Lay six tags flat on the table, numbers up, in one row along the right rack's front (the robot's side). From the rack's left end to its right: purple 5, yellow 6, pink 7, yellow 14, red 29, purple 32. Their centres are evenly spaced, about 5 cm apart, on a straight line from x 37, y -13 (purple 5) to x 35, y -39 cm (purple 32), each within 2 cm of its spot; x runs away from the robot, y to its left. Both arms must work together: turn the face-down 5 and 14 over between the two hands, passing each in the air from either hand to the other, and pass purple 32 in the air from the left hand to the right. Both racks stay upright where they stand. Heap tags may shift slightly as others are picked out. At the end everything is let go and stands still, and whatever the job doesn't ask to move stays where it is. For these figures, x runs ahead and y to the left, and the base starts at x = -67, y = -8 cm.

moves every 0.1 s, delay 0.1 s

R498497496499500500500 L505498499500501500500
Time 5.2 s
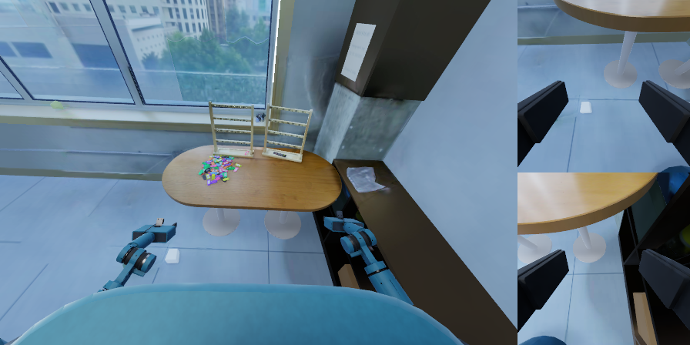C542 R599699380501571570600502496072e604653252 L388703371497566575600504500072e384656238 E500541

R498496491497501500500 L510497496499503501500
R490486478493503501500e511498499 L527492492498509501500
R482476465490504501500e511497500 L544486488497513502500
R479470458488504500500 L554482486497516502500
R474467455487505501500 L560480486497518502500
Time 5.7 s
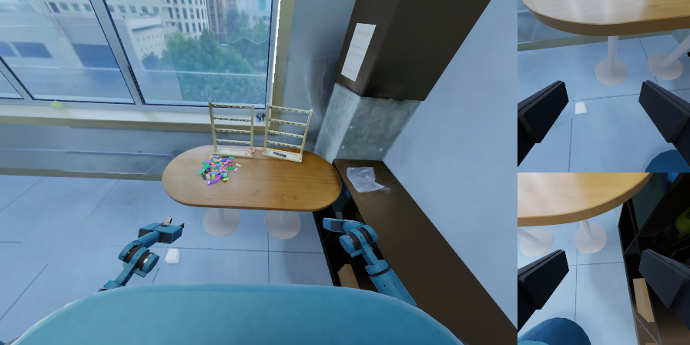C542 R591689366504582558599502490072e603653254 L406696367510569572598505482072e382656240 E500541

R472465455487505501500e484498515 L560480485496518502500
R472466456487505501500e481496520 L559479486496517502500
R472465459488504501500 L560478486497517502500
R472467459488504502500 L561479486497518502500
R480476471492503502500 L560479486497518502500
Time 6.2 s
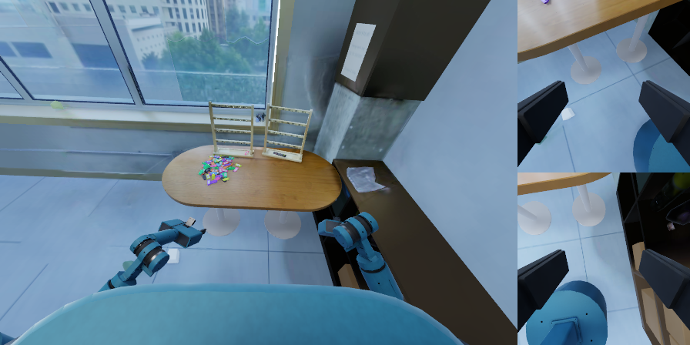C542 R576671341507594534598500481072e591651262 L438687357529575559586506450072e383655250 E500541

R488486481495502501500 L559478486497517501500
R495494490497501500500 L559478487497517501500
R500499498e507499504 L560478488497517502500e519491540
R502501499e511500502 L561477487497518502500e523489540
R503502499 L560476487498518502500
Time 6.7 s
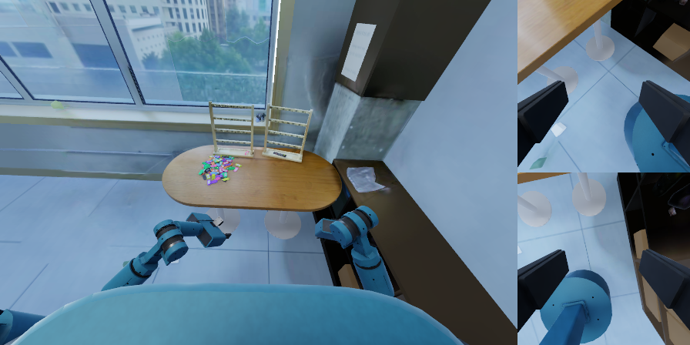C542 R572666337506595531598500479072e585650267 L470676349544580540564504423072e393651269 E500541

R502502499 L560477487497517501500
R502501499 L561478486497517501500
L554479489498516501500
L550480490497515501500
Re508499502 L532487493498509501500
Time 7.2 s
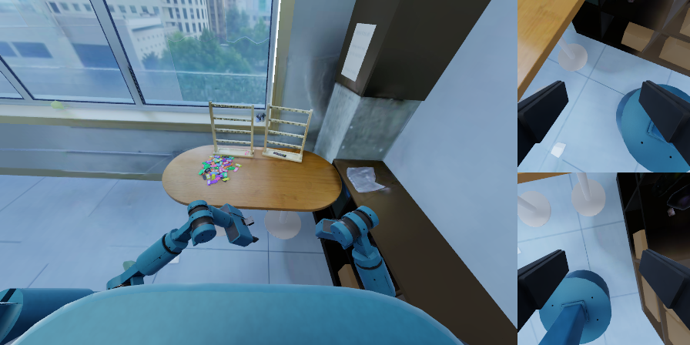C542 R572666336506595531598500479072e587650267 L500665341551584520537499407072e408644286 E500541

Re508499502 L516492498500504500500
L506498499
L502499500
hold
hold
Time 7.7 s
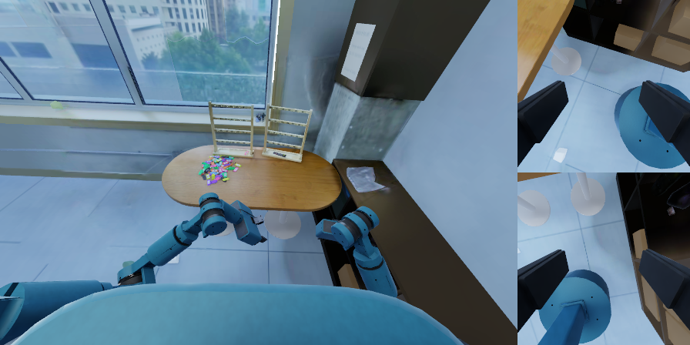C542 R572667336506595530598500479072e588650268 L504663340551584517534499406072e413640290 E500541

B505501502
B510503504
B514504505
B518505506
B519506507
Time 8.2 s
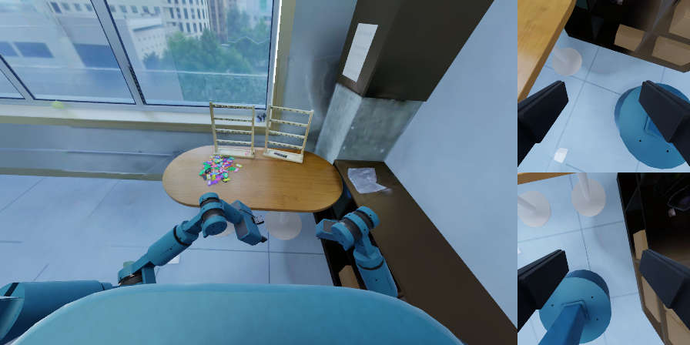C542 R572667338506595530598500479072e588649269 L503663342551584518534499406072e413640291 E500541

B519506507
B519507508
B519507508
B519506508
B519506508
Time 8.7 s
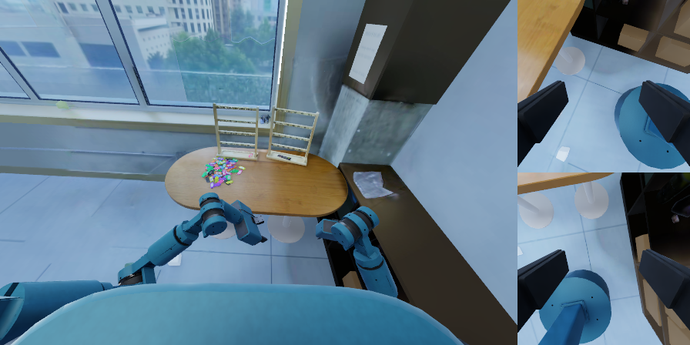C542 R576667340506595530598500479072e593650271 L508663344551584518534499406072e418640293 E500541

B519506507
B518506507
B518507508
B518507508
B519506508
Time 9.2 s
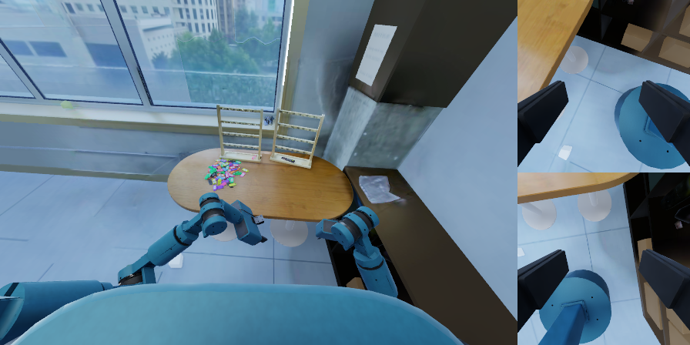C542 R574667339507595530598500478072e590650270 L506663343552584517533499406072e415641293 E500541

B519506508
B519506507
B519506507
B519506508
B519506508
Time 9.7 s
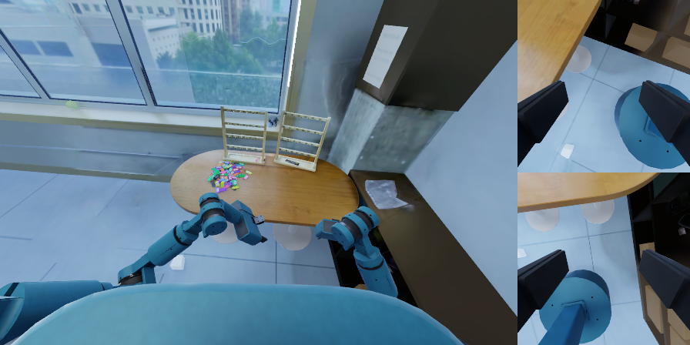C542 R578666343506595530598500481072e596649275 L510662346551584519536499407072e421639293 E500541

B519507508
B519507508
B519507507
B519506507
B518506507
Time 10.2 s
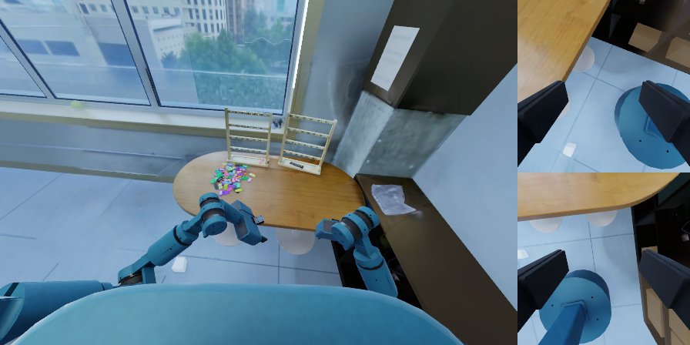C543 R577668336506595530598500480072e594651268 L509665340551584518535499406072e420642288 E500541

B518506507
B518506508
B519506508
B519506508
B519506508
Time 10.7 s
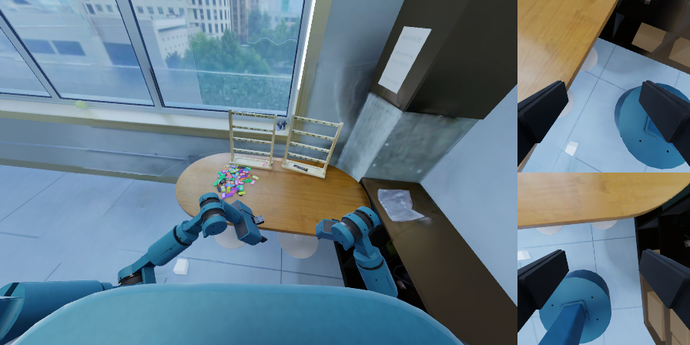C543 R578668339506595530598500480072e595651270 L510664343551584518534499406072e420641291 E500541

B519506507
B519506507
B519506508
B519507508
B519507508
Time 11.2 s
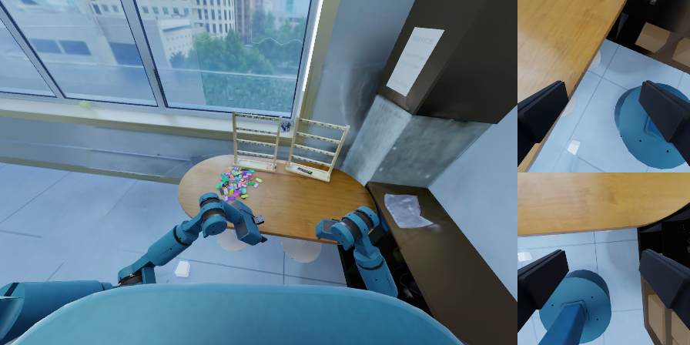C542 R576668338506595530598500480072e593650269 L508664342551584518534499406072e418641290 E500541

B519507508
B519506507
B519506507
B519506507
B519506507
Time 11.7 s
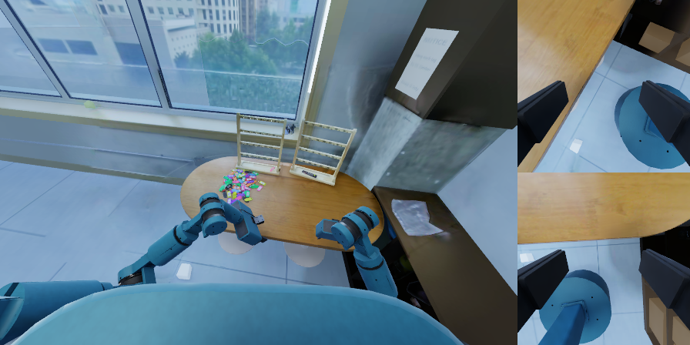C543 R575668338506595530598500480072e592651270 L507665342551584518534499406072e417642291 E500541

B519506508
B519506508
B518506508
B518506508
B518506508
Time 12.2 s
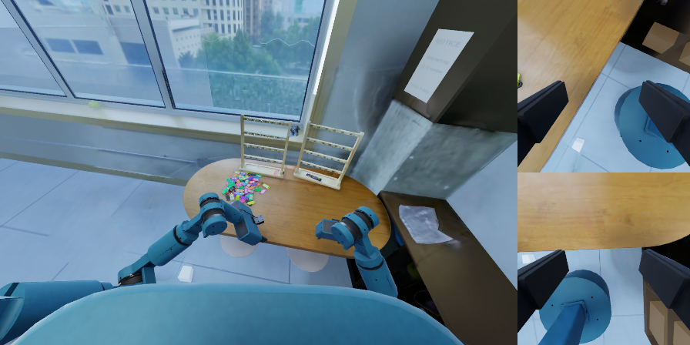C542 R577668338506595530598500480072e594651269 L509665341551584518535499406072e419642290 E500541

B519506508
B519506507
B519506507
B519506507
B519506508
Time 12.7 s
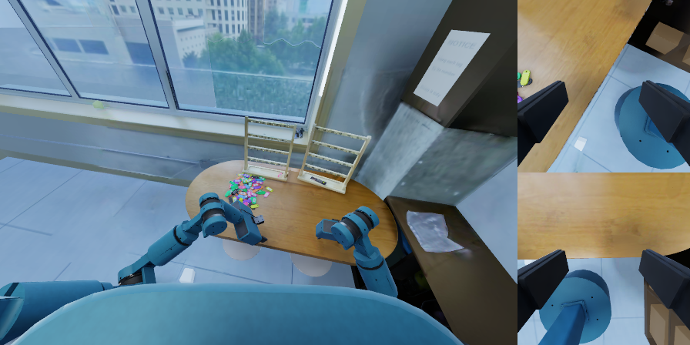C542 R577668338506595530598500479072e593651269 L508665342551584518534499406072e418642290 E500541

B519506508
B519506508
B519506508
B519506508
B519507508
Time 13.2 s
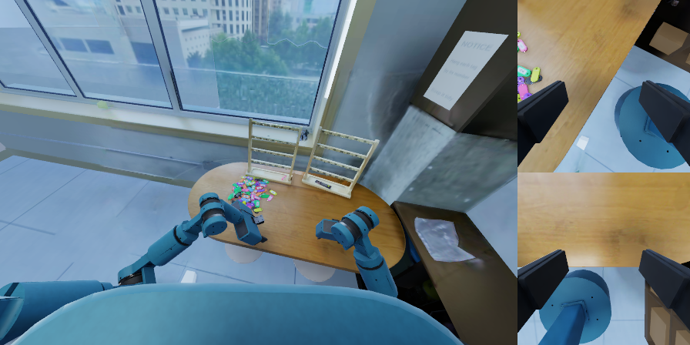C542 R574669338506595530598500479072e590652269 L506665342552584517534499406072e416643291 E500541

B519507507
B519506507
B519506507
B519506508
B519506508
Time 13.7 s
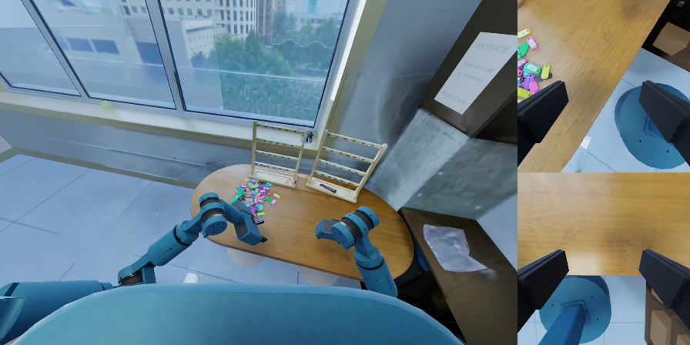C543 R575669336507595530598500478072e591652267 L507666341552584517533499405072e416643291 E500541

B519506508
B519506508
B519506507
B519506507
B519506508
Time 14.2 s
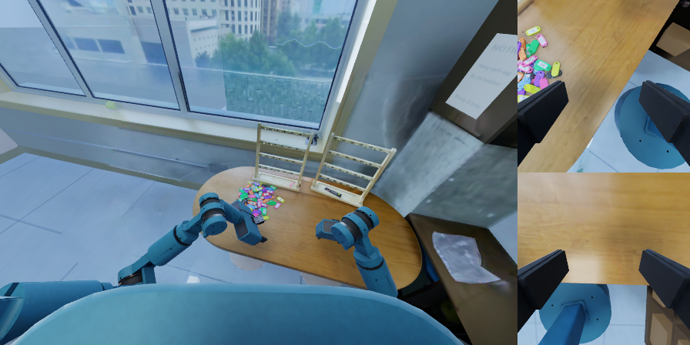C543 R576668337506595530598500479072e592651269 L507665341552584518534499406072e417642291 E500541

B519506508
B519506508
B519506508
B519506507
B519506507
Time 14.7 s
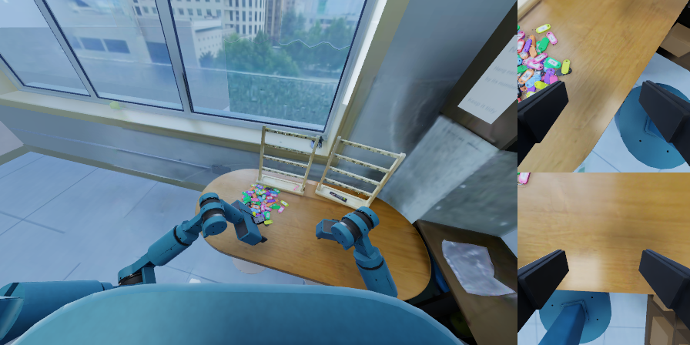C543 R577666339506595530598500480072e594649270 L509663343551584518534499406072e419640291 E500541

B519506507
B519506508
B519506508
B519506508
B518506508
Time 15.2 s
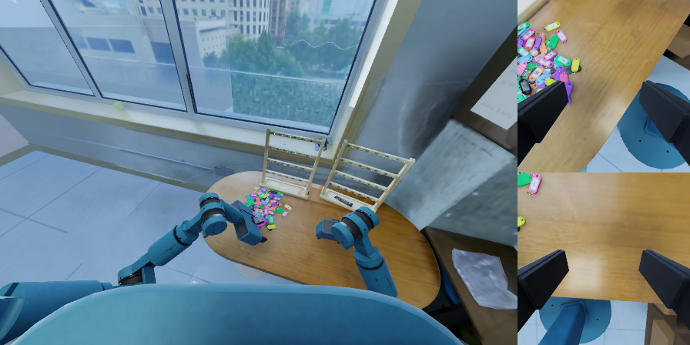C543 R577670337506595530598500479072e593653268 L508666341552584518534499406072e418643290 E500541

B518506507
B519506507
B519506508
B519506508
B519506508
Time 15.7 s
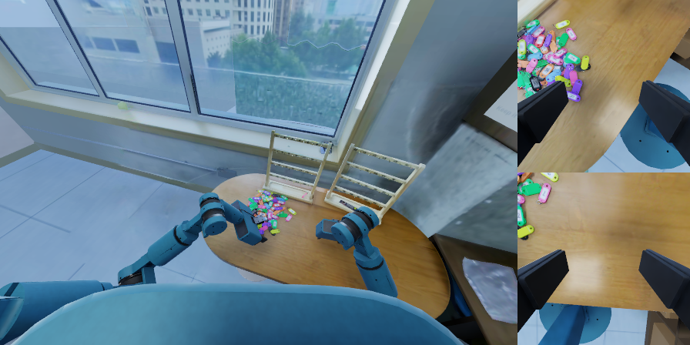C542 R578667340506595530598500479072e595650271 L510663344551584518534499406072e420640292 E500541

B519506508
B519506507
B519506507
B519506508
B519506507
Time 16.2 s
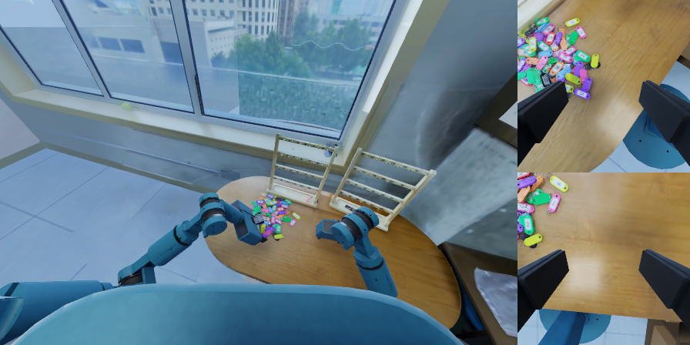C542 R574669341506595530598500479072e590652272 L506665345552584518534499406072e416642294 E500541

B519506508
B519506508
B519506508
B519506508
B519506507
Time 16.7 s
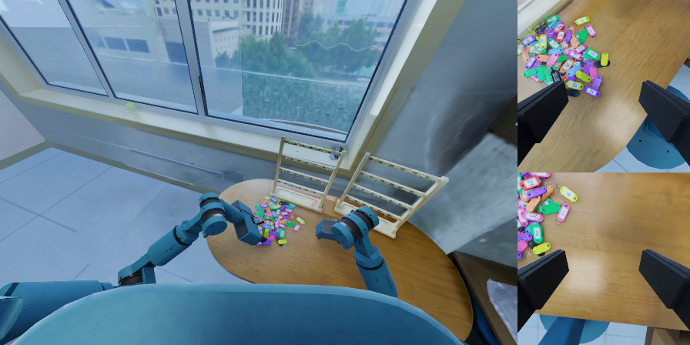C542 R576667340506595530598500480072e593650272 L508664344551584518535499406072e418641292 E500541

B519506507
B519506507
B519505508
B519505508
B519505508
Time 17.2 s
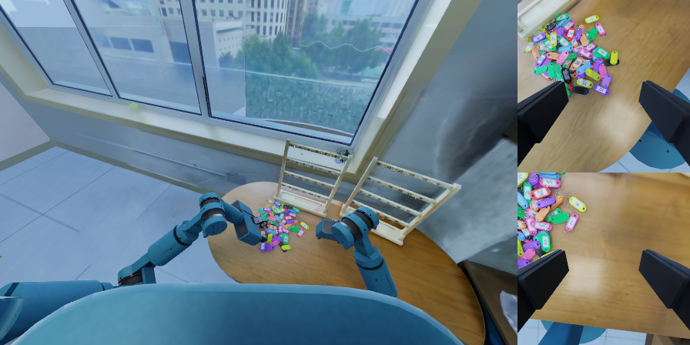C543 R574671340506595530598500479072e590654271 L505667344551584518534499406072e415644293 E500541

B519506508
B519506507
B519506507
B519506507
B519506508
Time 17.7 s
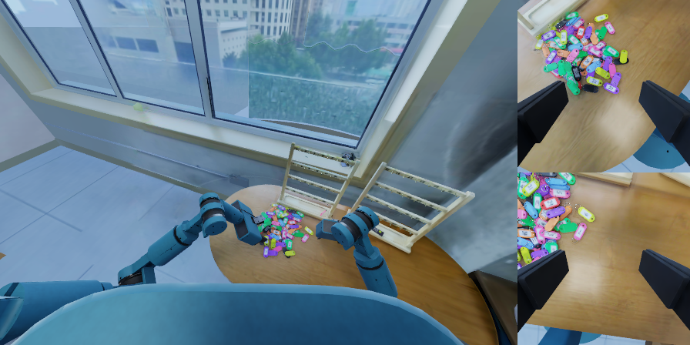C543 R577669336506595530598500479072e593652268 L509666341552584517534499406072e419643290 E500541

B519506508
B519506508
B519506508
B519506508
B519506507
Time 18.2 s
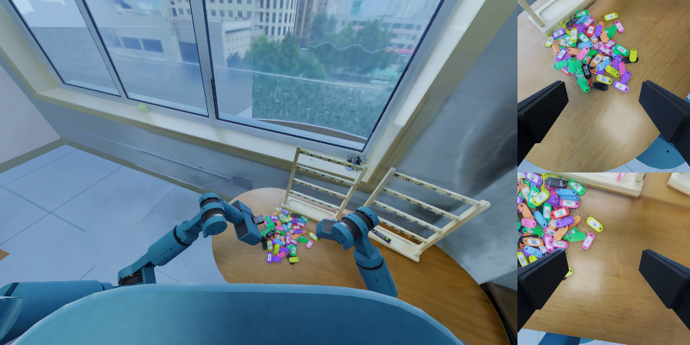C543 R579667339506595530598500479072e595650270 L510663343552584517533499406072e420640292 E500541

B514504505
B509503503
B505501502
hold
hold
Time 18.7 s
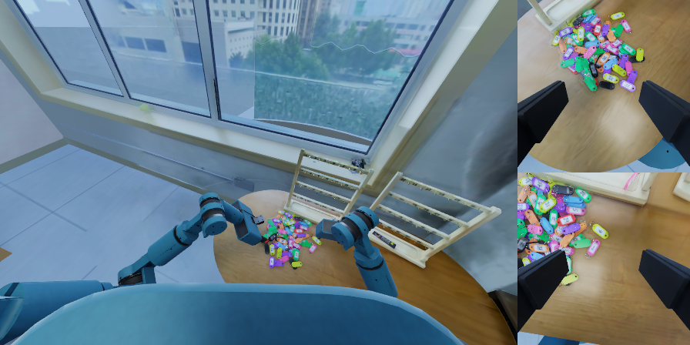C543 R578668338506595530598500479072e595651269 L509665342551584518534499406072e419642291 E500541

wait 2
R500502502501497500494
R500505504501494500494
R501514511502483501491
R501522518504472501493
R503527520504467500491
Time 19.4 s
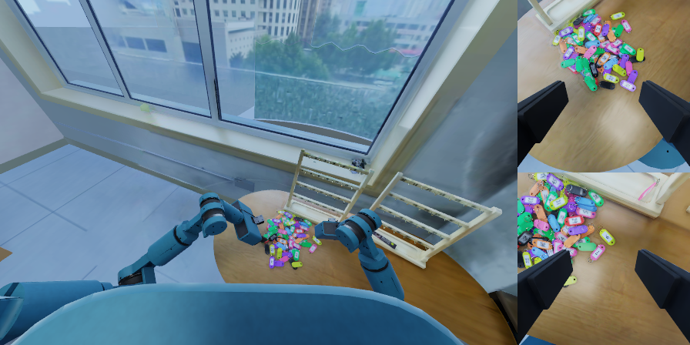C543 R576673344496593535600502507062e607649269 L509665342551584518534499406072e419642291 E500541

R503529523504464501492e566489498
R505531522504466501490e588472509
R508532520505468500493
R511528513503480498491
R512526504500491497492
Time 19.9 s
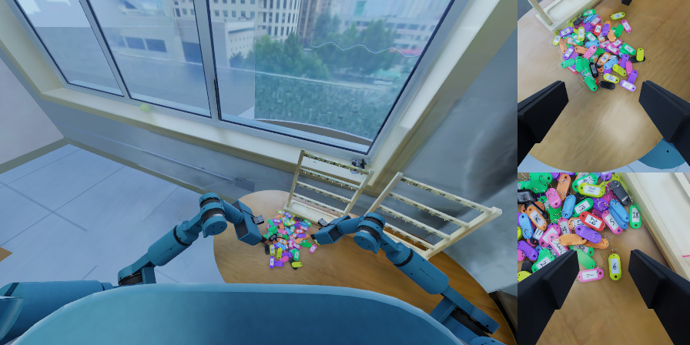C543 R577690354474591533579500561046e641638272 L509665342551584518534499406072e419642291 E500541

R504517503500496499500e522476513
R504512501e513485508
R501506500
hold
Re507491505
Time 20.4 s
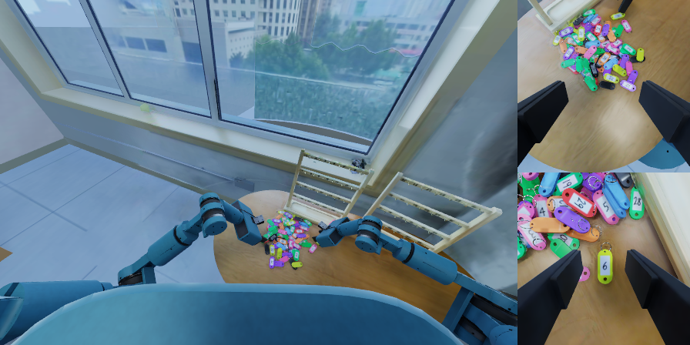C543 R577695355473591532577500564043e651629277 L509665342551584518534499406072e419642291 E500541

Re507491505
hold
hold
hold
hold
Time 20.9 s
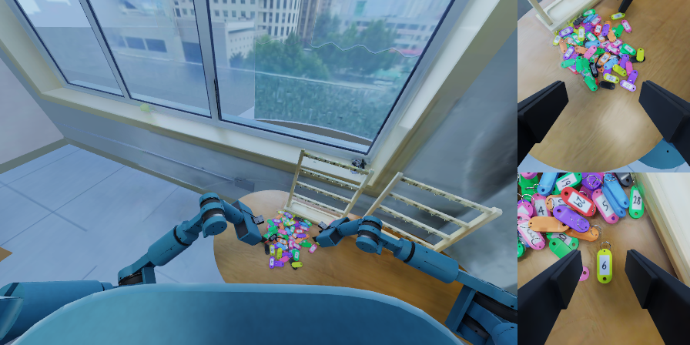C543 R577696355473591532577500564043e652627278 L509665342551584518534499406072e419642291 E500541

hold
hold
hold
hold
R500502500
R500503501
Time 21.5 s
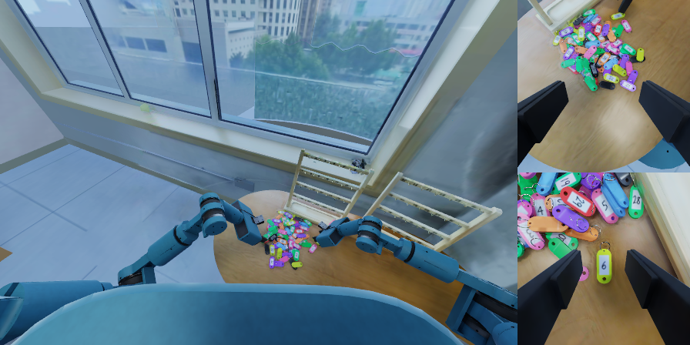C543 R577696355473591532577500564043e653626278 L509665342551584518534499406072e419642291 E500541

R499506501501499501492e507489507
R499508501501499501492e509486509
R502509502500500499493
R500511501500500499495
R500509500e504491507
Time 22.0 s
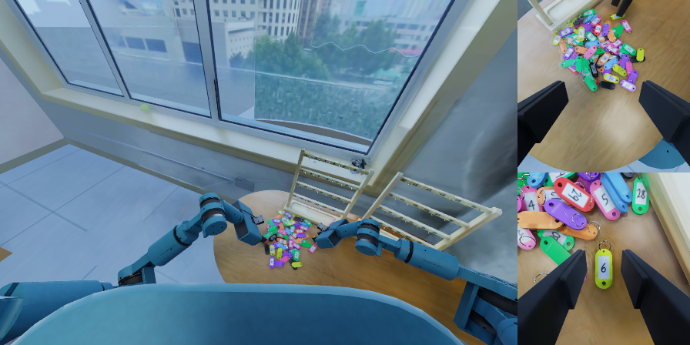C543 R577700356473590533577500564033e654623281 L509665342551584518534499406072e419642291 E500541

R500506499e506486511
R502505500
R501505501
R500503500
R500501500e505487510
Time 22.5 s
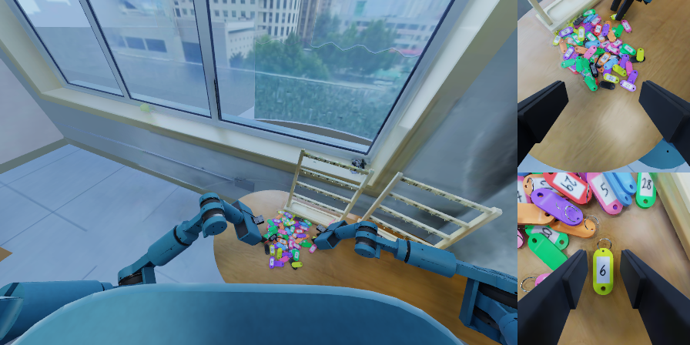C543 R577703356473590533577500564032e655620283 L509665342551584518534499406072e419642291 E500541

Re505487510
R502499502
hold
hold
hold
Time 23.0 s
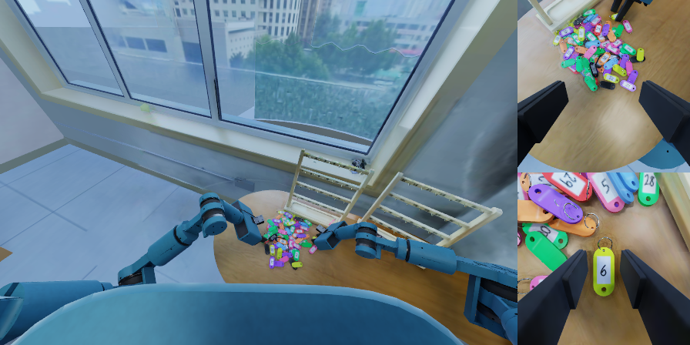C543 R577703356473590533576499565032e656618285 L509665342551584518534499406072e419642291 E500541

R500500500500500500481
R500500500500500500481
R500500500500500501492
R500500500500500500494
R500500501500500500494
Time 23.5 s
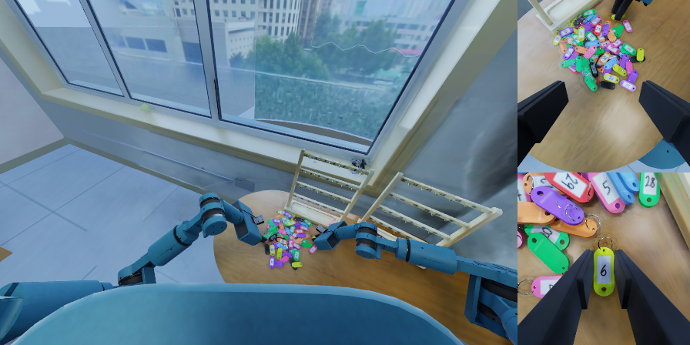C543 R577704355473590533576500564019e656618285 L509665342551584518534499406072e419642291 E500541

R499500500500500501494
R500493500500500500504
R500487500
R500481501
R500476501e508482509
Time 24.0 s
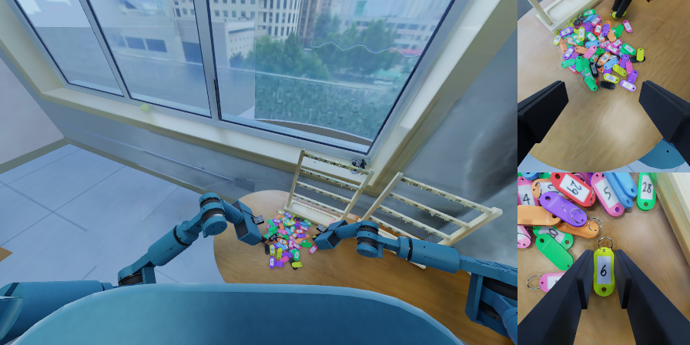C543 R577699355473591532576500565019e657616286 L509665342551584518534499406072e419642291 E500541

R500485501e506484509
R501495502
hold
hold
hold
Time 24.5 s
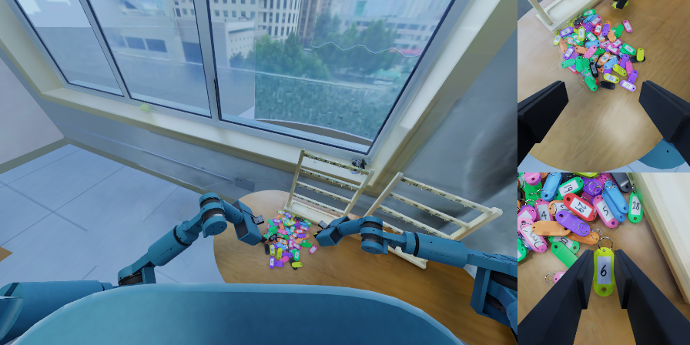C543 R577695356472590533576500565019e660612287 L509665342551584518534499406072e419642291 E500541

hold
R505498499500503500500
R509496497500506500500
R527494492500518500500
R543492487500529500500
R551498483500534500500
R556502481500537500500
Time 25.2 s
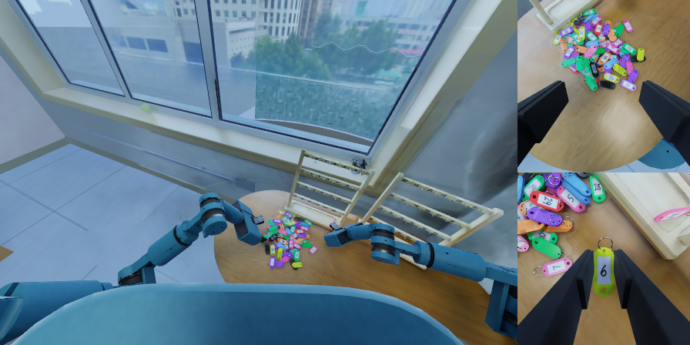C543 R594692351488590541596500527019e664615277 L509665342551584518534499406072e419642291 E500541

R555504480500537500500
R556506480500537500500e502517466
R548510484500531500500e498517471
R539515487500526500500
R522517494500515500500
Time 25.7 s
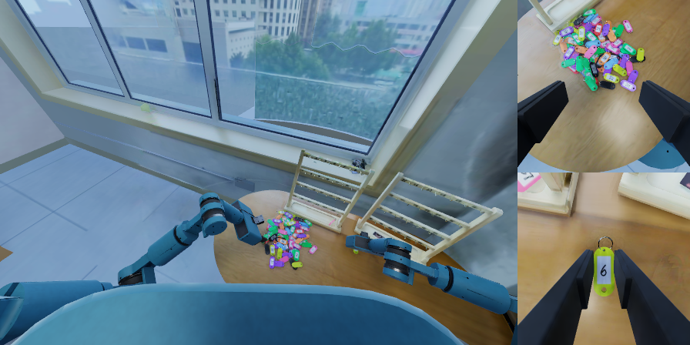C543 R622696342516590541593500463019e666621262 L509665342551584518534499406072e419642291 E500541

R508518500499505500500
R503515502
R501513502
R500508501
R500503500
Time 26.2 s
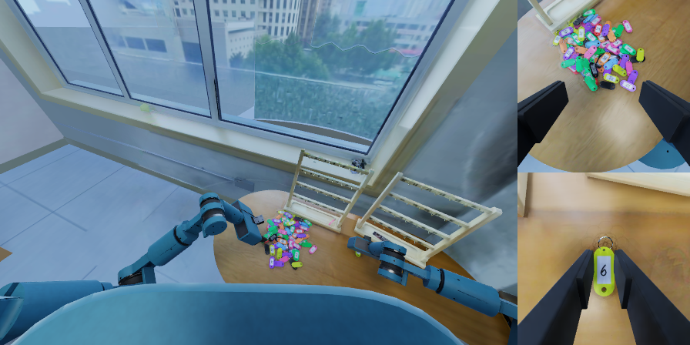C543 R625703343518590539591500459019e665624261 L509665342551584518534499406072e419642291 E500541

Re499503496
Re499503496
hold
hold
hold
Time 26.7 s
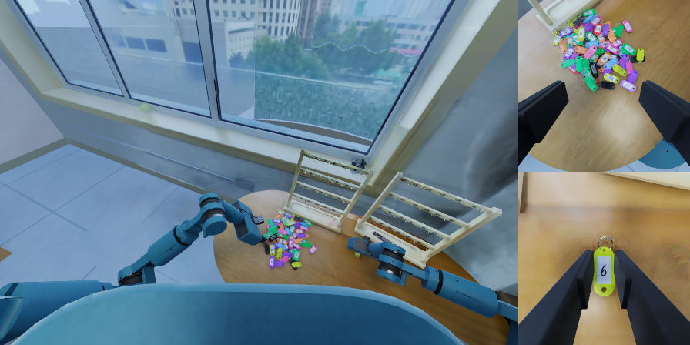C543 R624703343517590539591500459019e664625260 L509665342551584518534499406072e419642291 E500541

R500500500500500500514
R500500500500500500512
hold
hold
hold
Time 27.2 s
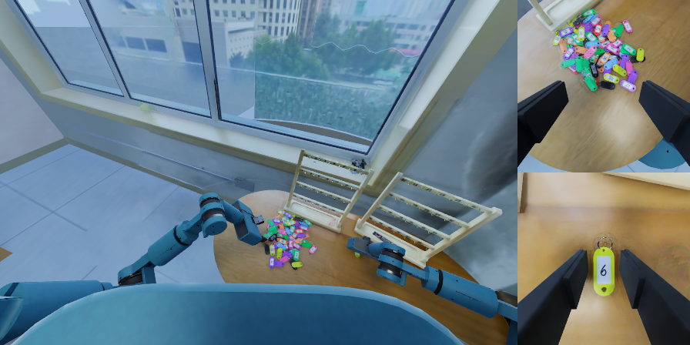C543 R624703343517590539591500459031e664625260 L509665342551584518534499406072e419642291 E500541

hold
R500499500
R500498499
R498487497
R497477495
R484476496502502500500
R471478498503505499500
R452485501503508498504e454533520
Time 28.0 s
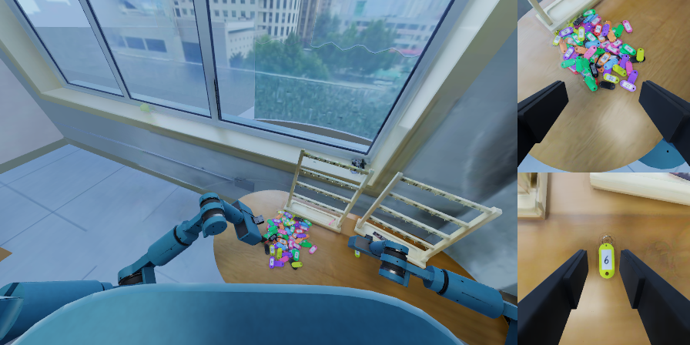C543 R619694341521589540589499455031e658628264 L509665342551584518534499406072e419642291 E500541

R438492503503510498500e435542525
R430494503504511499500
R430494504504511499500
R432496504504510499500
R436497504504511498500
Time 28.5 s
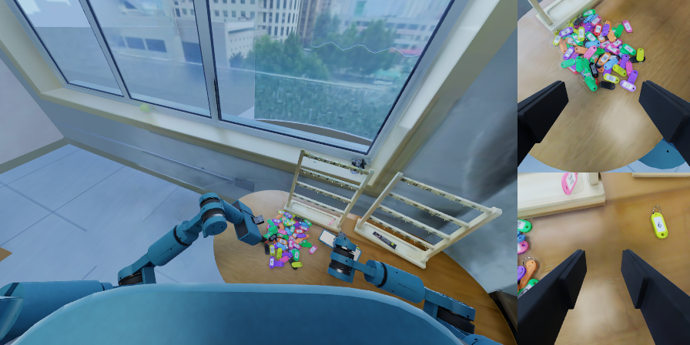C543 R586690342534585541577500437035e627642276 L509665342551584518534499406072e419642291 E500541

R450504502503508499506e441511507
R468510502502504500506e462507498
R484513499
R496513499
R500508500
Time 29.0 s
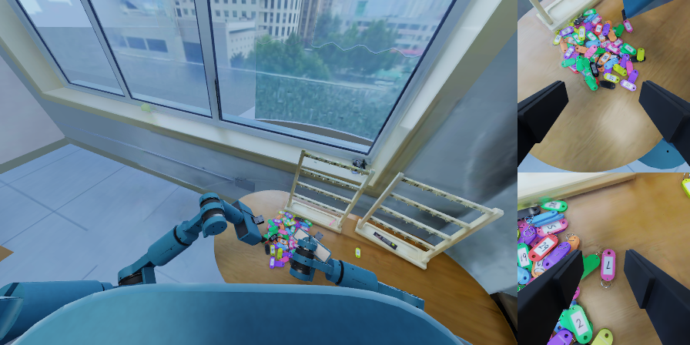C543 R571694343538583540572501430041e606646279 L509665342551584518534499406072e419642291 E500541

R500503500
hold
hold
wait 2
R501502499500501500500
R501503499
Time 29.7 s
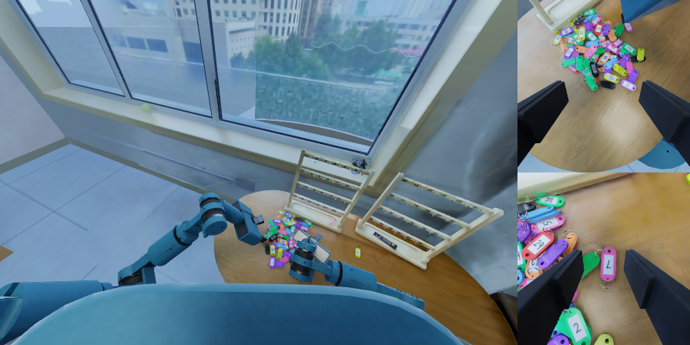C543 R571696343538583540571501430041e606646278 L509665342551584518534499406072e419642291 E500541

R501505498500503499493
R502508497500504499492
R501510497500503500492
R501511497500503500494
R501509498500502500495
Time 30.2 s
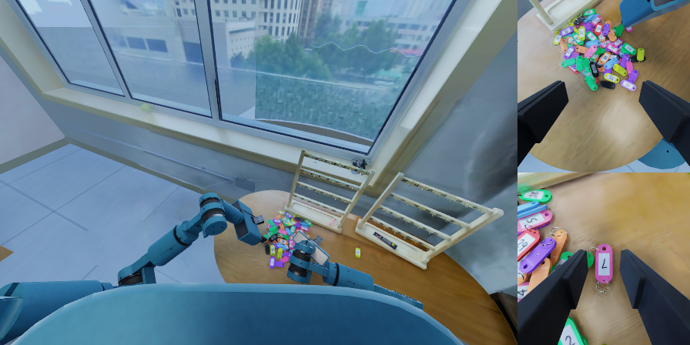C543 R572700342542583538567500426030e605647277 L509665342551584518534499406072e419642291 E500541

R500507499
R500504500
hold
hold
hold
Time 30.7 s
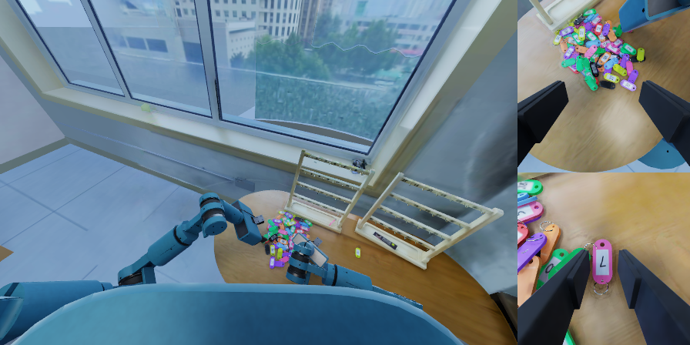C543 R572702342542583538566500425028e605648276 L509665342551584518534499406072e419642291 E500541

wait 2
R500501500
R499502500
R499502500
R499503500
R500503500
R500502500
hold
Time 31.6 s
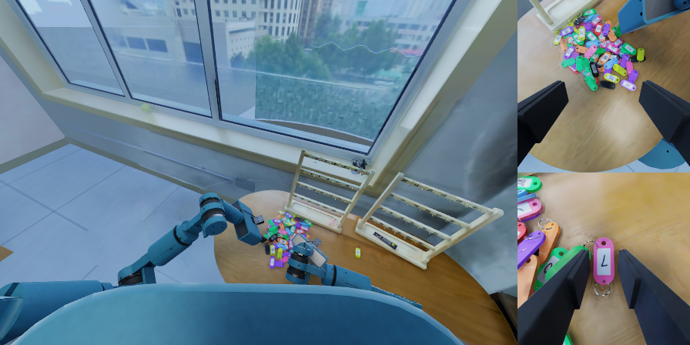C543 R572703342542583538566501425028e604648276 L509665342551584518534499406072e419642291 E500541

hold
hold
hold
hold
R500500500500500500485
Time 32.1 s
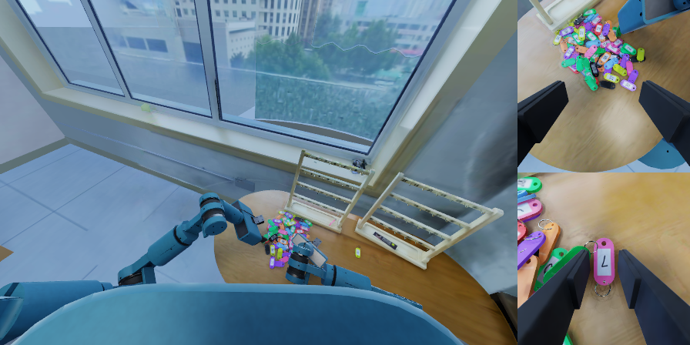C543 R572703342542582538566501425028e604648276 L509665342551584518534499406072e419642291 E500541

R500500500500500500485
R500500500500500500493
R500500500500500500494
R500500500500500500494
R500494500500500500504
R500488500
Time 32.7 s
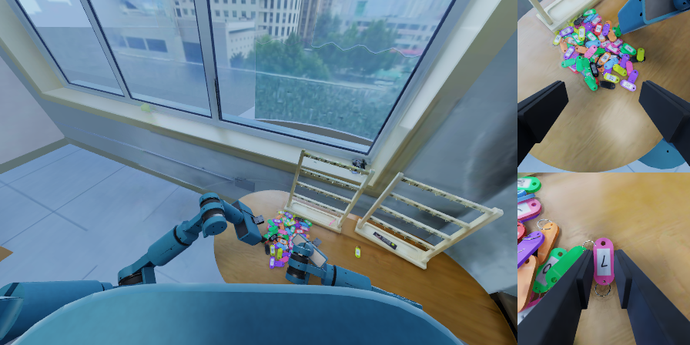C543 R572703342542582538566500425019e604647276 L509665342551584518534499406072e419642291 E500541

R500481501
R500476501
R499485501
R499496501
hold
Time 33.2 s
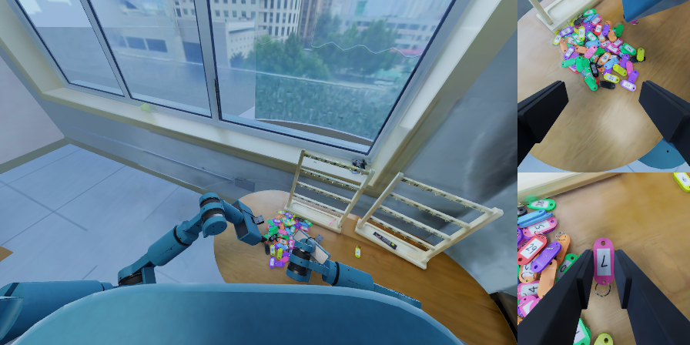C543 R572695342542583538567501425019e605647278 L509665342551584518534499406072e419642291 E500541

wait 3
R503498499
R506496499500499500500
R520494497499496500500
R534492495499494500500
R545494494500493500500
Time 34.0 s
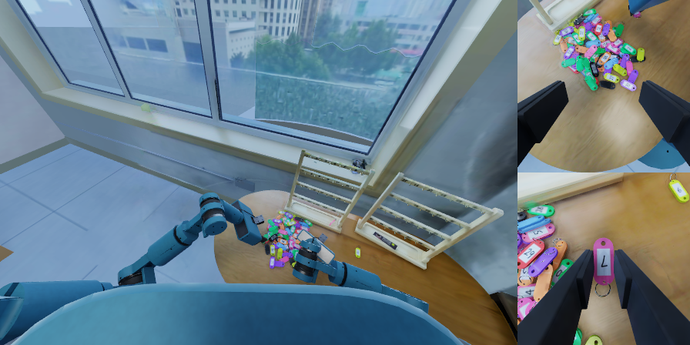C543 R579692341540583540571500429019e614646275 L509665342551584518534499406072e419642291 E500541

R553497493500491500500
R556499492499491500500
R557500492499491500500e558488464
R557501492500491500500e555484460
R557502490499492500500
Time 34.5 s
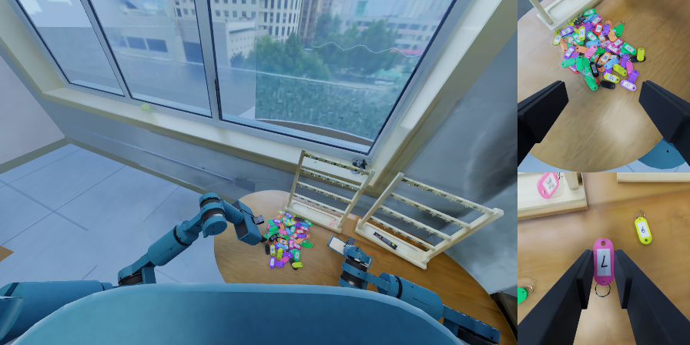C543 R607692337530584545583501444019e644639261 L509665342551584518534499406072e419642291 E500541

R558502491499492500500
R557503492500492500500
R549507494500493499500e535473466
R539511495499494499500e522481472
R523514498
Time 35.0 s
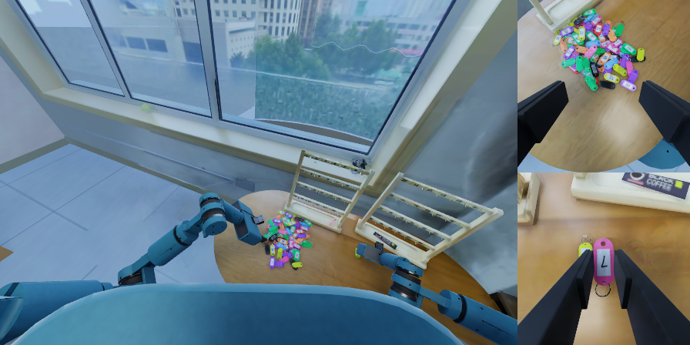C543 R632695334522584549590501457019e666627245 L509665342551584518534499406072e419642291 E500541

R512514500
R504514501
R502513502
R501509501
R500504500
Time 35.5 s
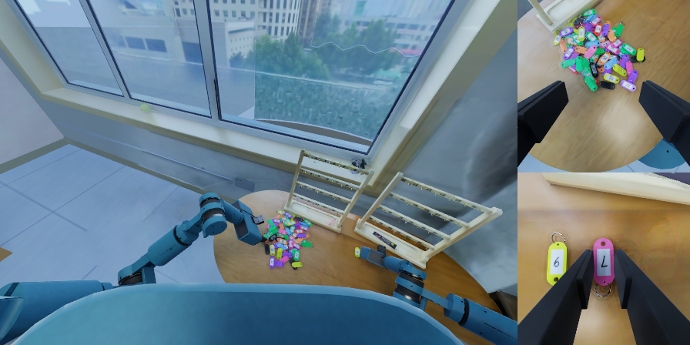C543 R636702335522585548590501457019e667626242 L509665342551584518534499406072e419642291 E500541

hold
hold
hold
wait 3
R500500500500500500514
R500500500500500500512
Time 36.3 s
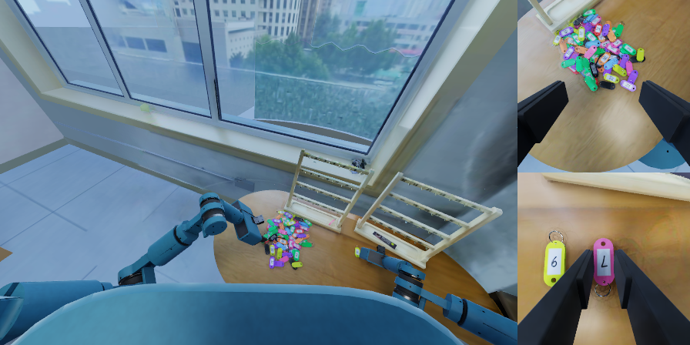C543 R635702335522585548590501457026e667626242 L509665342551584518534499406072e419642291 E500541

hold
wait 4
R500499500
R498488497
R497477495
R485476502500505501500
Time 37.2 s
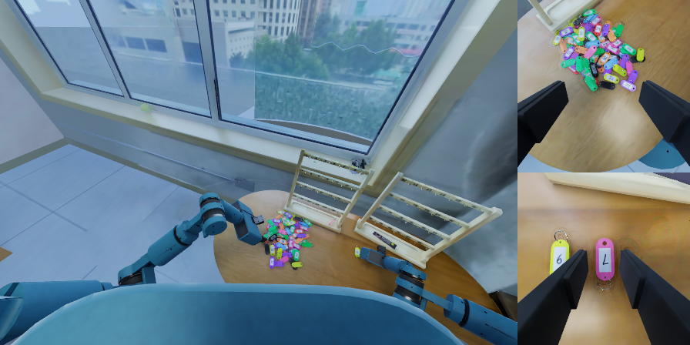C543 R634698333522585548590500457032e664628244 L509665342551584518534499406072e419642291 E500541

R473479508499510503500
R454486518499514505500
R444492526499519506500e430545547
R437494529499520507504e421539550
R434495527498521507500
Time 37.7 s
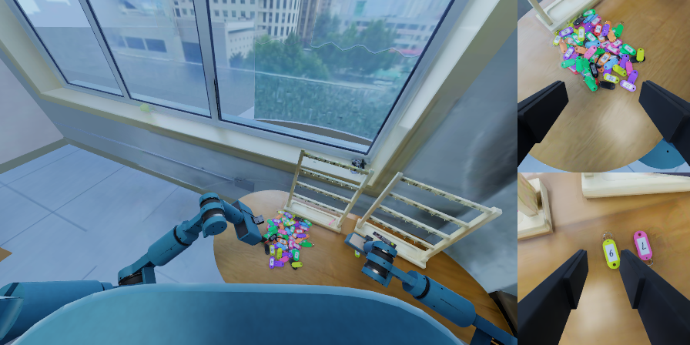C543 R612692342530588537572505431033e641640262 L509665342551584518534499406072e419642291 E500541

R438494528498521507500
R437494527498520507500
R436494527498520506500
R437493528498521506500
R439496527498520506505e430482534
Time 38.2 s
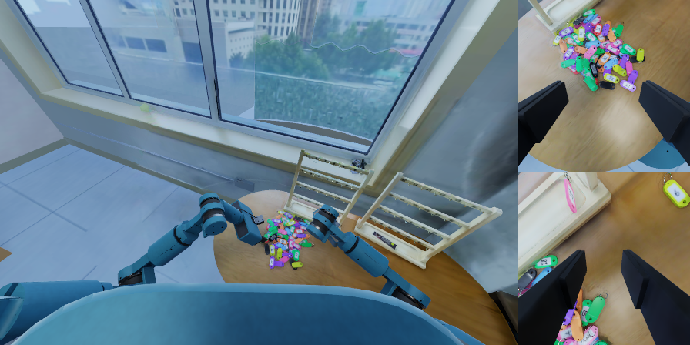C543 R580689357532593521537508407035e604642285 L509665342551584518534499406072e419642291 E500541

R444499524498519506505e438477530
R457504517498513505500
R473508512499508502500
R488511505500504501500
R497511501
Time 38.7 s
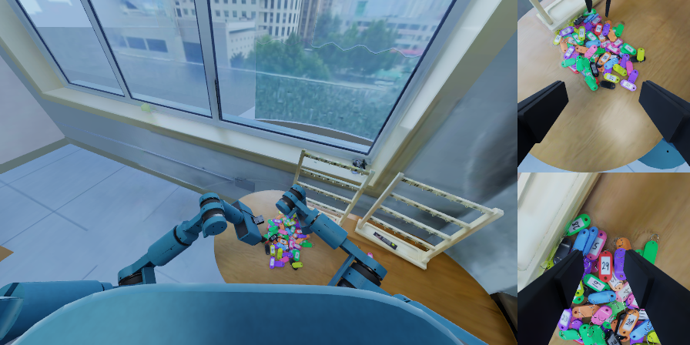C543 R561692366528595512515508401040e583634296 L509665342551584518534499406072e419642291 E500541

R500508500e507498504
R500503500e508496506
R502500501
hold
hold
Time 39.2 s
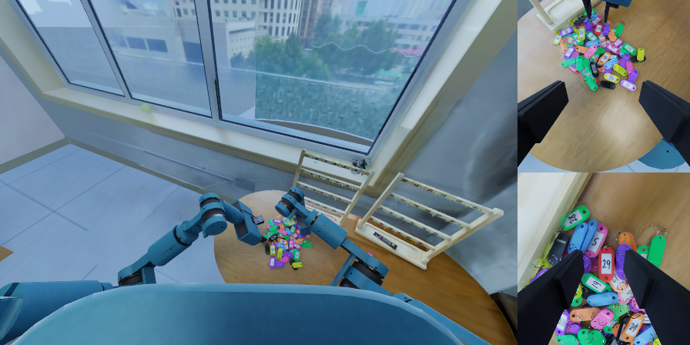C543 R561694365529595511515508401040e584634297 L509665342551584518534499406072e419642291 E500541

hold
R500502499500500500491
R500504499500501500491
R501506499500501500484
R501508499500500499487
R500511499500501499484e505499502
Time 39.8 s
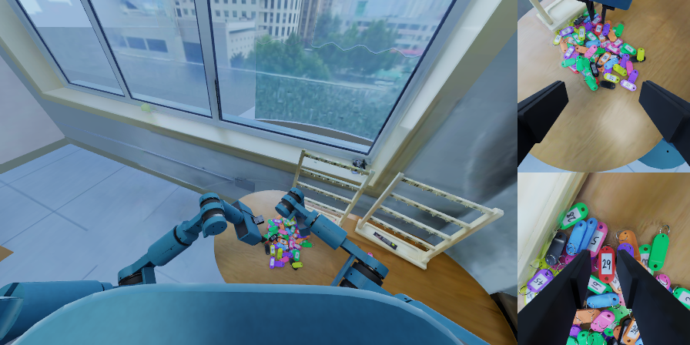C543 R562697365529595511514508401021e584634297 L509665342551584518534499406072e419642291 E500541

R500513499501501500488e506499502
R502509500501500499492
R500507500
R499504500
R499503500
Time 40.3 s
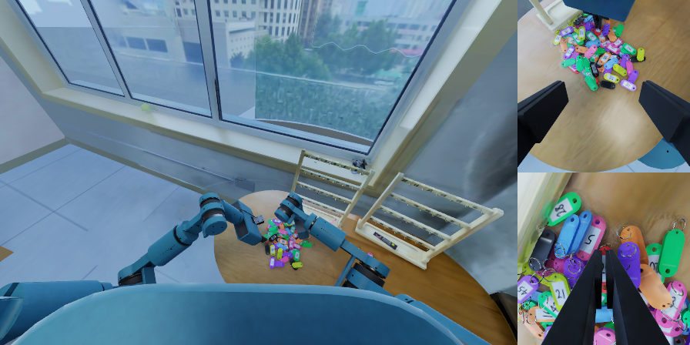C543 R561701365530595512513509401003e585634297 L509665342551584518534499406072e419642291 E500541

R497502501
R495500502e501494507
R493500503e501492509
R494500504
R495499503
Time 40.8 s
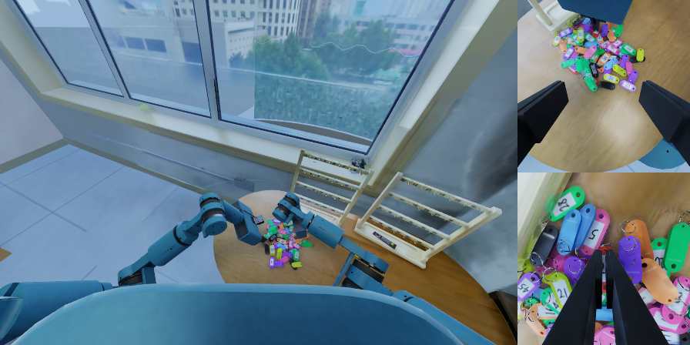C543 R559701367530595513513509401003e584632299 L509665342551584518534499406072e419642291 E500541

R496498502
R498496500
R499494500
R500496500500500501511e506496505
R501498499500500500511e508496505
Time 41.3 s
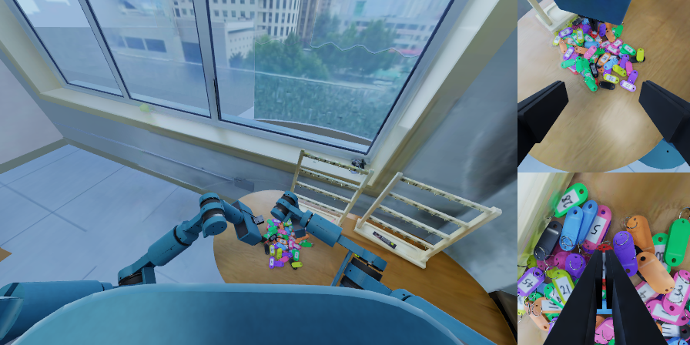C543 R557700366529595512513508401009e584631300 L509665342551584518534499406072e419642291 E500541

R503499500500500499515
R502499499500500500510
R501499499500500500509
R500500499500500500505
hold
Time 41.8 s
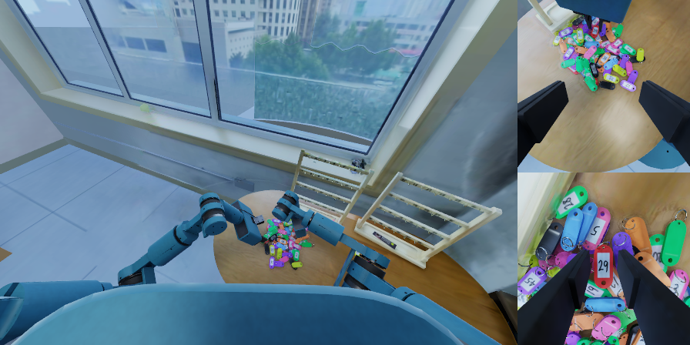C543 R558700366529595512513509401029e585630301 L509665342551584518534499406072e419642291 E500541

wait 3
R499500500
R498500500500500499500
R496500501501500497500
R494501501501501496500
R494502500501501497500
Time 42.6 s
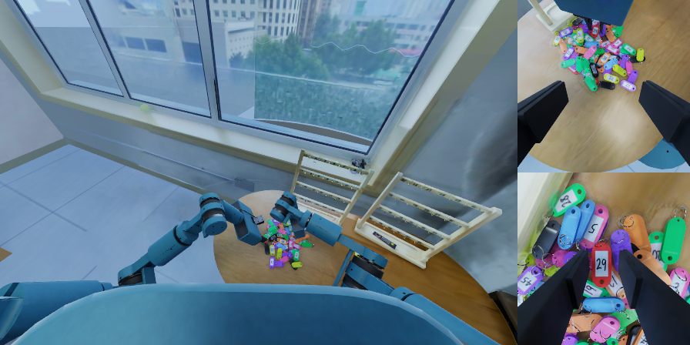C543 R557701366533594512512508401029e584630301 L509665342551584518534499406072e419642291 E500541

R495502501e497495504
R497503501e501495505
R500502501
R500502500
hold
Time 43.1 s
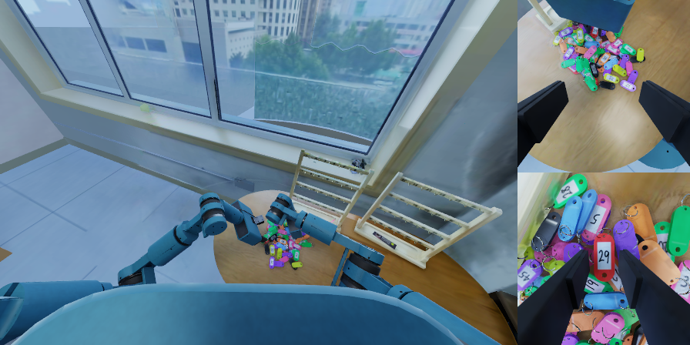C543 R555702366534593513513509401029e581628302 L509665342551584518534499406072e419642291 E500541

hold
hold
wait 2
R500500500500500499484
R500500500500500499484
R500500500500500500493
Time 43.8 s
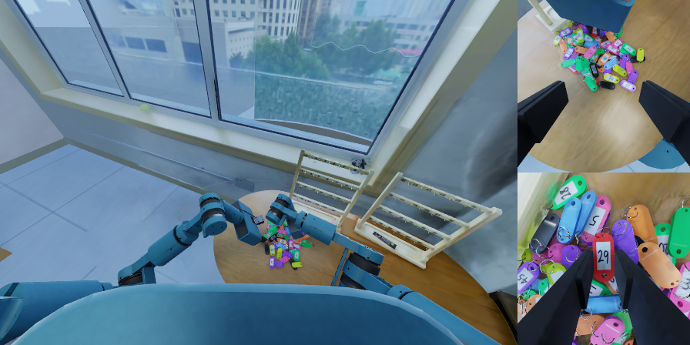C543 R556702366535593513513509401019e581628302 L509665342551584518534499406072e419642291 E500541

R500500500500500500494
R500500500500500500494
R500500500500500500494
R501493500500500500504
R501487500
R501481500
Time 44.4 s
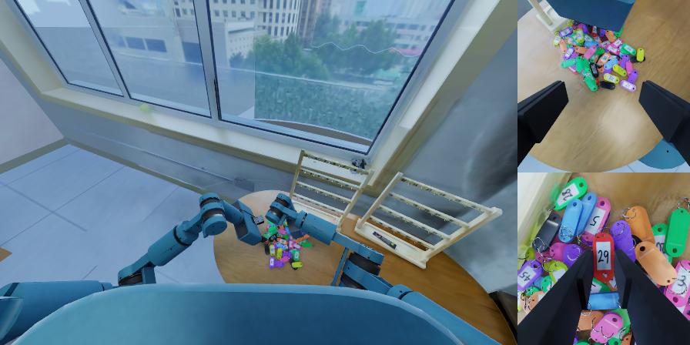C543 R556699366535593513513509401019e582628303 L509665342551584518534499406072e419642291 E500541

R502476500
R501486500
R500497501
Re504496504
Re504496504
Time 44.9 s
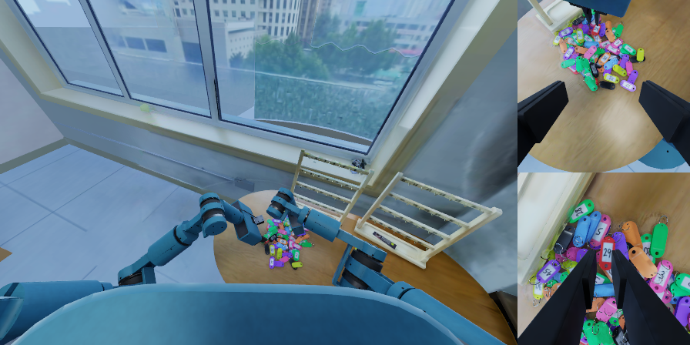C543 R556693366535593513512509401014e584627304 L509665342551584518534499406072e419642291 E500541

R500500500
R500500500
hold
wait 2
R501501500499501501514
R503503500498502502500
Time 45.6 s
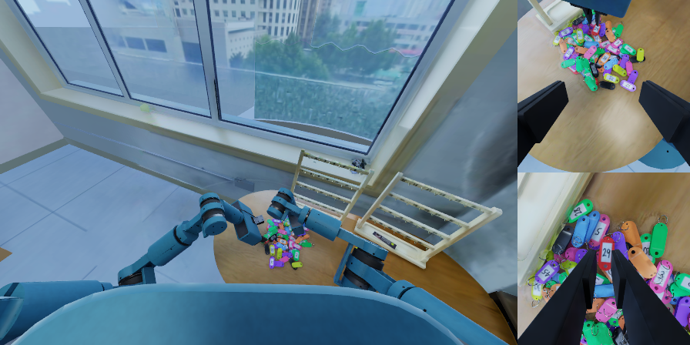C543 R556693366534593513512509401023e584626305 L509665342551584518534499406072e419642291 E500541

R504506501496503502496
R506509501495504503493
R505510501496504504504
R505512501496504503505
R503509500497502502500
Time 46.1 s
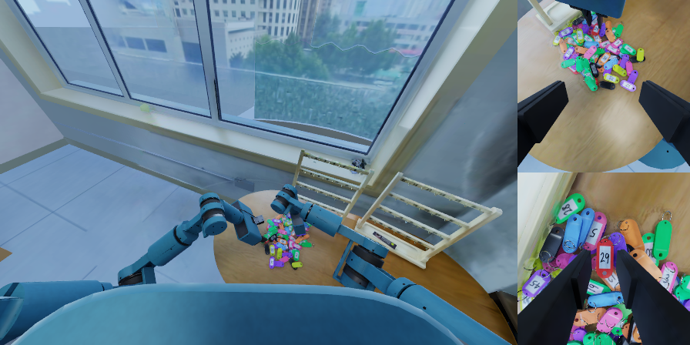C543 R559699366530595503505502400026e585625306 L509665342551584518534499406072e419642291 E500541

R501506500e502495504
R500504500e502495504
R501501501
hold
hold
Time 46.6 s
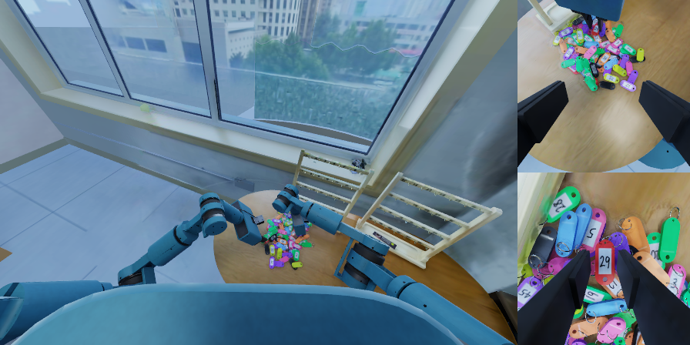C543 R559700366529596502505501400026e585624307 L509665342551584518534499406072e419642291 E500541

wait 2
R500501500
R500502500
R500503499
R500504499
R500504500
R499503500
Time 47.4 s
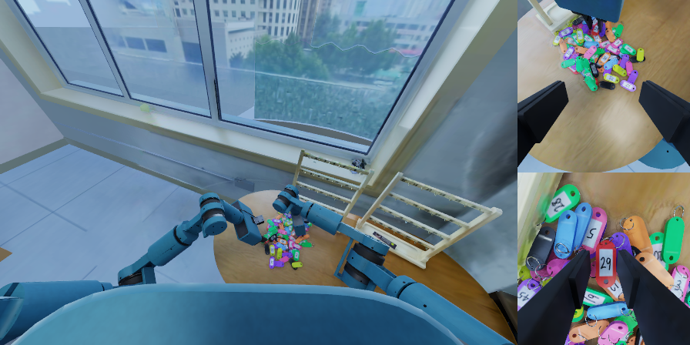C543 R559702367529596502505501400026e585624307 L509665342551584518534499406072e419642291 E500541

hold
Re502497503
Re502497503
hold
hold
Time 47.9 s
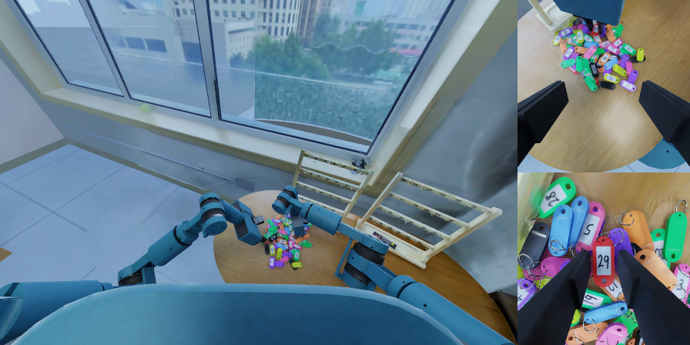C543 R559702366529596502505501400026e585623308 L509665342551584518534499406072e419642291 E500541

hold
hold
R501499500
R503499500
R502500500500501500487
R500500500500501500487
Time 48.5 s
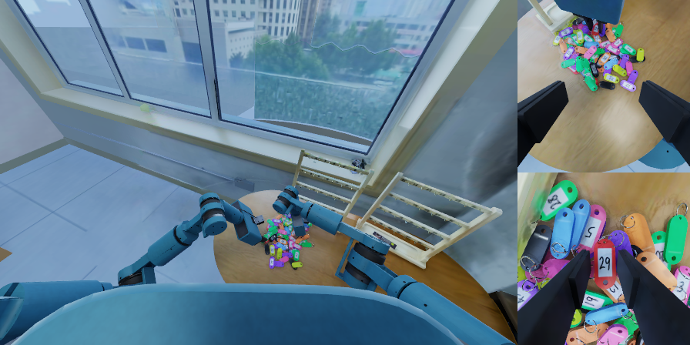C543 R559702366529596502505501400020e585623308 L509665342551584518534499406072e419642291 E500541

R499499500500500500494
R501500500500500500494
R500500500500500500494
R500493500500500500504
R501487500
R501481500
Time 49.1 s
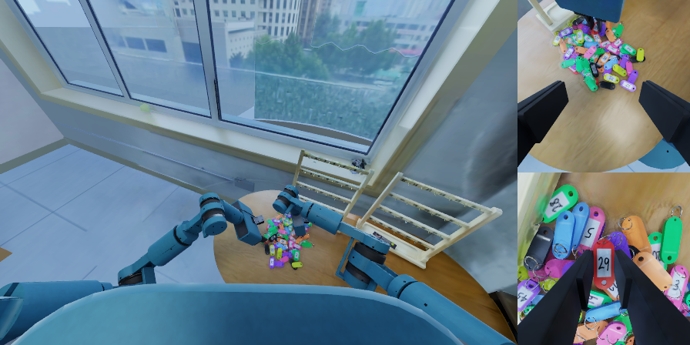C543 R559700366529596502505501400019e586623308 L509665342551584518534499406072e419642291 E500541

R501477500
R500486501
R500496501
hold
hold
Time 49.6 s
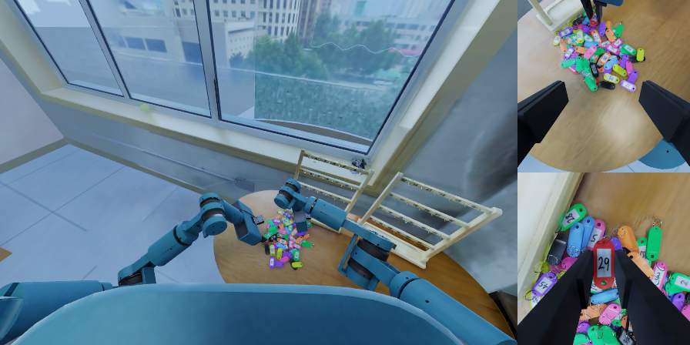C543 R560694366529596502505501400019e591623309 L509665342551584518534499406072e419642291 E500541

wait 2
R505497498500498500500 L497503503500499500494
R510495496500497499500 L494506506499498500494
R528494489500492499500 L483516517497495500492
R543492482501486499500 L472526528496491501493
R556496477501484498500 L465532534495489501491
R560501475501483498500 L463535537495489501493e473496509
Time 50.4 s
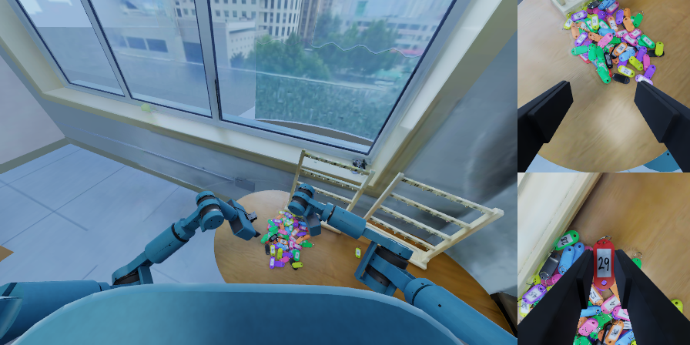C543 R576690359529595509524501403019e609627302 L499675353549585519545494411059e414642292 E500541

R561503474501483498500 L462536537495489501491e474494512
R562503474501482498500e564509459 L462535537495490502493
R562503474501482498500e562504454 L471526528496492501491
R561503472501483498500 L479519520497494501493
R562503473501483497500 L489510510498497501494
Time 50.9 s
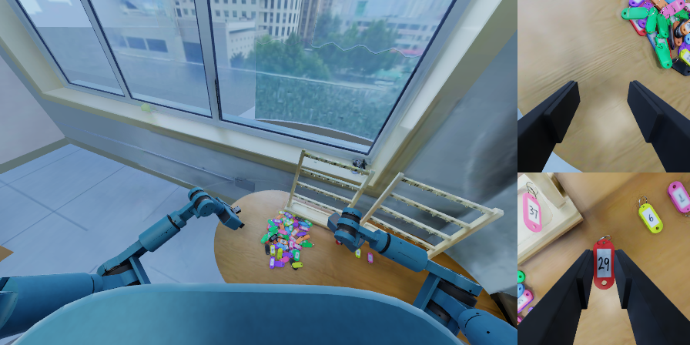C543 R608692345527594521557503418019e644629281 L483692370544588520560488421047e405641295 E500541

R564502473501483497500 L497502503
R563502472501483497500
R564502472501483497500e551470439 Le493498503
R563503471500483497500e545464438 Le492498503
R563504470500483497500
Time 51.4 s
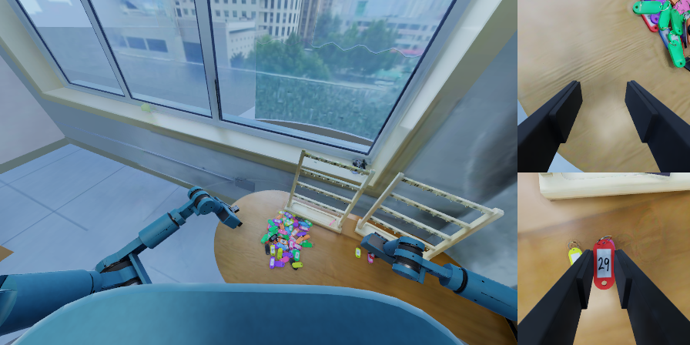C543 R639693331521592532582502442019e672616254 L482692371544588519560488421043e404640297 E500541

R554508475500485498500
R550512479500488498500
R531515489500493498500
R515517496499498498500e498504492
R504516501e495511496
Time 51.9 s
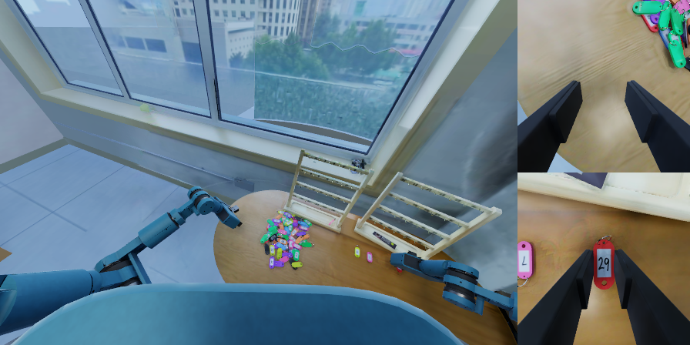C543 R659700324517592537591500459019e684601237 L482692371544588519560488421043e404639297 E500541

R501515501
R500508501
R499503500 Le494498502
Le494499502
hold
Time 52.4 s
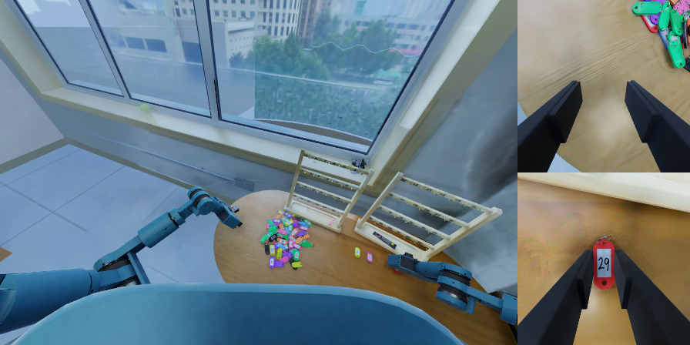C543 R660703325517592537591500459019e683604237 L482692371544588519560488421043e403639298 E500541

hold
hold
hold
R500500500500500500514
R501500500500500500512
hold
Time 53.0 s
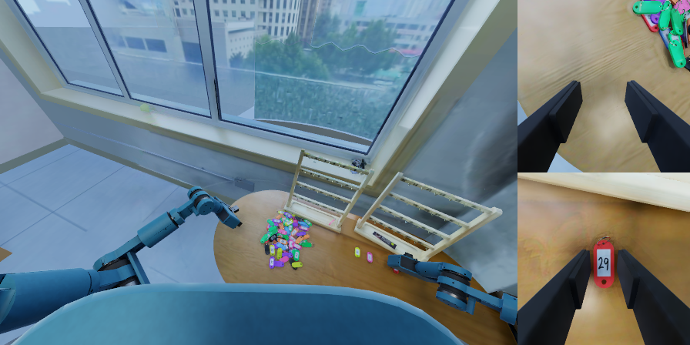C543 R660703325517591537591500459032e683603237 L482692371544588519560488421043e402639298 E500541

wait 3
R500499500
R500498499
R498487497
R497477495
R484472497
R471470500
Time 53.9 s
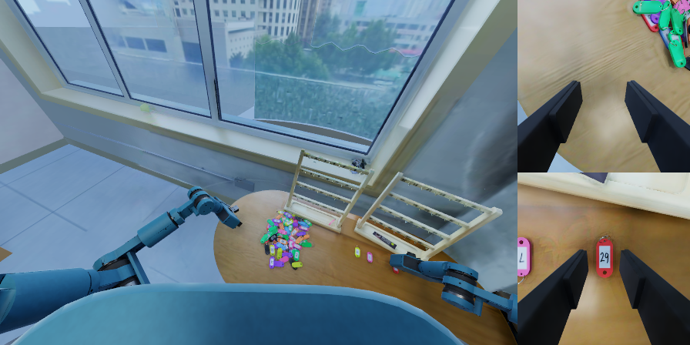C543 R657696322517592536591499459032e683603238 L482692371544588519560488421043e402639298 E500541

R457473505
R446476508
R454482508e479535517
R466487507e481530511
R483493503
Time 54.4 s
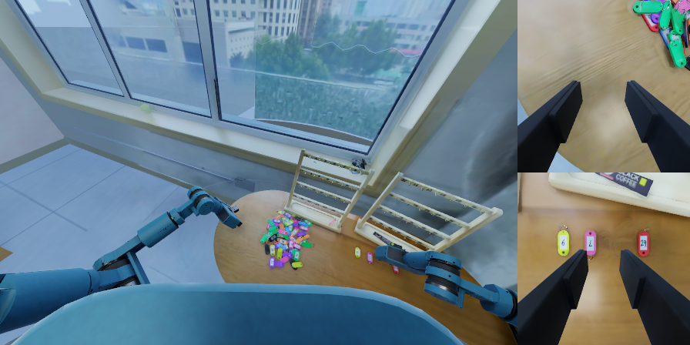C543 R635684325517592536591499459032e678612244 L482692371544588519560488421043e402639298 E500541

R494498502
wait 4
B501495494
B501491489
B501486484
B501482481
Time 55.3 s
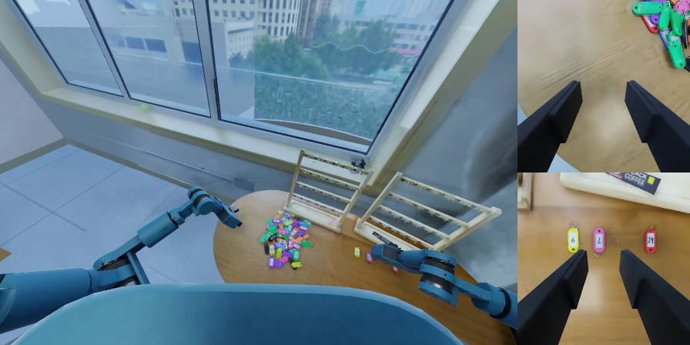C543 R635684324516592536591500459032e676615244 L484692371544588519559488420043e404639299 E500541

B501481480
B501481479
B501481479
B501481479
B501481479
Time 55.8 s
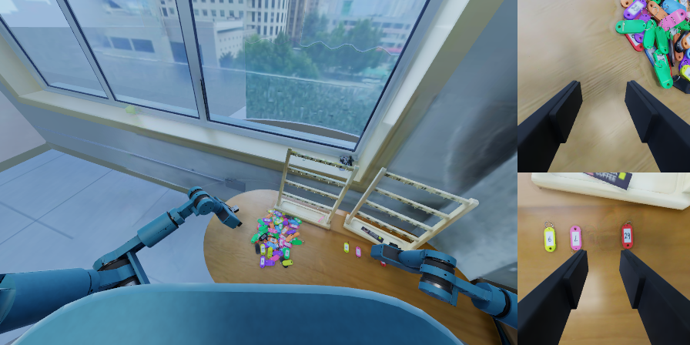C542 R634681326516592536591500459032e676613246 L483689372544588519559488420043e403636300 E500541

B501481479
B502481479
B502481479
B502481479
B501481480
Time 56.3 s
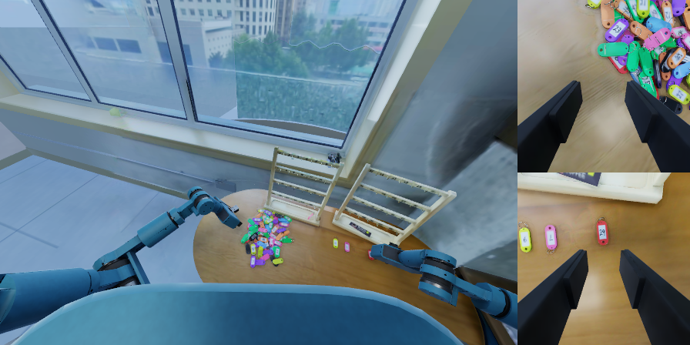C543 R632683322517592536590500457032e672614242 L482691371544588518558488420043e401637300 E500541

B501481480
B501481479
B501481479
B501481479
B502481479
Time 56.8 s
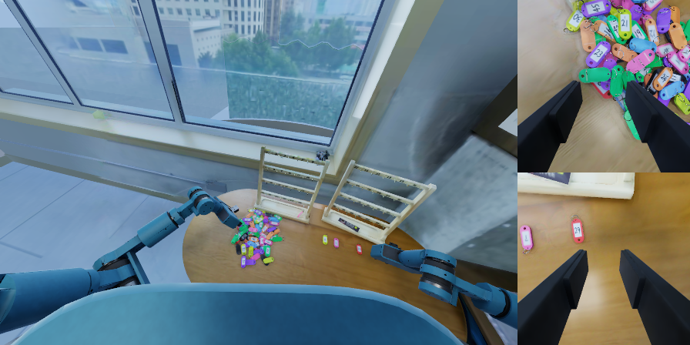C543 R636684323517592536591500458032e677616243 L485692370544588519559488420043e404639298 E500541

B502481479
B502481479
B501481479
B501481479
B501481479
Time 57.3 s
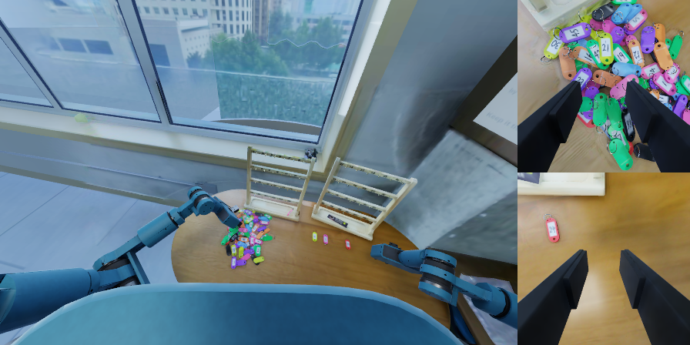C542 R634682325516592536591500459032e676613245 L483690370544588519560488421043e403637298 E500541

B502481480
B502481480
B502481480
B501481479
B501481479
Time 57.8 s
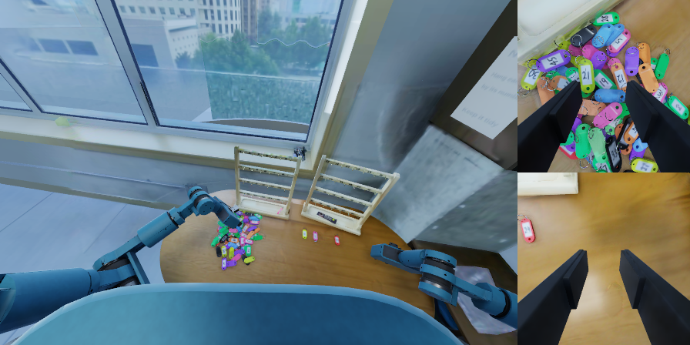C543 R633682321517592536591500458032e674614240 L482691368544588519559488420043e402637296 E500541

B501481479
B502481479
B502481479
B502481479
B502486485
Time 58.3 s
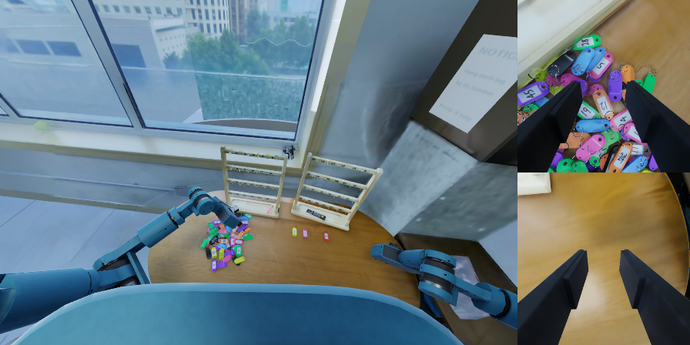C543 R634684320517592536590500457032e674616240 L484692369544588518558488420043e402639298 E500541

B501491490
B501495495
hold
hold
hold
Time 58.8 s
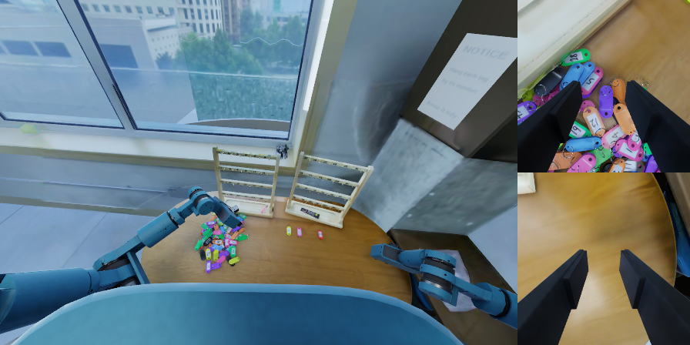C542 R633684326516592536591500459032e675615246 L482692371544588519560488421043e402638298 E500541

hold
L500502499500500500495
L501503499500500500495
L502506499500500500494
L502508499500499499495
L502511497500499499493
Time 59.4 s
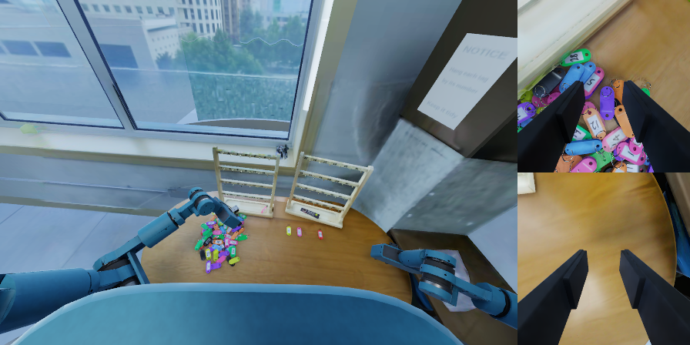C542 R633684326516592536591500459032e675615246 L482694371544588520560488421036e403639298 E500541

L502513497500500500495
L502512498500500500494
L502510498500500500495
L501507498
L500505499
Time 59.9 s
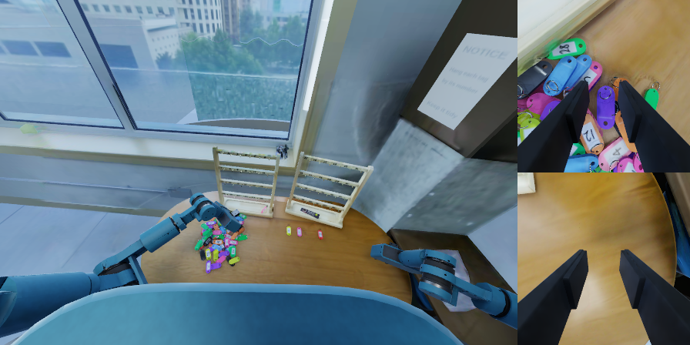C542 R633684326516592536591500459032e675615246 L483699370544587520561487422029e403640296 E500541

L500502500
Le497498503
hold
hold
hold
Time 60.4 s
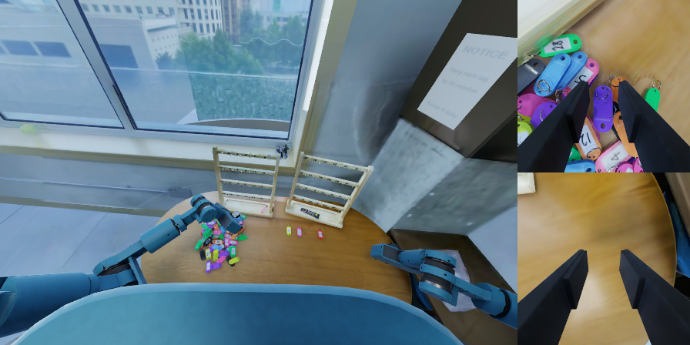C542 R633684326516592536591500459032e675615246 L484701370544587520560487421029e403641296 E500541

hold
L500501499
L500502499
L500503500501500499500
L501504499
L500504499500500499500
L500502499
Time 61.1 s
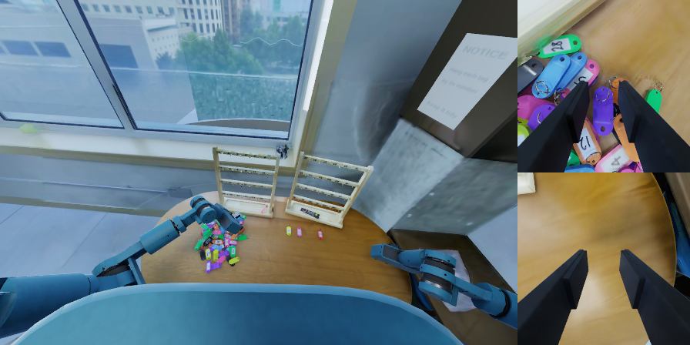C542 R633684326516592536591500459032e675615246 L484701370546587521560487421029e403641295 E500541

hold
hold
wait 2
L500500500502500500500
L500499500504500501500
L500499499505500501500
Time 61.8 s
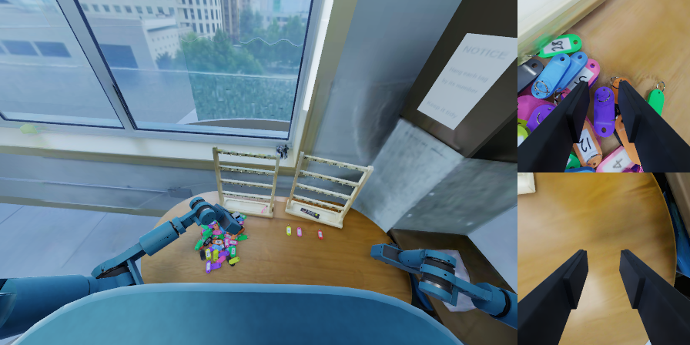C542 R633684326516592536591500459032e675615246 L484702370545586523560490421029e402642294 E500541

L500498500505500501500
L500500500
L500501500
L500501500
L501502500
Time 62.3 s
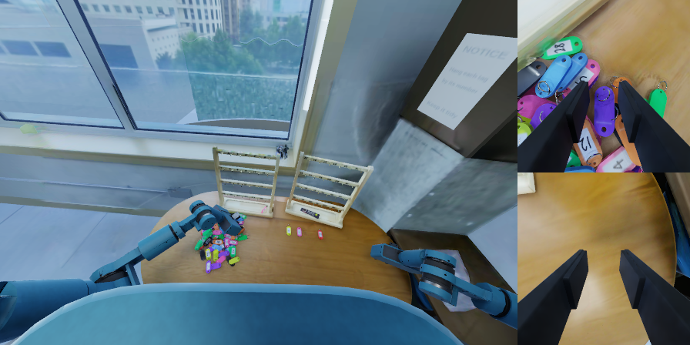C542 R633684326516592536591500459032e675615246 L484702370544586527560493421029e402643292 E500541

hold
hold
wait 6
L500498500
L500497500
L500497500502499497500
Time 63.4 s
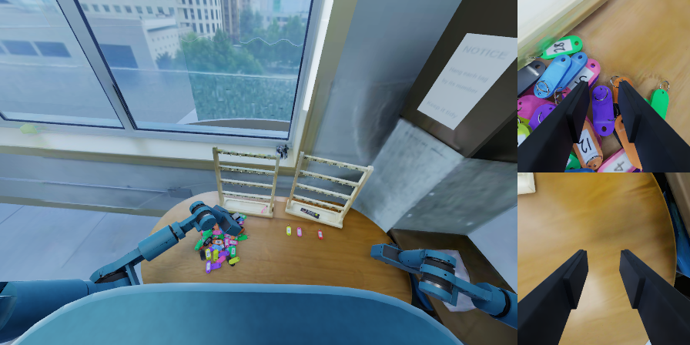C542 R633684326516592536591500459032e675615246 L484702370545585527560494420029e401644291 E500541

L500497500503498494500
L499500499501498494500
L499500499501499496500
L499501500
hold
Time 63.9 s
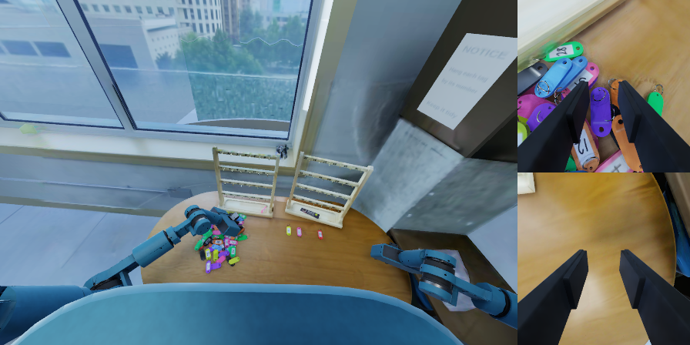C542 R633684326516592536591500459032e675615246 L484701370551581531562491422028e399646287 E500541

L500501500
L500502500
hold
hold
hold
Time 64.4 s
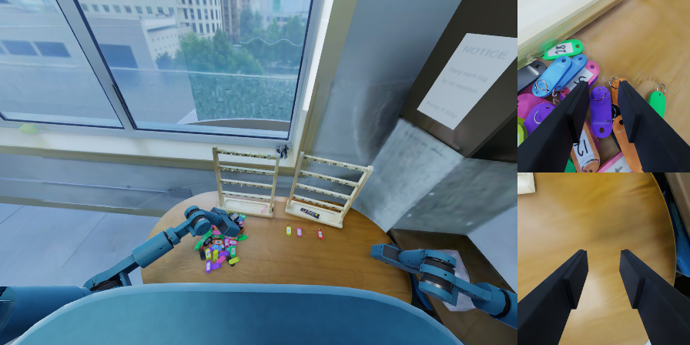C542 R633684326516592536591500459032e675615246 L484701370551581531562491422028e399646287 E500541

hold
L500498500
L500497500
L499497501500498499500
L499498501500496497500
L499499501499494496500
L498500501499494497500
L498500501500496498500
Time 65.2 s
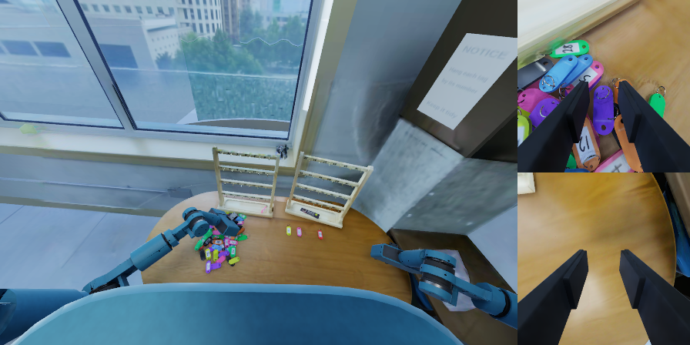C542 R633684326516592536591500459032e675615246 L483701370551579534567488427028e399647284 E500541

hold
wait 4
L501500500
L502500499
L502501499
hold
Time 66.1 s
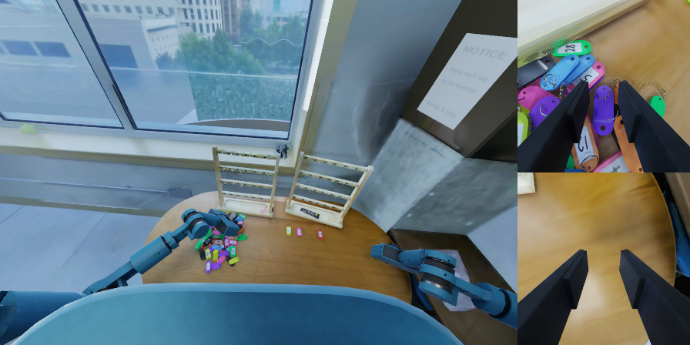C542 R633684326516592536591500459032e675615246 L483701370552578535568488428028e399648283 E500541

L501501500
L501502500
L500502500
L500502499
hold
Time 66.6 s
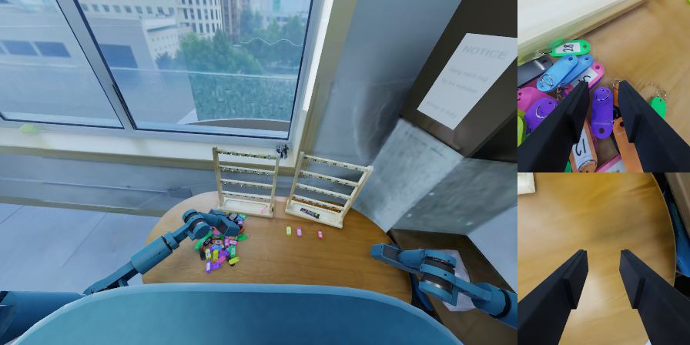C542 R633684326516592536591500459032e675615246 L483701370552578535568487428028e400648283 E500541

hold
hold
hold
L499500501500500500488
L499500501500500500488
L500500501500500500495
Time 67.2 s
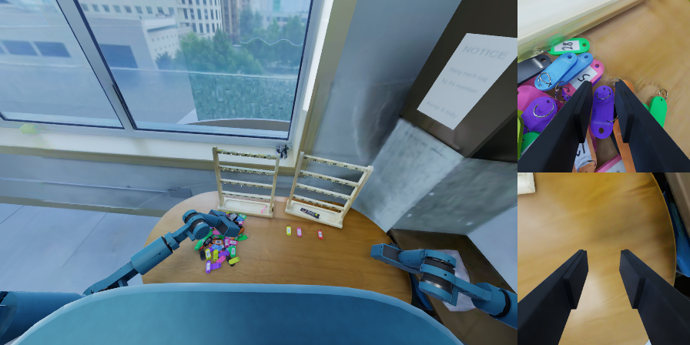C542 R633684326516592536591500459032e675615246 L483702370552578535568487428020e400648283 E500541

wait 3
L500500500500500500507
hold
L500498500
L500496500
L500490500
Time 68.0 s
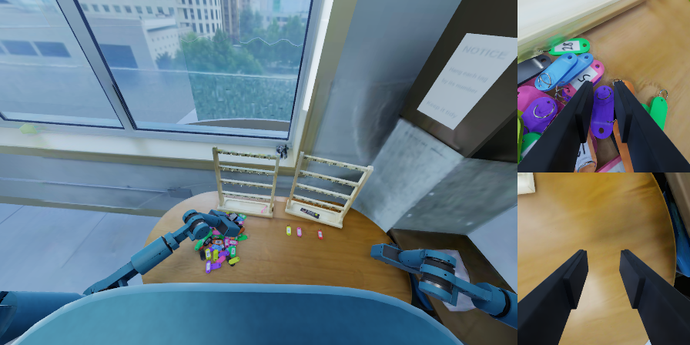C542 R633684326516592536591500459032e675615246 L483702370552578535568487428020e399648283 E500541

L500485500
L500483500
L500482501
L500487501
L500493501
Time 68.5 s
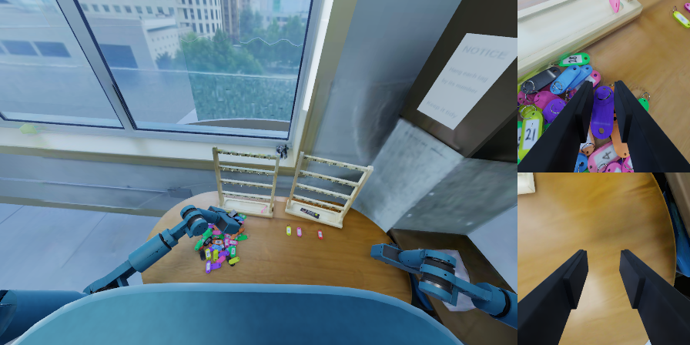C542 R633684326516592536591500459032e675615246 L483693370552578535568487428020e399648284 E500541

L500498500
hold
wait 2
R495499501501500502500 L501497500500499499500
R490499502501500504500 L501494499
R470498505501502510500 L503489497496495496500
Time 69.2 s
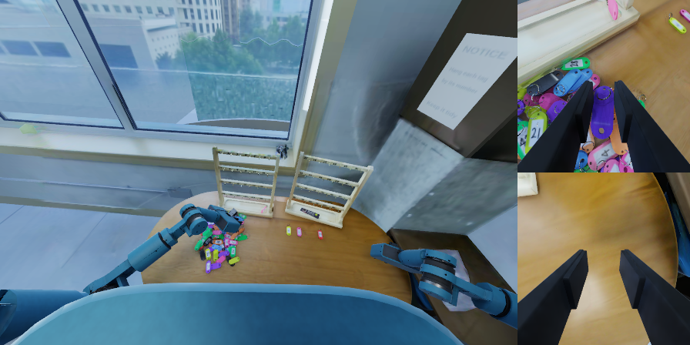C542 R632683326514592537591502459032e674617246 L484691370552577535568487428020e400648283 E500541

R452496509502504517500e483523503 L506484495492490492500
R442494512502505521500e478529501 L511483492488485487500
R437494512502505522500 L513484490485482483500
R435493513503504523500 L514487490484480482500
R436494513503505523500 L514489489484479483500
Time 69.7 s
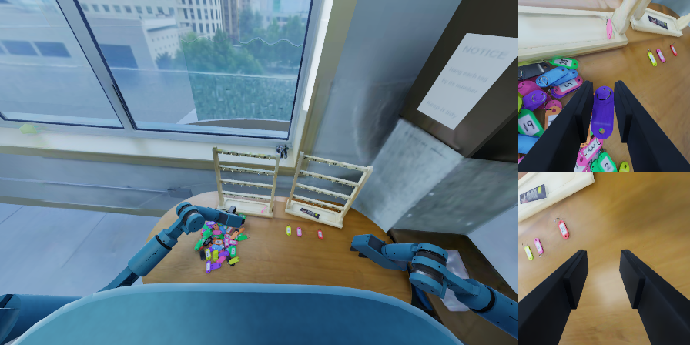C542 R601680333482589542579538453032e664629247 L489683366561572534578454458020e407651277 E500541

R437494513502505522500e465532495 L515489488483480482500e514507479
R435494512502504523500e460534493 L515490488483480481500e509506480
R435493512503505523500 L513491488484480483500
R436494511502505522500 L514490488484479483500
R436493512502505523500 L514489488483479482500e517504473
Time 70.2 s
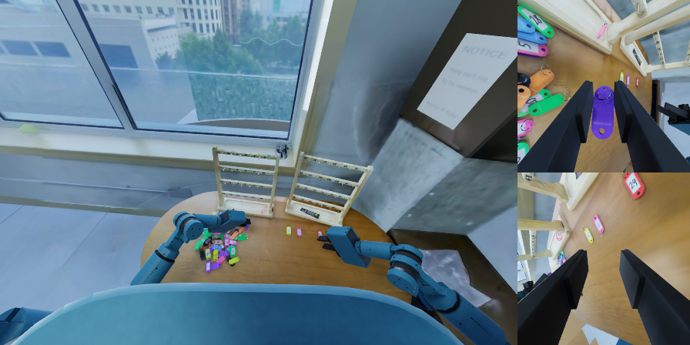C542 R566676340450572549551570449032e645643244 L496677360569561539563423508020e419654263 E500541

R437493512502505523500 L514490488483480481500e512503475
R436494512502505523500e448523485 L513492488484481483500
R436494511502505523500e444521485 L514490488484480483500
R437495509502504520500 L511492491488484486500e516498476
R440495509501504518500 L509494493491489490500e500501486
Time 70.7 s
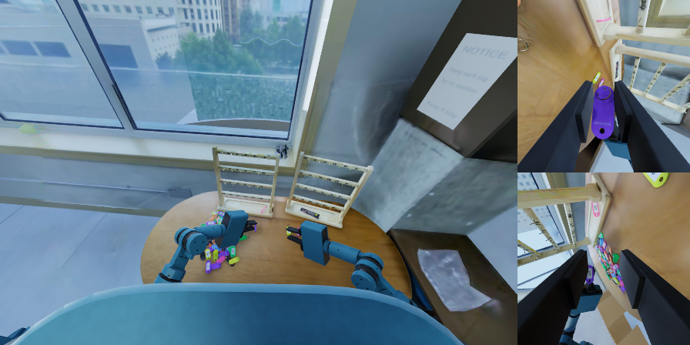C542 R532672348431543558512586450032e621654238 L503672354571551548525417551020e431654249 E500541

R453496505500502512504 L505498495495495495500
R468499501500501505500 L502498498498498498500
R478499500 Le482505506
R485499499 Le473507510
R492499499 L499502499
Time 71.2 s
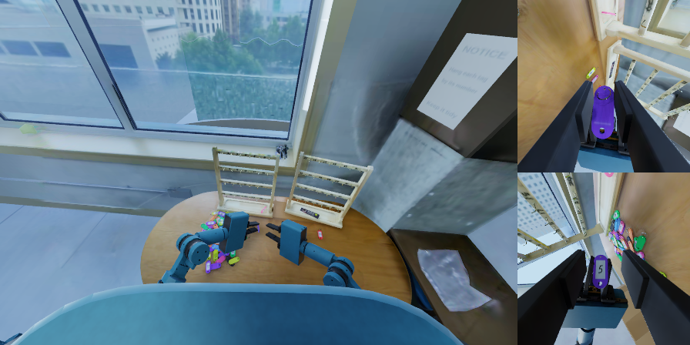C542 R515671349428534560501587451035e605657237 L504672353571550550518419556020e428655246 E500541

R497499500
Le482504507
Le480504508
hold
hold
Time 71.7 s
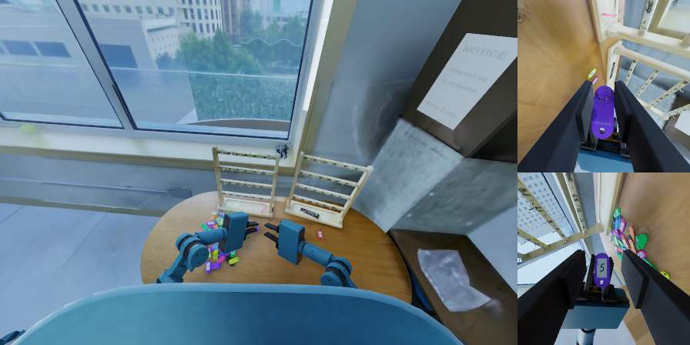C542 R515670349428534560500587451035e604657237 L504672353571550550518419556020e424656248 E500541

hold
R498500500
R497500500500499501500
R494499500500498503500
R493499500500497503500
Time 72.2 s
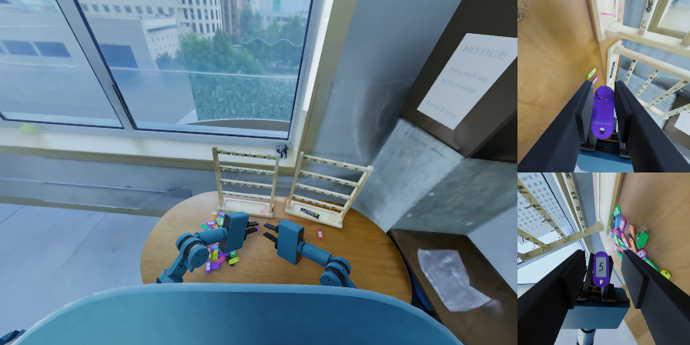C542 R513671349426533559499587450035e604657238 L504672353571550550518419556020e423656249 E500541

R490499500500497503500
R488499501500498503500
R490499501
R492499500
R495499500
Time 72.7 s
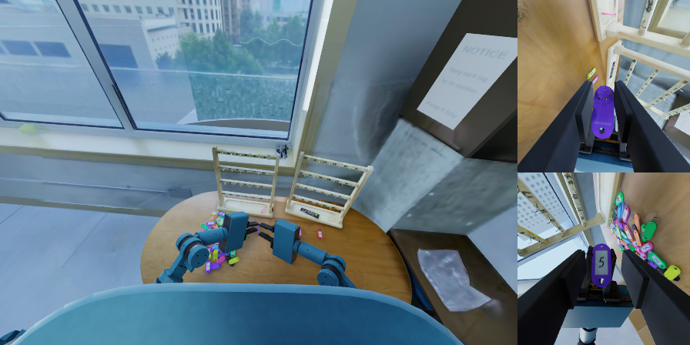C542 R508670349423530556497587450035e605656241 L504672353571550550518419556020e423656249 E500541

R497500500
hold
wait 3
R500498500
R500498501
R500499501500500500478 Le486502506
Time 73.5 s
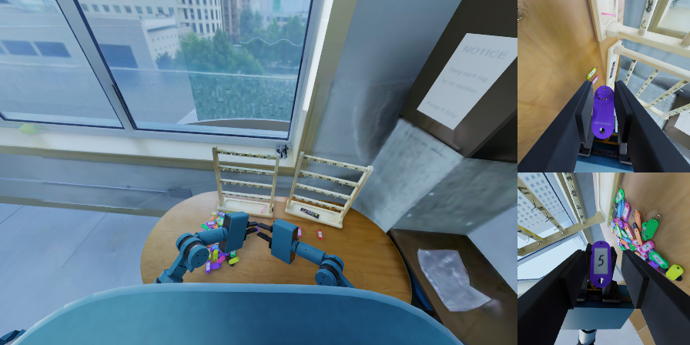C542 R507670349423530556498587450035e603656241 L504672353571550550518419556020e422657249 E500541

R500499500500500500478 Le486502506
R500500500500500500489
R500500500500500500494
R500500500500500500494
R500500500500500500494
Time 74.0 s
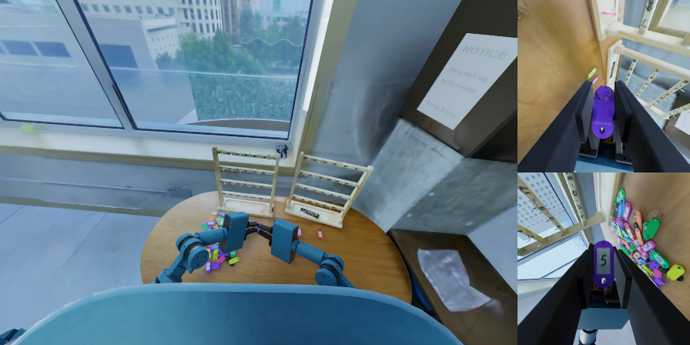C542 R507670349423530556497587450019e603656241 L504672353571550549518419556020e420657250 E500541

R500500500500500500504 L500500500500500500514
L500500500500500500514
L500500500500500500506
hold
hold
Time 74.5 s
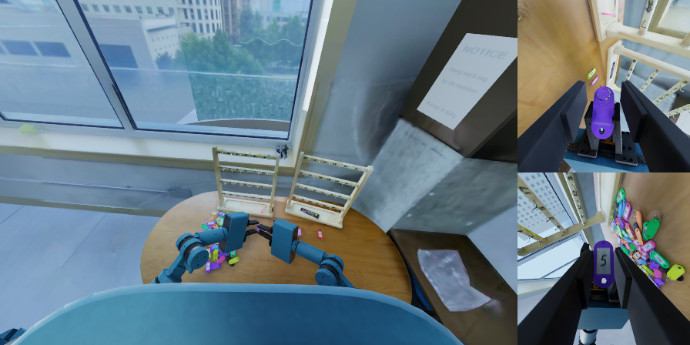C542 R507670349423530556497587450019e604656242 L504672353571550550518419556034e417657251 E500541

hold
R504500500 L495500500
R507499500 L491500500
R514501501501499497500 L485500500e472503508
R519503503501499494500 L481500499501501501500e464503510
R521509507504497483500 L481504496505508506500
R521514510507495472500 L486505493507513509500
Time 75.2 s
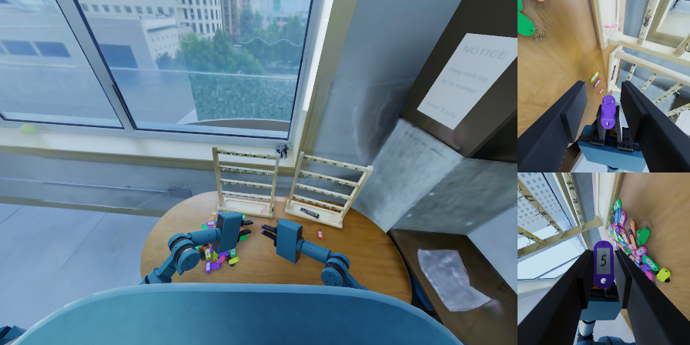C542 R515673350426539555511587452019e607656245 L496672352572551548523418553034e405657257 E500541

R519514514509495467500 L488508491511520514500
R515516514510494465500 L492510488515527518500
R514515515510493464500 L491510488516529520500
R513514515510494465500e481495528 L492509489516529520500
R513514515510494464500e478495524 L492510489517529520500
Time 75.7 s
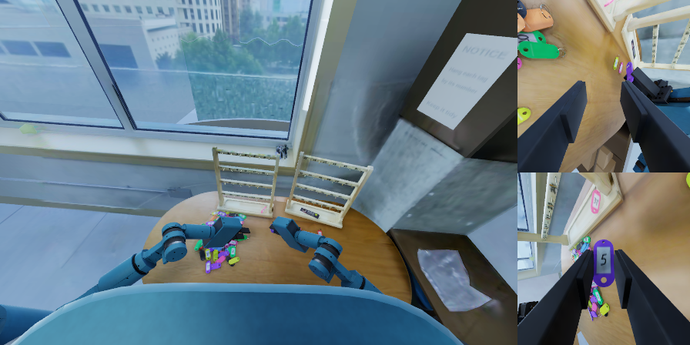C542 R525682358459569559570565472019e604653260 L493677345571564527565424508034e385650276 E500541

R514515514509494464500 L493510487517529519500e492483531
R514515515510493464500 L492509488516528519505e503488523
R513519513509493464500 L494508488515528519505
R511520512507495471500 L494509487516529519500
R507521511506496479500 L494509489516529519500e514493515
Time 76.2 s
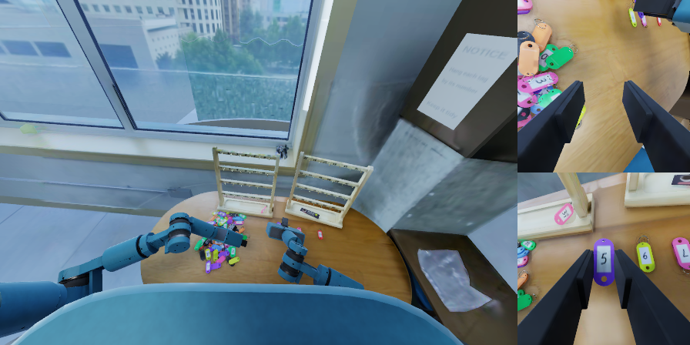C542 R532692365500573568599511488019e595650270 L489683337555582514574459447038e383641292 E500541

R504520508503498489500 L493511488515528519500e521500506
R502519505500500497500 L495511487515528518500
R501514503 L497514490512522514500
R501511502 L499516493509515510500e521517480
R499506501 L499516495504508505500e516517477
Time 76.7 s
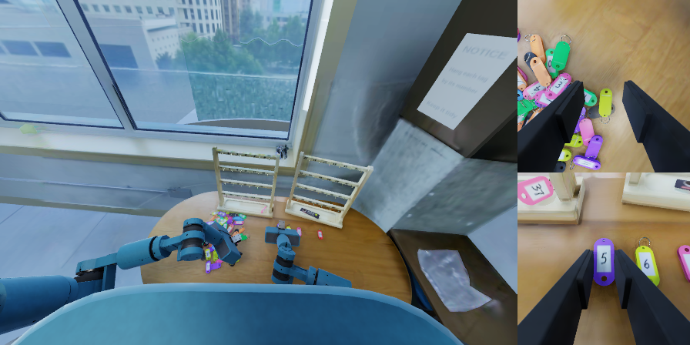C542 R534702368507571570599501490019e592649273 L485691333534592517547499412038e391641294 E500541

L502514497
L501510498
L500506499e511511482
L500502500e511510483
L502501498
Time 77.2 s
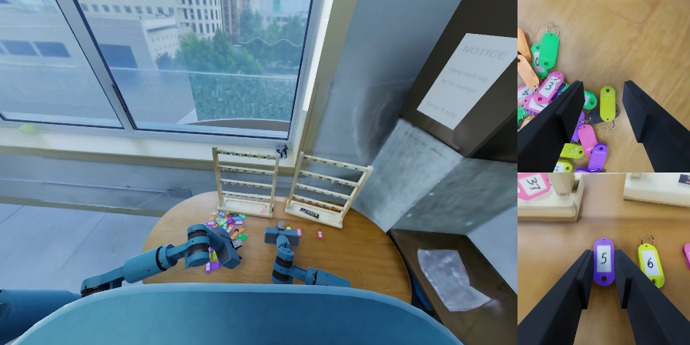C542 R534702368507571570599501490019e591649273 L486696331534593516546499411038e396647286 E500541

hold
hold
hold
R501500500500500500514 L499501499500500500492
R500500500500500500512 L499503499500500500492
R500499500 L500506499500501500485e513509482
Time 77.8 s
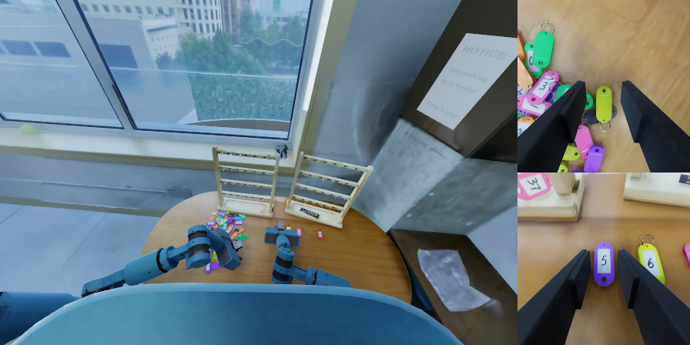C542 R534702368507571570599501490032e591649273 L485696331534593516546499411032e397648283 E500541

R500498500 L499507499500501501487e517512477
R500488497 L500510497499499500484
R500477494 L499512498500500500488
R500477494 L499510498500501500492e512507482
R499481496 L499507499e516508480
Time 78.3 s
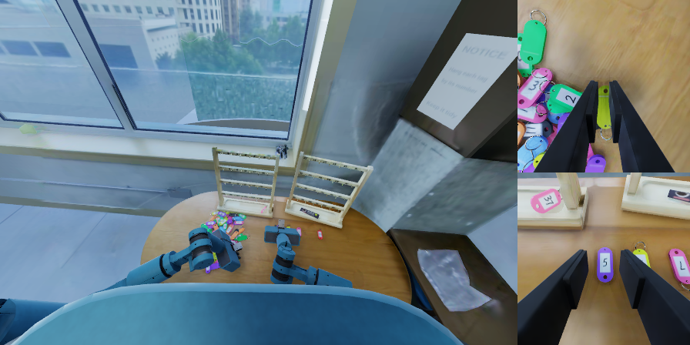C542 R533694366507570571600500490031e592649273 L484701332533593517544500410006e401652277 E500541

R500490498 L502504498
R500497499 L501503499
L503502499
Re504498505 L505501498e514503490
Re504497506 L506500498e517503489
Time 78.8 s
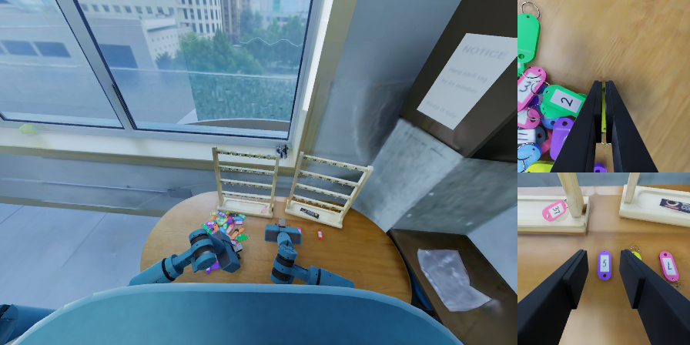C542 R533692365507571570599501490031e592649273 L485702332534593517545500411003e405653272 E500541

L508499497
L506499497
L504499498
L502496499
L500493500
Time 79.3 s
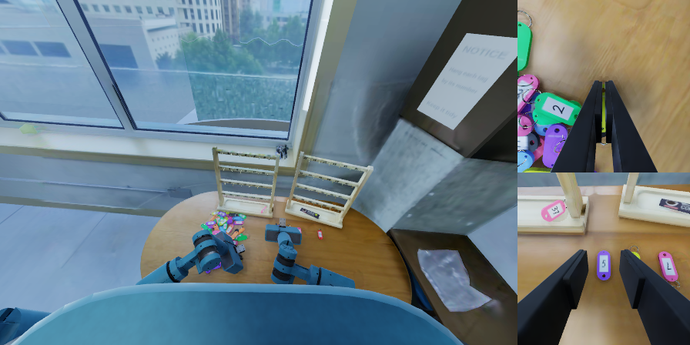C542 R533692365507571571600500490031e593649274 L488702330534593516545500411003e409654269 E500541

L500495501500499500511e506500497
L500498501500499500511e506501496
L499499500500500500516
L498500501500501500512
L499500501500500500510
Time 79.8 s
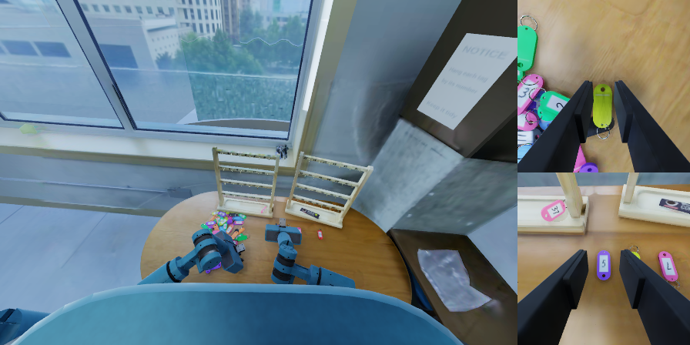C542 R533692365507571571600501490031e593648274 L488700330534593516545499411025e411654269 E500541

L500500500500500500506
hold
Re503498504
Re502498504
hold
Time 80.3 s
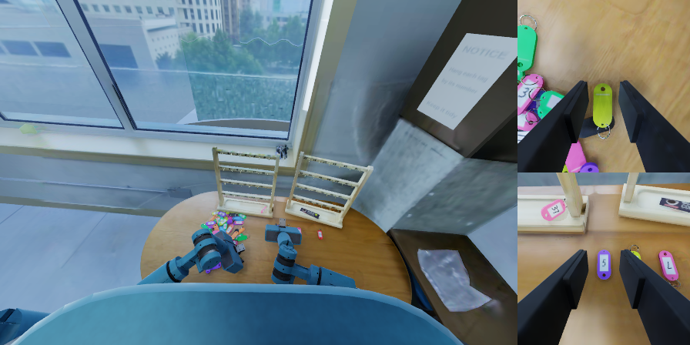C542 R533692365507571571600501490031e593648275 L488700330534593516545499411030e410654269 E500541

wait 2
L500501500
L500502500
L500504501
L499506500
L499505500
L500504500
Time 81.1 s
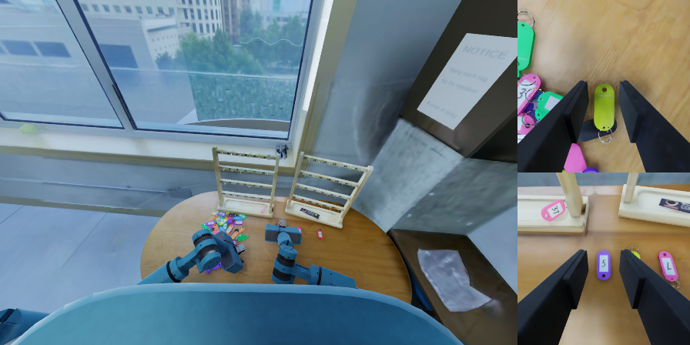C542 R533692365507571571600501490031e593648275 L487702331534593517545500411030e410654268 E500541

hold
hold
hold
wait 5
L500500500500500500483
L499500500500500500483
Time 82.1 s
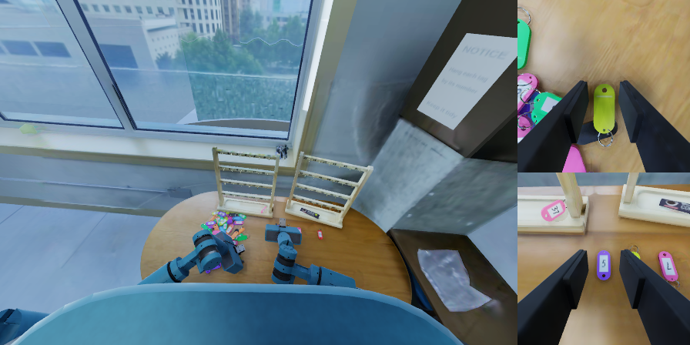C542 R533692365507571571600501490031e593648275 L488703331534593516545500411021e410654268 E500541

L500500500500500500492
L500500500500500500494
L500500500500500500494
L500500500500500500494
L500494500500500500504
L500488500
L501480501
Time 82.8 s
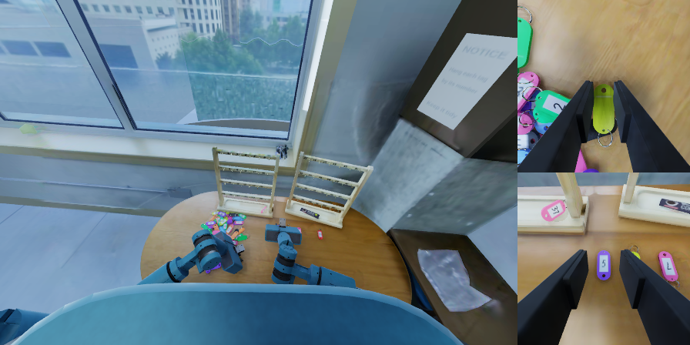C542 R533692365507571571600501490031e593648275 L487702330533593516545499411019e410654269 E500541

L502476501
L502485501
L501495501
hold
hold
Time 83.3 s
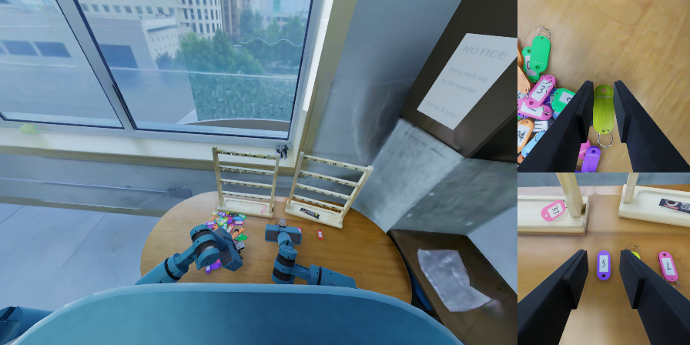C542 R533692365507571571600501490031e594648274 L487695330533593516545500411019e412653270 E500541

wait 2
R499499500500500502500 L500496500500499499500
R497498499500501504500 L500492501499498499500
R492494494498504513500 L501486505492491493500
R487490491496505522500 L502480509487485487500
R485486489495507528500 L501482513483480483500
R483484488494508532500 L502486515479477480500e494497506
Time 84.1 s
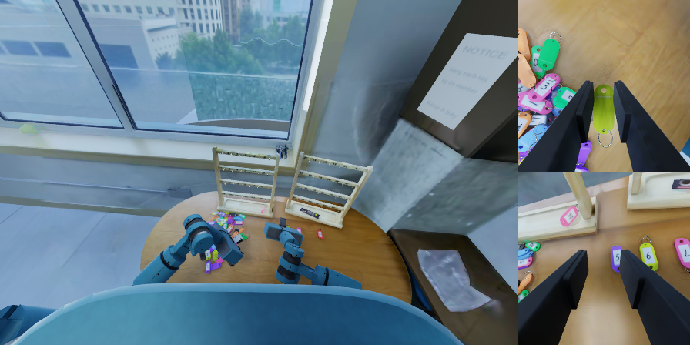C542 R528687362489573567594530482031e596650269 L488688333547588507560474424019e414653271 E500541

R482485486494508532500 L502487516479476480500e489498506
R483485487494509532500 L499488517479476481500
R483485487493508533500 L500489516479476480500
R484484487494508533500 L501488515478475479500e495503491
R484484486494509533500e495508457 L501489515478475479500e490504490
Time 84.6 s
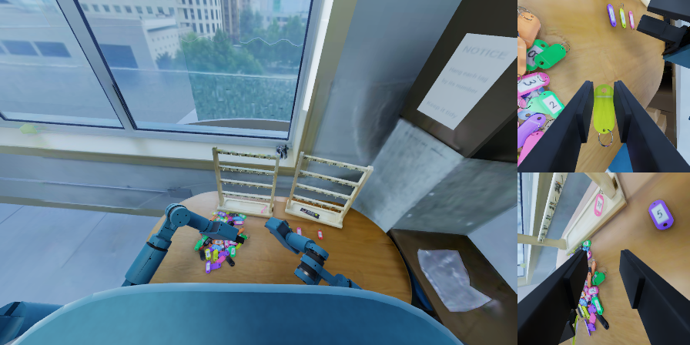C542 R517678355454562563554576464031e599655254 L490679342577564504563426478019e415653269 E500541

R482484486494508533500e490506457 L500490515479477480500
R481487486494508530500 L499490515478476480500
R480487488494507527500 L501488515478476480500
R479491492496504518505 L501490514480477481500e499505478
R481496495498503509505 L501490514481478481500e495506477
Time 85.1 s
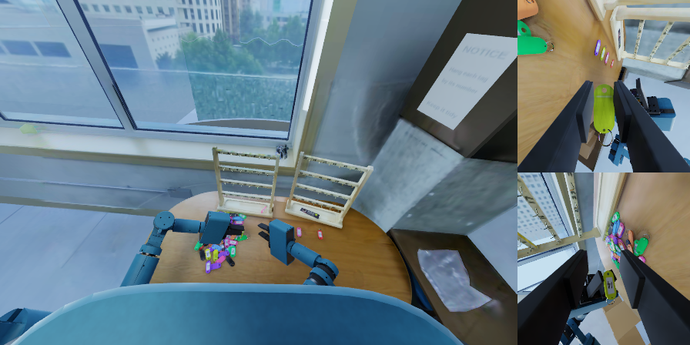C542 R506671349435540565505587452034e594657237 L490673352591536523526410536019e417655261 E500541

R483497498499502505500 L499495508486485488500
R486499499 L501498503492491493500
R491499500e500500505 L501498502497496496500e485503496
R495498500e505500507 Le473504502
L499502498
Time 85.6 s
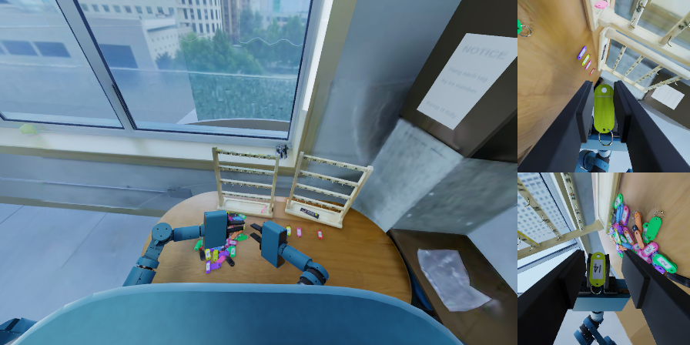C542 R500671348435538566500587450036e588656235 L489672354590528533507415551019e415656254 E500541

hold
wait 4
R498499501
R497499501500501501500
R495498501500502502500
R492498501499502503500
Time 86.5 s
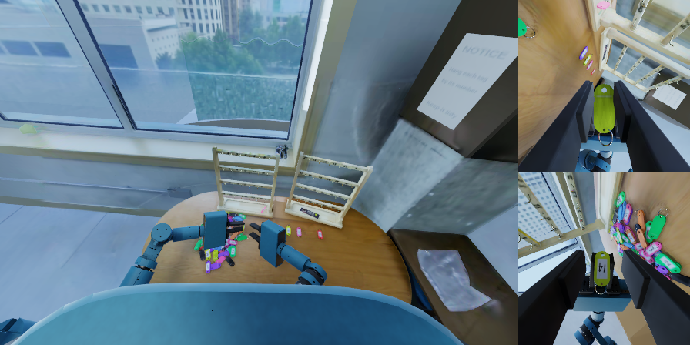C542 R498670349435536567498587451036e587656235 L490672354590528533508414551019e412657254 E500541

R489499501499502503500e493499501
R488499501499502502500e492499501
R489500500
R491498500
R495499500
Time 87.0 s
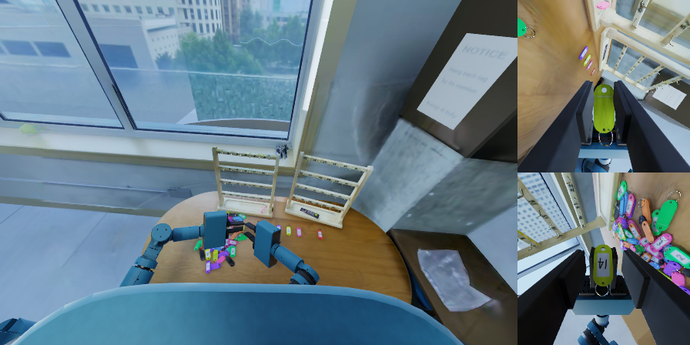C542 R493670349436536568494586450036e583656235 L490672354590528533508414551019e412657254 E500541

R497500500
Re507501504
Re508501505
hold
hold
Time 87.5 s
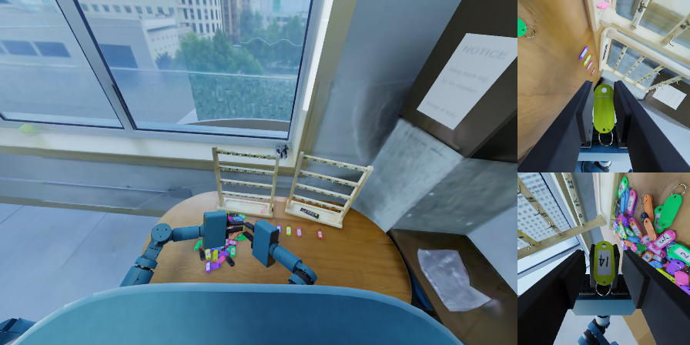C542 R492670349436536568494586449036e583656236 L490672354590528533508414551019e412657254 E500541

hold
R500499500500501501477
R500499500500501501477
R500500500500500500488
R500500500500500500494
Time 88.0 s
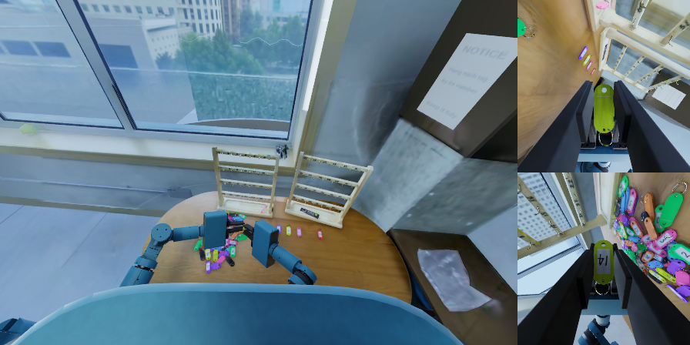C542 R492670349436535568494586450019e583656235 L490672354590527533507414551019e412657254 E500541

R500500500500500500494
R500499500500500500494
R500499500500500500504 L500500500500500500515
L500500500500500500515
L500500500500500500507
hold
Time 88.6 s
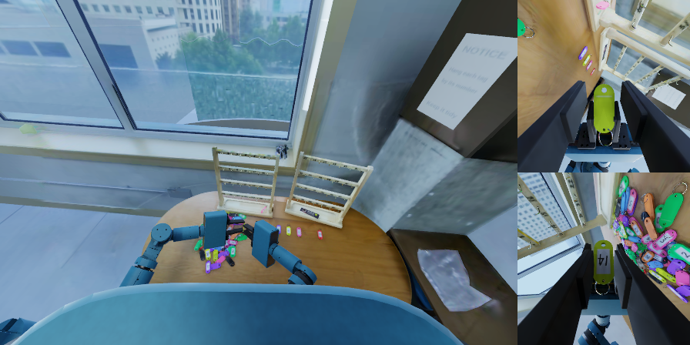C542 R492669349436535568494586450019e583656235 L490672354590527533507414551034e411657254 E500541

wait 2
R504500500 L495500500
R508500500 L491500500
R517502501501499497500 L485500500e476501502
R525504502502499494500 L480500499e470501502
R541509505504496483500 L477506490499505509500
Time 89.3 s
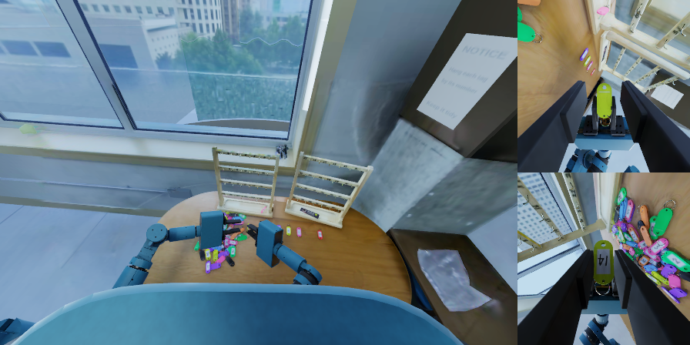C542 R499671350437537568498587451019e591656239 L484672354590528533508414551034e405657256 E500541

R554513508505493472500e553499533 L476509483499508517500
R560515511507492466500e551495537 L473512475499512525500
R560516511508492464500 L473515467498516532500
R560517512508492464500 L473515465499517534505
R560517512508491463500 L473514464499518533505
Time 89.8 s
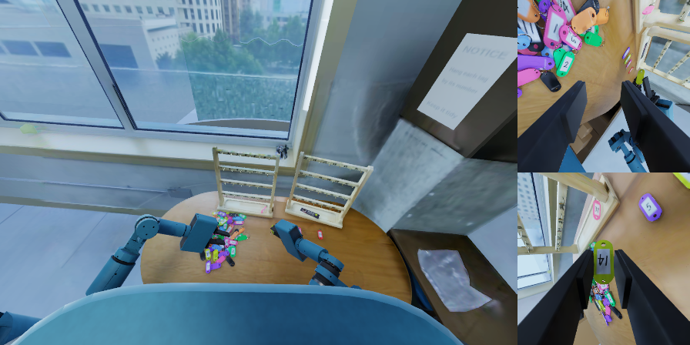C542 R530680354460563566557574464019e612654252 L470680338571570510559434546037e393654265 E500541

R560516511508491463500 L472514466499518534500
R559516511508492464500e521491513 L472515465498518534500
R559518511507492464500e517493508 L476517469498516530500
R557519510507492464500 L479518474499514526500
R547520510506494471500 L488518485500508515500
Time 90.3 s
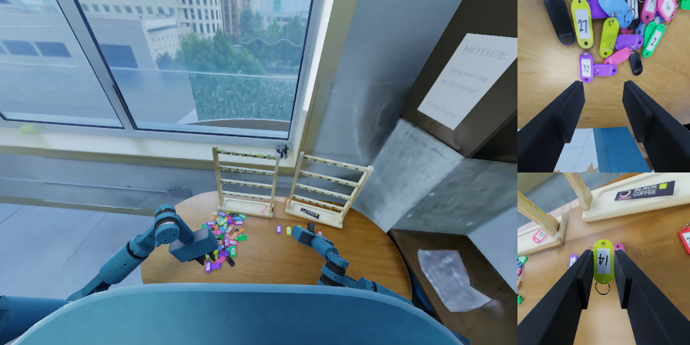C542 R562690360497568573597520485019e625649261 L455690320518598492596484522038e391650279 E500541

R536523508504495478500 L496517493500503506500
R520522506502497488500 L498513496e507505491
R506519504500499497500 L499509498e508505490
R502514503 L501505499
R501511502
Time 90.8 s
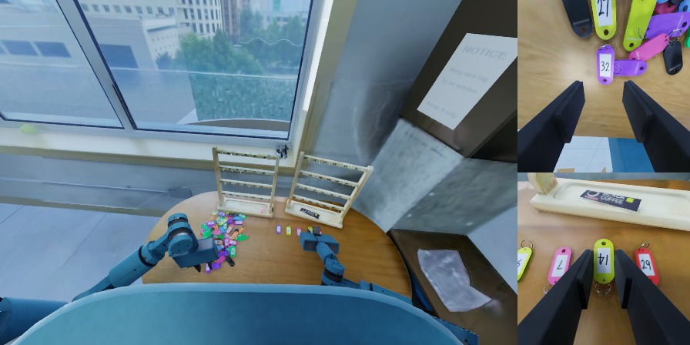C542 R573700363507566575600500490019e629647262 L454695319512599493597490520038e394651278 E500541

R500506501
hold
Le505502497
Le505502497
hold
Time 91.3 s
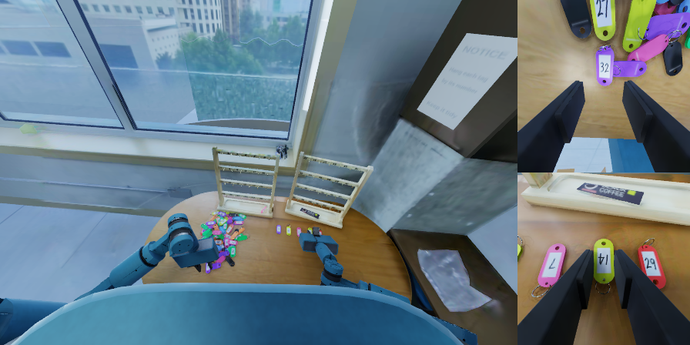C542 R573702363507566575600500490019e628647262 L454695319512599493597489520038e394651277 E500541

hold
hold
R500500500500500500514 L500502500500501498492
R500500500500500500512 L500504501499501495492
L499507501499500492485
R500498500 L499510502500500490487
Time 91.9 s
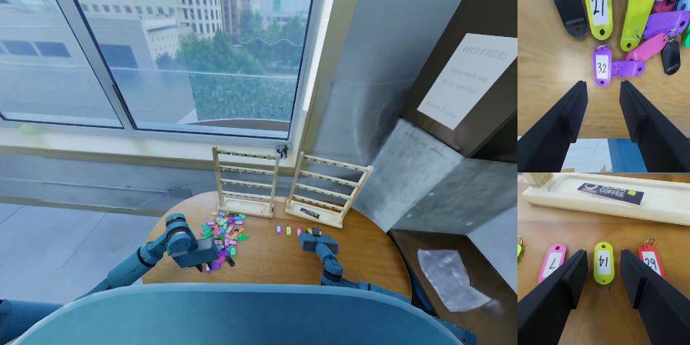C542 R573702363507565575600500490032e628647262 L455697319520598492597482519025e392651275 E500541

R500488497 L499513501500501490484
R500478494 L499514501499501490488
R500478495 L499511500499500494492
R500481496 L499507500
R501489498 L500505500
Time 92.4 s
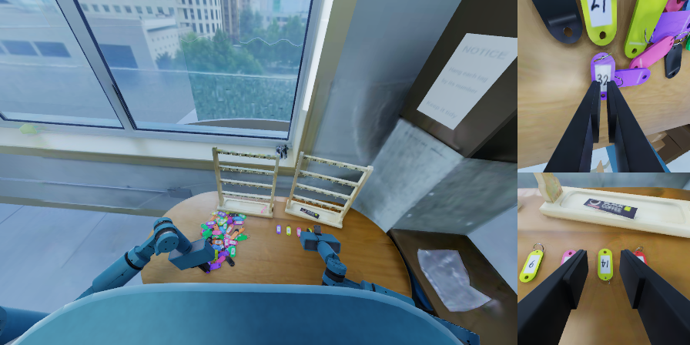C542 R572693361507565575600500491032e629647262 L455703320533594491593469518004e386652270 E500541

R500497499 L500503499500500501500
L497502497499500508500
L495503495498500514500
L500500500500500500500 B500500500
L500500500500500500500
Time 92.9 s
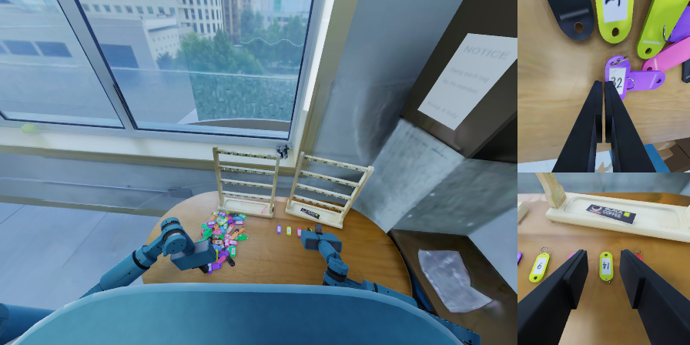C542 R572692361507565575600501491032e630647262 L456703320529595491595473517002e388652272 E500541

L490505495498499508500
hold
L500500500500500500505
L500500500500500500505
L500497500500500500527
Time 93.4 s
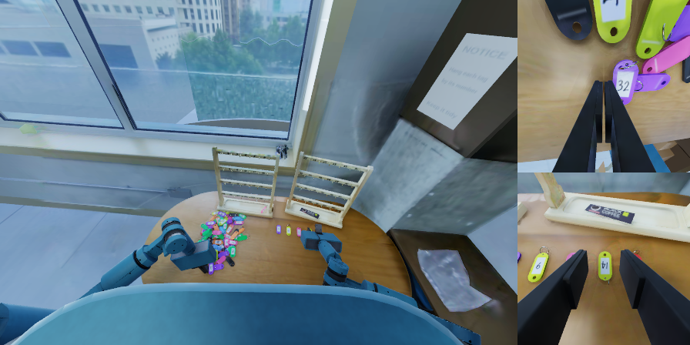C542 R572692361507565576600501491032e630647262 L453704319523597490596479519002e389652272 E500541

L500494500500500500527
L500492500500500500515
L500490500
L504495498500500502500
L508500497500500504500
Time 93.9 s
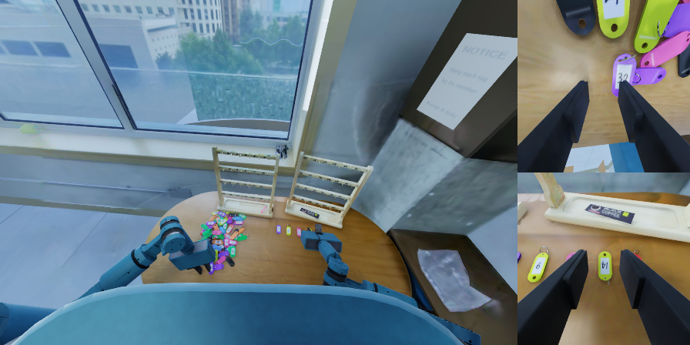C542 R572692361507565576600501491032e630647262 L453701318521597489596481519029e390652273 E500541

L511501496500500506500
L513501495500500507500
L510501496500500504500
L506502498500500502500
L502502499e510503494
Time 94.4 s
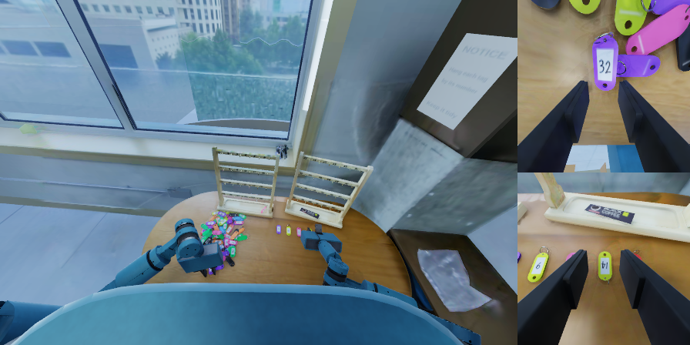C542 R572692361507565576600501491032e630647262 L458702316512599489598490519029e397652275 E500541

Le508503493
hold
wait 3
L500501500
L500502501500500499500
L501502501500500498500
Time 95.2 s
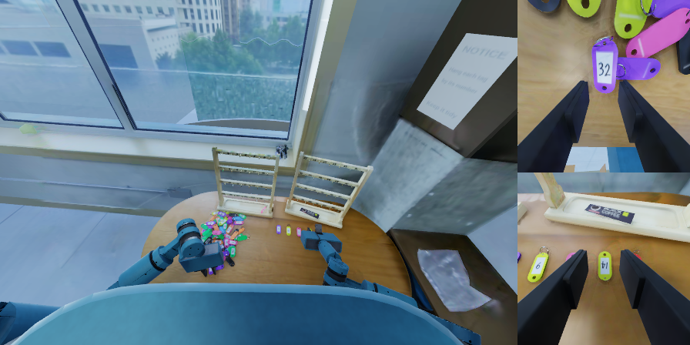C542 R572692361507565576600501491032e630647262 L458702317513599490598490519029e399653274 E500541

L500503500500500497500
L500504500
L499503500
hold
L500501500
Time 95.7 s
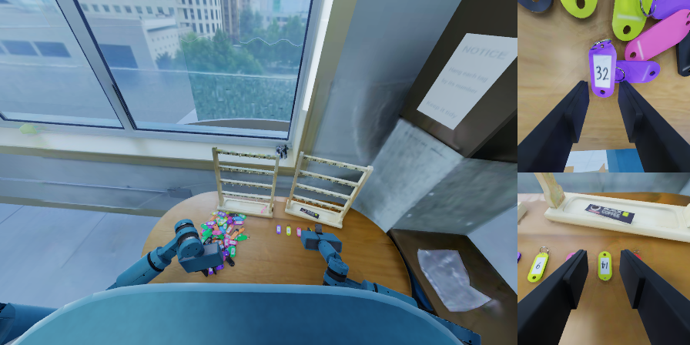C542 R572692361507565576600501491032e630647262 L459703317515598490597487519029e398653273 E500541

Le504501497
Le504501497
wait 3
L500501500
L500502500
L500501500500500500487
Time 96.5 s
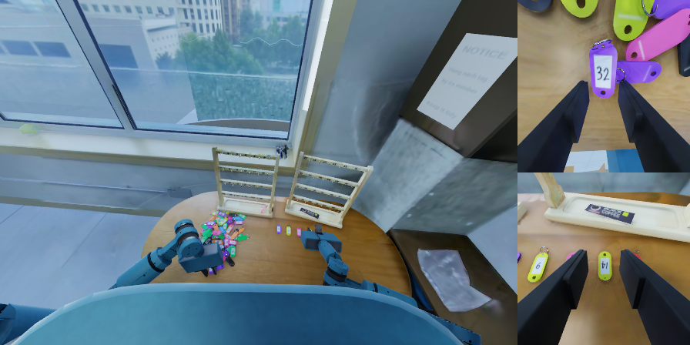C542 R572692361507565576600501491032e630647262 L459703317515598490597487519029e399653272 E500541

L499501500500500500487
L499502498500500501494
hold
hold
hold
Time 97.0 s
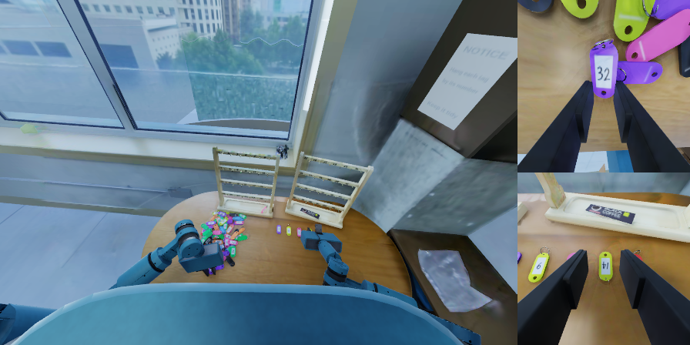C542 R572692361507565576600501491032e630647262 L459704317515598490597487519020e399653272 E500541

L500500500500500500507
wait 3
L500498500
L500496500
L500488500
L500481500
L501481501
L501483501
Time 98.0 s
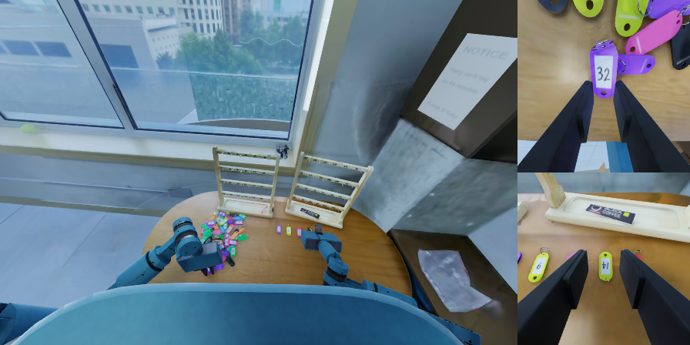C542 R572692361507565576600501491032e630647262 L458698316514598490597488519020e400653273 E500541

L501490501
L501496501
hold
hold
hold
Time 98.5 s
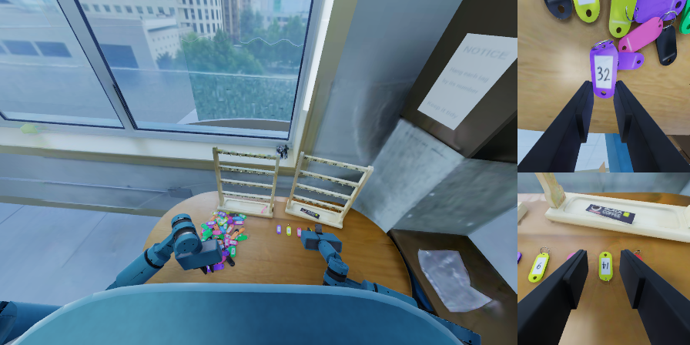C542 R572692361507565576600501491032e630647262 L458695317515598490597488519020e401652276 E500541

hold
R497499499 L500496501500501500500
R494498497501498500500 L501493501500503500500
R482494492503493501500 L505488505502513500500
R472490487503490502500 L509484508504523501500
R463487482504488502500 L512487512506531501500
R456485479506485502500 L515491514507536501500e509487524
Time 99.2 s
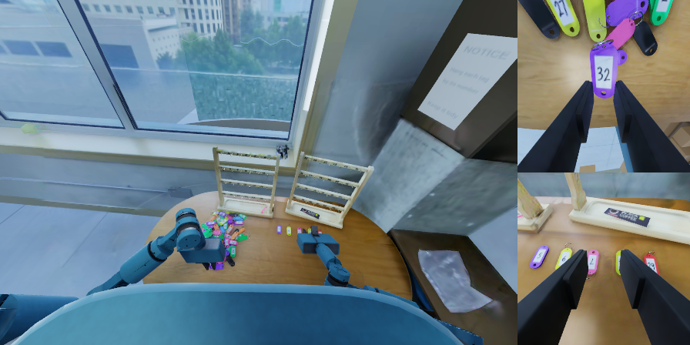C542 R560687356495561579600503504032e630647260 L463689319511599491598488485020e402648284 E500541

R454484478506484502500 L514493514508537502500e513488520
R455485478506485502500 L516494514507537502500
R455484479506485502500e495504490 L515494514507537502500
R455484478506484502500e494504491 L514494515507537502500e512490514
R454484478505484503500 L514494515507537502500e515494508
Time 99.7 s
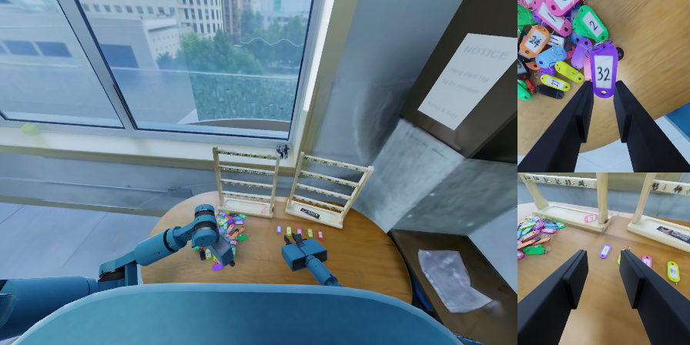C542 R535678344468550580594504535031e629648257 L470686327503600500562498422020e406640296 E500541

R454484479505485502500 L517494512507537501500
R454484478506485502500 L515494513507537502500
R454484478506484502500 L514494514507536502500e508492510
R455486481506485502500 L515494515507537502500e510497502
R455487483506486502500e486503504 L516495512506537502500
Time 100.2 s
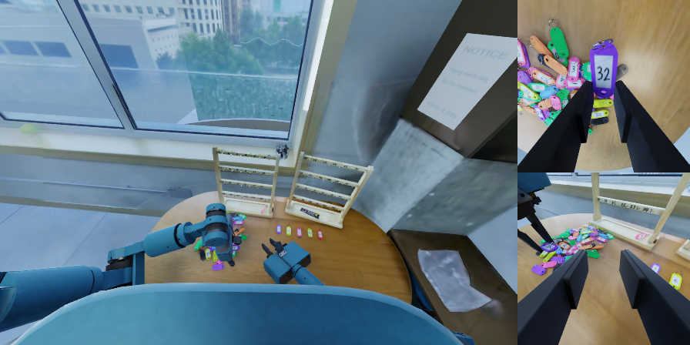C542 R510670332443540572579502561031e625649259 L479683333504599510494510401020e410635302 E500541

R464495490504489501504e485504502 L515495513507536502500
R473501497502493502500 L515495513507536501500e507500498
R482505502502497501500 L513496510505531501500e506500499
R490508506 L511496508504525501500
R494508506 L506497506503514501500
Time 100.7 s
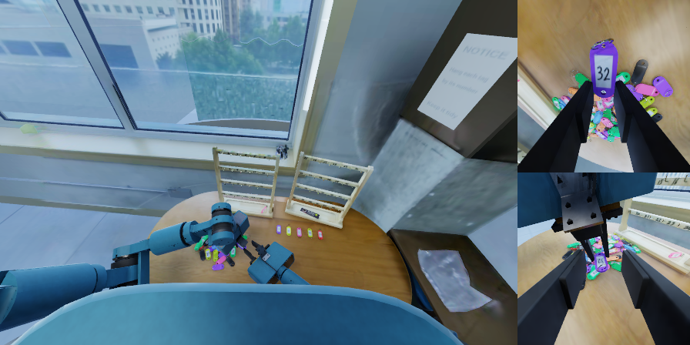C542 R496671330434536566571500571035e619650261 L487681339511598517436520426020e413635302 E500541

R495505505 L501499503502505501500e509508489
R497502503 Le513514482
L502500498
hold
Le503503495
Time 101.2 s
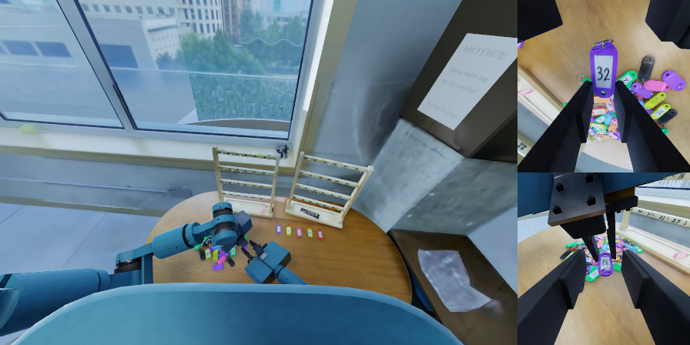C542 R495672332434536566571500571035e618651261 L487681339511598517432520429020e415637300 E500541

Le503503495
hold
hold
hold
R499502501
R499503502
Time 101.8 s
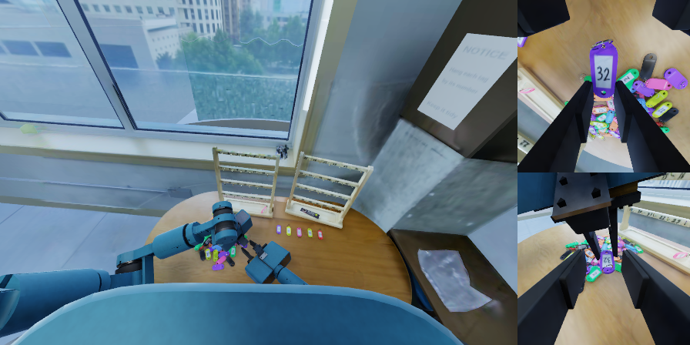C542 R494673332434536566571500571035e617651261 L487680340511598518432521429020e416637300 E500541

R498504505501499499500
R496506507
R495507508502500499500
R495509509
R495508507
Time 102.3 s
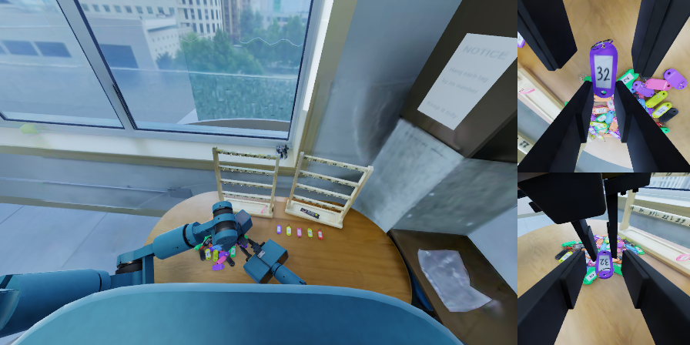C542 R492676335434535566570497571035e615651263 L487680340511598518432521429020e416637299 E500541

R496505505
R497503503
R499502501
hold
hold
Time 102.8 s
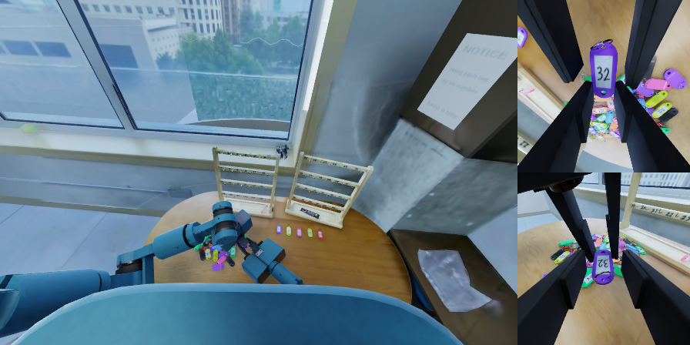C542 R491678337434535567570497571035e613651263 L487680340511598518432521429020e416637299 E500541

hold
hold
R500500500501500499478
R500499500501500499478
R500499500500500500489
R500500500500500500494
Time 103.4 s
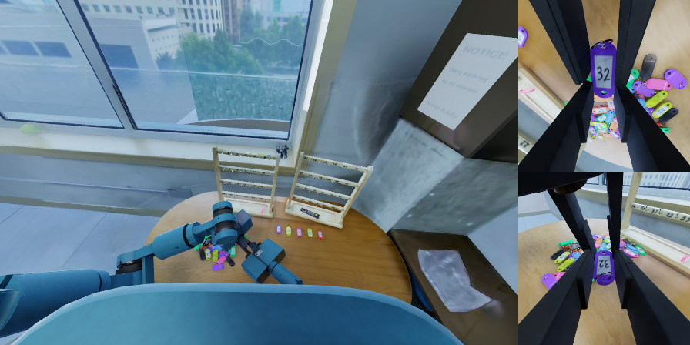C542 R491678337434535567570496571019e613651263 L487680340511598518432521429020e416637299 E500541

R500500500500500500494
R500500500500500500494
R500500500500500500504 L500500500500500500514
L500500500500500500514
L500500500500500500507
hold
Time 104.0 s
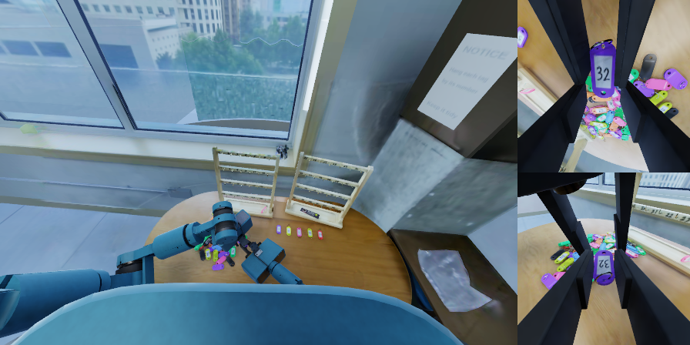C542 R491678337434535567570496571019e614651263 L487680340511598518432521429034e416637299 E500541

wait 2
R503499498 L498497502
R505499495 L496493503
R513500493500501500500 L493488506500499499500e506503494
R521500491500502500500 L491484509500497499500e508504493
R539503498499507500500 L485489508499486495500
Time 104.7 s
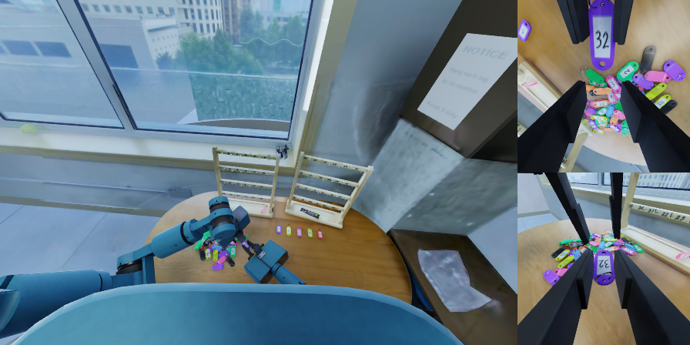C542 R496677334435535568571496570019e618651259 L484676342511598518434521428034e416639297 E500541

R554506505498512500500 L477493508499478493500
R560509510497514499500 L472499506499471491500
R561509515497515499500 L470503505499465489500
R562509516497515500500e517498472 L468506504498464489500
R562509515497515500500e515497472 L468506504498464489500
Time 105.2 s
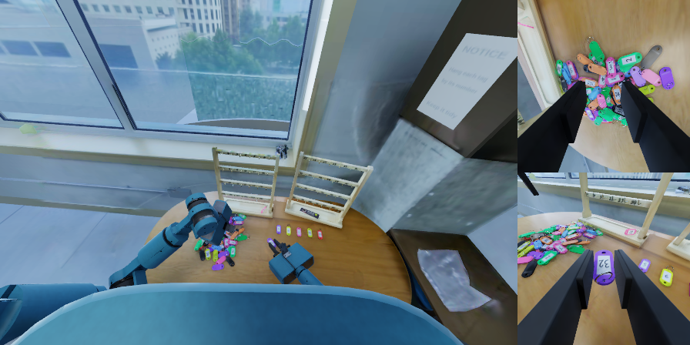C542 R528681341455538581587499549019e630650247 L470674347517595525489527404034e413646287 E500541

R562510515497516500500 L468505504499463489500
R562509516498516500500 L468505504499464489500e491512476
R562509515498515499500 L469505504498464489500e491510479
R562508516497515499500 L467505505499464489500
R562508516497515500500 L468505504499464489500
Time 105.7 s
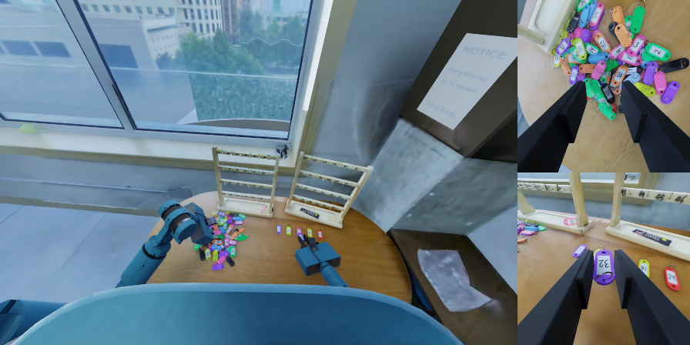C542 R562686350481542589598500521019e637648238 L452677350516592535560519422034e411652273 E500541

R562508516498515500500e506497490 L469505504498464489500
R561510516498515499500e502499492 L470505504499464489500e500504485
R561512516498515500500 L469505504499465489500e495503489
R544514513498511500500 L476504504499475492500
R531517511499508499500 L484502502499482495500
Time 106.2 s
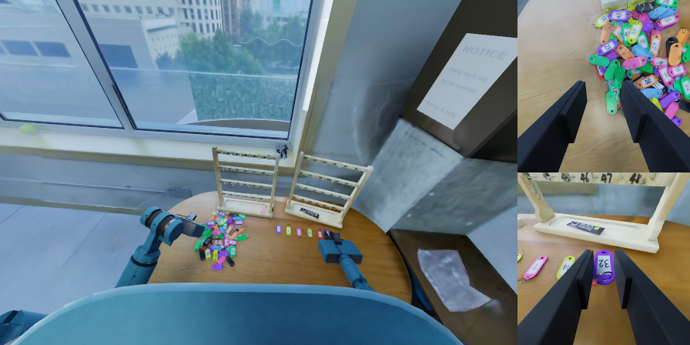C542 R594692358505546588600500494019e639647235 L436679354510591541596502474034e413655264 E500541

R516517508500504500500 L492501501499491497500e490501502
R504517504 L499500500e480501505
R501514502 L497500500
R500510502
R500504502
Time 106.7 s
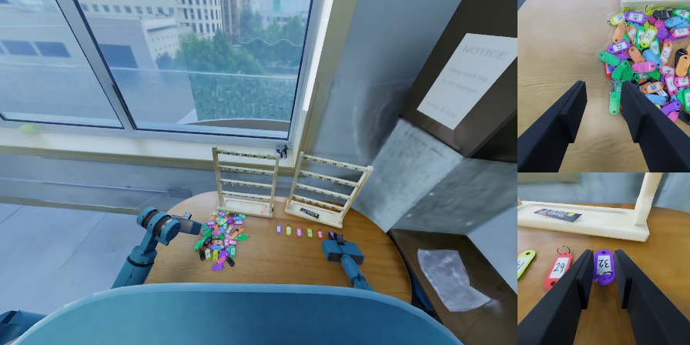C542 R598701361508547588600500490019e638647237 L434679354509591541598499482034e410655264 E500541

Le487500503
Le486500503
hold
hold
hold
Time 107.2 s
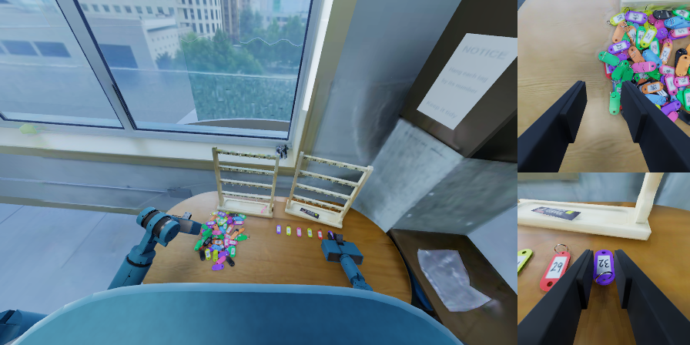C542 R598701361508547588600500490019e638647237 L434679354509591541598499482034e408655265 E500541

hold
R500500500500500500514
R500500500500500500512
hold
hold
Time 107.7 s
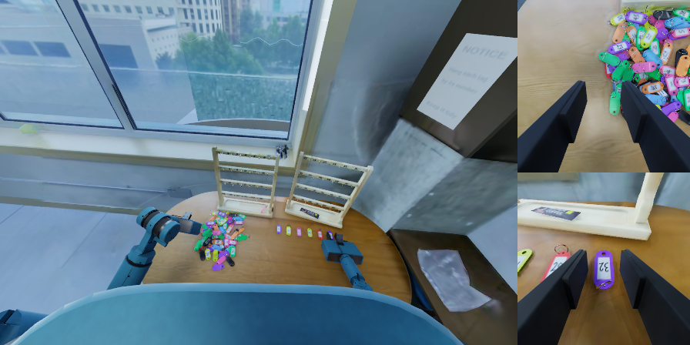C542 R598701361508547588600500490032e638647237 L434679354509591541598499482034e408655265 E500541

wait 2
R500499499
R500498499
R499488497
R499477494
R489473491495500501504
R481473488490500501500
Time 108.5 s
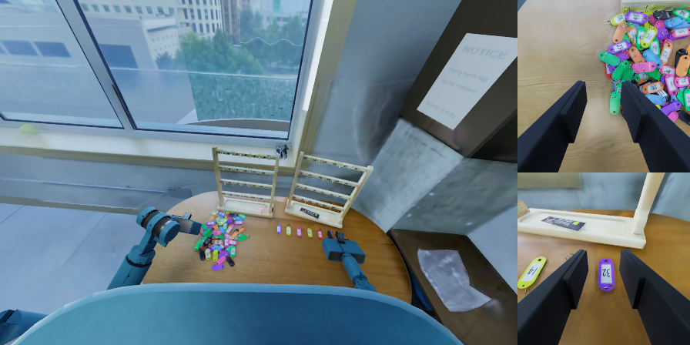C542 R597693358509550586599499490033e637648239 L434679354509591541598499482034e408655265 E500541

R468474487486500502506
R458478486482500503500
R452477487480499504505
R452476488480499503500
R456477489482500502500e442507543
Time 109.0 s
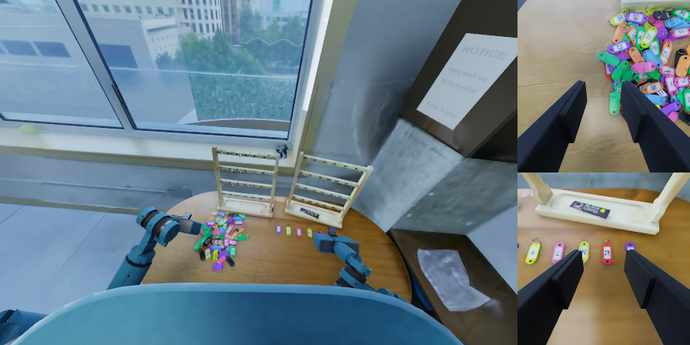C542 R577682350507577563599499490042e624650253 L434679354509591541598499482034e407655265 E500541

R456477489483499503500e439502540
R469484492488499503507
R480489497494500502507
R491495498497500500500
R497498500
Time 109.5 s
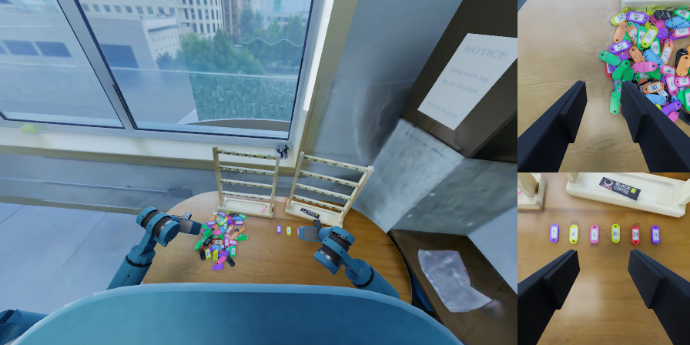C542 R562675346504588547600500491049e605651268 L434679354509591541598499482034e407655265 E500541

hold
hold
hold
hold
hold
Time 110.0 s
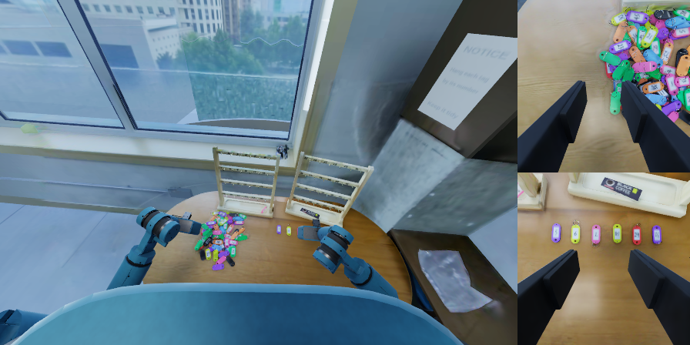C542 R562675346504588547600500491049e604651268 L434679354509591541598499482034e407655265 E500541

hold
hold
hold
hold
hold
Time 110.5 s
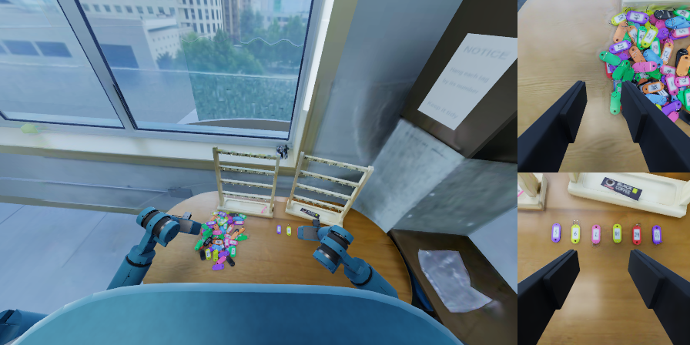C542 R563675346504588547600500491049e604651268 L434679354509591541598499482034e407655265 E500541

hold
hold
hold
hold
hold
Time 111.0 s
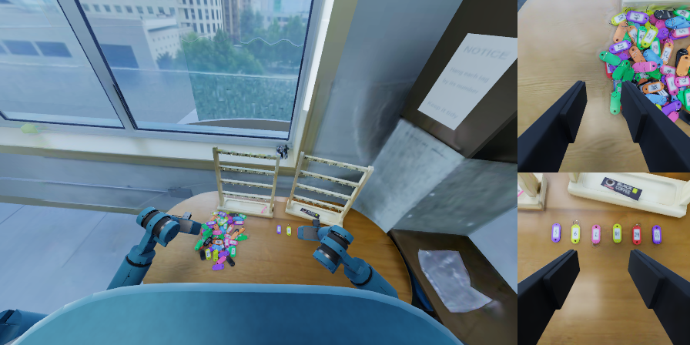C542 R563675346504588547600500491049e604651268 L434679354509591541598499482034e407655265 E500541

done
